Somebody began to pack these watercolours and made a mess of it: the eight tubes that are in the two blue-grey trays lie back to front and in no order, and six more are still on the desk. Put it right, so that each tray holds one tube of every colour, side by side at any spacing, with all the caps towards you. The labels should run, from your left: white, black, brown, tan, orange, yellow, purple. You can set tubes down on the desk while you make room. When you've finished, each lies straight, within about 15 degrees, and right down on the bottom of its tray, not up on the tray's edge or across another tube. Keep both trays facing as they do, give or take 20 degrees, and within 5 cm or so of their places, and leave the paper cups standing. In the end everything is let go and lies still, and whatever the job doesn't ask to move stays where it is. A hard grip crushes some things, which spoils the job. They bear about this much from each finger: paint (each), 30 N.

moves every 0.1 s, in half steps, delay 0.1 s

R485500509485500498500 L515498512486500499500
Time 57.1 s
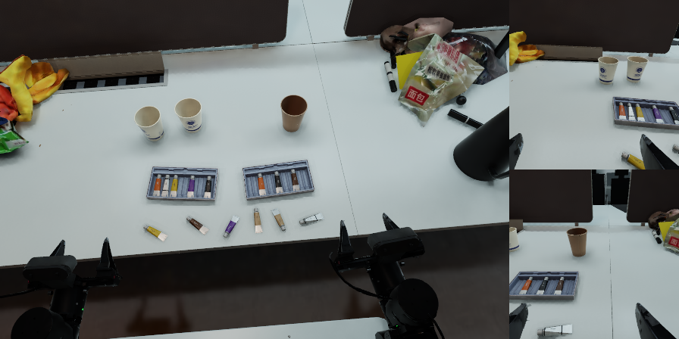C561 R551666310479509597598504520088 L409672296496511599600496504088

R471498518472500496500 L532496525471500499500
R465490524467502497500 L533486531467498499500
R468490524467506497500 L529484532468494498500
R467494523465506496500 L531492531466494498500
R469496522464504494500 L534494528463496497500
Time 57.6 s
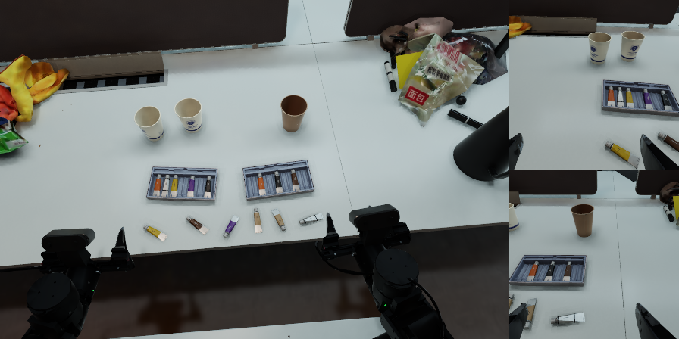C561 R543666314480533592598505519088 L417670302498536593600497503088

R468498520462504495500 L533496527463496497500
R465500519462504495500 L533496527463496497500
R465500519462504495500 L535498526461496498500
R467498518462504495500 L535496526462498500500
R467498518462504495500 L534498524462498500500
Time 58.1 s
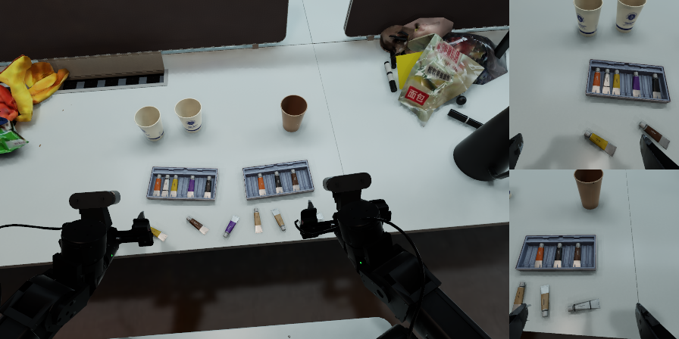C561 R534665321484561578599505516088 L427668310498563578600498505088

R465500515462504495500 L535498523461498498500
R465502515461504494500 L537498522460498496500
R465502512459504495500 L536498520458498497500
R465502512459504495500 L535498518460500499500
R464500510459504495500 L536498516460500499500
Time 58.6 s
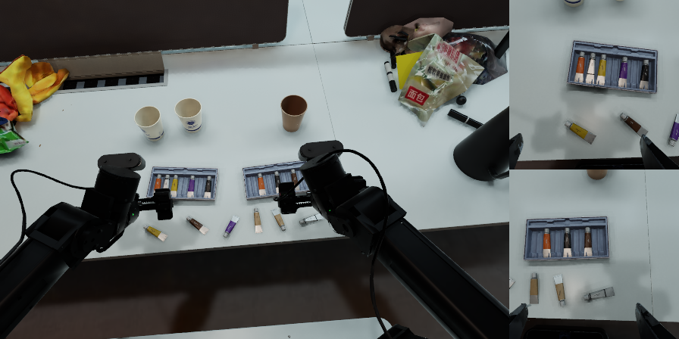C561 R525665327490582556599505511088 L436666318498583555600498507088

R469500507464504494500 L532498513461500498500
R476502503468502494500 L527500509467498499500
R480500503474502495500 L519500505472498501500
R489500497482502497500 L511498498481500500500
R492500495485502498500 L508496498486500499500
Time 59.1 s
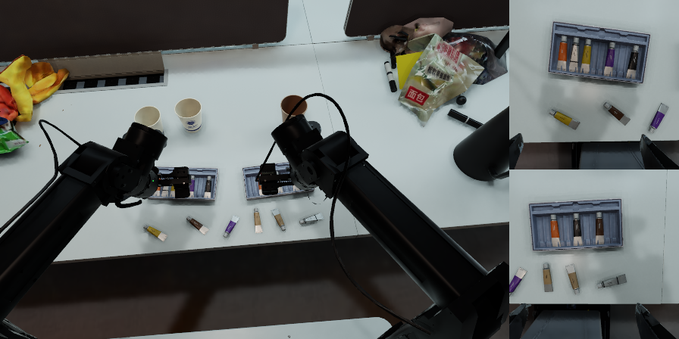C561 R518665331494594535600503508088 L443665324498594533600499507088

R492498498486502497500 L507496500486500499500
R490500499486500497500 L508498502486498499500
R490500499486500497500 L509498499486498499500
R490498499485500498500 L507496500486500499500
R490498499485502498500 L506496499486500499500
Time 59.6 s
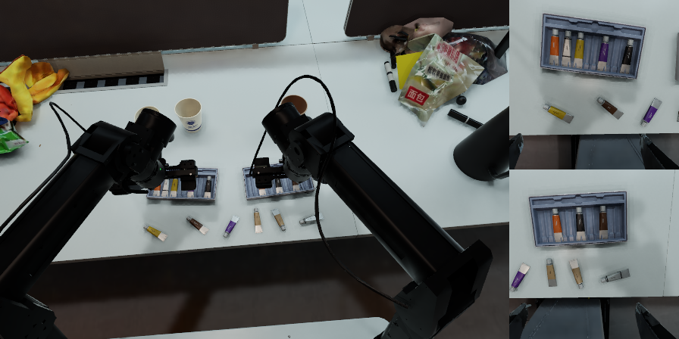C561 R515665332496597526600502508088 L447665326499597523600499507088

R494500494489502497500 L502498496488500500500
R500500493494502499500 L499498494494500501500
R500498493 L496498493
R501498494 L496496493
R501498494 L495496496
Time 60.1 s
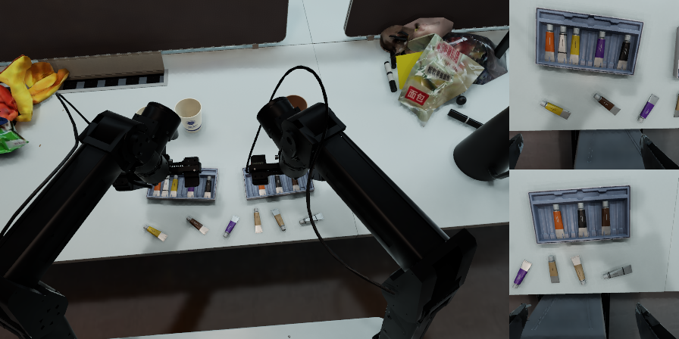C561 R514665332497598521600501507088 L448665326499598519600500507088

R501498494 L495496496
R501498494 L498496497
R501498497 L498498497
hold
hold
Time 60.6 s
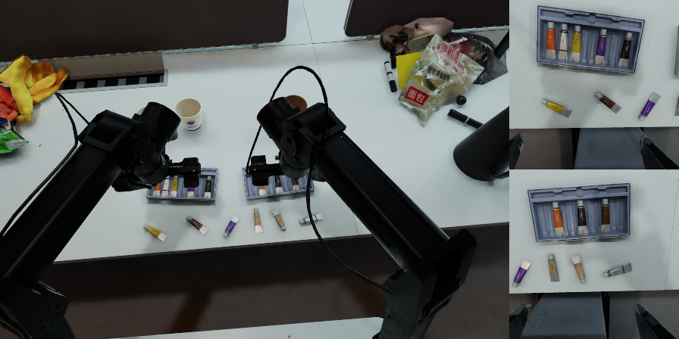C561 R514665332498598520600501506088 L448664326499598518600500507088

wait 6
L488526491496512505460
L472552482493524507460
L473554486493526507460
L477552489494530506474
L477556486494534506487
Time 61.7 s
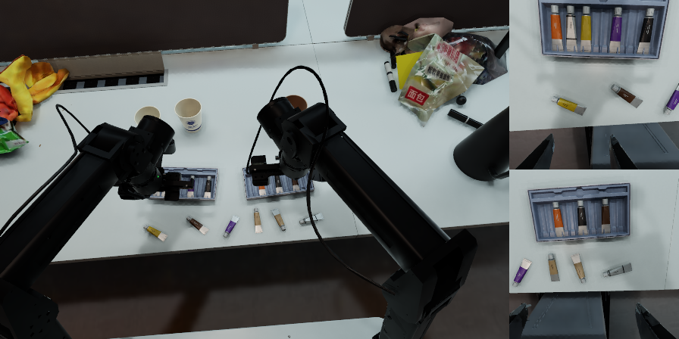C561 R514665332497598520600501506088 L442673322496599512600505496037

L480550487496530505500
L479552489495532503500
L475558487493534504500
L478554488493530504500
L478552488492532502500
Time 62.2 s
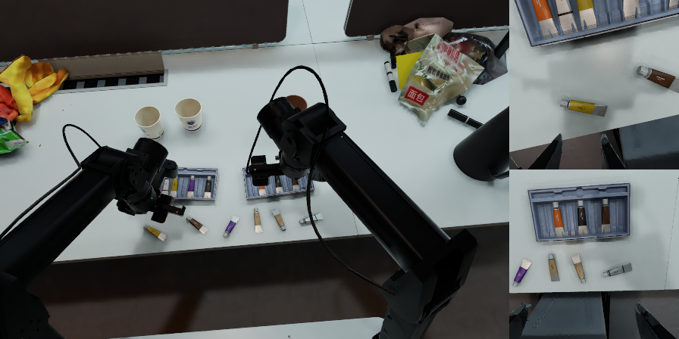C561 R514665332497598520600501506088 L435686317493600506596508473029

L475556487492534502500
L479552485492532502500
R479520492494508501460 L491530494495554503500
R457540484489518505460 L501510502497578502500
R452548483487520506460 L505502504497580502500
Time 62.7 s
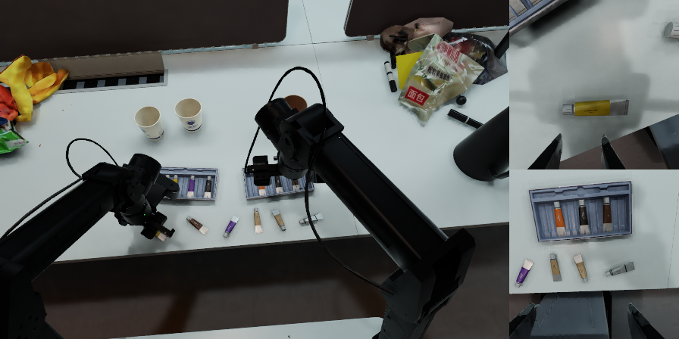C561 R512667331497598519600502503066 L429696314491600502583508444029

R450550484489522505473 L505502504495584503500
R448552485488524503486 L504502502493590504500
R452552483488522503495 L504502500493584504500
R453550484488524503500 L504502500493586504500
R448550485488526503500 L504502500492592502500
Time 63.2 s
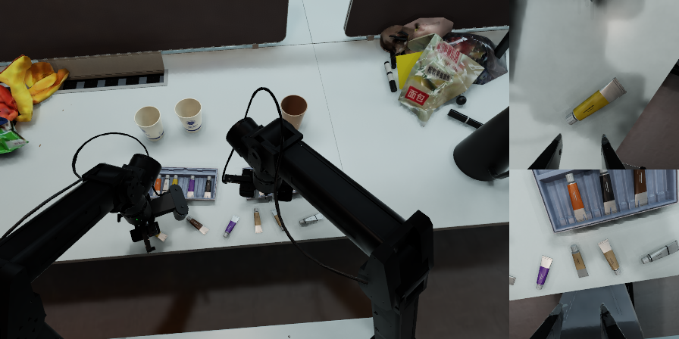C561 R501678326497600509599505487031 L429696315490599503533506406029

R450550484488524503500 L504502500492584502500
R450548484488524503500 L504502500492586502500
R451546485489524502500 L504502500492586502500
R455546483489522502500 L504502500492580502500
R472530489494514501500 L504502500496552500500
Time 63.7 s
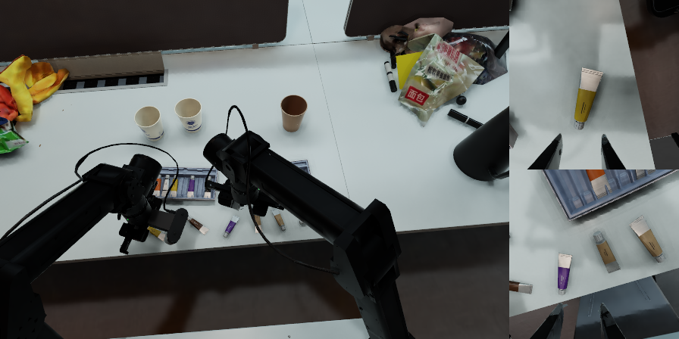C561 R489689322496600500595504469031 L429696316490599504468500405029

R478524495496512500500 L503502498497526499500
R478524495494512499500 L503502498499510498500
R476528491493510500500 L504502500
R480524491493508500500 L504502500
R485518495496508500500 L504502500
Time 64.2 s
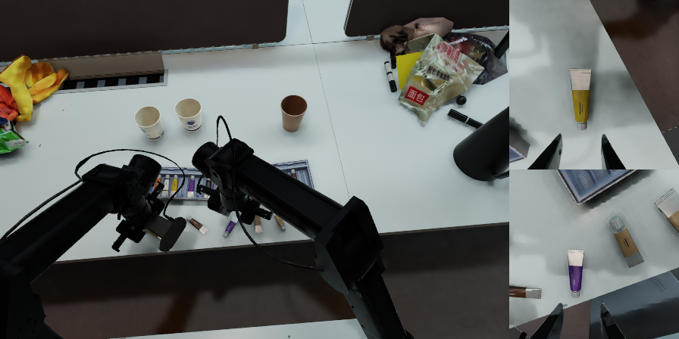C561 R484694320495600496592503460031 L430696316490599504453499412029

R488516496496506498500 L504502500
R488516496496506498500 L504502500
R490516492496506498500
R492516491496506498500
R494514494
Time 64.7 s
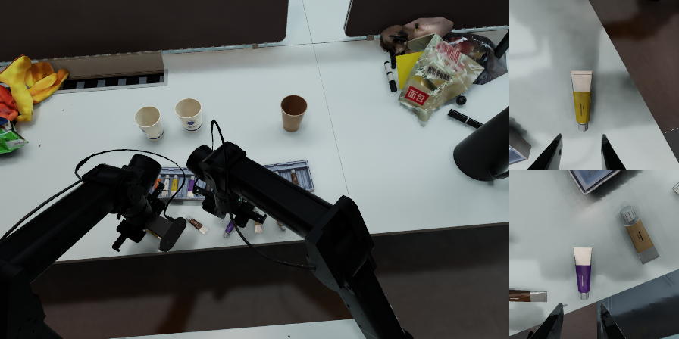C561 R481697319495600494589502455031 L430696316491599504452499412029

R496510498
R499506498
R499506498
R501506497
R502506499
R500506500
R502506499
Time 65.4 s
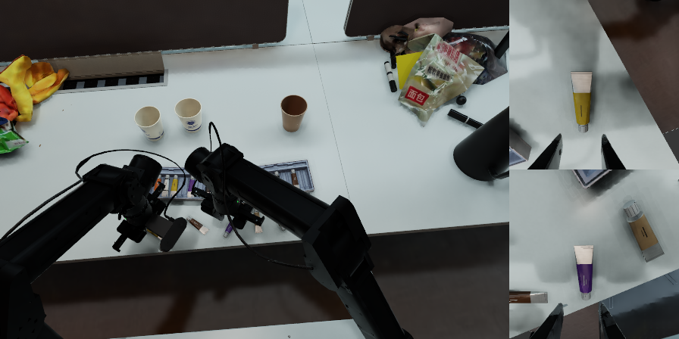C561 R480698319495600494589501454031 L430696316491599504452499412029

hold
hold
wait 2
R498524501498498501500 L499524503
R497548502498496501500 L501550506
R498548501 L500548504
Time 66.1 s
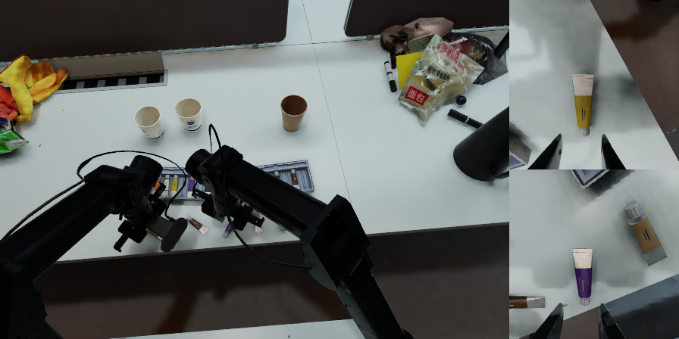C561 R480701318495600493589501454031 L430699317491600504452499412029

R498534501 L499532503
R498520501 L498520501
R500520500 L497520499
R500516500500500500478 L497512499500498500479
R500510500500500500478 L498508497500498500479
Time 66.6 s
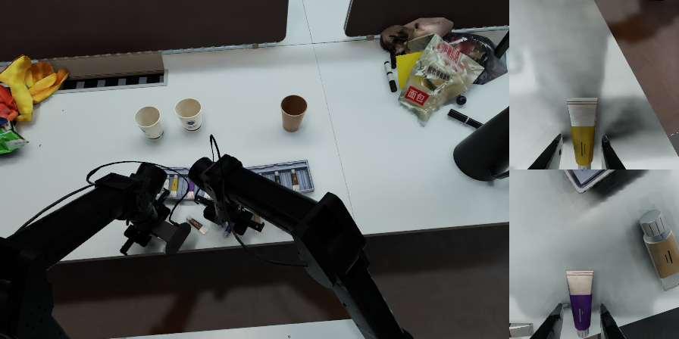C561 R480708318495600493589501455026 L431706317491599504452499412024

R500502500500498500489 L498504497498500501490
R502500499500498500494 L498502497498500501494
R507452496500500500494 L496454493498498501494
R510404494500500500495 L494406487498498501494
R524418509503492501490 L510424505501488497490
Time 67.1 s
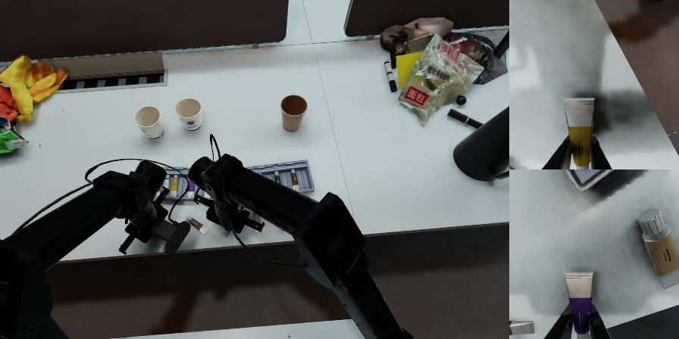C561 R480704318495600493589501455015 L431701317491599504452499412015

R539466521504484500490 L527474521501478497490
R558502533505478497490 L520504513500452496490
R566502542508476498490 L506502501502430496490
R557494547510476501490 L499498498504422495490
R557496547510476501490 L496500498504418495490
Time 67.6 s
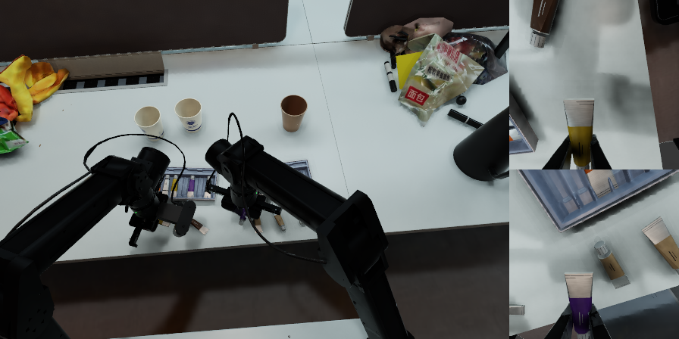C561 R491698324496600495594502466015 L434695320492600504481503402015

R559498546509474499490 L497500499504414495490
R558496544509476499490 L497500499504418495490
R558496544509474499490 L497498499504418495490
R559496546509474499490 L496498498504416495490
R555498544509474499490 L497498499504418495490
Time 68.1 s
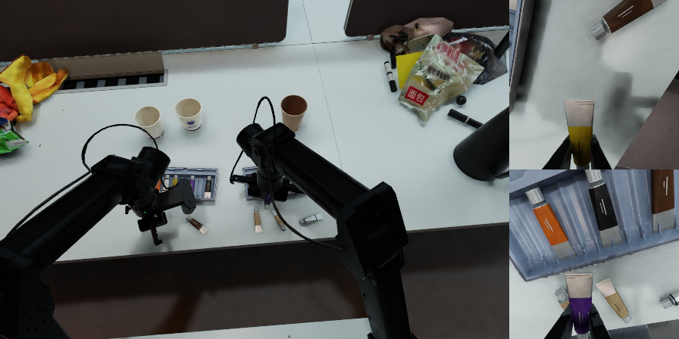C561 R505698334497600499599503483015 L434695319493600504542506409015

R558498544509474499490 L497500499504418495490
R561498545511474498490 L496500500504416495490
R558496544511476498490 L494500499505418497490
R555496544511476498490 L515500521504438495490
R555496544509476499490 L536502543504456495490
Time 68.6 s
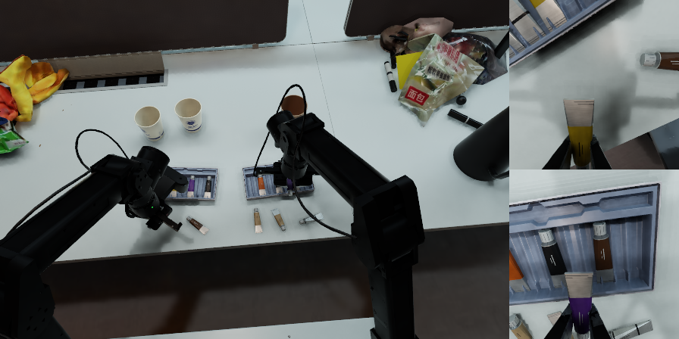C561 R519699344497600504600503501015 L435695319494600503586507450015

R558498544508476498490 L550502554504464495490
R535496530506482499490 L531502531501476497490
R511500514503490498490 L528502530501478497490
R496500505 L536500543502474496490
R498500504 L545502550504472495490
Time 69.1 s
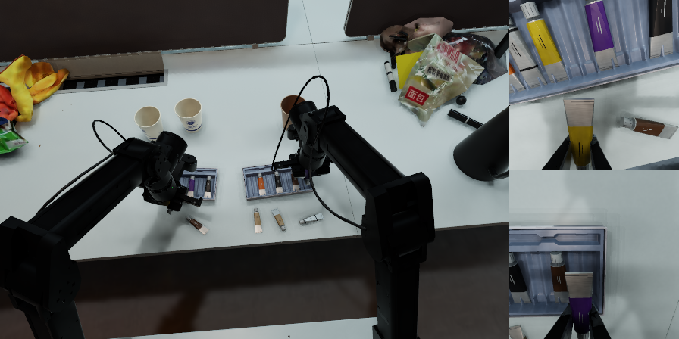C561 R528699351498600508599501512015 L444696329497600505596504471015

L529502532501478497490
L521500522499480498490
L519500523500482500490
L519500523502484499490
L516500518502486499490
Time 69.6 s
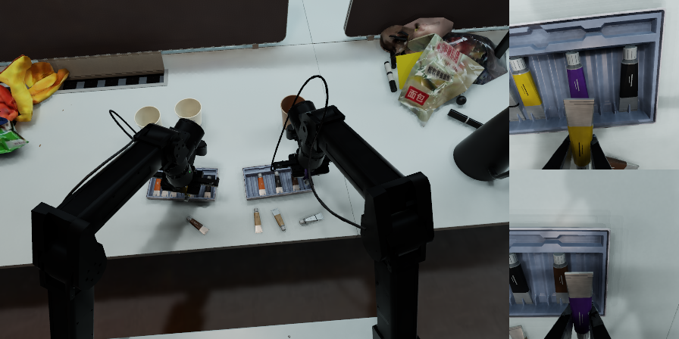C561 R527698351498600508599501513015 L453697337500600506599501486015

L511498514502488499490
L510498513500490500490
L507500512500492500490
L506500510500492500490
L506500510500492500490
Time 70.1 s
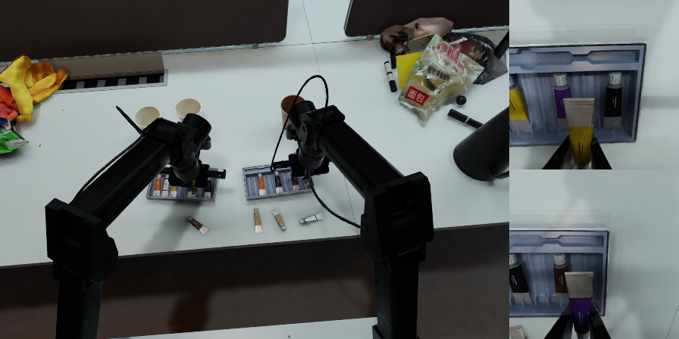C561 R527699351498600508599501513015 L456697341501600507600500493015

L508498509500492500490
L503498505
hold
L496498500
L496498500
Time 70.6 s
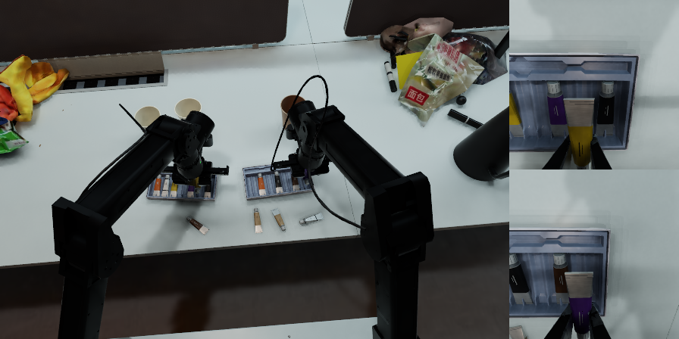C561 R527699351498600508599501513015 L458697343501600506600499496015

L496498500
L496498500
L496498500
hold
hold
hold
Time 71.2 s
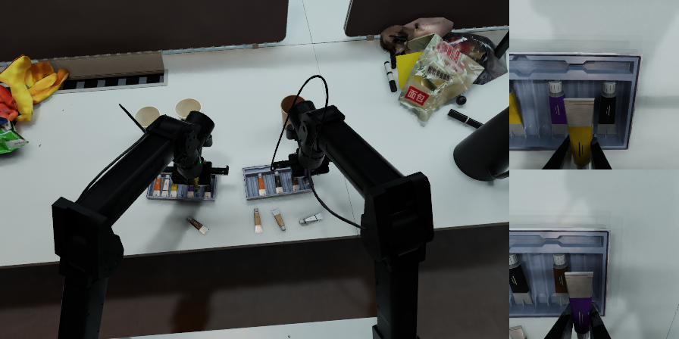C561 R527698351498600508599501513015 L458697343501600506600499497015

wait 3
R500518500 L501516502
R501536502498504501490 L499532503
R502542499 L500534504
R501534497 L503532505
R499520498 L502524503
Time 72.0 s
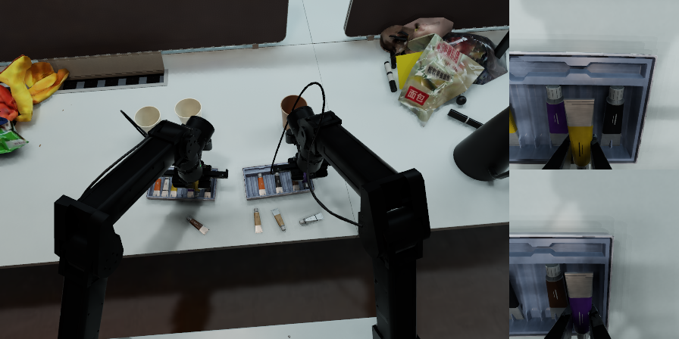C561 R527704351498600508599501513015 L457702342500600506600500497014

R498514497 L504520502
R498508497500500500514 L502512503500502500514
R499504498500500500506 L502508503500502500506
L503506501
R501502497 L503506501
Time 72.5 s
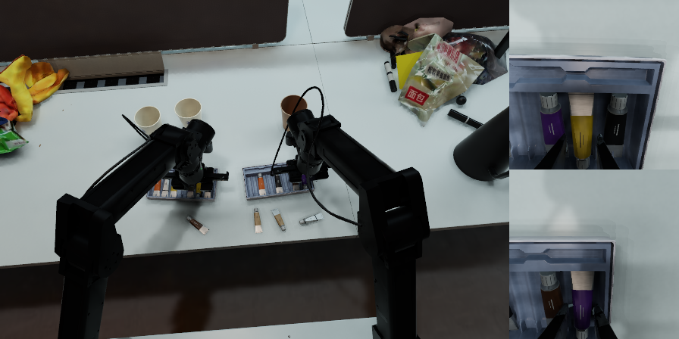C561 R527706351498600508599501513022 L457704342500600506600500497022

R501502497 L504506502
R501502497 L502506503
R501502497 L501504502
hold
R501500497 L501498502
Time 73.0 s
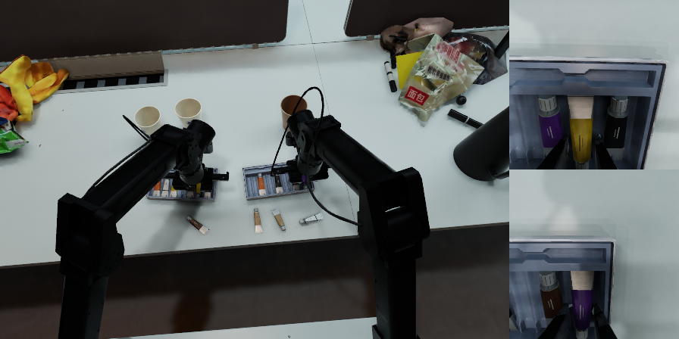C561 R527706351498600508599501513022 L457705342500600506600500497021

R501450494 L500450496
R502402492 L498404492
R478420495 L484426493
R456470494 L470472497
R434510489 L459508502
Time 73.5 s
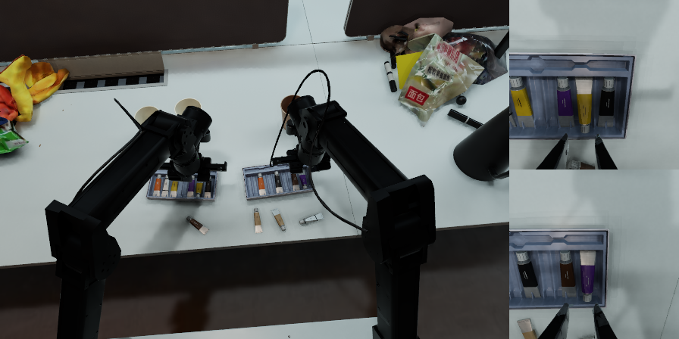C561 R525694351497599510599501513022 L457693343501600508600499496021

R429512495 L453510508
R431508498 L460506511
R454504498 L475500509503502498500
R463504497 L481498507
R465502500 L483498506
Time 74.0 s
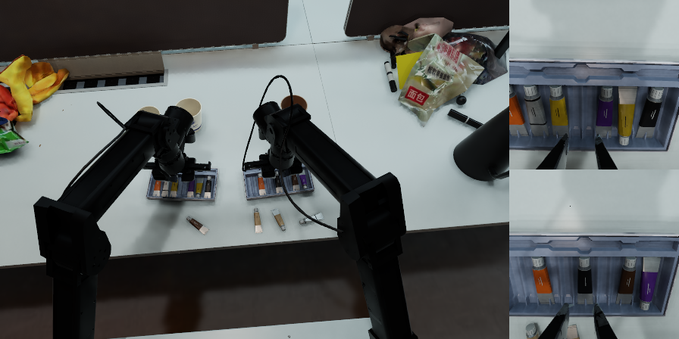C561 R510697350497600508599502514022 L447696345500600506600501497021

R468504501 L483500506
R470502497 L483498506
R477502498 L487496506
R483500499 L492498502
R486500499 L494498501
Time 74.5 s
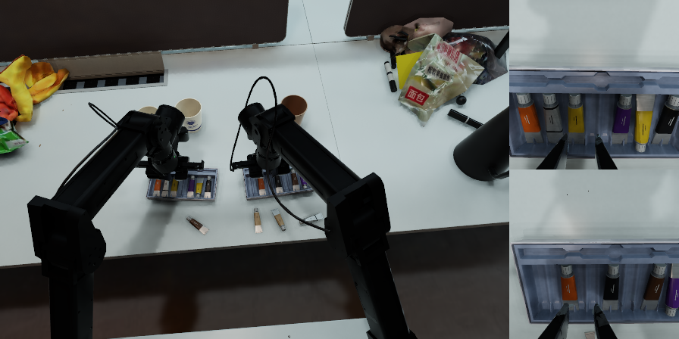C561 R503698350497600508599502513022 L443697346500600507600500497021

R486500499 L494498501
R487500498 L492498502
R486500497 L491498501
R490500499 L496498500
R496500498
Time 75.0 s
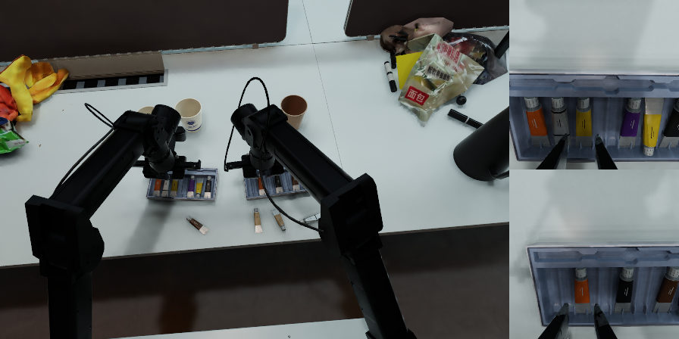C561 R499699350497600508599502513022 L441697347500600507600500496021

R502498499 L502496499
L502496499
L502496499
L500496500
L500496500
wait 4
R498522501 L500522500
R497544502 L501544502
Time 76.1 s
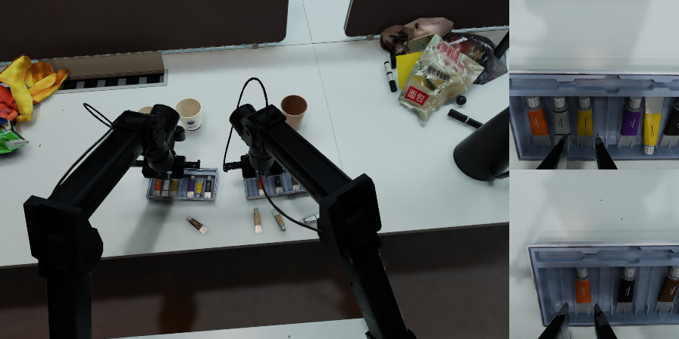C561 R499699350498600508599501513022 L441697347500600507600500496021

R497544502 L501544502
R497534502 L502536503
R497522502 L501526502
R498520501 L500522500
R499516498501500502487 L499518498498502501488
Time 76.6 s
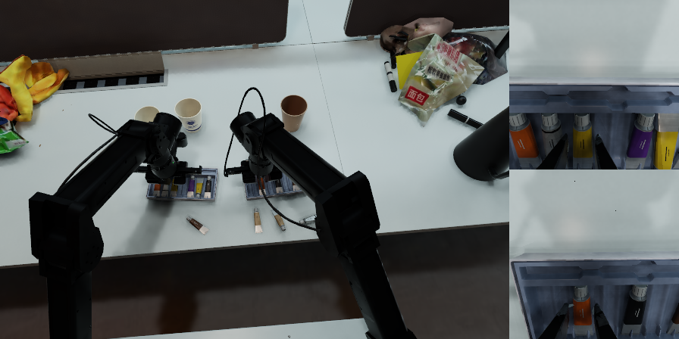C561 R499706350498600508599501512022 L441704346501600508600500496021

R499512498501500502487 L499514498498502501488
R498504501501500502494 L502508499498500501494
R498500501501500502495 L502506499498500501494
R500452496501500502495 L499460494498500501494
R503404493501500502495 L498412489
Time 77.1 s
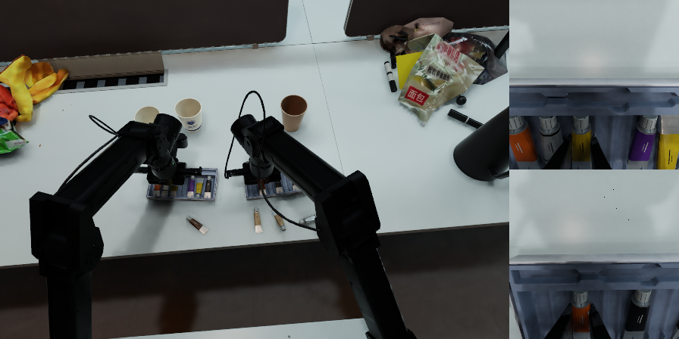C561 R499707350498600508599501512015 L440704346501600508600500496014

R525422494502488499490 L499428491
R546474495499478498490 L502470492
R567516494497472495504 L501506490
R575516503501470497500 L501508494
R571506508504466500490 L500508496
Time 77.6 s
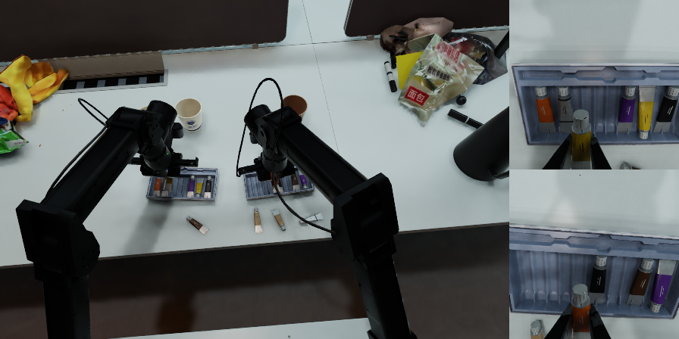C561 R509698349499600507597500523015 L440692346501600508600500495014

R540502508503476501490 L501508497
R511500503502446499504 L501506497
R494498499501410494500 L501504497
R494498499502390492490
R494496499502384492490
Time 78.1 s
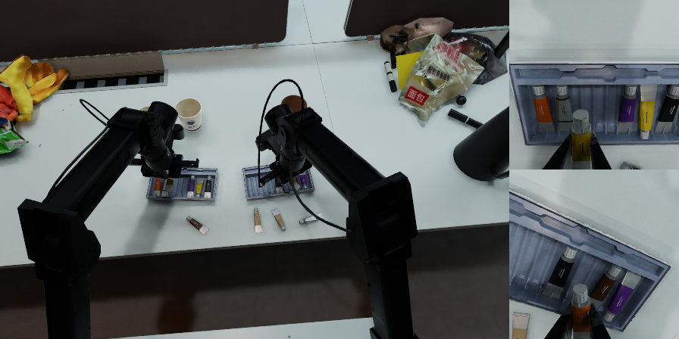C561 R516699349499600508579496562015 L440693345501600507600500495014

R497498499502382492504
R497498499502382492500
R497498499501382490490
R496496498501382490490
R496496498501382490504
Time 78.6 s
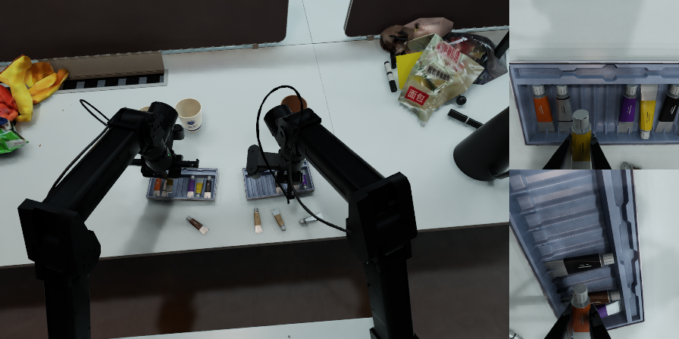C561 R515699349499600507500493600015 L440693345500600507600500495014

R499496498501382490500
R499498498501382490490 L519502488500498500490
R499498498501382490490 L537504477500494500490
R501498497500396493504 L558500469502494499490
R499498498500410493500 L564496467503492498490
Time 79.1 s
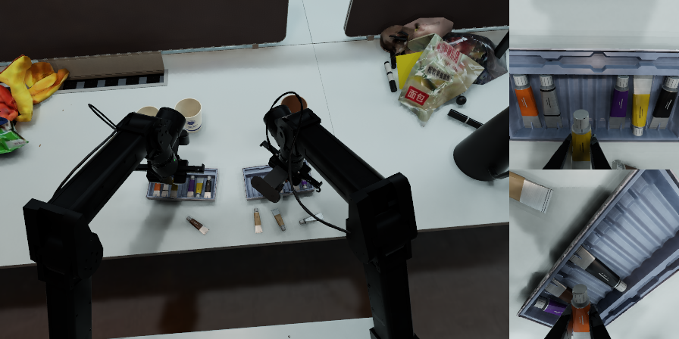C561 R515699348500600507421496562015 L445695342499600505600501496014

R499498498501420494490 L563498466503490498490
R499498498501422494490 L563500466503490498490
R499498498501422494504 L563500466503490498490
R501498497500426493500 L558498469503490498490
R501498497500448496490 L538496481503492498490
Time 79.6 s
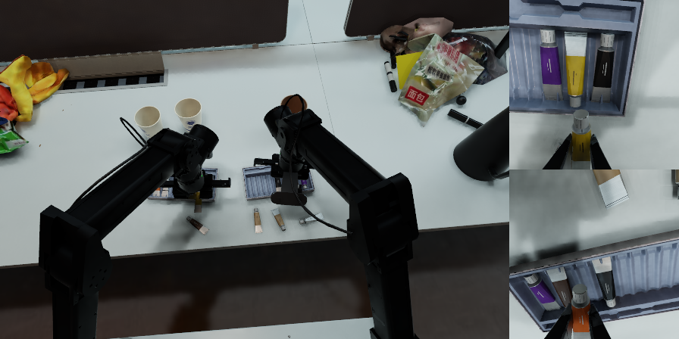C561 R516699347501600509400500504015 L461696332500600506600500502014

R501498497499474498490 L529496487504494500490
R501498497500490500504 L527496486503494501490
L528496485
R501498497498498501490 L525498487
L518498491
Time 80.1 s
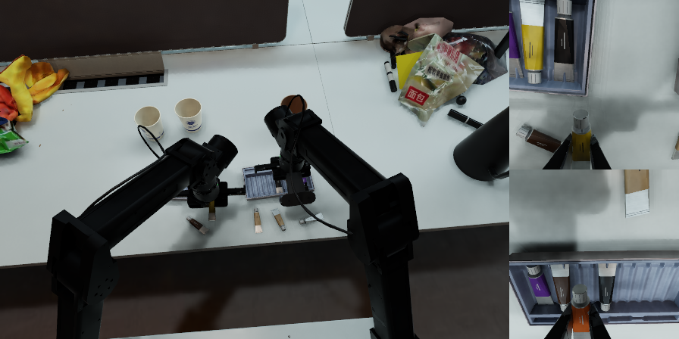C561 R516699347501600509401502488015 L469696327499600507600500505014

R501498497498498501504 L514498492502496499490
L512500493
R499498498500500500490 L513500494
L514496496
R499498498500500500504 L514496496502498499490
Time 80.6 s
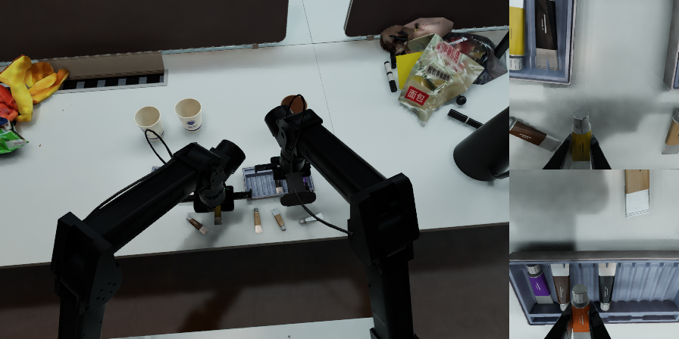C561 R516699347500600509401501487015 L472697325499600507600500506014

L509498499
R500500500500500500490
hold
R500500500500500500504
hold
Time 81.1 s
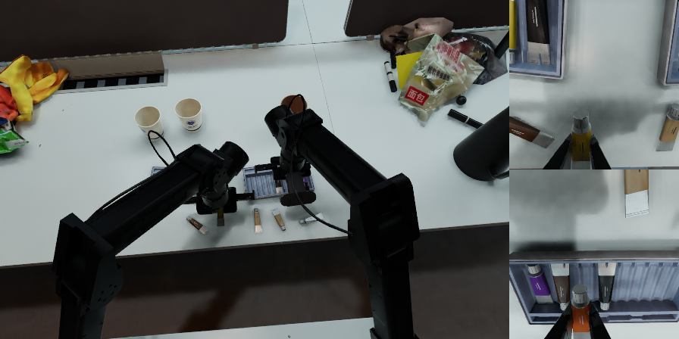C561 R516699347500600509401501487015 L473697324500600507600500507014

R500500500500500500490
hold
R500500500500500500504
hold
R499520498500500500490 L501518502501498502490
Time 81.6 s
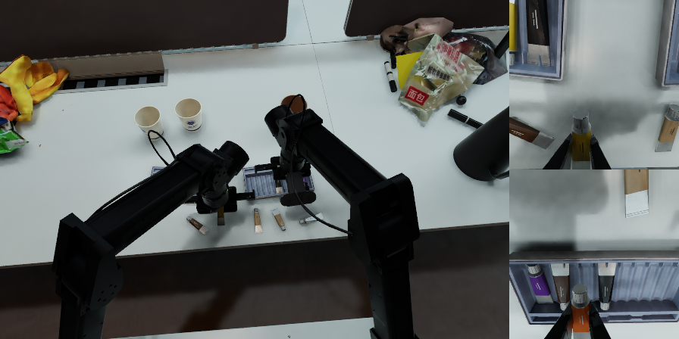C561 R516699347500600509401501487015 L474697325500600507600500507014

R499538498 L501536502501496502490
R499540498500502500504 L500540500
R498536501 L500532500
R500528500500500500490 L501520502
R500522500 L500514500
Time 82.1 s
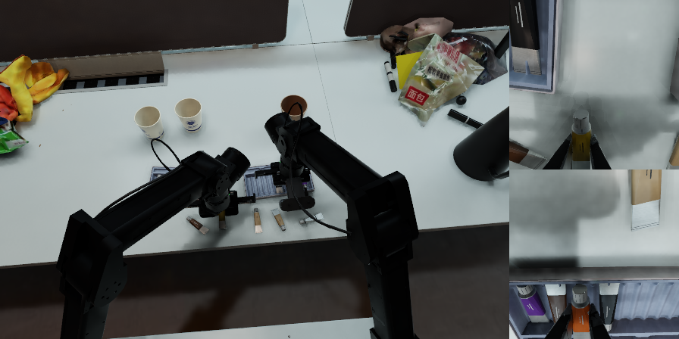C561 R516704346500600509401501487015 L474703325499600508600500509014

R500514500499500498514 L499508498500500500515
R500512500497500499507 L499504498500500500515
R500510500 L499502498500500500511
R500508500
R500506500
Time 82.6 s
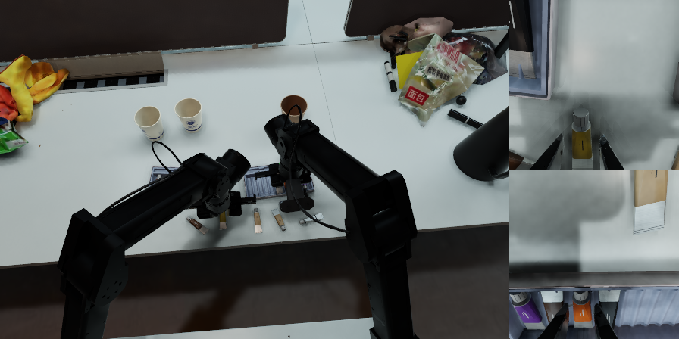C561 R516706347500600509401501487022 L474704325499600508600500509027

R500508500
R500504500
L500498500
R502452496 L496448498
R505404492 L493400493
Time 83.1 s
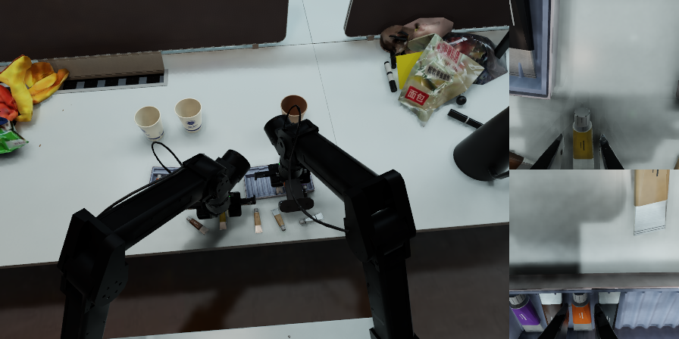C561 R516706346500600508401501487022 L474704325499600508600500509027

R527424495497500499500 L514422492
R550470497494500499500 L531476490498498501500
R570508499488500496500 L549514484494498501500
R573508504489498497500 L554516488494496501500
R563506503489496497500 L550510493
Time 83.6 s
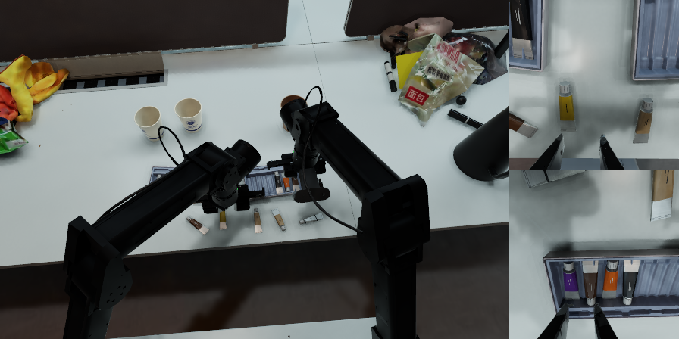C561 R526695347501600505401502488022 L480693324499600509600500510027

R546506502490496499500 L538510493
R522502498494496499500 L531510493498496501500
R505500497 L529508494
L527506495
L521506496
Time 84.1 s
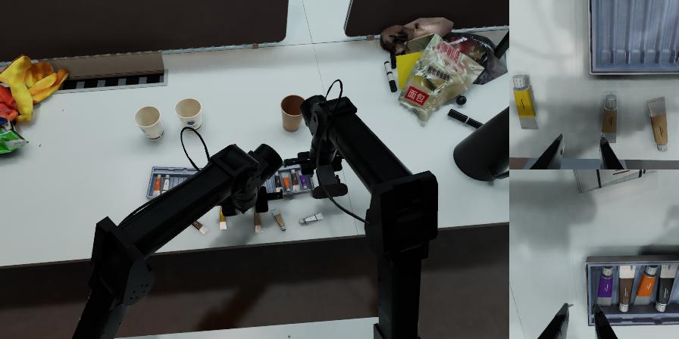C561 R534696348502600500401502487022 L490695323500600509599499512027

L514506496
L512506497
L514504496498498501500
L514506496
L514506496
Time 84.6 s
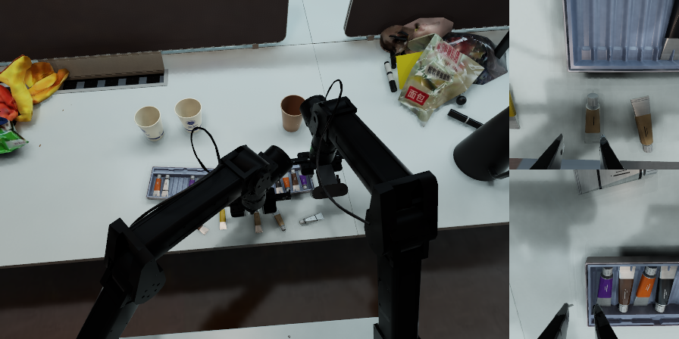C561 R534696347502600500401502487022 L494696323500600509599499513027

L507504496
L502502496
hold
hold
L498504497
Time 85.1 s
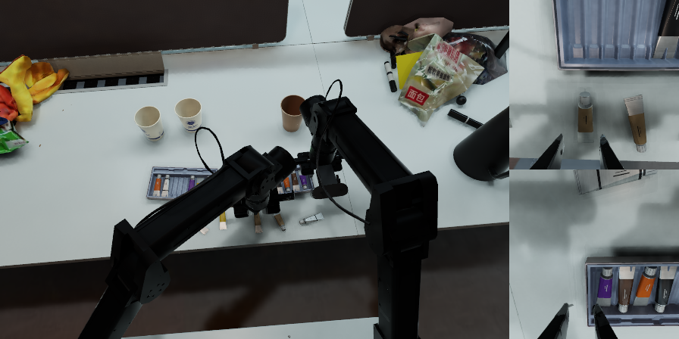C561 R534696347502600500401502487022 L496696323500600508599499513027

L498502497
hold
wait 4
L503528501
L507552503
L508548505
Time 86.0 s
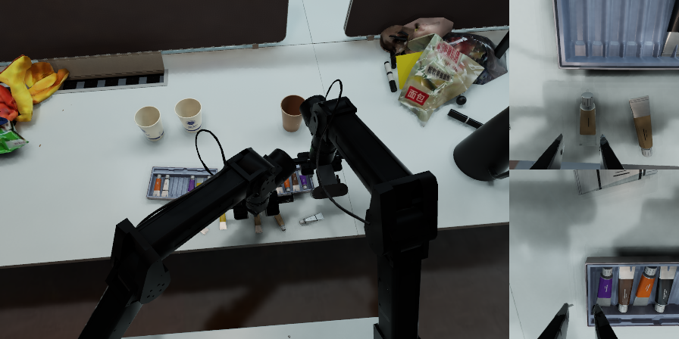C561 R534696347502600500401502487022 L495700322498600507599501513027

L508530505
L505518504
L504516502
L502510503502500499481
L502506503502500499481
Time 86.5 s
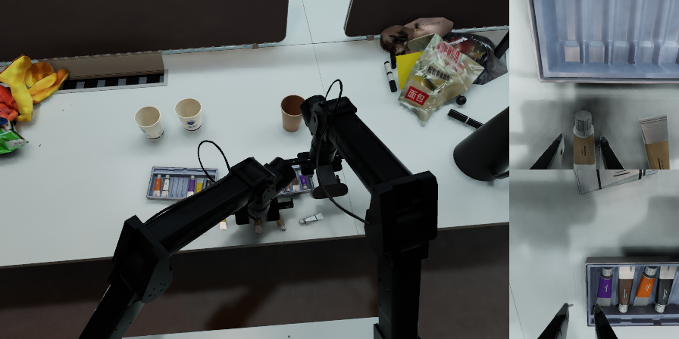C561 R534696347502600500401502487022 L496706322499600507599500513023

L498504501500500500490
L498502501498500501494
L494472499498500501494
L493442497500500500494
L493422497
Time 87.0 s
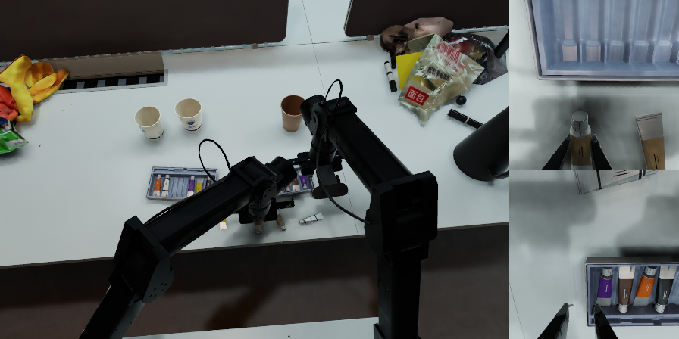C561 R534696347502600500401502487022 L496704322498600507599501513015

L496436498
L479468504500510500490
L461490512499520503490
L446494526501530502490
L436492537502534499490
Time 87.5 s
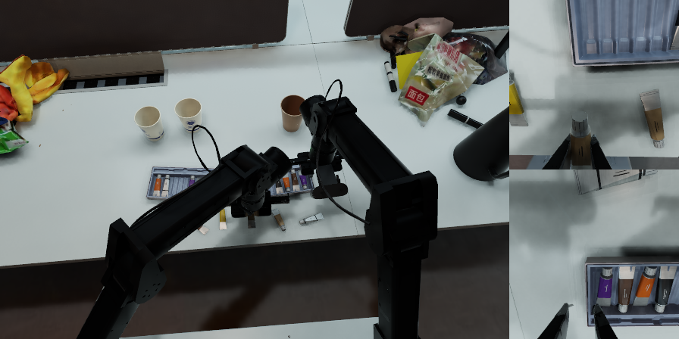C561 R534696347502600500401502487022 L491696323497600506600503506015

L444492532503532498490
R475502501503500501500 L446494531503534498490
R451506504506500501500 L446494531503536498490
R445506506507502503500 L450494529502532499490
R448508506506504501500 L444494532502532499490
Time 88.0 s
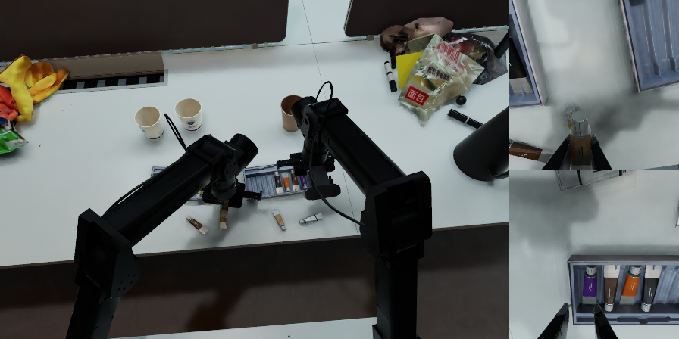C561 R528696347502600501401502485022 L475696330497600506598504482015

R444506509507504500500 L440496532502536499490
R450508507507502500500 L448494530503534498490
R448506506507502503500 L446494531503534498490
R449506508507504503500 L448494530503534498490
R451506509506504501500 L451494528502532499490
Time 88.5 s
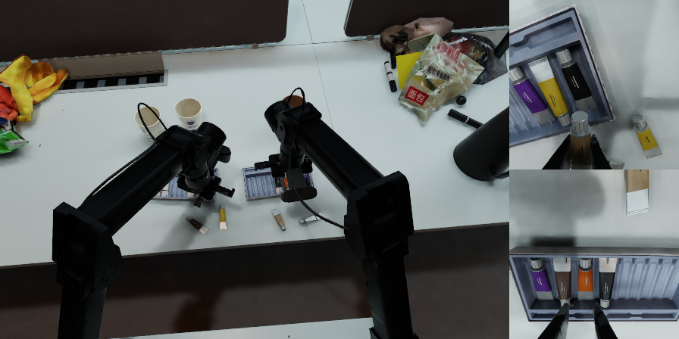C561 R515698348501600506401502485022 L460697337498600506591505459015

R468506506 L471492518502522499490
R490504504 L477492516503518498490
L479494515503518498490
R502500503 L476494517503516498490
L479492515502514496490
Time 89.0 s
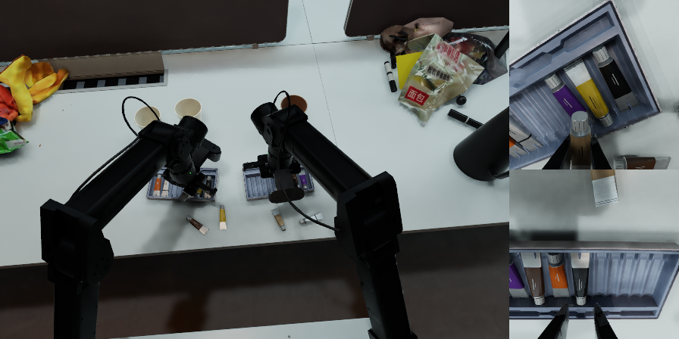C561 R510699349500600507401501486022 L451697341497600506584506446015

L486492511502512496490
L492492510502512496490
L490492511502510496490
L490492511502508496490
L490492511502508496490
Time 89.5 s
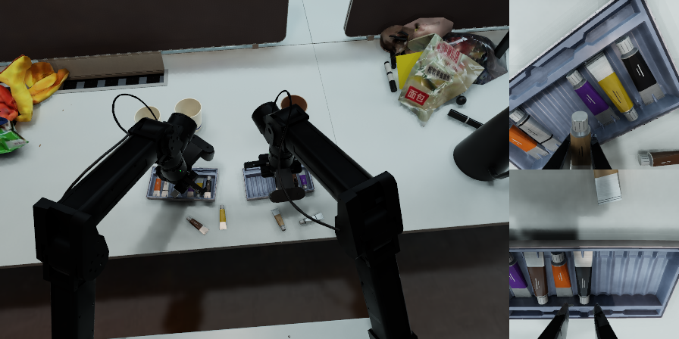C561 R510699349501600508401502487022 L447698342498600506580506440015

L494492509502508496490
L500494507503546501490
L505494504503584505490
L506494506502606508490
L505492504502612508490
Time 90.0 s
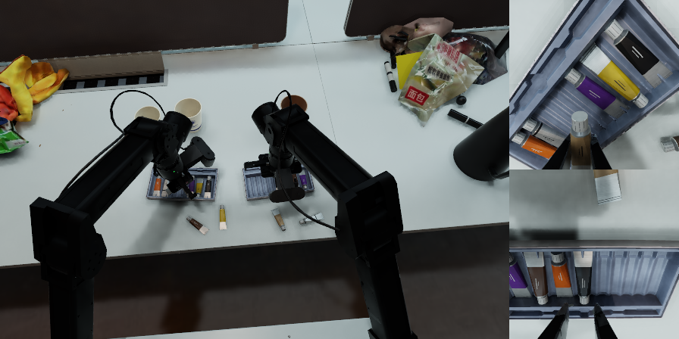C561 R510699349501600508401502487022 L445698344497600506555507417015

L503492505502614508490
L505492504502616508490
L505492504502616508490
L505492504502614508490
L505492504502614508490
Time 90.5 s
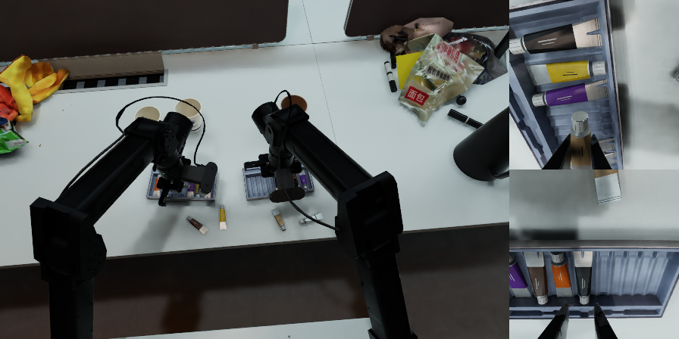C561 R510699349501600508401502487022 L445698345497600507471506405015

L504492502502616508490
L504492502502616508490
L505492504501614506490
L505492504501614506490
L504492502501614506490
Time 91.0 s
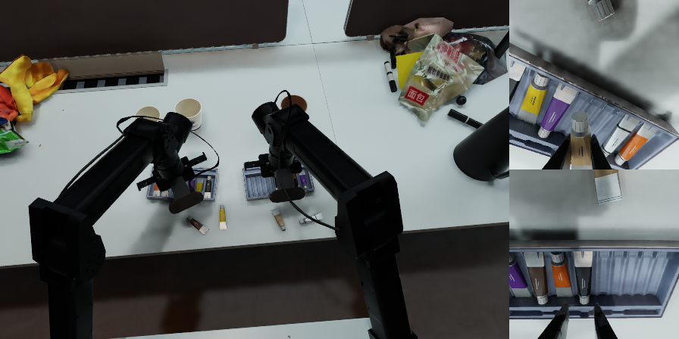C561 R510699349501600508401502487022 L446697345497600508407500463015

L503494501500574504490
L504494500500534500490
L504492500501510497490
L506492501
L506494501
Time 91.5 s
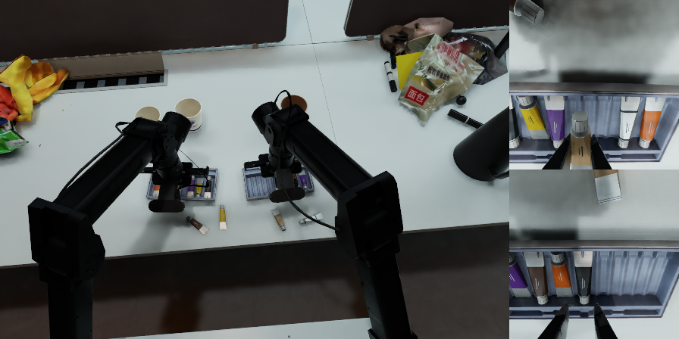C561 R510699349501600508401502487022 L447697346498600509400497502015

L504494500
L503494501
L502496499
hold
hold
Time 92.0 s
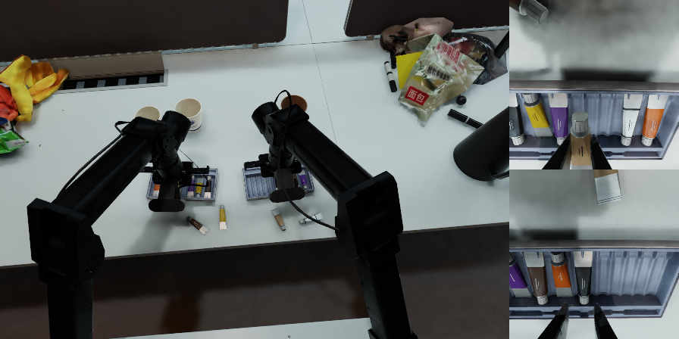C561 R510699349501600508401502487022 L447697346499600509400499503015

hold
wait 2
L498518501
L499536503502502499490
L500538504
L501532506
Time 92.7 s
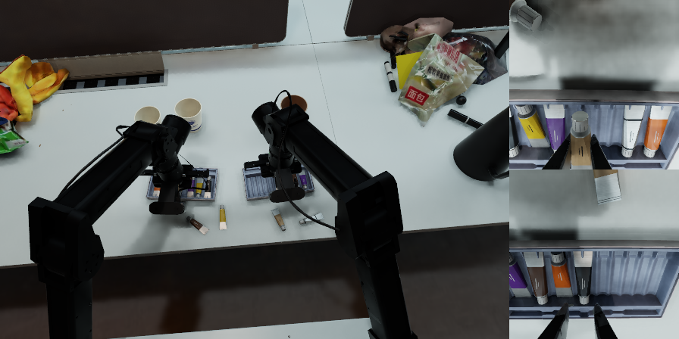C561 R510699349501600508401502487022 L447700345499600508400499503015

L502522503
L502522503
L502520503500500500514
L501516502498500501506
L501514502
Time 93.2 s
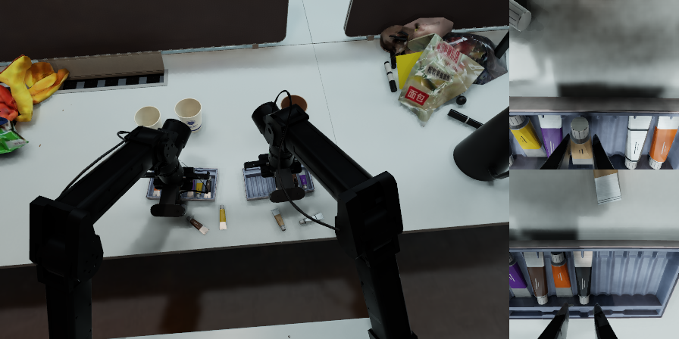C561 R510699349501600508401502487022 L447703345500600510400500503020

L501508502
L500506500
L500506500
L500506500
hold
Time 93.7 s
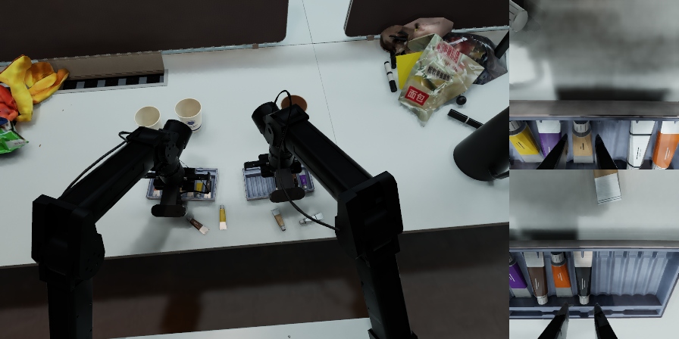C561 R510699349501600508401502487022 L447704345500600509400499503021

L500498500
L500450496
L498402492
L507426472500488500500
L515474456498478501500
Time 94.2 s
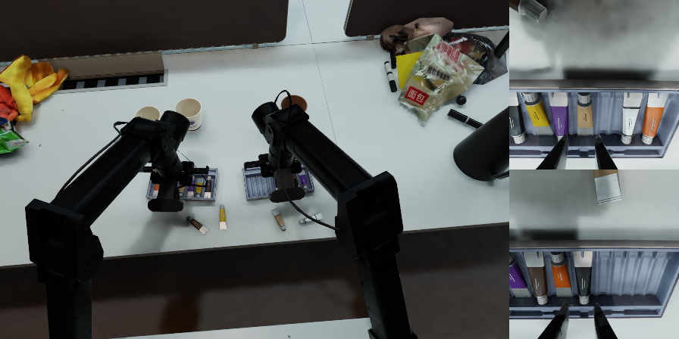C561 R510699349501600508401502487022 L447694345500599510400500503021

L526512439495470503508
L529510440498468504508
L529504447501470502505
L517500471503478501500
L511500477503480501500
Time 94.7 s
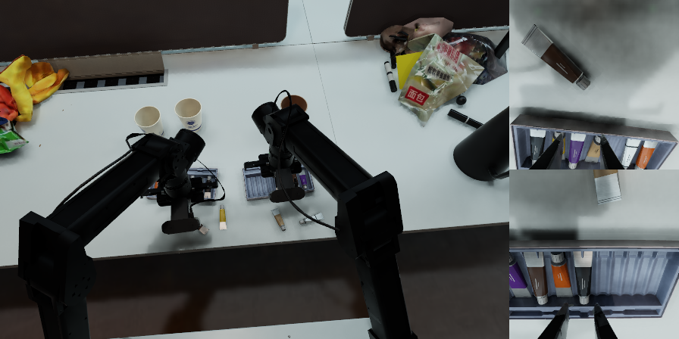C561 R510699349501600508401502487022 L453695331495600506401496485028

L511502477503482501500
L515502474501484502500
L513500480503486501500
L508498483503488501500
L506498487503490501500
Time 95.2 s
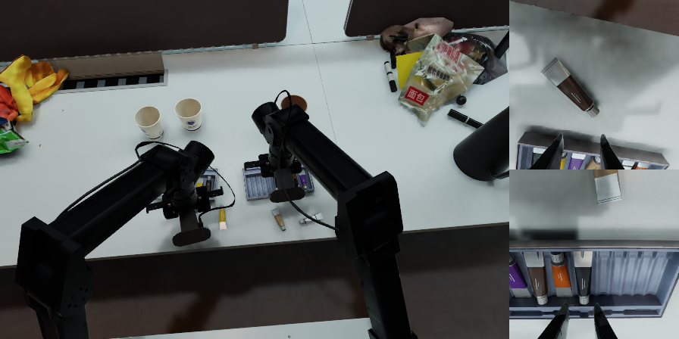C561 R510699349501600508401502487022 L456696325493600505404495474028

L507500489503492501500
L507500489503492501500
L507498489502490499500
L506498491502492499500
L502498496503460498500
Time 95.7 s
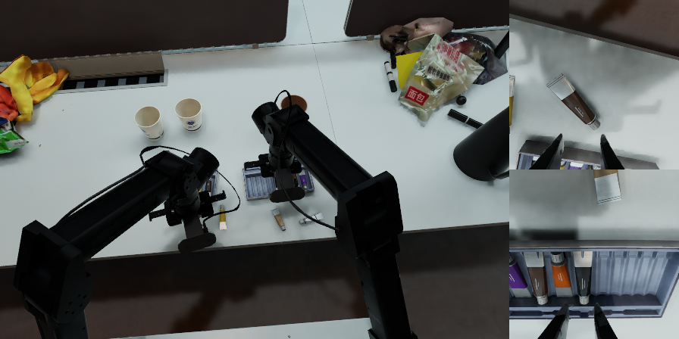C561 R510699349501600508401502487022 L457697322492600505405494468028

L502498499507428496500
L500496500507408493500
L500498500507402493500
L500496500504436495500
L501496502503470498500
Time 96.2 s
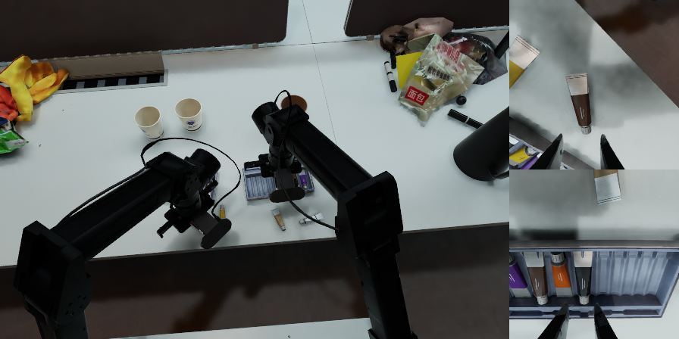C561 R510699349501600508401502487022 L457697322491600505435498424028

L501498502502490499500
hold
hold
hold
R499524503 L501524502
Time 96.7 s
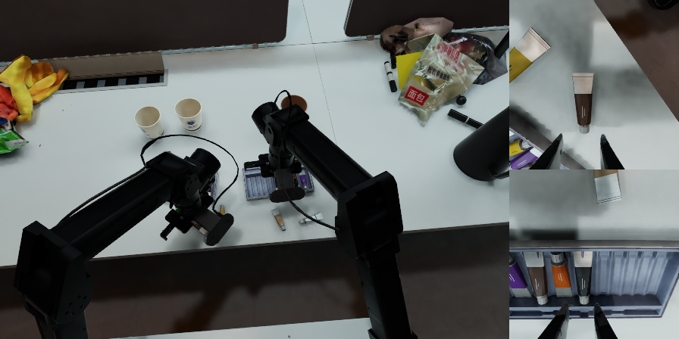C561 R510699349501600508401502487022 L457696322491600505442499419028

R499546506 L500548504502496499500
R499546503 L500548504
R499532503 L500534504
R499518503 L500522504
R501516502 L498522501
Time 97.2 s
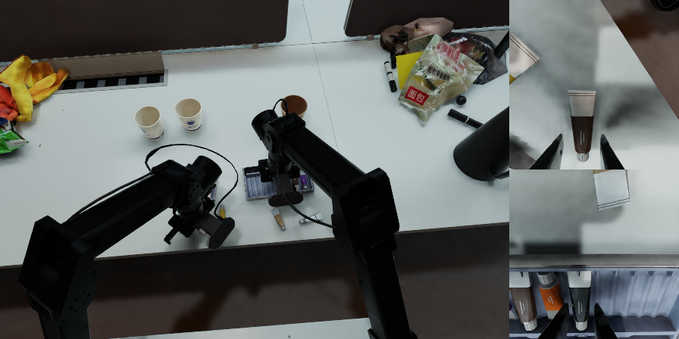C561 R510706349501600507401502487022 L457704322492600505443499418028

R502512499500500500487 L498516501500500500480
R502508499500500500487 L500510500500500500480
R502502499500500500493 L500504500500500500490
R502500499500500500495 L500502500500500500494
R504452495500500500495 L498454497500500500494
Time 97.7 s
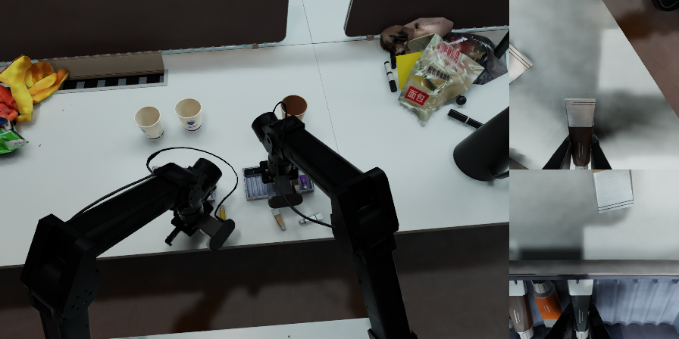C561 R510708349501600508401502487015 L456706322492600505443500418015

R506404491500500500495 L496406493500500500494
R490422487501510502490 L487422506502490499490
R475472482501520502490 L478472521501480497490
R455514473497532502490 L464506541500470496490
R444520474498538501504 L460508557502464492490
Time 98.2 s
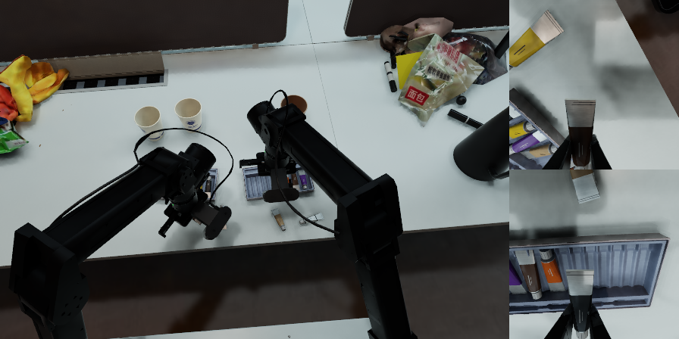C561 R506696347499600509400500494015 L454694325492600506450501414015

R456514482500530500500 L472504543503472493490
R480504494499550503490 L477506542503474493490
R499498503500568504490 L478506544502474492490
R508498505500572504504 L473506545502472492490
R507500503499546503500 L484504527501482494490
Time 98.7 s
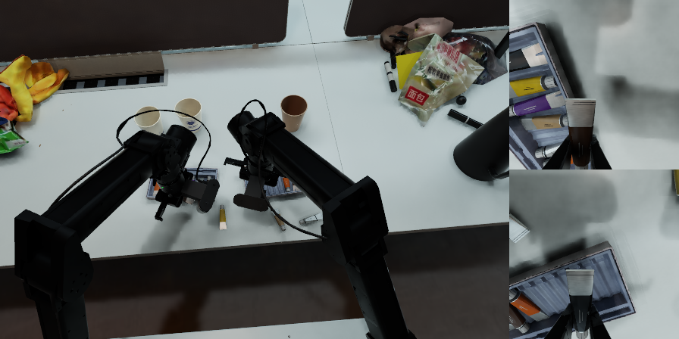C561 R498699344500600507405497531015 L446695336495600507472506404015

R503500501499536503490 L491502520500486496490
R503500501499536503490 L492502521501488494490
R503498501499536503504 L488504522501486494490
R503500501499532503500 L488504519500488496490
R501500502501526502490 L493502516500490496490
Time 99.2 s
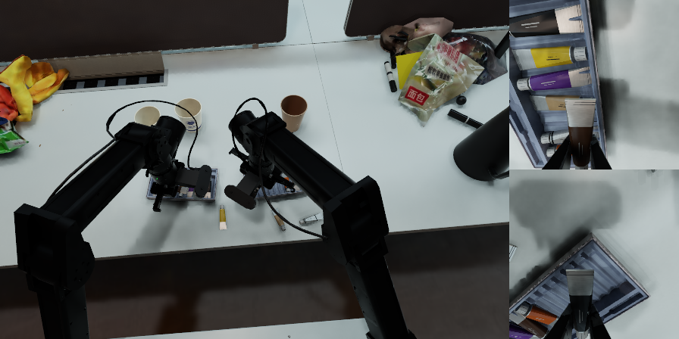C561 R498699345500600507419495558015 L442696342497600508484507402015

R503500501500522500490 L496502512500492496490
R503500501500522500504 L494502513500492496490
R503500501500522500500 L494504513500492496490
R503498501500518500490 L495504510501492497490
R502498499499552503490 L499502506500450493490
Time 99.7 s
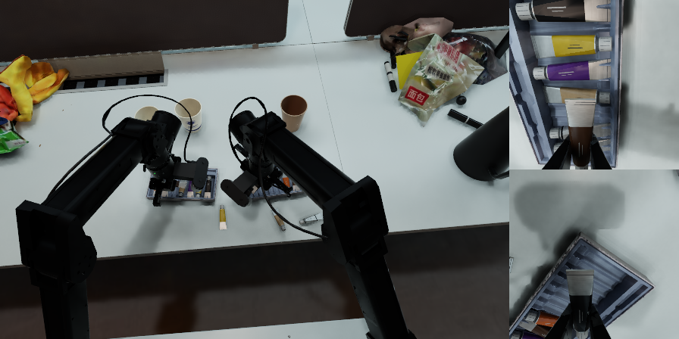C561 R498699345500600507430495571015 L440696345498600508490508401015

R502500499498588508504 L499500503500406488490
R500500500499608510490 L501500502499380487490
R501500502499614510495 L501502502498374485490
R501500502499616510495 L500502500498372485490
R501500502499616510495 L500502500499370484490
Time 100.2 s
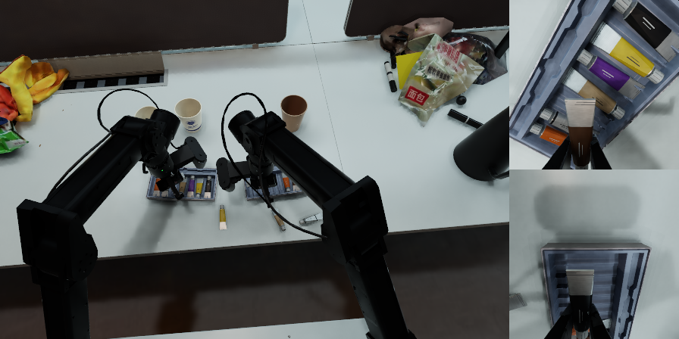C561 R498699345499600507492493599015 L440696344499600507561507421015

R501498502499616510490 L501502502501370486490
R501498502499616510490 L501502502501370486490
R501498502499618510504 L499500503499416491490
R501498502499618510490 L499500503500462496490
R502500503499616510495 L499500503501490497490
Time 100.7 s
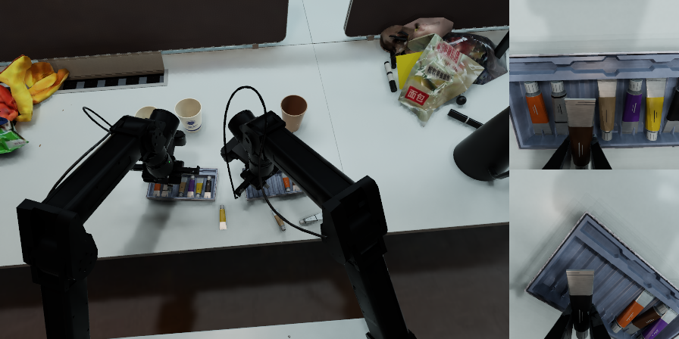C561 R499699346498600507574496567015 L440696343500600507600501494015

R502500503499616510495
R502500503500576507495
R501498502500534504490
R499498503501510502490
R499498503501504502504
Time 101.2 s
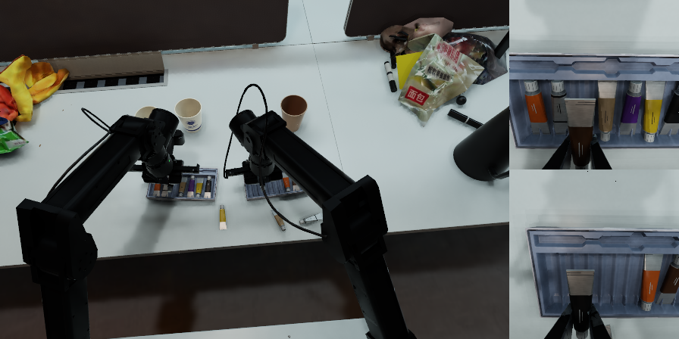C561 R499699347498600508599501515015 L441696343501600507600499497015

R500496504
R500496504503500501490
R500498504
R499498503500500500504
hold
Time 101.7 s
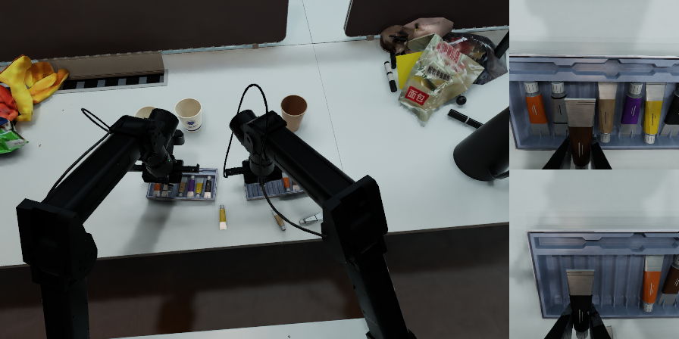C561 R499699347497600508599501514015 L441696343501600507600499497015

R502498499500500500490
hold
R500500500500500500504
hold
R499498503500500500490
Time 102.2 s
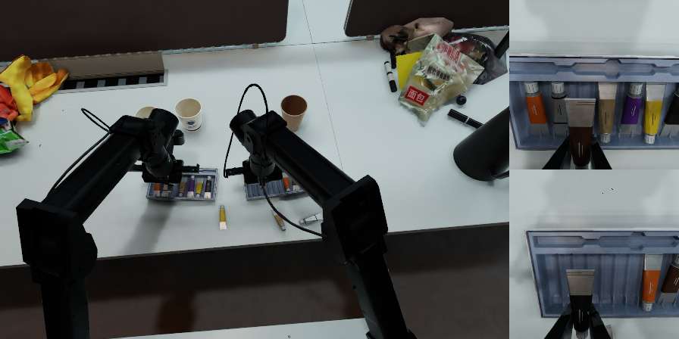C561 R499699347498600508599501514015 L441697343501600507600499497015

hold
R502500499500500500504
hold
R499502498500500500490
hold
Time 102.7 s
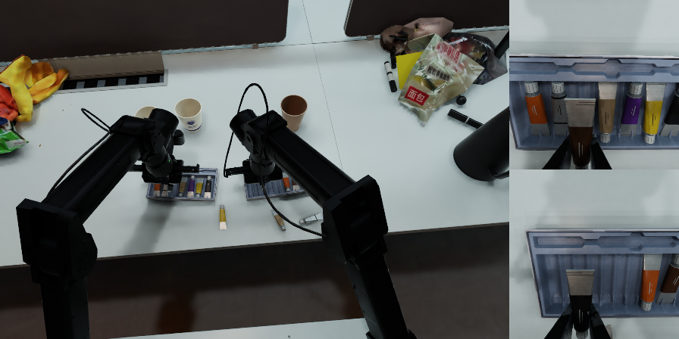C561 R500699347498600508599501514015 L441697343501600507600499497014

R498498501500500500504
R499516498 L500518500
R501536497500498500490 L500536500
R500540496 L500538500
R497532499502498499504 L500532500
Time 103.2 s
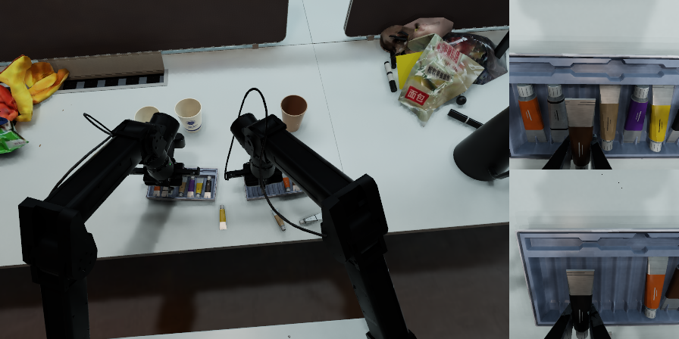C561 R500703346498600507599501514015 L440700343501600507600499497014

R497522499 L500524500
R499518498500498500490 L500518500
R502512499500500500514 L501510502498498501514
R502508499500500500507 L500508500498500501506
R500504500 L500504500
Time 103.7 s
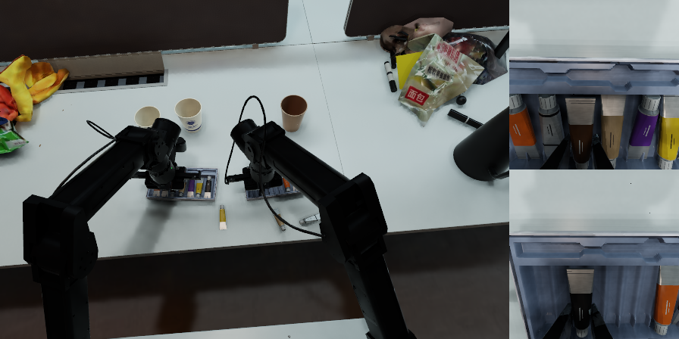C561 R499706346497600508599501514020 L440704343501600508600499497020

L499504498
L501504497
L499504498
L499504498
L499502498
R501500502
R502452496 L499452494
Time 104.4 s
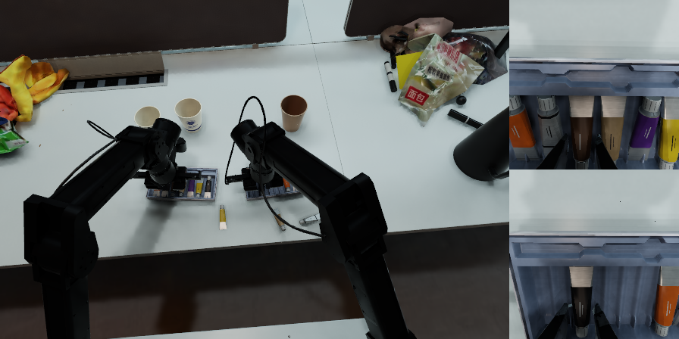C561 R499706346497600508599501514022 L440704343501600507600499497021

R505404492 L498404489
R514426473496494498500 L501438497
R522472456491488496500 L503498501
R531510436484482493507 L502526499
R531512432485482495507 L502512503
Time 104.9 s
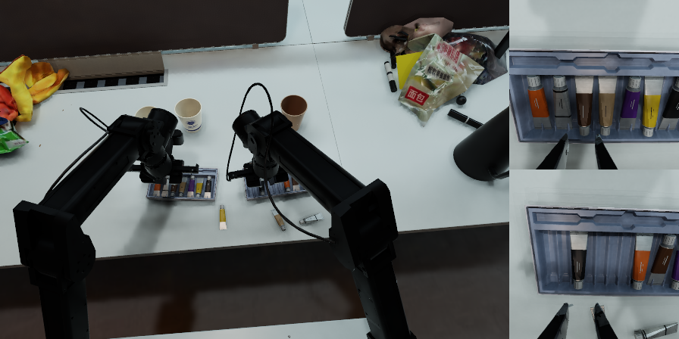C561 R502696341499600505598500518023 L440696342501600507600499497021

R524502443489484497505 L501498506
R511500468493490500500 L500496504
R509502473494490501500 L500496504
R513502468493492500500 L500498504
R513502468494492499500 L502498503
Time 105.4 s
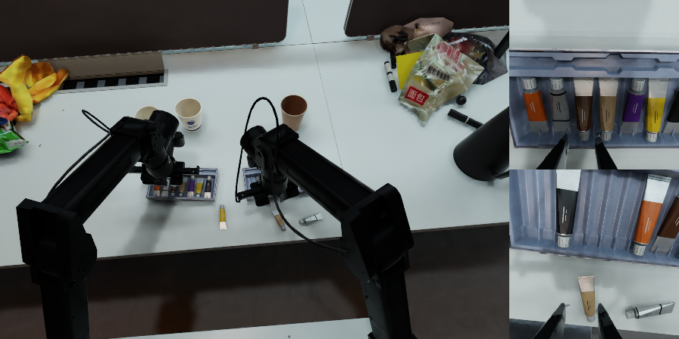C561 R507698330501600497596500527027 L440697342501600506600500497021

R510500475496494500500
R508500479496494500500
R506500482496494500500
R506500482496494500500
R506500482
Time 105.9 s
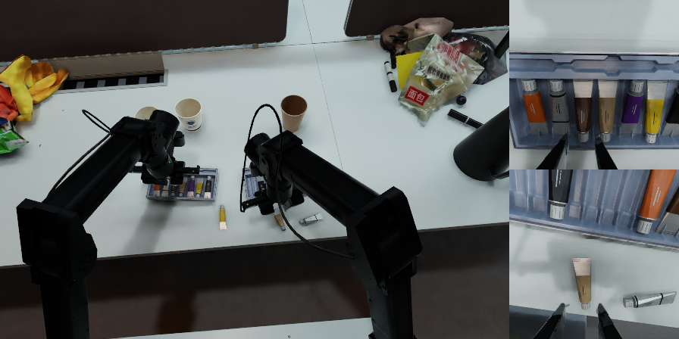C561 R510699326502600493595500531028 L441697343501600507600500497021

R506500482497496499500
R503498486
R502498492
R501498494
R501498497
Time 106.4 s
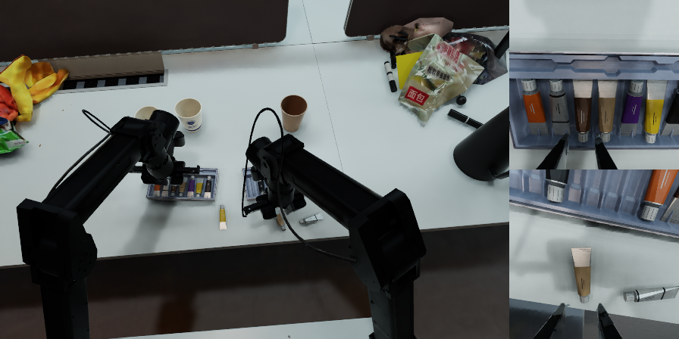C561 R511699323503600492594500533028 L441697343501600507600500497021

R501498497
R501496497
R501498497
hold
hold
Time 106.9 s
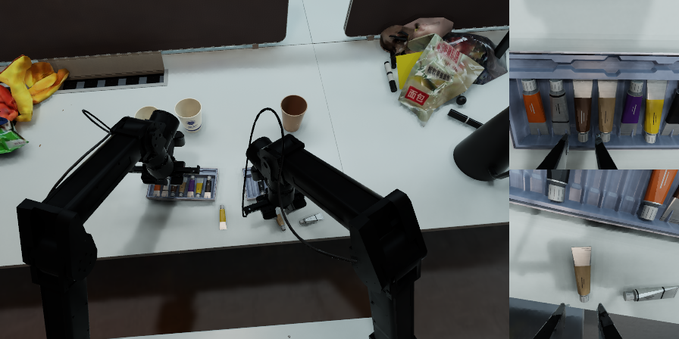C561 R511699323502600492594500533028 L441697343501600507600500497021

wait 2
R497524499498498501500
R497550502498496501500
R498550504
R499538503
R498524504
R499524503
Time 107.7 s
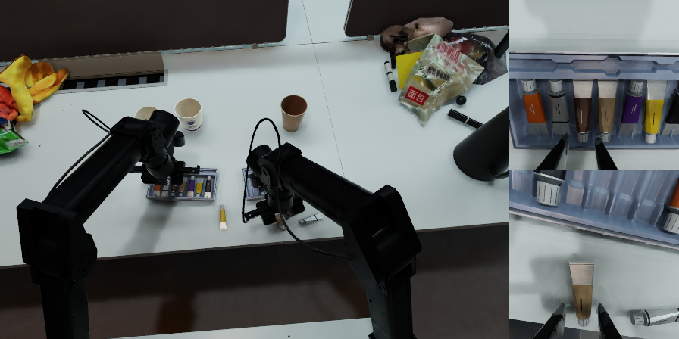C561 R511706323502600491594501535028 L441697343501600507600500497021

R501518502500500500481
R501512502500500500481
R501506502500500500490
R501504502500500500495
R503456498500500500495
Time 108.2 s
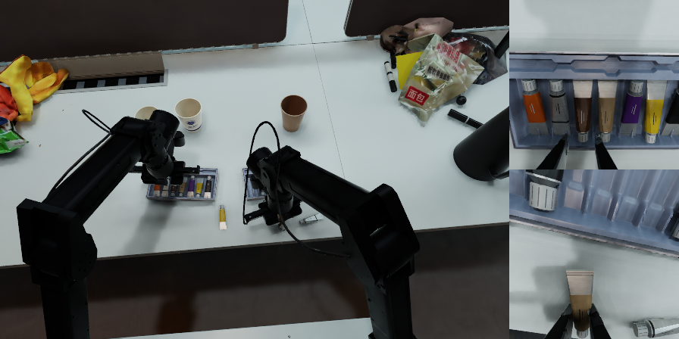C561 R511708323502600491593501536015 L441697343501600507600500497021

R506408494500502500495
R505424516504508500490
R504472537507514500490
R502508557509518499490
R502510572513520502490
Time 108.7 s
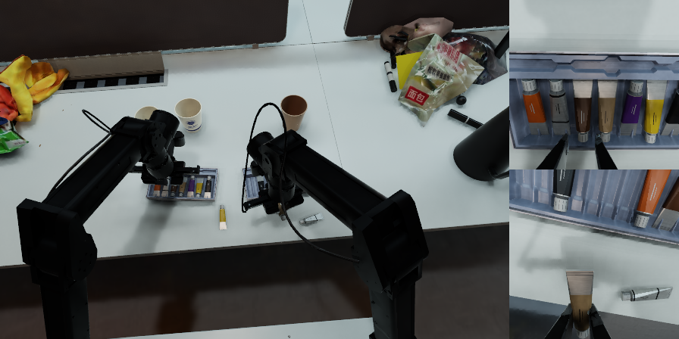C561 R510697327500600494595501532015 L441697343501600507600500497021

R499506571514518503490
R501504547510512501490
R500504538507508500490
R500504538507508500490
R500504538507510500490
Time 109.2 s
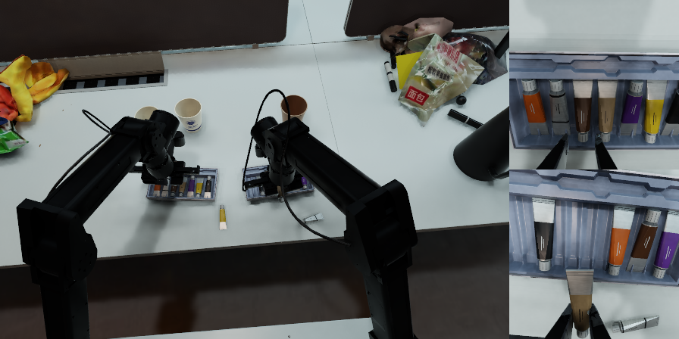C561 R510698339498600502597501522015 L441697343501600507600500497021

R501502532507510500490
R501502528506508501490
R500502523504506500490
R499504522504506500490
R501504521504506500490
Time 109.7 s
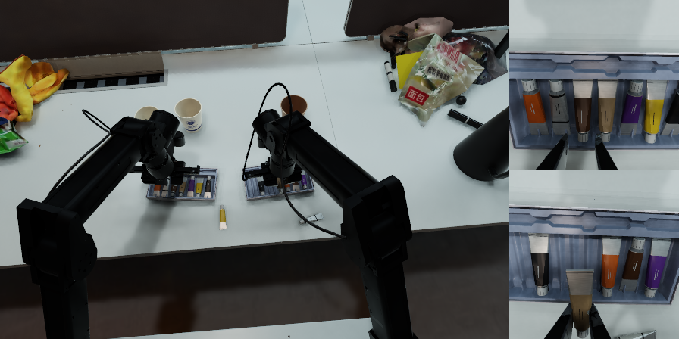C561 R510698345497600505598502517015 L441697343501600507600500497021

R502502522504506500490
R501500521504504500504
R501500513504504500490
R502502508502502499495
R501502506502502499495
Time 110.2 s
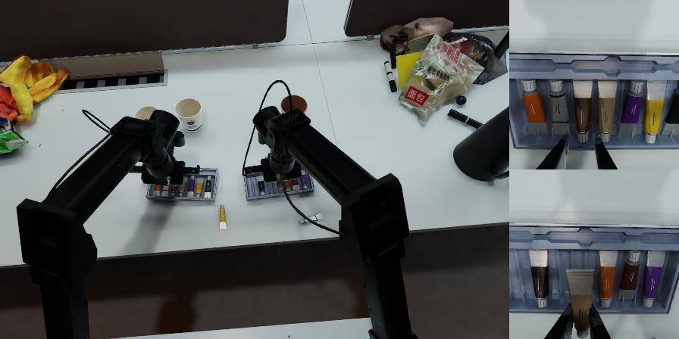C561 R510698348497600507599502515015 L441697343501600507600500497021

R502502503502502499495
R503502505
R502502503
hold
hold
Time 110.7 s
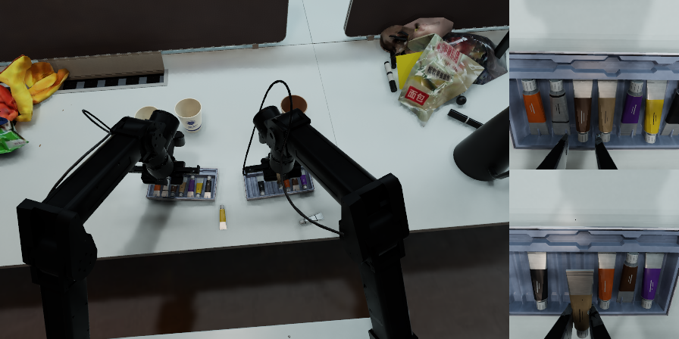C561 R511698348497600508599501515015 L441697343501600507600500497021

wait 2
R500520500 L476498515
R501538497 L452496529500502500500
R501540497 L459504521
R500530500 L482512502
R498518501 L505510492496504500500
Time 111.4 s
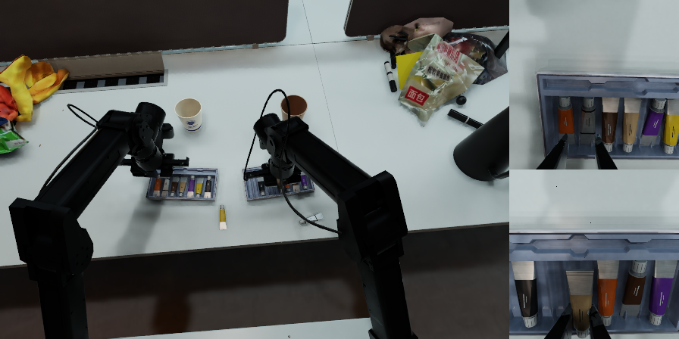C561 R511705347498600508599501514015 L434696347500600509600500498021

R498512501 L504506495
R498506501500500500514 L500508496
R500502500500500500506 L500508496
L501506497
L498506497
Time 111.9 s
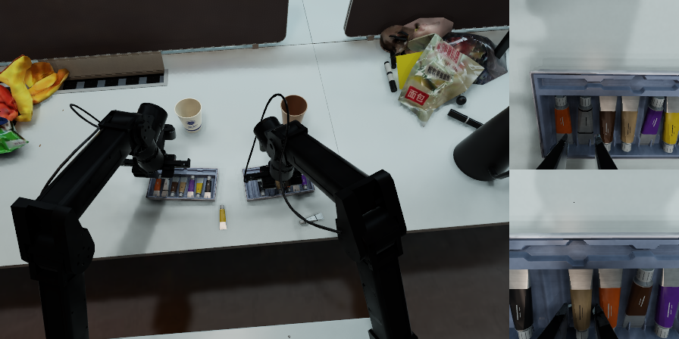C561 R511707348498600508599501514022 L435696347500600508600500497021

hold
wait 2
R498496501
R501466497
R501438494
R503420493
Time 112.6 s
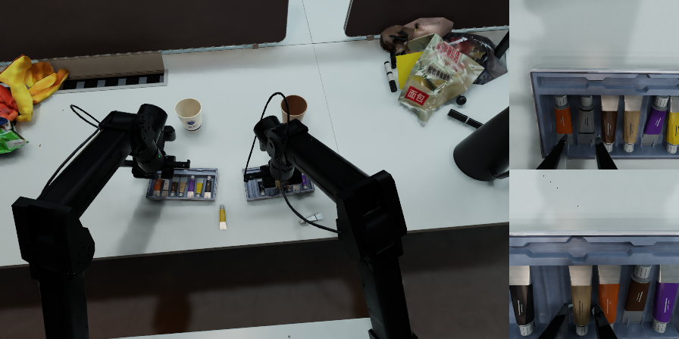C561 R511704347498600508599501514022 L434697347500600507600500496021

R501440494
R514478501
R528504511
R522504510
R521508511
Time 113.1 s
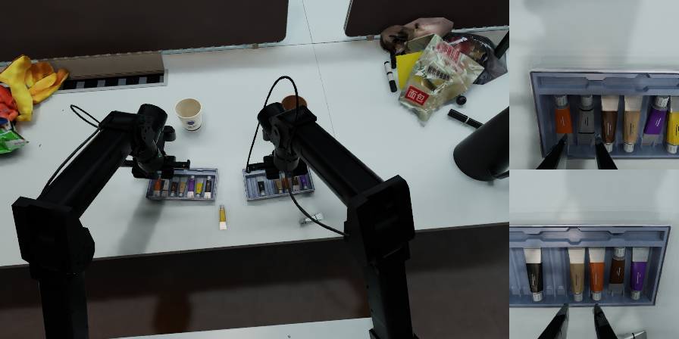C561 R514695348498600509599501513022 L434697347500600507600500496021

R516510511
R517512513
R516510511
R512508509
R510508508
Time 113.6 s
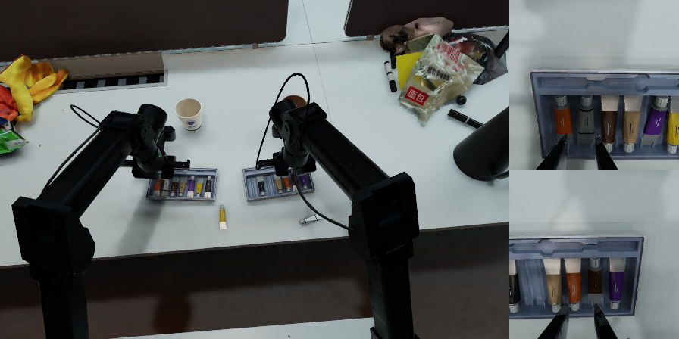C561 R519697351499600509599500513022 L435697347500600507600500496021

R508508509
R510508508
R507506507
R500502504
hold
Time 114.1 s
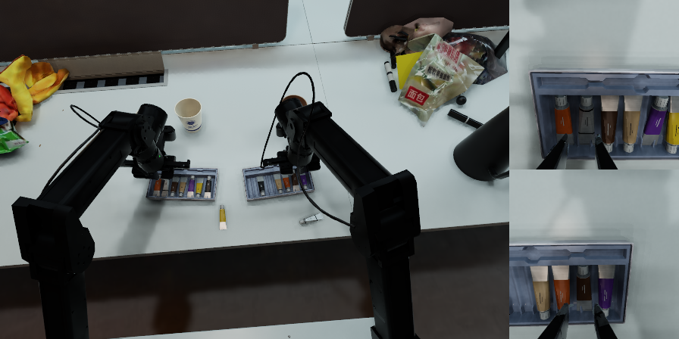C561 R522698353499600508599500513022 L435697347500600507600500496021

R496502500
R496502500
R496502500
hold
hold
hold
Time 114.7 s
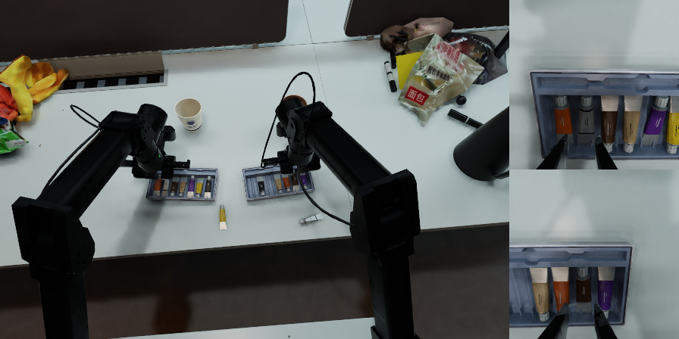C561 R521698353498600508599501514022 L435697347500600507600500496021

hold
R498524501 L503522501
R498546501 L505544504
R500546500 L503542505
R500532500 L502532503
R498518501 L503520501
R500516500 L502518499
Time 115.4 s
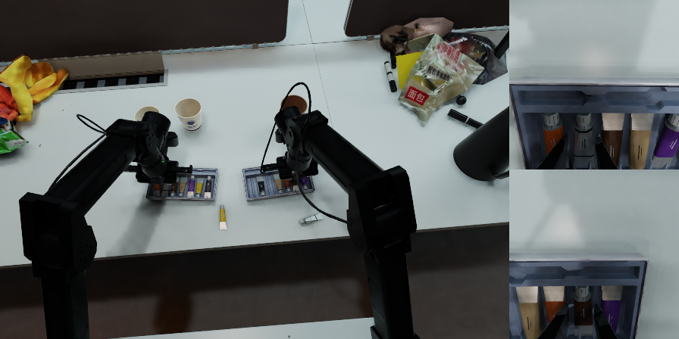C561 R521706353498600508599501514022 L435704347500600507600500496021

R501510497500500500487 L502512499500500500488
R502508496500500500487 L500506500500500500488
R501502497500500500493 L500502500500500500494
R502500499500500500495 L501500502500500500494
R503452493500500500495 L501452497500500500494
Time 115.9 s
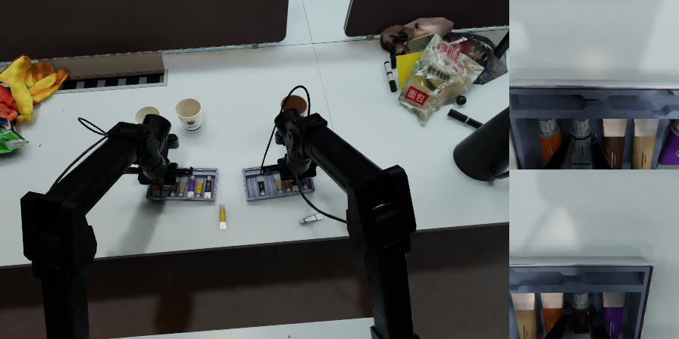C561 R521707353498600508599501514015 L435705346500600507600500496015

R505404490500500500495 L499404491
R482422485500490500490 L497426469496510500490
R460472480499480498490 L498472447490522504490
R440512471497472495504 L496508429483526503490
R432514474498472497500 L497510427485528502490
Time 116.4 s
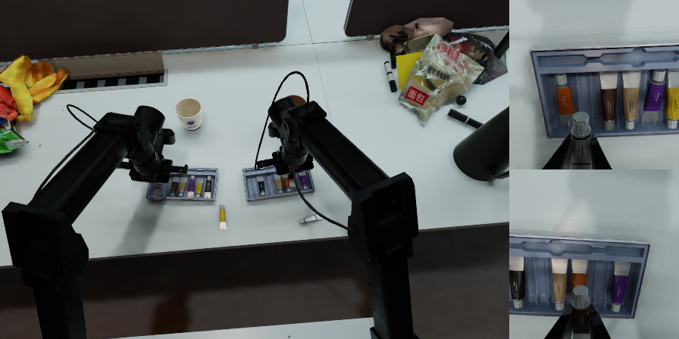C561 R516696351497600509597501522015 L434694341500600504599500489014

R436510481501474497490 L496502437488524500490
R459508487501482497490 L499500456493518500490
R485504495501476494504 L500502462494516499490
R500500500501468494500 L500502465494514499490
R508498502501466494490 L501500467494514499490
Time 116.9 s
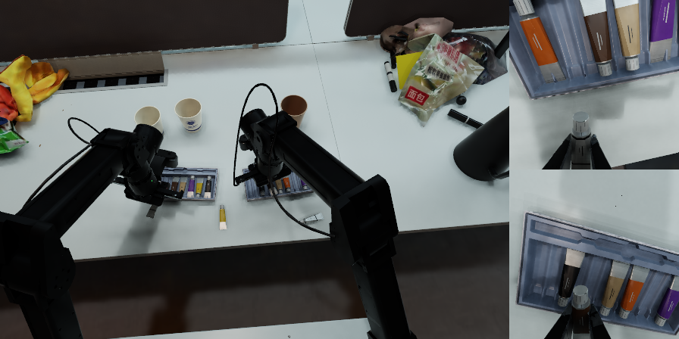C561 R503699347496600508590500543015 L433696328500600495596499473014

R507500500500472496490 L500500474496512498490
R507500500500478496504 L501500478497508499490
R504500500501480497500 L500500481497506499490
R504500500501482497490 L501500483497506499490
R504500500501484497490 L501500483497506499490
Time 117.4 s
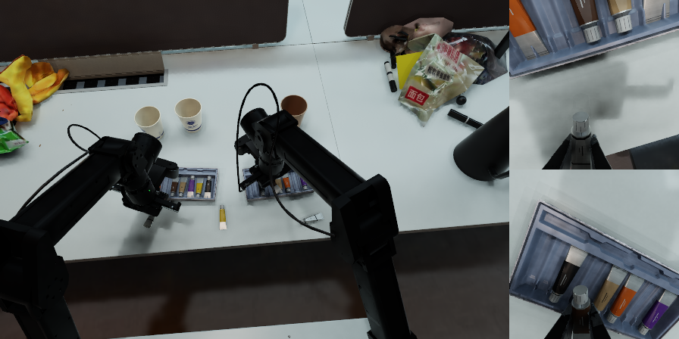C561 R504699347497600507580498560015 L432696322500600492594497466014

R503498501501484497504 L502500485497506499490
R503498501501486497500 L501498486497506499490
R504498500501450494490 L502498492500548496490
R504500500501414490490 L501498494500590493490
R504500500503392489504 L503498498499614491490
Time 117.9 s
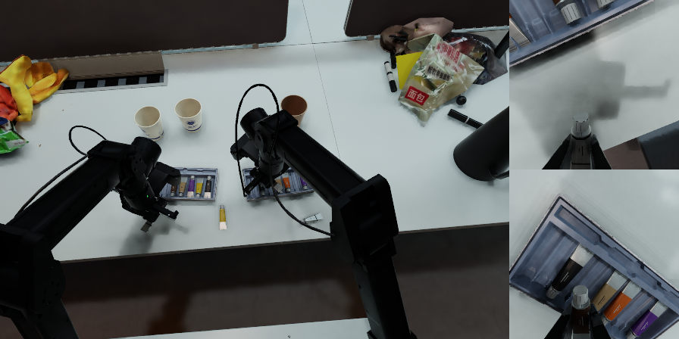C561 R504699347497600507563496578015 L432697320500600490586495449014

R503500498503386489500 L503498498499620491490
R503500498503386489490 L503498498501622490490
R502496499503384489490 L501498497501622490490
R503496501503384489504 L502498496501622490490
R502496499503384489500 L503498498501622490490
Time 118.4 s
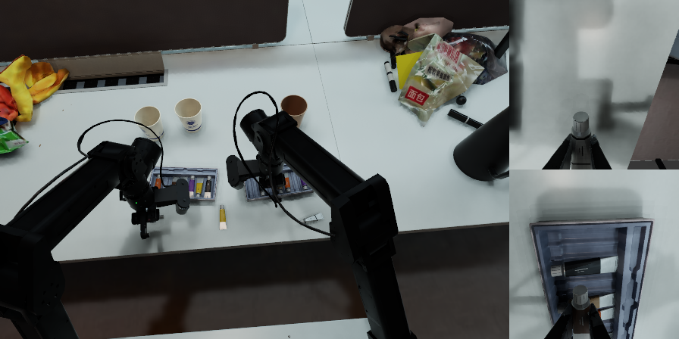C561 R504699346499600506479494598015 L432697321499600491510491401014

R502496499503384489490 L502498499501622490490
R502496499503384489490 L503498498499624491490
R502494499503384489504 L502498496499624491490
R504494500503384489500 L502498496499622491490
R503494498503384489490 L502498496501622490490
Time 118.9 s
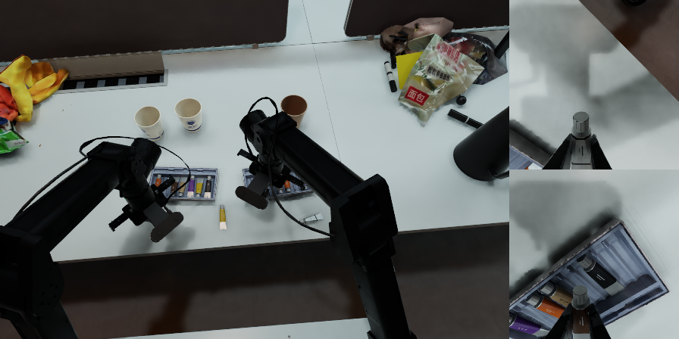C561 R504700345500600507410497544015 L433697322499600492424494435014

R503494498503384489490 L501498497501622490490
R504494500503426493504 L501498497499578494490
R504494500501468497500 L502498496498534497490
R504494500502492499490 L502498496497510499490
R504494500 L501498494
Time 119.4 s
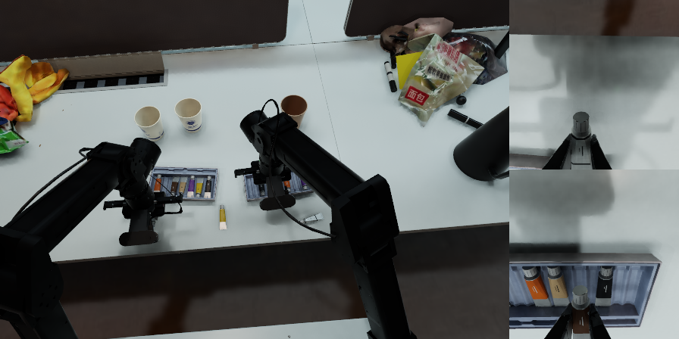C561 R505700345500600508401502486015 L434696322499600493400499492014

R504494500500500500504 L500498496
R504494500 L499500494
R503494498500500500490 L500502496
R502496499
R502498499499500498504
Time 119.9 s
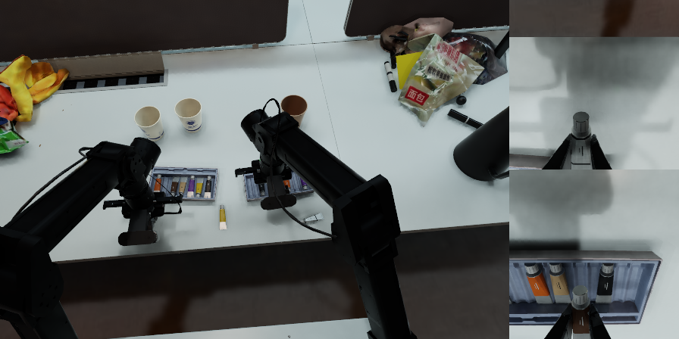C561 R505699345500600509401501486015 L434696322499600492400499493014

hold
R502502499500500500490
R500504500
R500502500500500500504
hold
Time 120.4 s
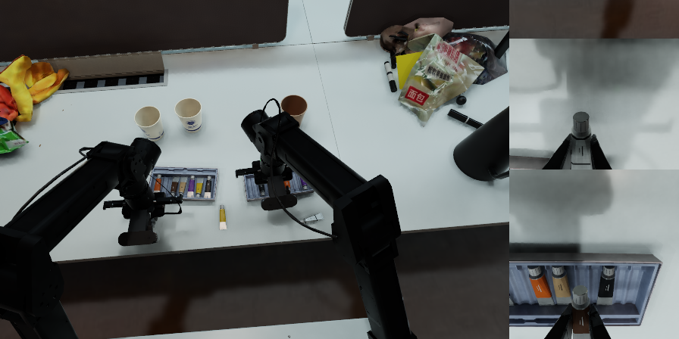C561 R505699344501600508401502485015 L434696322499600492400499493014

R498500501500500500490
hold
R500500500500500500504
hold
R500502500500500500490
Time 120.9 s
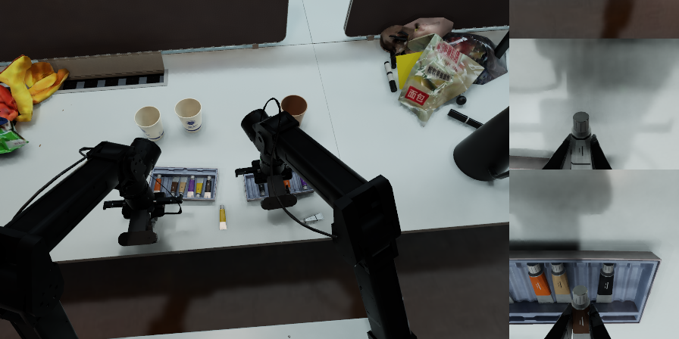C561 R505698345500600508401501485015 L434696322499600492400499493014

R501520497500502500490 L501522502500498500490
R501540494500504500504 L499546503
R501540497 L500546504
R498530501503502501490 L502532508
R498520501 L502518508
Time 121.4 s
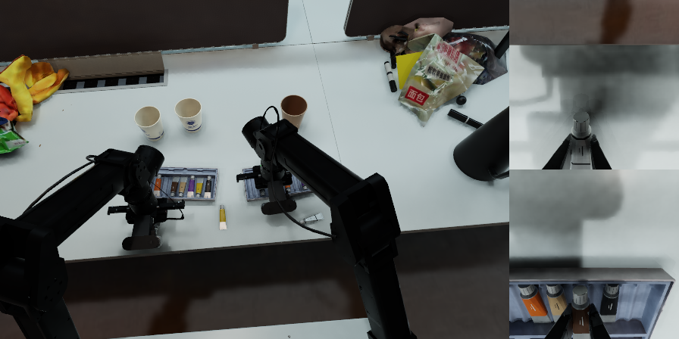C561 R506704344501600508401502486015 L434703321499600491400498493014

R499516498500502500504 L501512506
R499508498500502500514 L500506504502498499515
R499506498500500500506 L500502504502498499515
L500500504502498499511
hold
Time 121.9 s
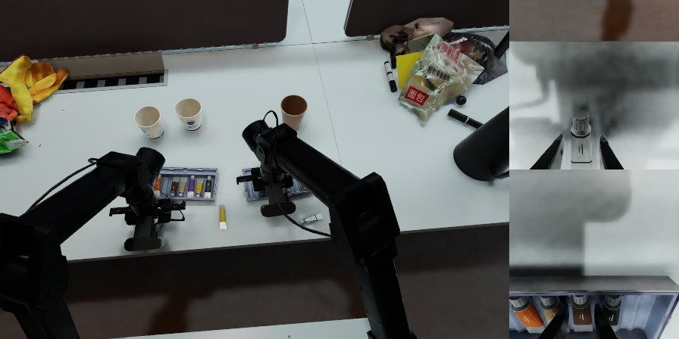C561 R506707344500600509401502487022 L434705321499600491400499492027

hold
hold
R500500500
L500498500
R502450496 L500450496
R505402492 L498402492
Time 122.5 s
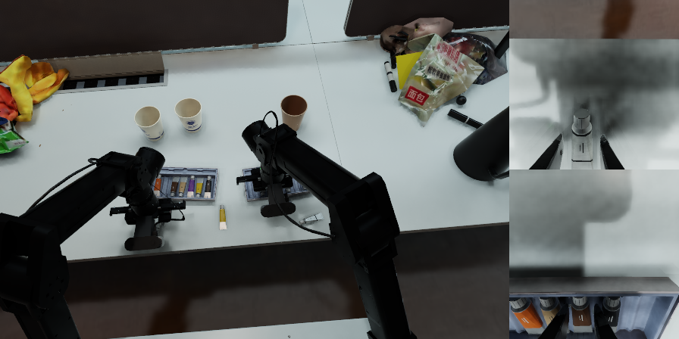C561 R505706344500600509401502487022 L434705322500600492400499492028

R518422480497512502500 L511420503503500501500
R532470468495522503500 L525470513503502501500
R544506454489530505508 L544504529503504501492
R551506452491534508508 L552506543507506500492
R540498466495528508505 L544502537508504502495
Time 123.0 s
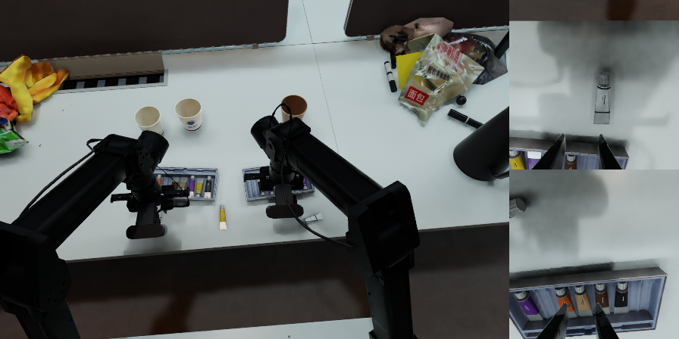C561 R512697336500600504400501499026 L440694326500600495400500494023

R537500465495530508500 L543500539508504502500
R544504457494532509500 L548500548508504502500
R538502463494528509500 L542502538508504502500
R539502464494530509500 L541504536507504503500
R541504463493530507500 L542502542508504502500
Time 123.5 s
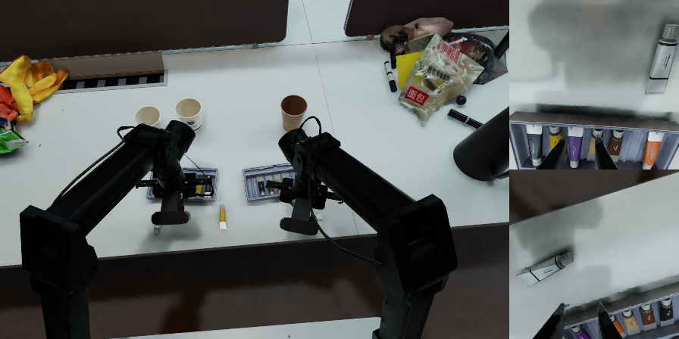C561 R523698327497600499403497523028 L451695336501600501400501498021

R537504461491528505500 L542502538508504502500
R518500480496518505500 L523498519
R503498493498520504500 L517498516504502502500
R497496499498526504500 L516500518
R497496499497528502500 L520500518504502502500
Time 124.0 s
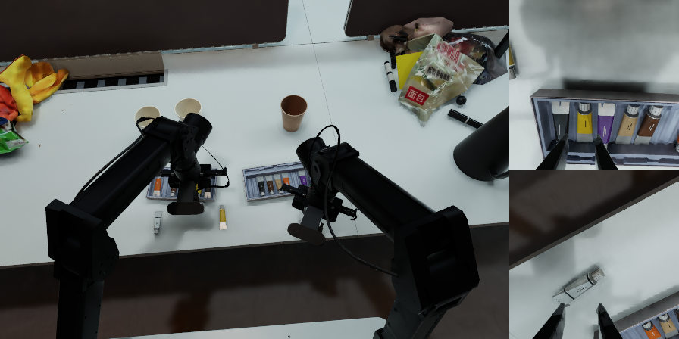C561 R529699322495600497409496541028 L459696343501600506400501500021

R496498498497526502500 L517500513
R497498499498520501500 L512498512504502502500
R499498498499518503500 L509498511
R499498498499516503500 L509498511
R497496499498516501500 L511498510502502503500
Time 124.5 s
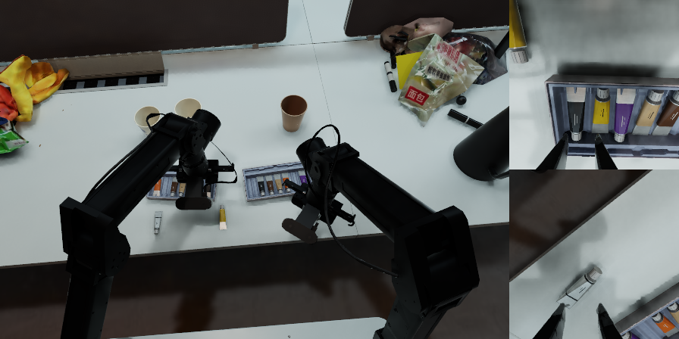C561 R529699322494600497417497555028 L463696347501600508400501501021

R497496499497516502500 L511498507
R497496499498512501500 L507498503
R499498498496540500500
R499498498494568501500
R497498499493586500500
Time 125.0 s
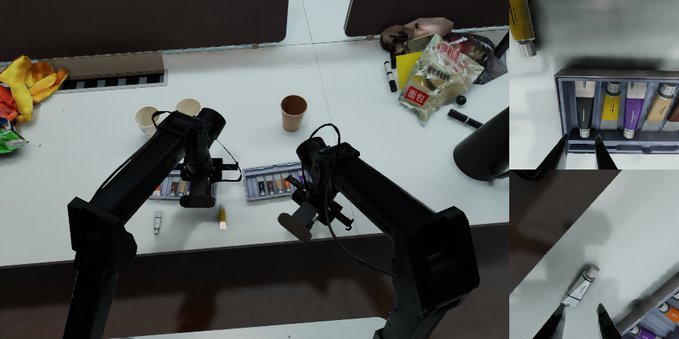C561 R528698322494600497429498571028 L465697348500600508400500502021

R497498499491592501500
R497498499494560501500
R496500498497528502500
R496500498497508502500
hold
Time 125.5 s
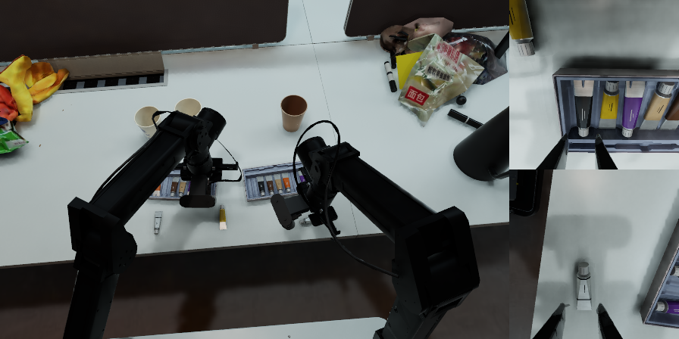C561 R528698323493600497467501594028 L464696348499600509400499502021

hold
hold
hold
hold
hold
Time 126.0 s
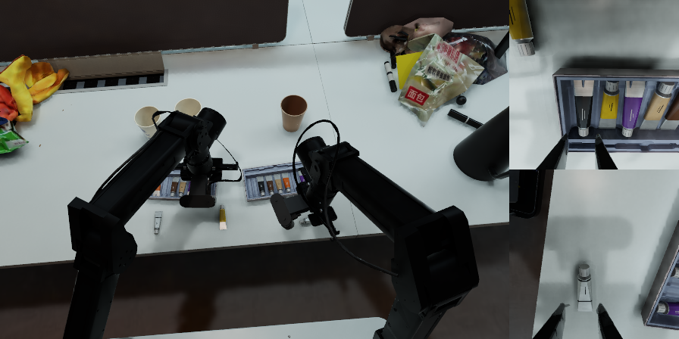C561 R528698322492600496468502595028 L464696348499600509400499502021

hold
R501524502 L500524504
R499550503 L502546508502502499500
R499550503 L501548506
R500532504 L501534506
R500520504 L499520506
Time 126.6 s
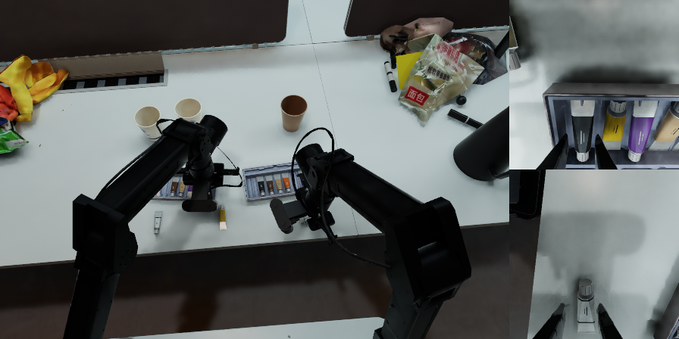C561 R528705322493600494468503595028 L465703348499600508400499502021

R500520500 L498514504
R500514500503498501481 L499510503500502500488
R500508500503498501481 L499506503500502500488
R501502502503498501489 L498502501500502500494
R499500503503500501495 L498500501500502500494
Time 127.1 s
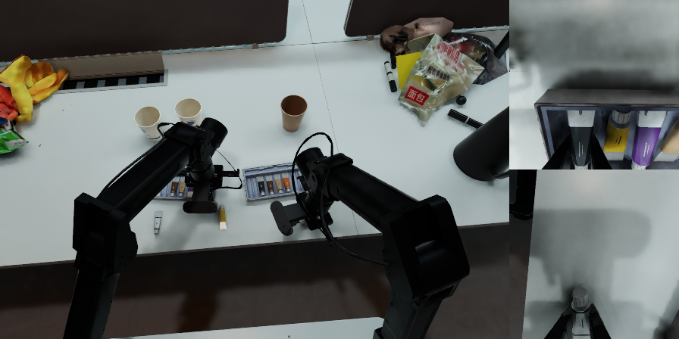C561 R528708322492600495468503595015 L465705348499600509400499502015

R502452499502500499495 L498452497500502500494
R504404495502500499495 L496404493
R489422505504488500490 L473428491500490500490
R474474511503478498490 L450474488499480498490
R458506519504472495504 L430506494499472498490
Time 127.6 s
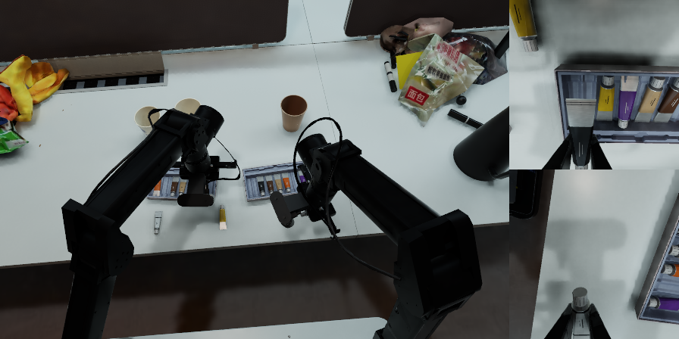C561 R526696323491600497465500594015 L462694347499600509400499500015

R452504529506470494500 L424508502502470496490
R450502533509470495490 L426500506504470495490
R472502520507480496490 L458498505504482495490
R472502520506480494504 L459502502501482494490
R462502530506476494500 L445504499501478494490
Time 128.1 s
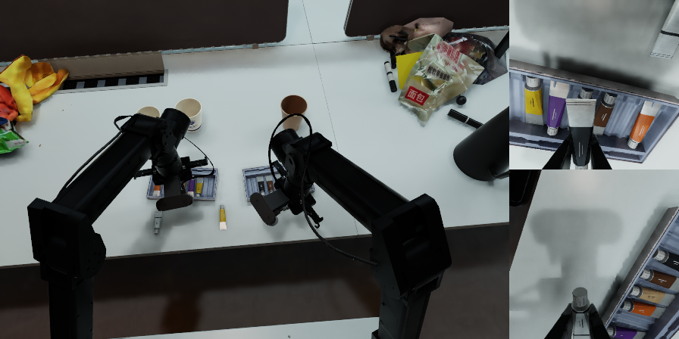C561 R516697328494600499447498585015 L446696346498600508402499479015

R450504533509470495490 L426504501501472494490
R471502518505480497490 L451500504502480496490
R467500523506478494504 L486496504503456493490
R458500531507472493500 L507496500504434491490
R453502531507472493490 L506496501503428489490
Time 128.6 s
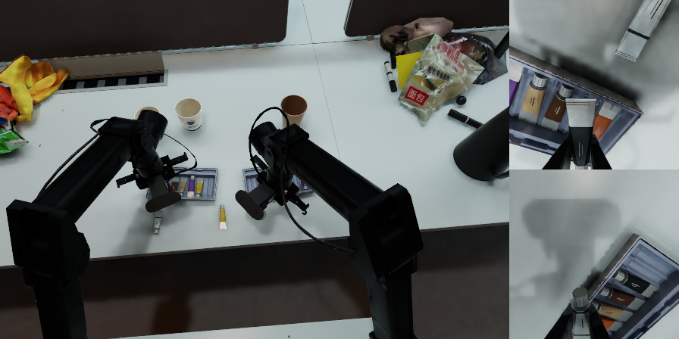C561 R506698335496600502433496574015 L435697346498600508411502454015

R474502516504482495490 L502496503502452492490
R483500515504484495504 L501496502501460494490
R483500518504484495500 L501496502501462494490
R477500516504484495490 L501496502501462494490
R481500512504486495490 L501496502501468494490
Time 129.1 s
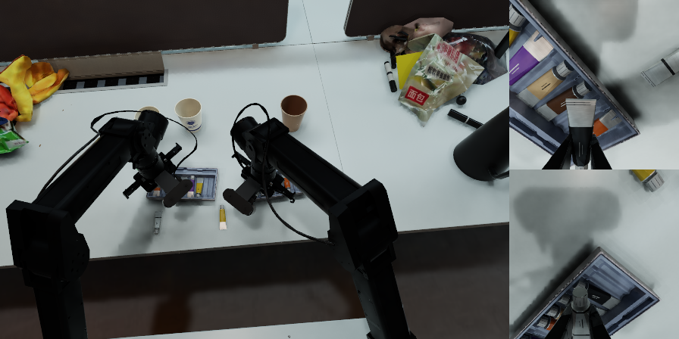C561 R498698340497600505423495563015 L435697346498600508435505424015

R487500510504490495504 L501496502501474494490
R490500511504490495500 L502496503502476496490
R490500511504492495490 L502496503502478496490
R489498509502492496490 L502496503502480496490
R489498509502490496504 L502496503502480496490
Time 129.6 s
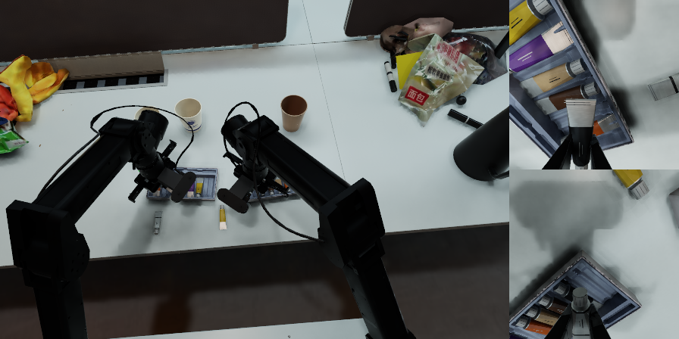C561 R494699342499600506419496558015 L434697345498600508451506413015

R496498505502492496500 L502496503501486497490
R501500502503454493490 L502496503500448493490
R501500502504414491490 L501498502501408490490
R501500502505390490504 L502502499501384486490
R503498501504384488500 L502504499501376486490
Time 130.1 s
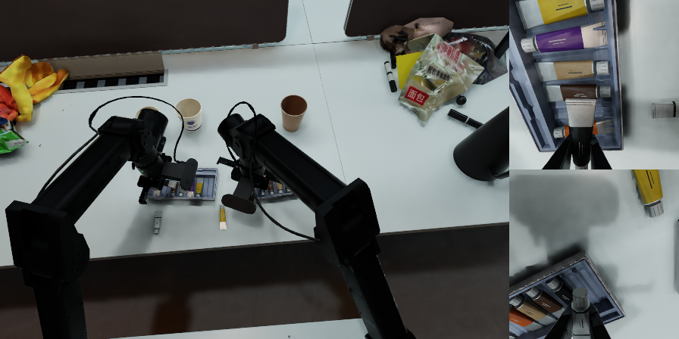C561 R494699342500600506404498527015 L434696345498600508491508401015

R502496503505424492490 L501502502501374486490
R500494504505466497490 L502500503501374486490
R500492504503490498504 L502500503501376486490
R502492503 L501502502499376487490
R502492503504498500490 L501502502499374487490
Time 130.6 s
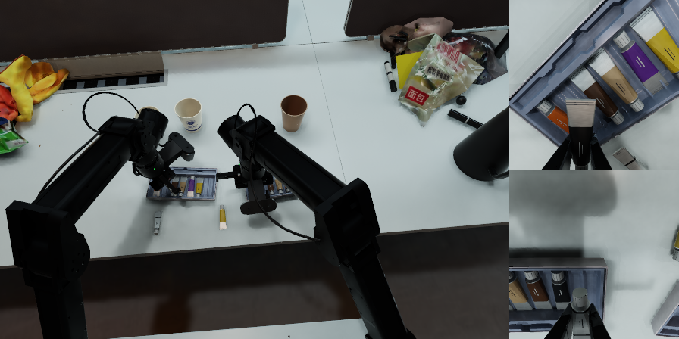C561 R494700342500600507401501487015 L434696344499600507577505437015

R503496501 L499502503501374486490
R500494504503498498504 L499502503501418490490
R498494504 L499502503501464494490
R500498500500500500490 L499502503501490497490
R503502498
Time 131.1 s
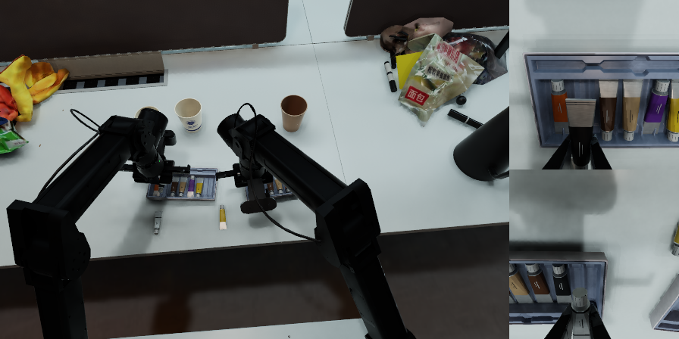C561 R494699343500600509401502486015 L435696343500600507600501496015

R502502499500500500504
hold
R500500500500500500490
hold
R498498501501500502504
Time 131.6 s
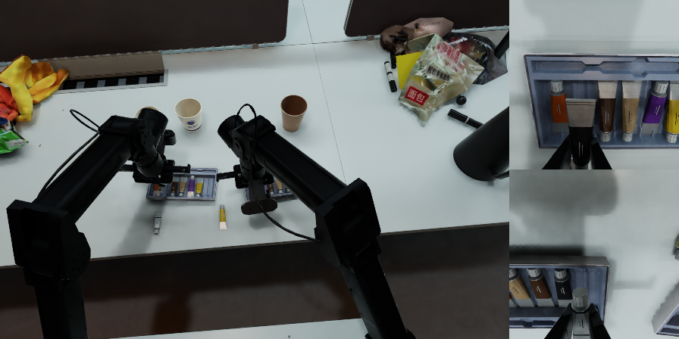C561 R494699342501600508401502486015 L435696343500600507600500497015

hold
R500498500500500500490
hold
R500500500500500500504
hold
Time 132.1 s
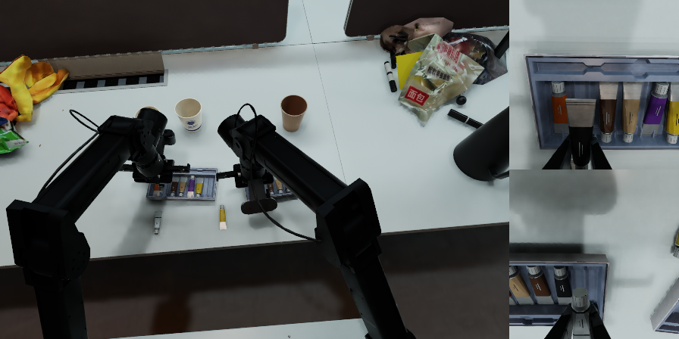C561 R494699342501600508401502486015 L435696344500600507600500497015

R500502500500500500490
R501520497 L500518500
R501538497500502500504 L500536500498498501490
R499538498 L500538500
R497530502501502502490 L500530500
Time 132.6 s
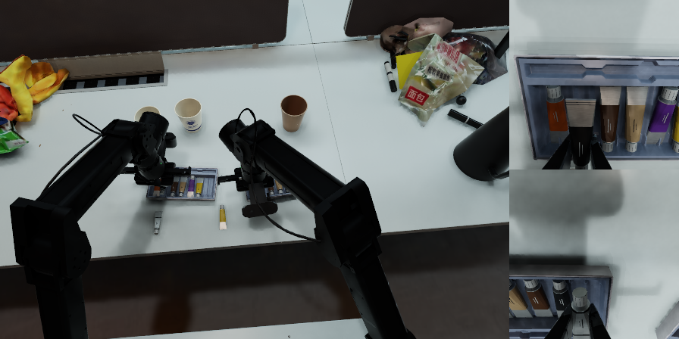C561 R495703342501600508401502486015 L435701343500600506600500497015

R498522501 L501518502
R497522499500502500504 L501512502
R497520499500502500514 L500506500502500499514
R499512498500502500506 L500502500500500500506
R500506500
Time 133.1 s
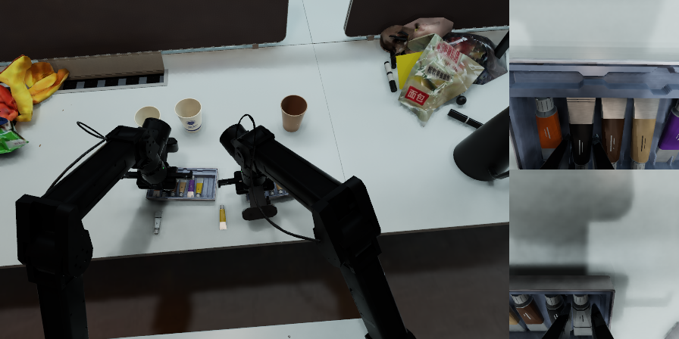C561 R495706342501600508401502486020 L435705343500600506600500498020

R500504500
hold
hold
hold
hold
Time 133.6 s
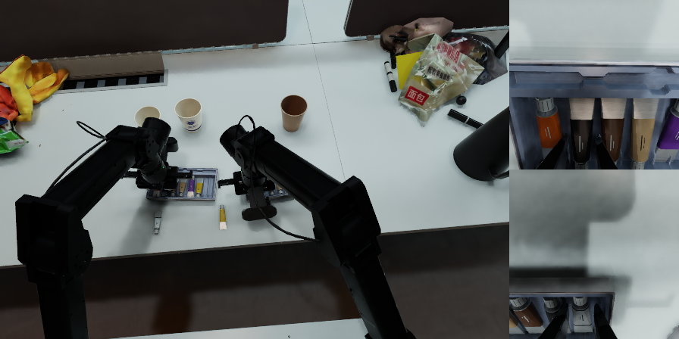C561 R495707342500600509401502486022 L435704343500600507600500498021

hold
R502452496 L500452496
R505404492 L499404491
R525420494497500499500 L513424494
R544468499 L527472498
R565506502491500496500 L542512500
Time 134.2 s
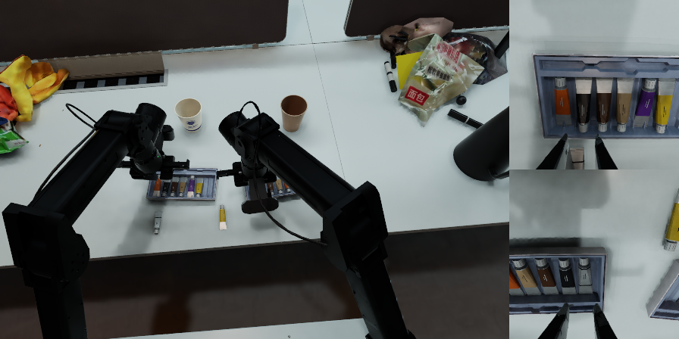C561 R496695341500600509401501487022 L436692344501600508600499498021

R576504509492498498500 L551518506
R565498510 L546512509
R562498509496496500500 L545510508503500501500
R559500508 L541510510
R559500508496498500500 L542510512
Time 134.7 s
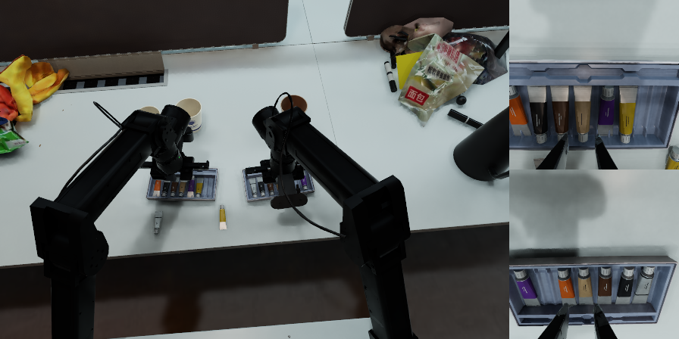C561 R513696343502600503401502487022 L448695345501600507600499497021

R537498507 L525506506
R530498503 L507502500
R528498499
R530498503498498501500 L497500502
R526498505
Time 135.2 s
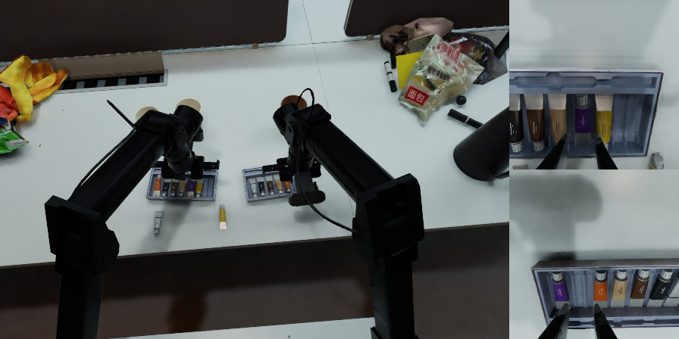C561 R522697344502600501401502487022 L452696346501600507600499497021

R520498502 L497502502
R514496501498498501500
R514496503
R515498502
R517498501
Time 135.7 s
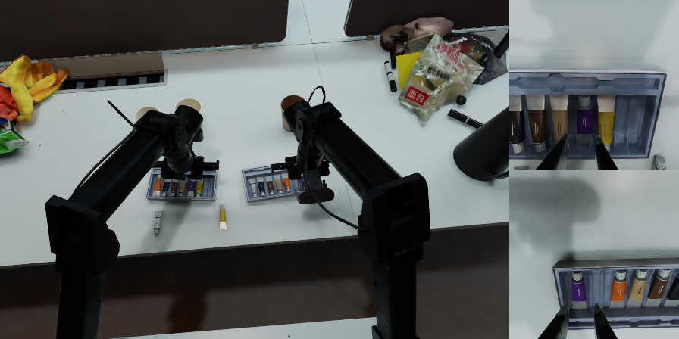C561 R527697345502600501401502487022 L452697346500600507600500497021

R512498500
R506496501
R503496501
hold
hold
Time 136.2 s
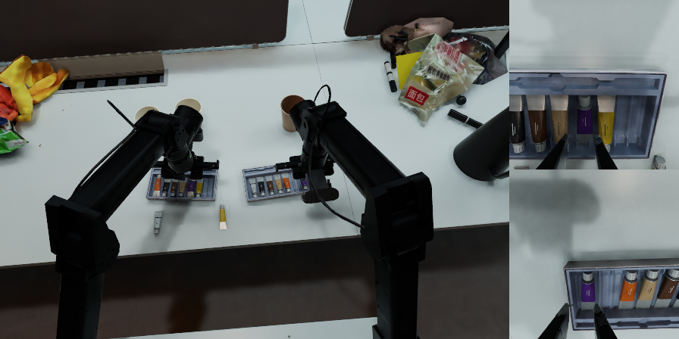C561 R529697345502600500401502488022 L452697346500600507600500497021

hold
hold
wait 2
L500522500
L501546502
L501544502
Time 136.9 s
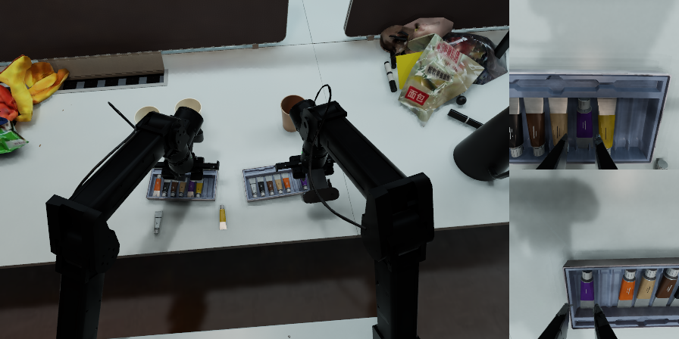C561 R529696345502600501401502487022 L452699346500600507600500497021

L501530502
L501518502
L500514500
L500510500500502500488
L499506498500502500488
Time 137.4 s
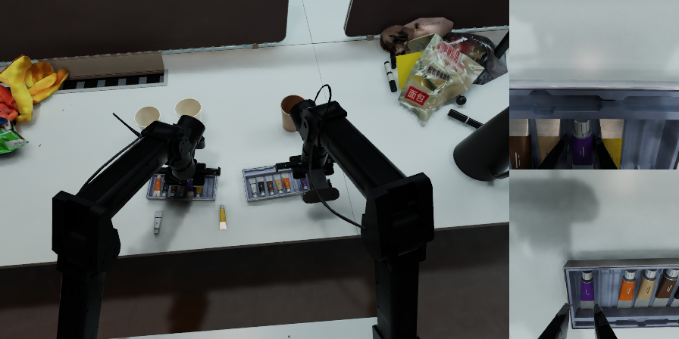C561 R529696345502600500401502487022 L452705346500600508600500497018

L501500497500500500494
L501500497500500500494
L499452494500502500494
L496404490
L513422487500512500490
L530470484499522503490
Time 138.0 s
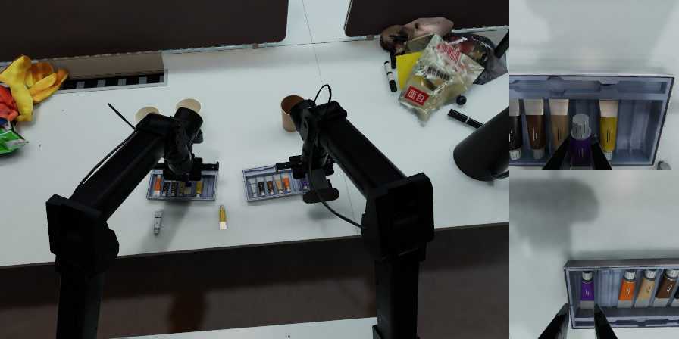C561 R529696345502600500401502487022 L452696346501600508600500497014

L527506483495518503490
L525508487497516502490
L524504493498514501490
L524504493499516503490
L524506490498516501490
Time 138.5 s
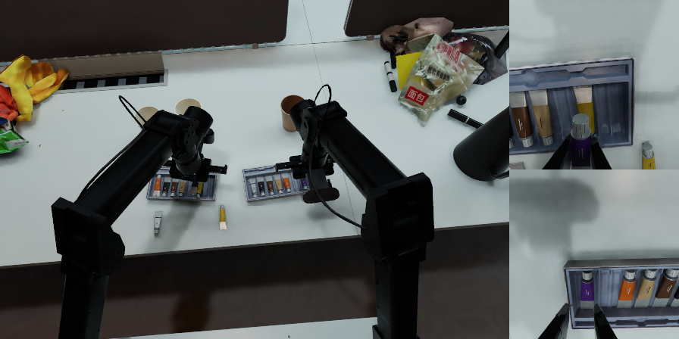C561 R529696345502600500401502487022 L458695344500600508599501485014

L519504493498512501490
L516504495500510500490
L517504494500510500490
L517504494500510500490
L514502496500510500490
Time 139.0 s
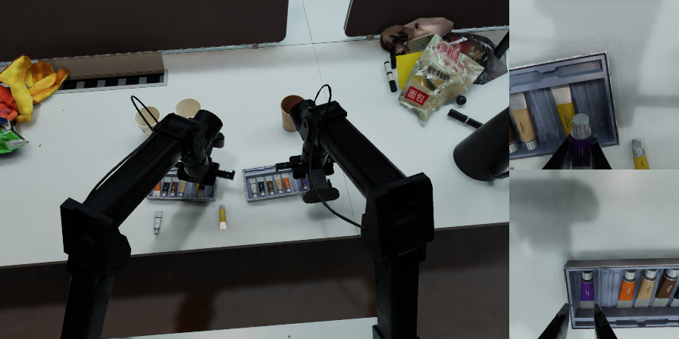C561 R529696345502600500401502487022 L462696343500600507597502477014

L509500499500548504490
L504500500501586509490
L503500498500610512490
L502500496501616513490
L504500495500618512490
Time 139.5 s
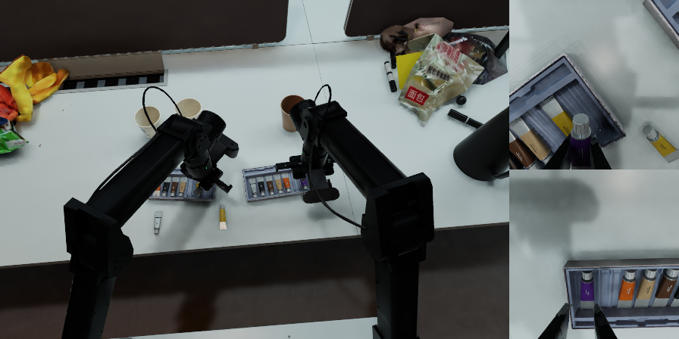C561 R529696345502600500401502487022 L462697344499600507574506433014

L505498497500618512490
L503496498502618511490
L503496498502618511490
L503494498502618511490
L504490500502618511490
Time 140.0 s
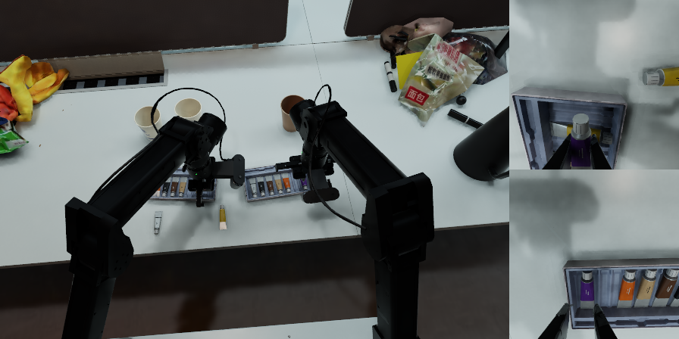C561 R529696345502600500401502487022 L462698345498600507492507401014

L506492499502618511490
L505492497501618509490
L505492497501618509490
L505492497501618509490
L505492497501618509490
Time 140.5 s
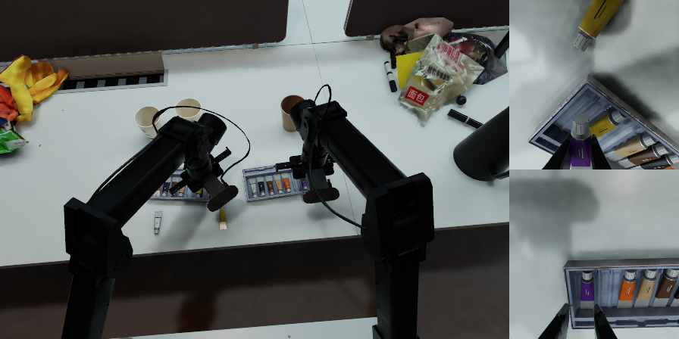C561 R529696345502600500401502487022 L463697346497600509417503445014

L505492497501618509490
L504494495499576506490
L504494495498534501490
L504494495499512498490
L503496493
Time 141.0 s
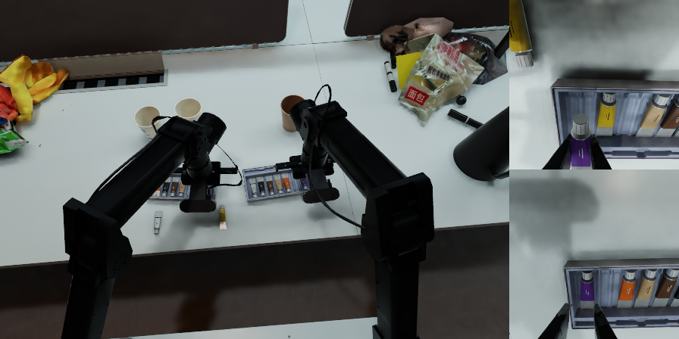C561 R529696345502600500401502487022 L464697346498600510400498500014

L503496493
L504494495
L502494496
L501496497
hold
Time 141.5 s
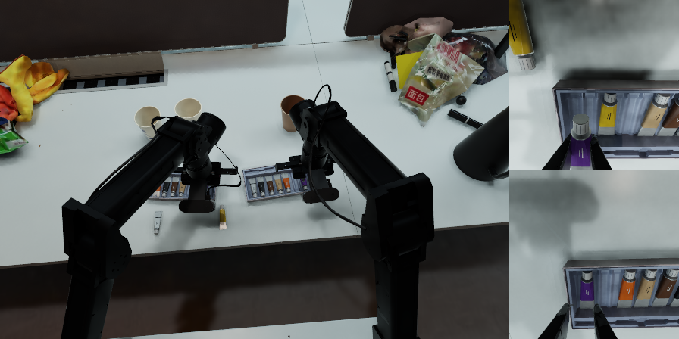C561 R529696345502600500401502487022 L464697345499600509400499502014

hold
hold
L500518500
L500536500500498500490
L501538502
L503530505
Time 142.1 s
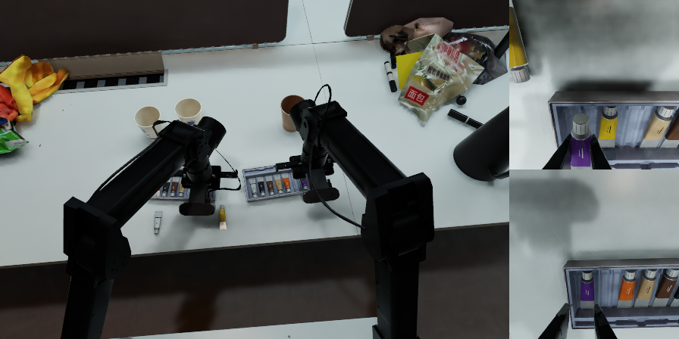C561 R529696345502600500401502487022 L464700344499600508400499503014

L503522505
L502518503
L501512502502498499514
L501508502500498500506
hold
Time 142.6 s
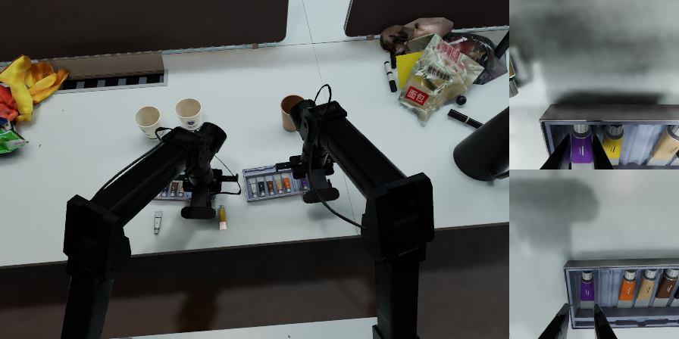C561 R529696345502600500401502487022 L464704344499600509400499503020

hold
hold
hold
hold
L500502500
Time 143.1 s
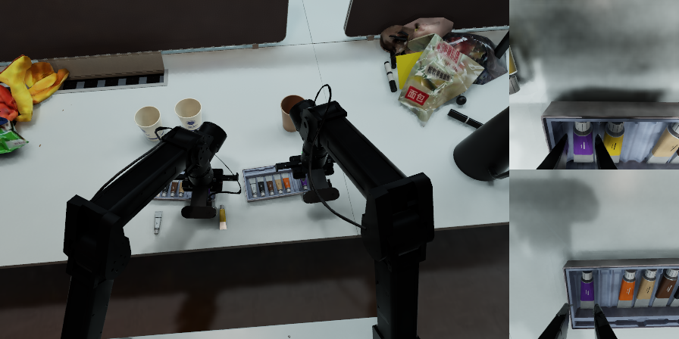C561 R529696345502600500401502487022 L464704345499600509400499502020

hold
L498470497
L497440495
L498422492
L498438492
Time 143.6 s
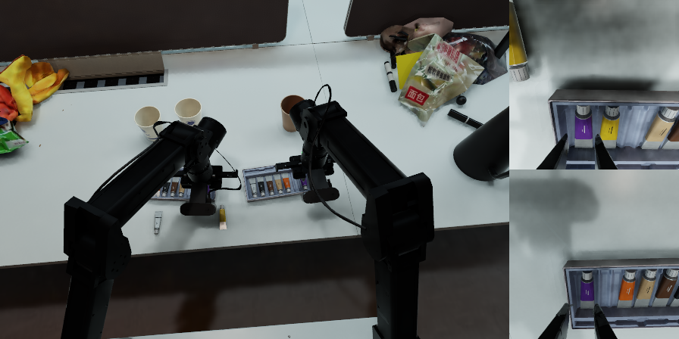C561 R529696345502600500401502487022 L464698345499600509400499501020

R472502489500500500508 L485472495
R442502479500500500508 L474494500
R425504473503502501506 L467498504
R452504483 L478494506
R457504484 L469496510
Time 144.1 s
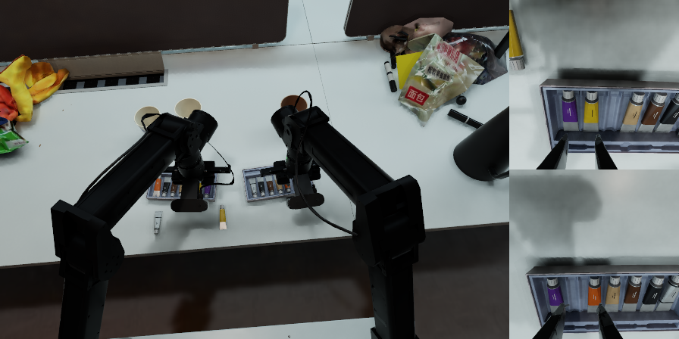C561 R519697341501600501401501486028 L459694344498600508400498500020

R446502481504504500500 L452500511
R428504474 L436500514
R450504484 L456498513504504500500
R455506488502506499500 L462498511504506500500
R446510484503506498500 L457500510504506500500
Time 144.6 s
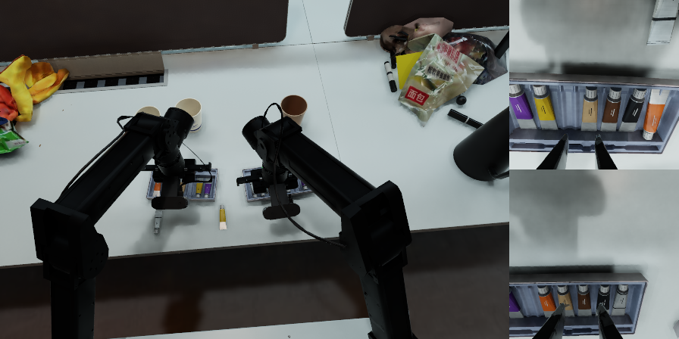C561 R506696337501600503401501487028 L449695346499600508400499500020

R428510471 L437500513
R450508479 L453496512
R457508484502504499500 L460498511
R449508482502506499500 L455500511502506499500
R435510474502504499500 L444502511
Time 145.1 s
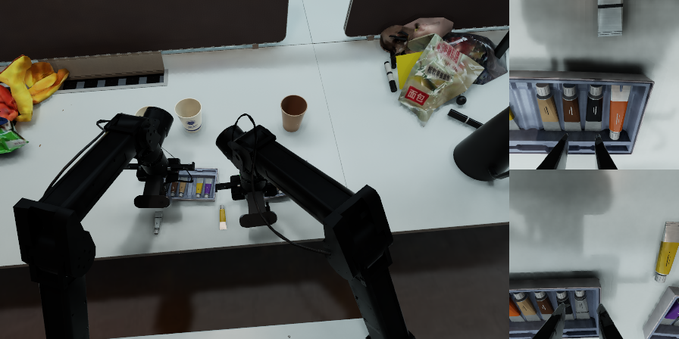C561 R493697333501600506401501489028 L437696348499600508400499502020

R451510478 L454500509
R467510485501504497500 L482498504
R469508488 L502494503
R469508488502502499500 L504494502
R472508485 L503494501
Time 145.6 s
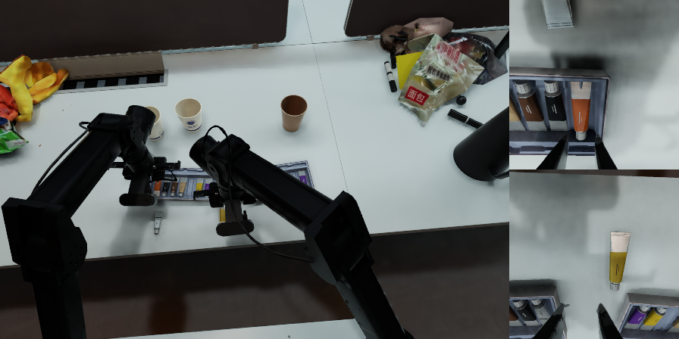C561 R482698329500600507401501490028 L430697349499600508400499502020

R479506492 L503494501
R484506493 L503494501
R486508492501502497500 L501494502
R486508492
R487508494
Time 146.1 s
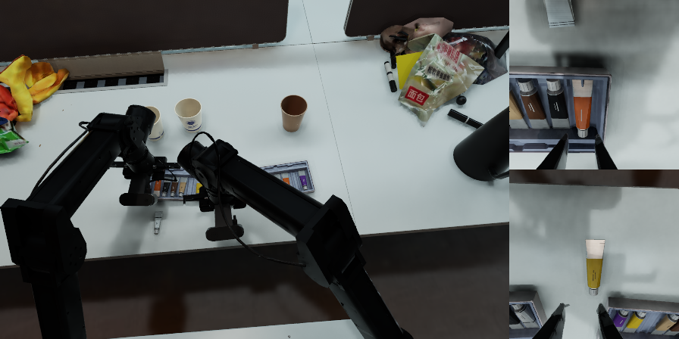C561 R477698326500600508401501490028 L430697349499600509400499503020

R487508494
R492508495
R496506498
R500506500
R500506500
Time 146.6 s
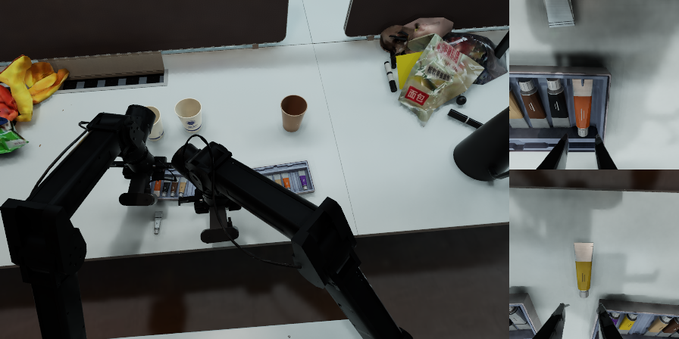C561 R474698326500600508400501490028 L430696349499600509400499503020

R502508499
R502508499
R500506500
R499504498
hold
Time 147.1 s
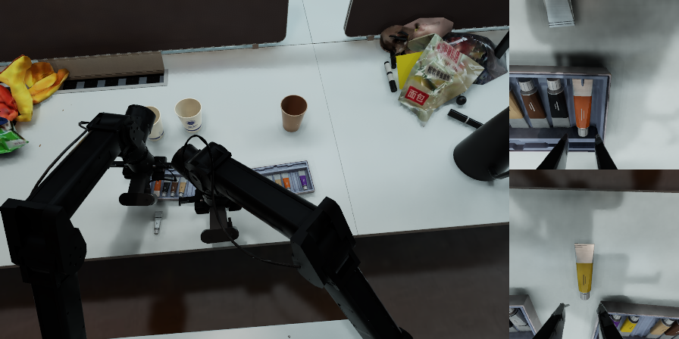C561 R475699326501600508400502491028 L430696349499600509400499503020

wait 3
R500526500502502499500 L502524503
R498550501 L502546508
R497546502 L501546506
R497530502 L501538502
R497520502 L500526500
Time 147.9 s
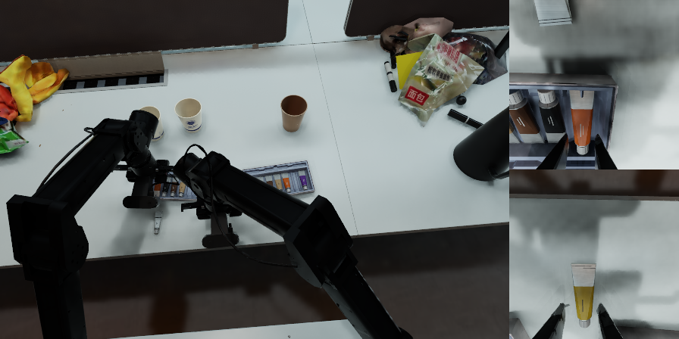C561 R475706325502600508400503491028 L431702350500600509400499503020

R498520501 L500522500
R500514500501500502481 L501518497498502501488
R500508500501500502481 L501514497498502501488
R500502500498500501488 L501508497498500501494
R499500498498500501494 L501506497498500501494
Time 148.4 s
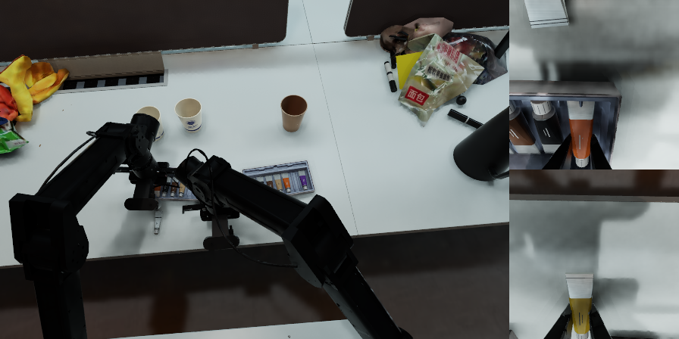C561 R475709325502600509400502491015 L431704350500600510400499503014

R502452496498500501494 L499458494498500501494
R506406494498500501495 L498412489
R525422503499510503490 L518430487499490498490
R545464512498520504490 L537478484496480498490
R562500525497528502490 L553514484494472499490
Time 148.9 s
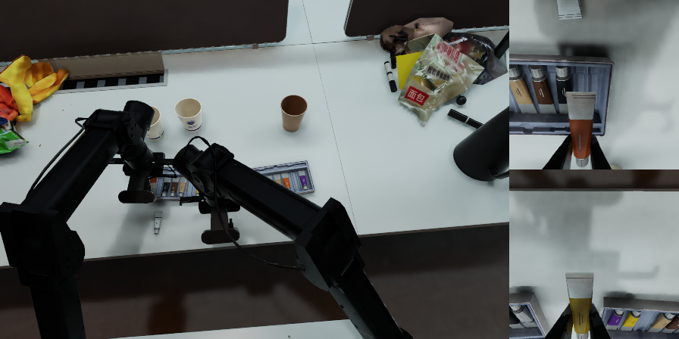C561 R477697325501600509400501495015 L432692349500599511400500501014

R568500534499530503490 L557516486496468498490
R564494536501528506490 L556516489499466498490
R538492524501518506490 L536514494497476499490
R538494524501518506490 L536516494497476499490
R548496524501522506490 L545514493497474499490
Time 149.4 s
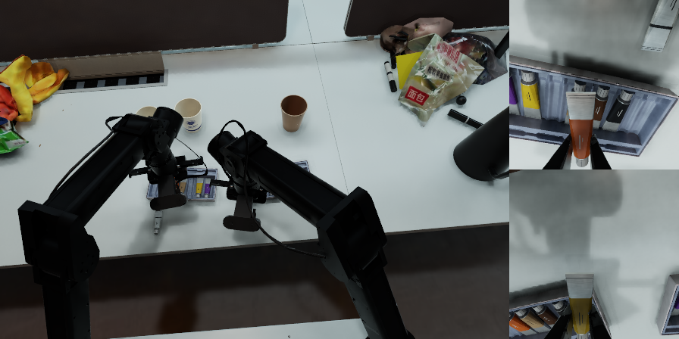C561 R492698332502600507401501515015 L445694347500600510402502481014

R565496533501528506490 L558514490499470498490
R544494525500520504490 L541512491499478498490
R540494523500518504490 L513508499499458498490
R548496524501522506490 L498506504498434497490
R559496532501526506490 L496508500497426495490
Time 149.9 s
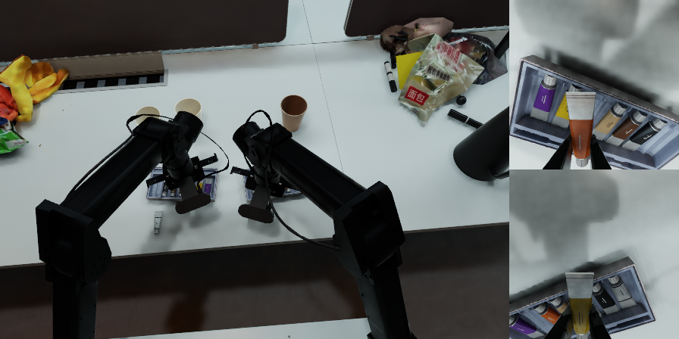C561 R504699338502600507405500532015 L453695345500600510409504458014

R545496527500520504490 L496508498498444497490
R530496519500516504490 L497508499498452497490
R526496515500514504490 L497506499498456497490
R528496515500512504490 L498506501498460497490
R527496514500510504490 L500506500499466498490
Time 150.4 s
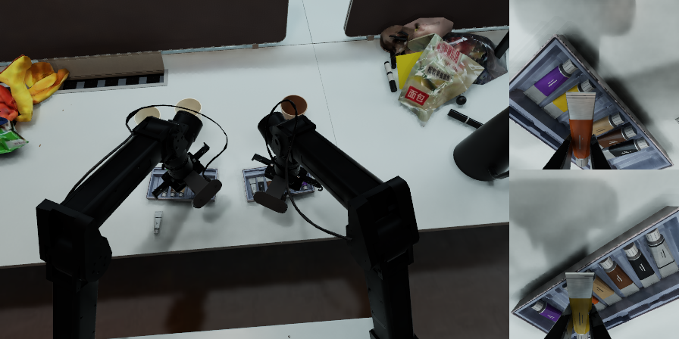C561 R515699343502600507412498547015 L452696345499600509434506425014

R518494510500508504490 L500506500499472498490
R512494509500508504490 L499506498499476498490
R510494508502506503490 L500506500499480498490
R510494508502506503490 L500506500499482498490
R512494509502506503490 L500504500500482500490
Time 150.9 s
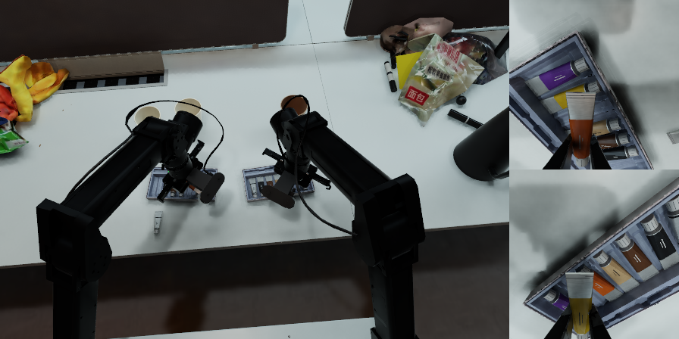C561 R519699346501600507415498552015 L452696345499600509449507414014

R512494509500506504490 L501504502500482500490
R506494506 L501504502500486500490
R501494502500548507490 L501504502500448496490
R498494501501592509490 L500506500498408492490
R496494500500618512490 L500504500497382488490
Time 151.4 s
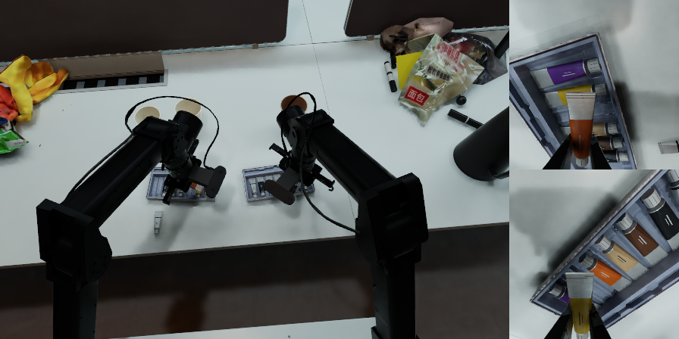C561 R522699347501600506427496568015 L451696345499600509472508404014

R497494502500626512490 L500506500497374488490
R498494501498628513490 L500506500497372488490
R498496501498628513490 L500506500497372488490
R500498500498628513490 L499506498497372488490
R498500501498628513490 L500506500497372488490
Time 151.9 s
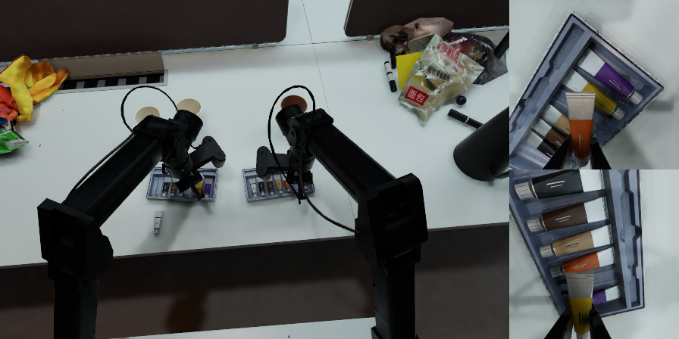C561 R521699348499600507516493599015 L451696344500600508563506423014

R498500501498628513490 L498506501497374488490
R498500501498628513490 L498506501497374488490
R499498503498628513490 L498506501498418492490
R499498503498628513490 L500506500499462498490
R498498504501582509490 L500506500498488501490
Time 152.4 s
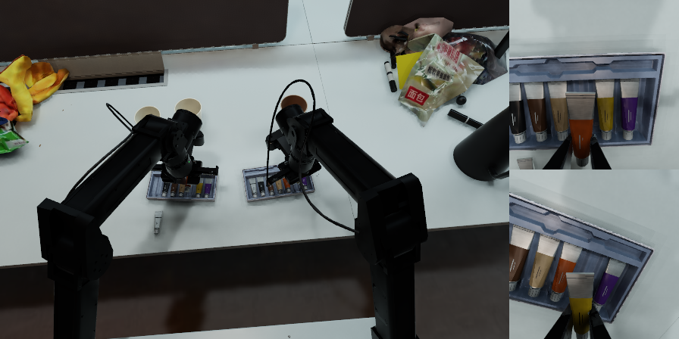C561 R522699349498600508591498541015 L452696343501600508600500493014

R497498502500536504490 L500506500
R499498503499510503490 L500506500
L500506500
L500504500
hold
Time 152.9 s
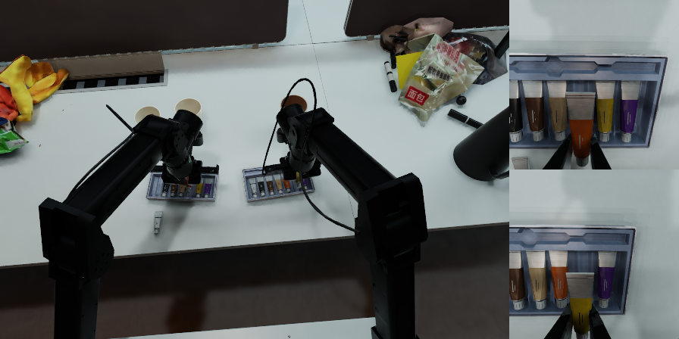C561 R522699349498600508599500516015 L452696343501600507600499496014

hold
hold
hold
hold
R498518501 L500520496
R498536504 L498540489
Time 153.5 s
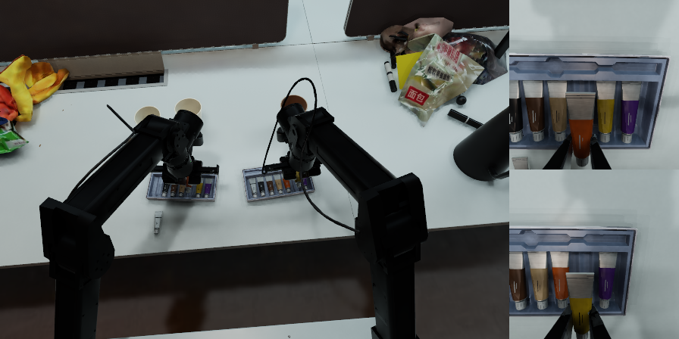C561 R522699349498600508599501516015 L452697343500600507600500497014

R499542503 L499538491
R500534500 L503522501505500497490
R498520501 L503510505506500499490
R498514501 L503508505
R500508500503500501514 L503508505503500498514
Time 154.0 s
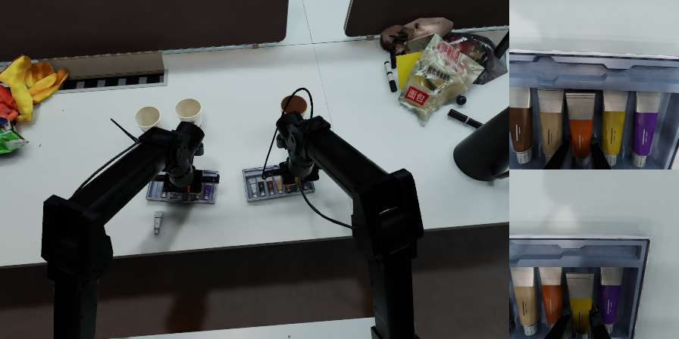C561 R522706349498600508599501516015 L451704340499600506600501497014

R500504500500500500506 L503508505503500498506
L502506503
hold
hold
hold
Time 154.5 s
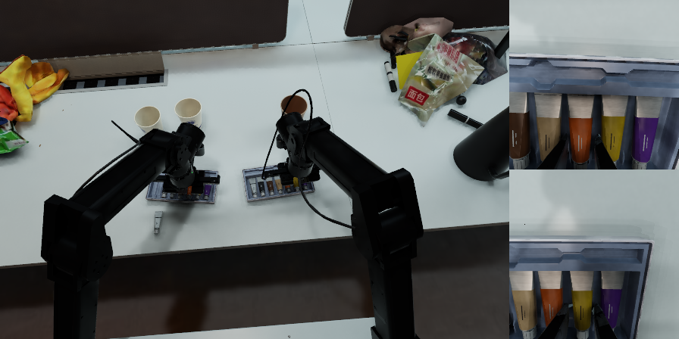C561 R522706350498600508599501516022 L452705341500600507600501497020

hold
hold
R499500498 L500496500
R501452494 L500448496
R504404491 L498402492
R497400483500500500500 L483422476496496498500
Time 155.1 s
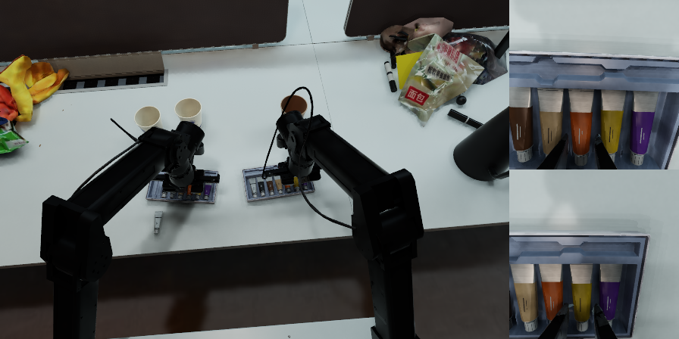C561 R522702349498600507599501515022 L452700341500600508600500497020

R491424475496502500500 L467474457490494499500
R487442463489502497540 L455512443482492502509
R484436463487504498540 L448514443484492501509
R485434465489504497540 L453506447488492500505
R492456472492502498535 L470502467493496500500
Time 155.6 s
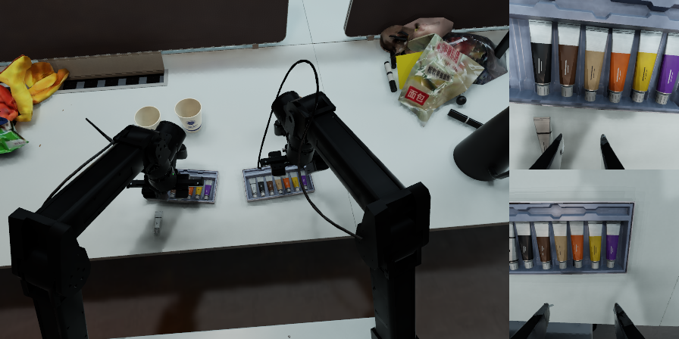C561 R519684344498600503599501514059 L443695330500600499600500502028

R499484484494500499522 L478502476494498499500
R501496494497500499509 L479504473494498499500
L479504473494498499500
L480502479496498500500
L485502483
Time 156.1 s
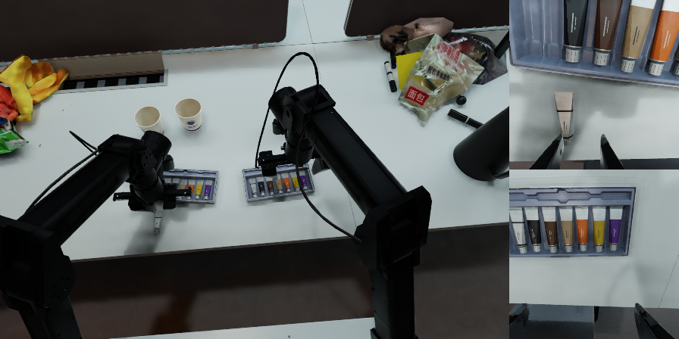C561 R519680341499600500599501513086 L437696323500600494600500506028

L486502485496500500500
L490500487
L489500486497500499500
L489500486496500500500
L490502487
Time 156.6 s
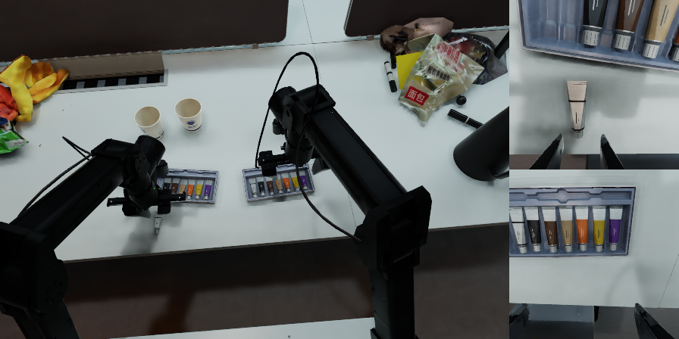C561 R519680341499600500599501513086 L434696320500600492600500507028

L494500490
L497498495
hold
hold
hold
L500524496
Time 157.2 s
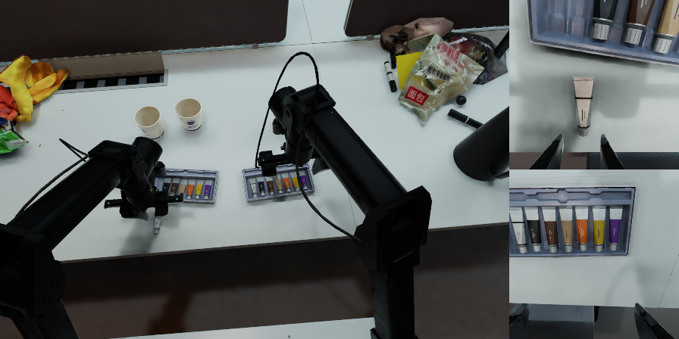C561 R519680341499600500599501513086 L433696319500600491600501507028

L500550496
L500550500
L502536503
L502524503
L501524502
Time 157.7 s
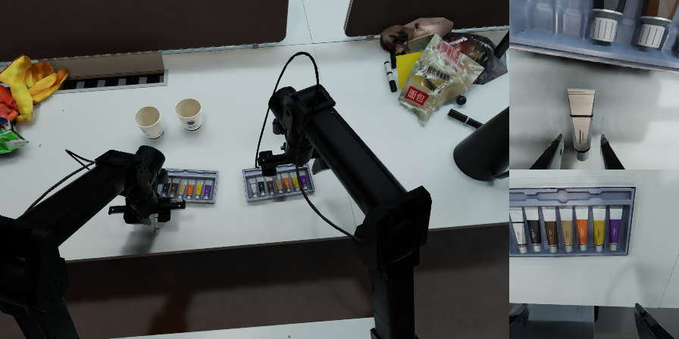C561 R519680341499600500599501513086 L433704318500600491600501507028

L500518500499500498480
L500512500499500498480
L500506500499500498490
L500504500498500501494
L500456496498500501494
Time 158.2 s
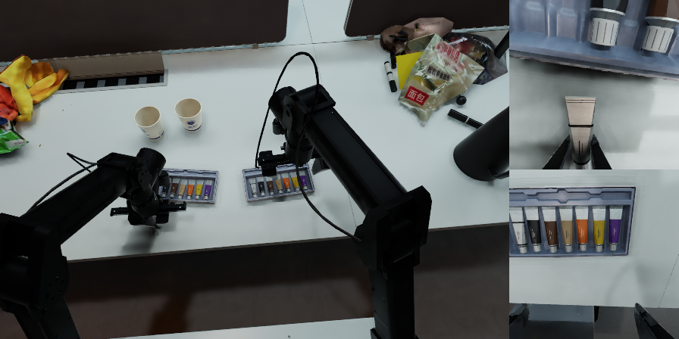C561 R519680341499600500599501513086 L433706318501600491600500507015

L496408490498500501494
L495426510504504500490
L491472531507506500490
L491506555508510502490
L488508568513510502490
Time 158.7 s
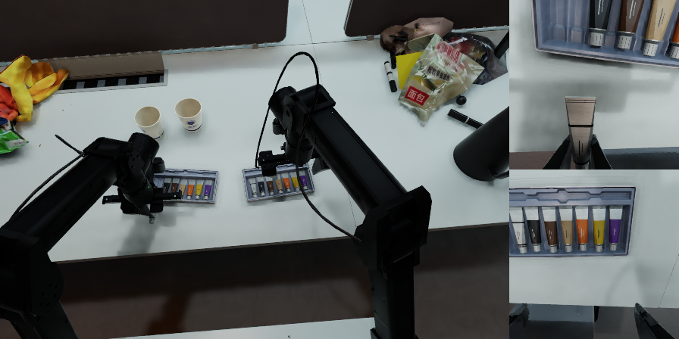C561 R519680341499600500599501513086 L433694322501600494600499504014

L490506567513510502490
L494504544508506502490
L493504535508506502490
L495504534507506500490
L495504538508504502490
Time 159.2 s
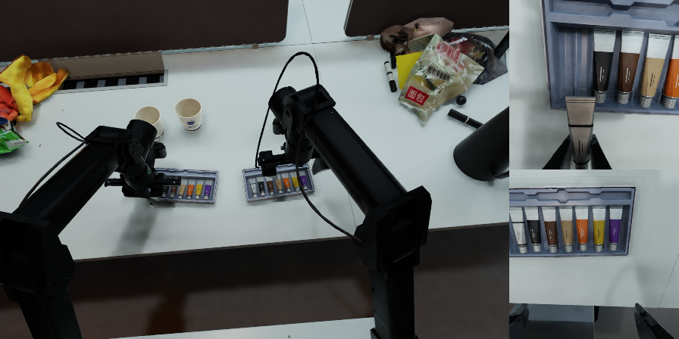C561 R519680341499600500599501513086 L431695334501600501600499499014

L494502532506504501490
L495502526506504501490
L496502521
L498502520506502501490
L497502518
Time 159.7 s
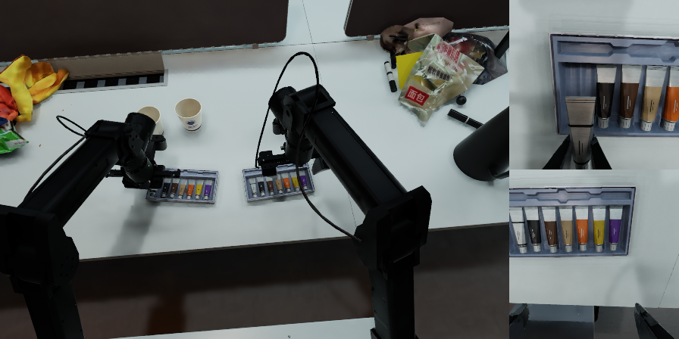C561 R519680341499600500599501513086 L430696339501600505600499496014

L496502521506502501490
L497502518
L497502511
L497500507
L499500506
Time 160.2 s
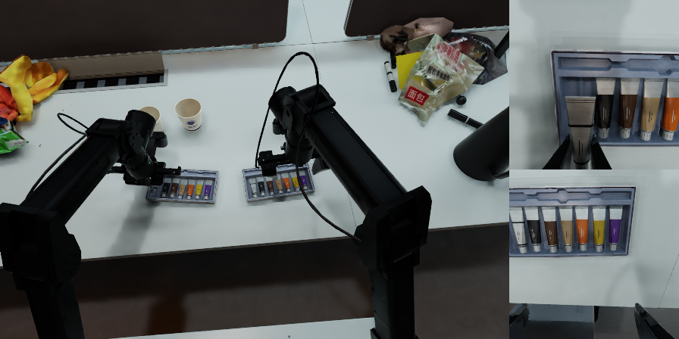C561 R519680341499600500599501513086 L430696342501600507600499495014

L499502506
L498502504
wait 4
L500518500
L497536499
L498540497
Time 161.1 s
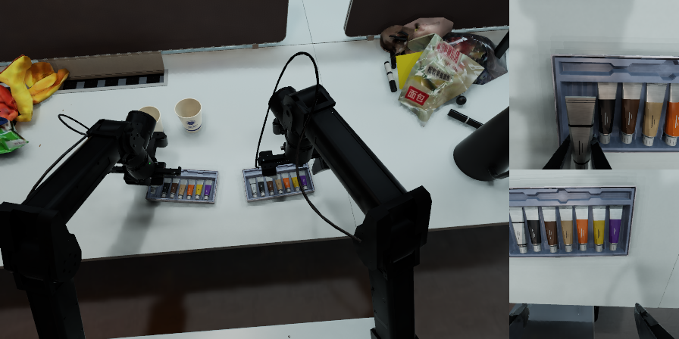C561 R519680341499600500599501513086 L430698342501600507600499495014

L499532498
L500518500
L500514500
L500508500500500500514
L500504500500500500506
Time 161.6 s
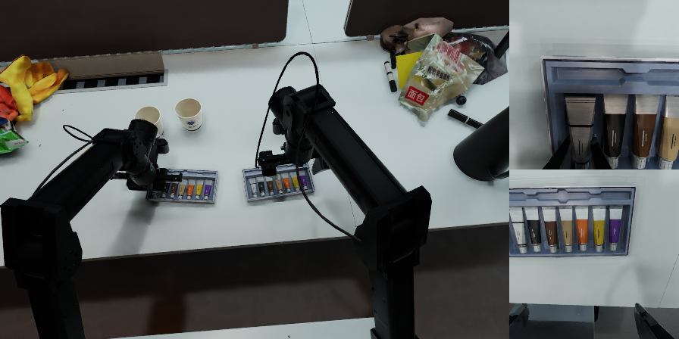C561 R519680341499600500599501513086 L429704342501600507600499495016

hold
hold
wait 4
L500498500
L500450496
L499402491
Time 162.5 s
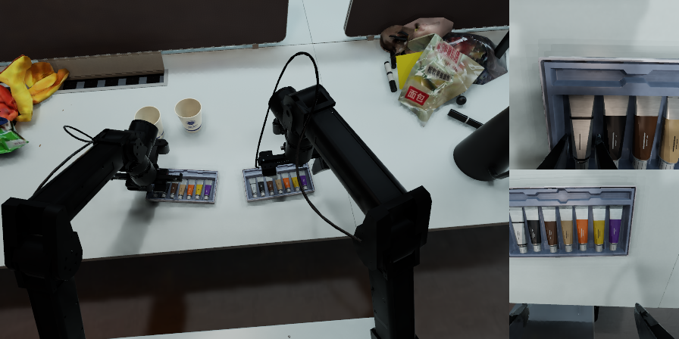C561 R519680341499600500599501513086 L429704342501600507600500495021

L508408486498500501500
L518442480
L533460470490498499540
L540446470490496499540
L548436471490496499540
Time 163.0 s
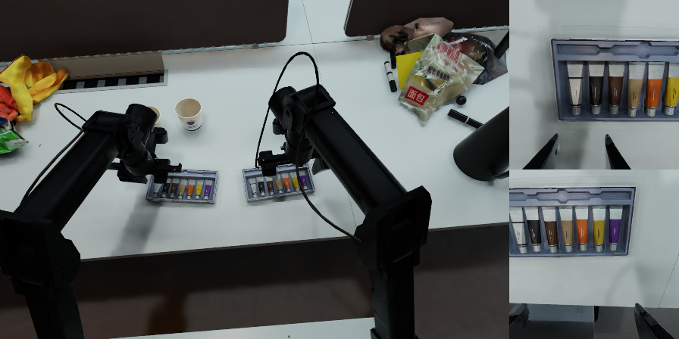C561 R519680341499600500599501513086 L433687340500600506600500495044

L546440464487496498533
L528468473490496499521
L508490483493496500508
L500502493
hold
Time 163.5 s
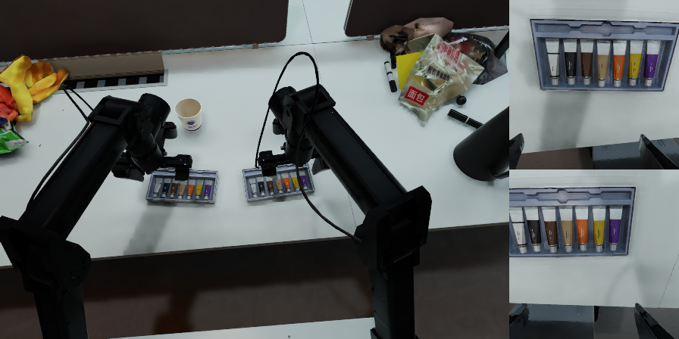C561 R519680341499600500599501513086 L440678335500600501600500495087

hold
hold
hold
hold
hold
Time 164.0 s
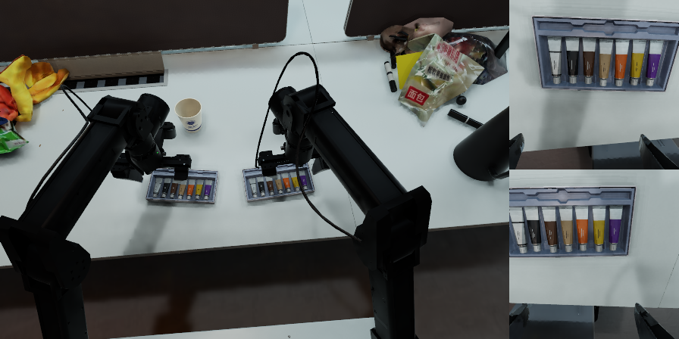C561 R519680341499600500599501513086 L440678335500600501600500496087

hold
hold
hold
hold
hold
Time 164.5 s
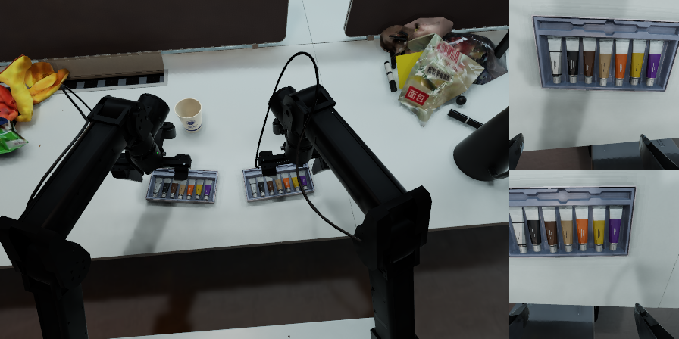C561 R519680341499600500599501513086 L440678335500600500600500497087

hold
hold
hold
hold
hold
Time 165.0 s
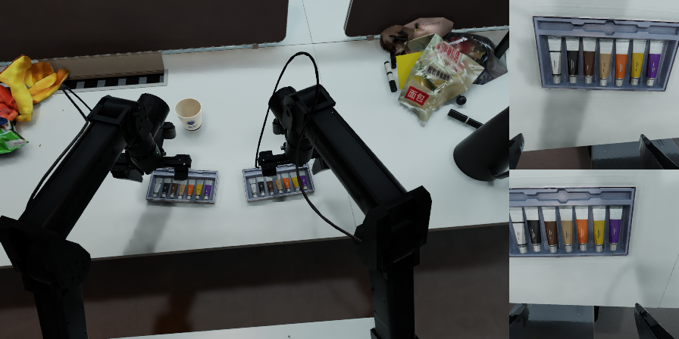C561 R519680341499600500599501513086 L440678335500600500600500497087

done
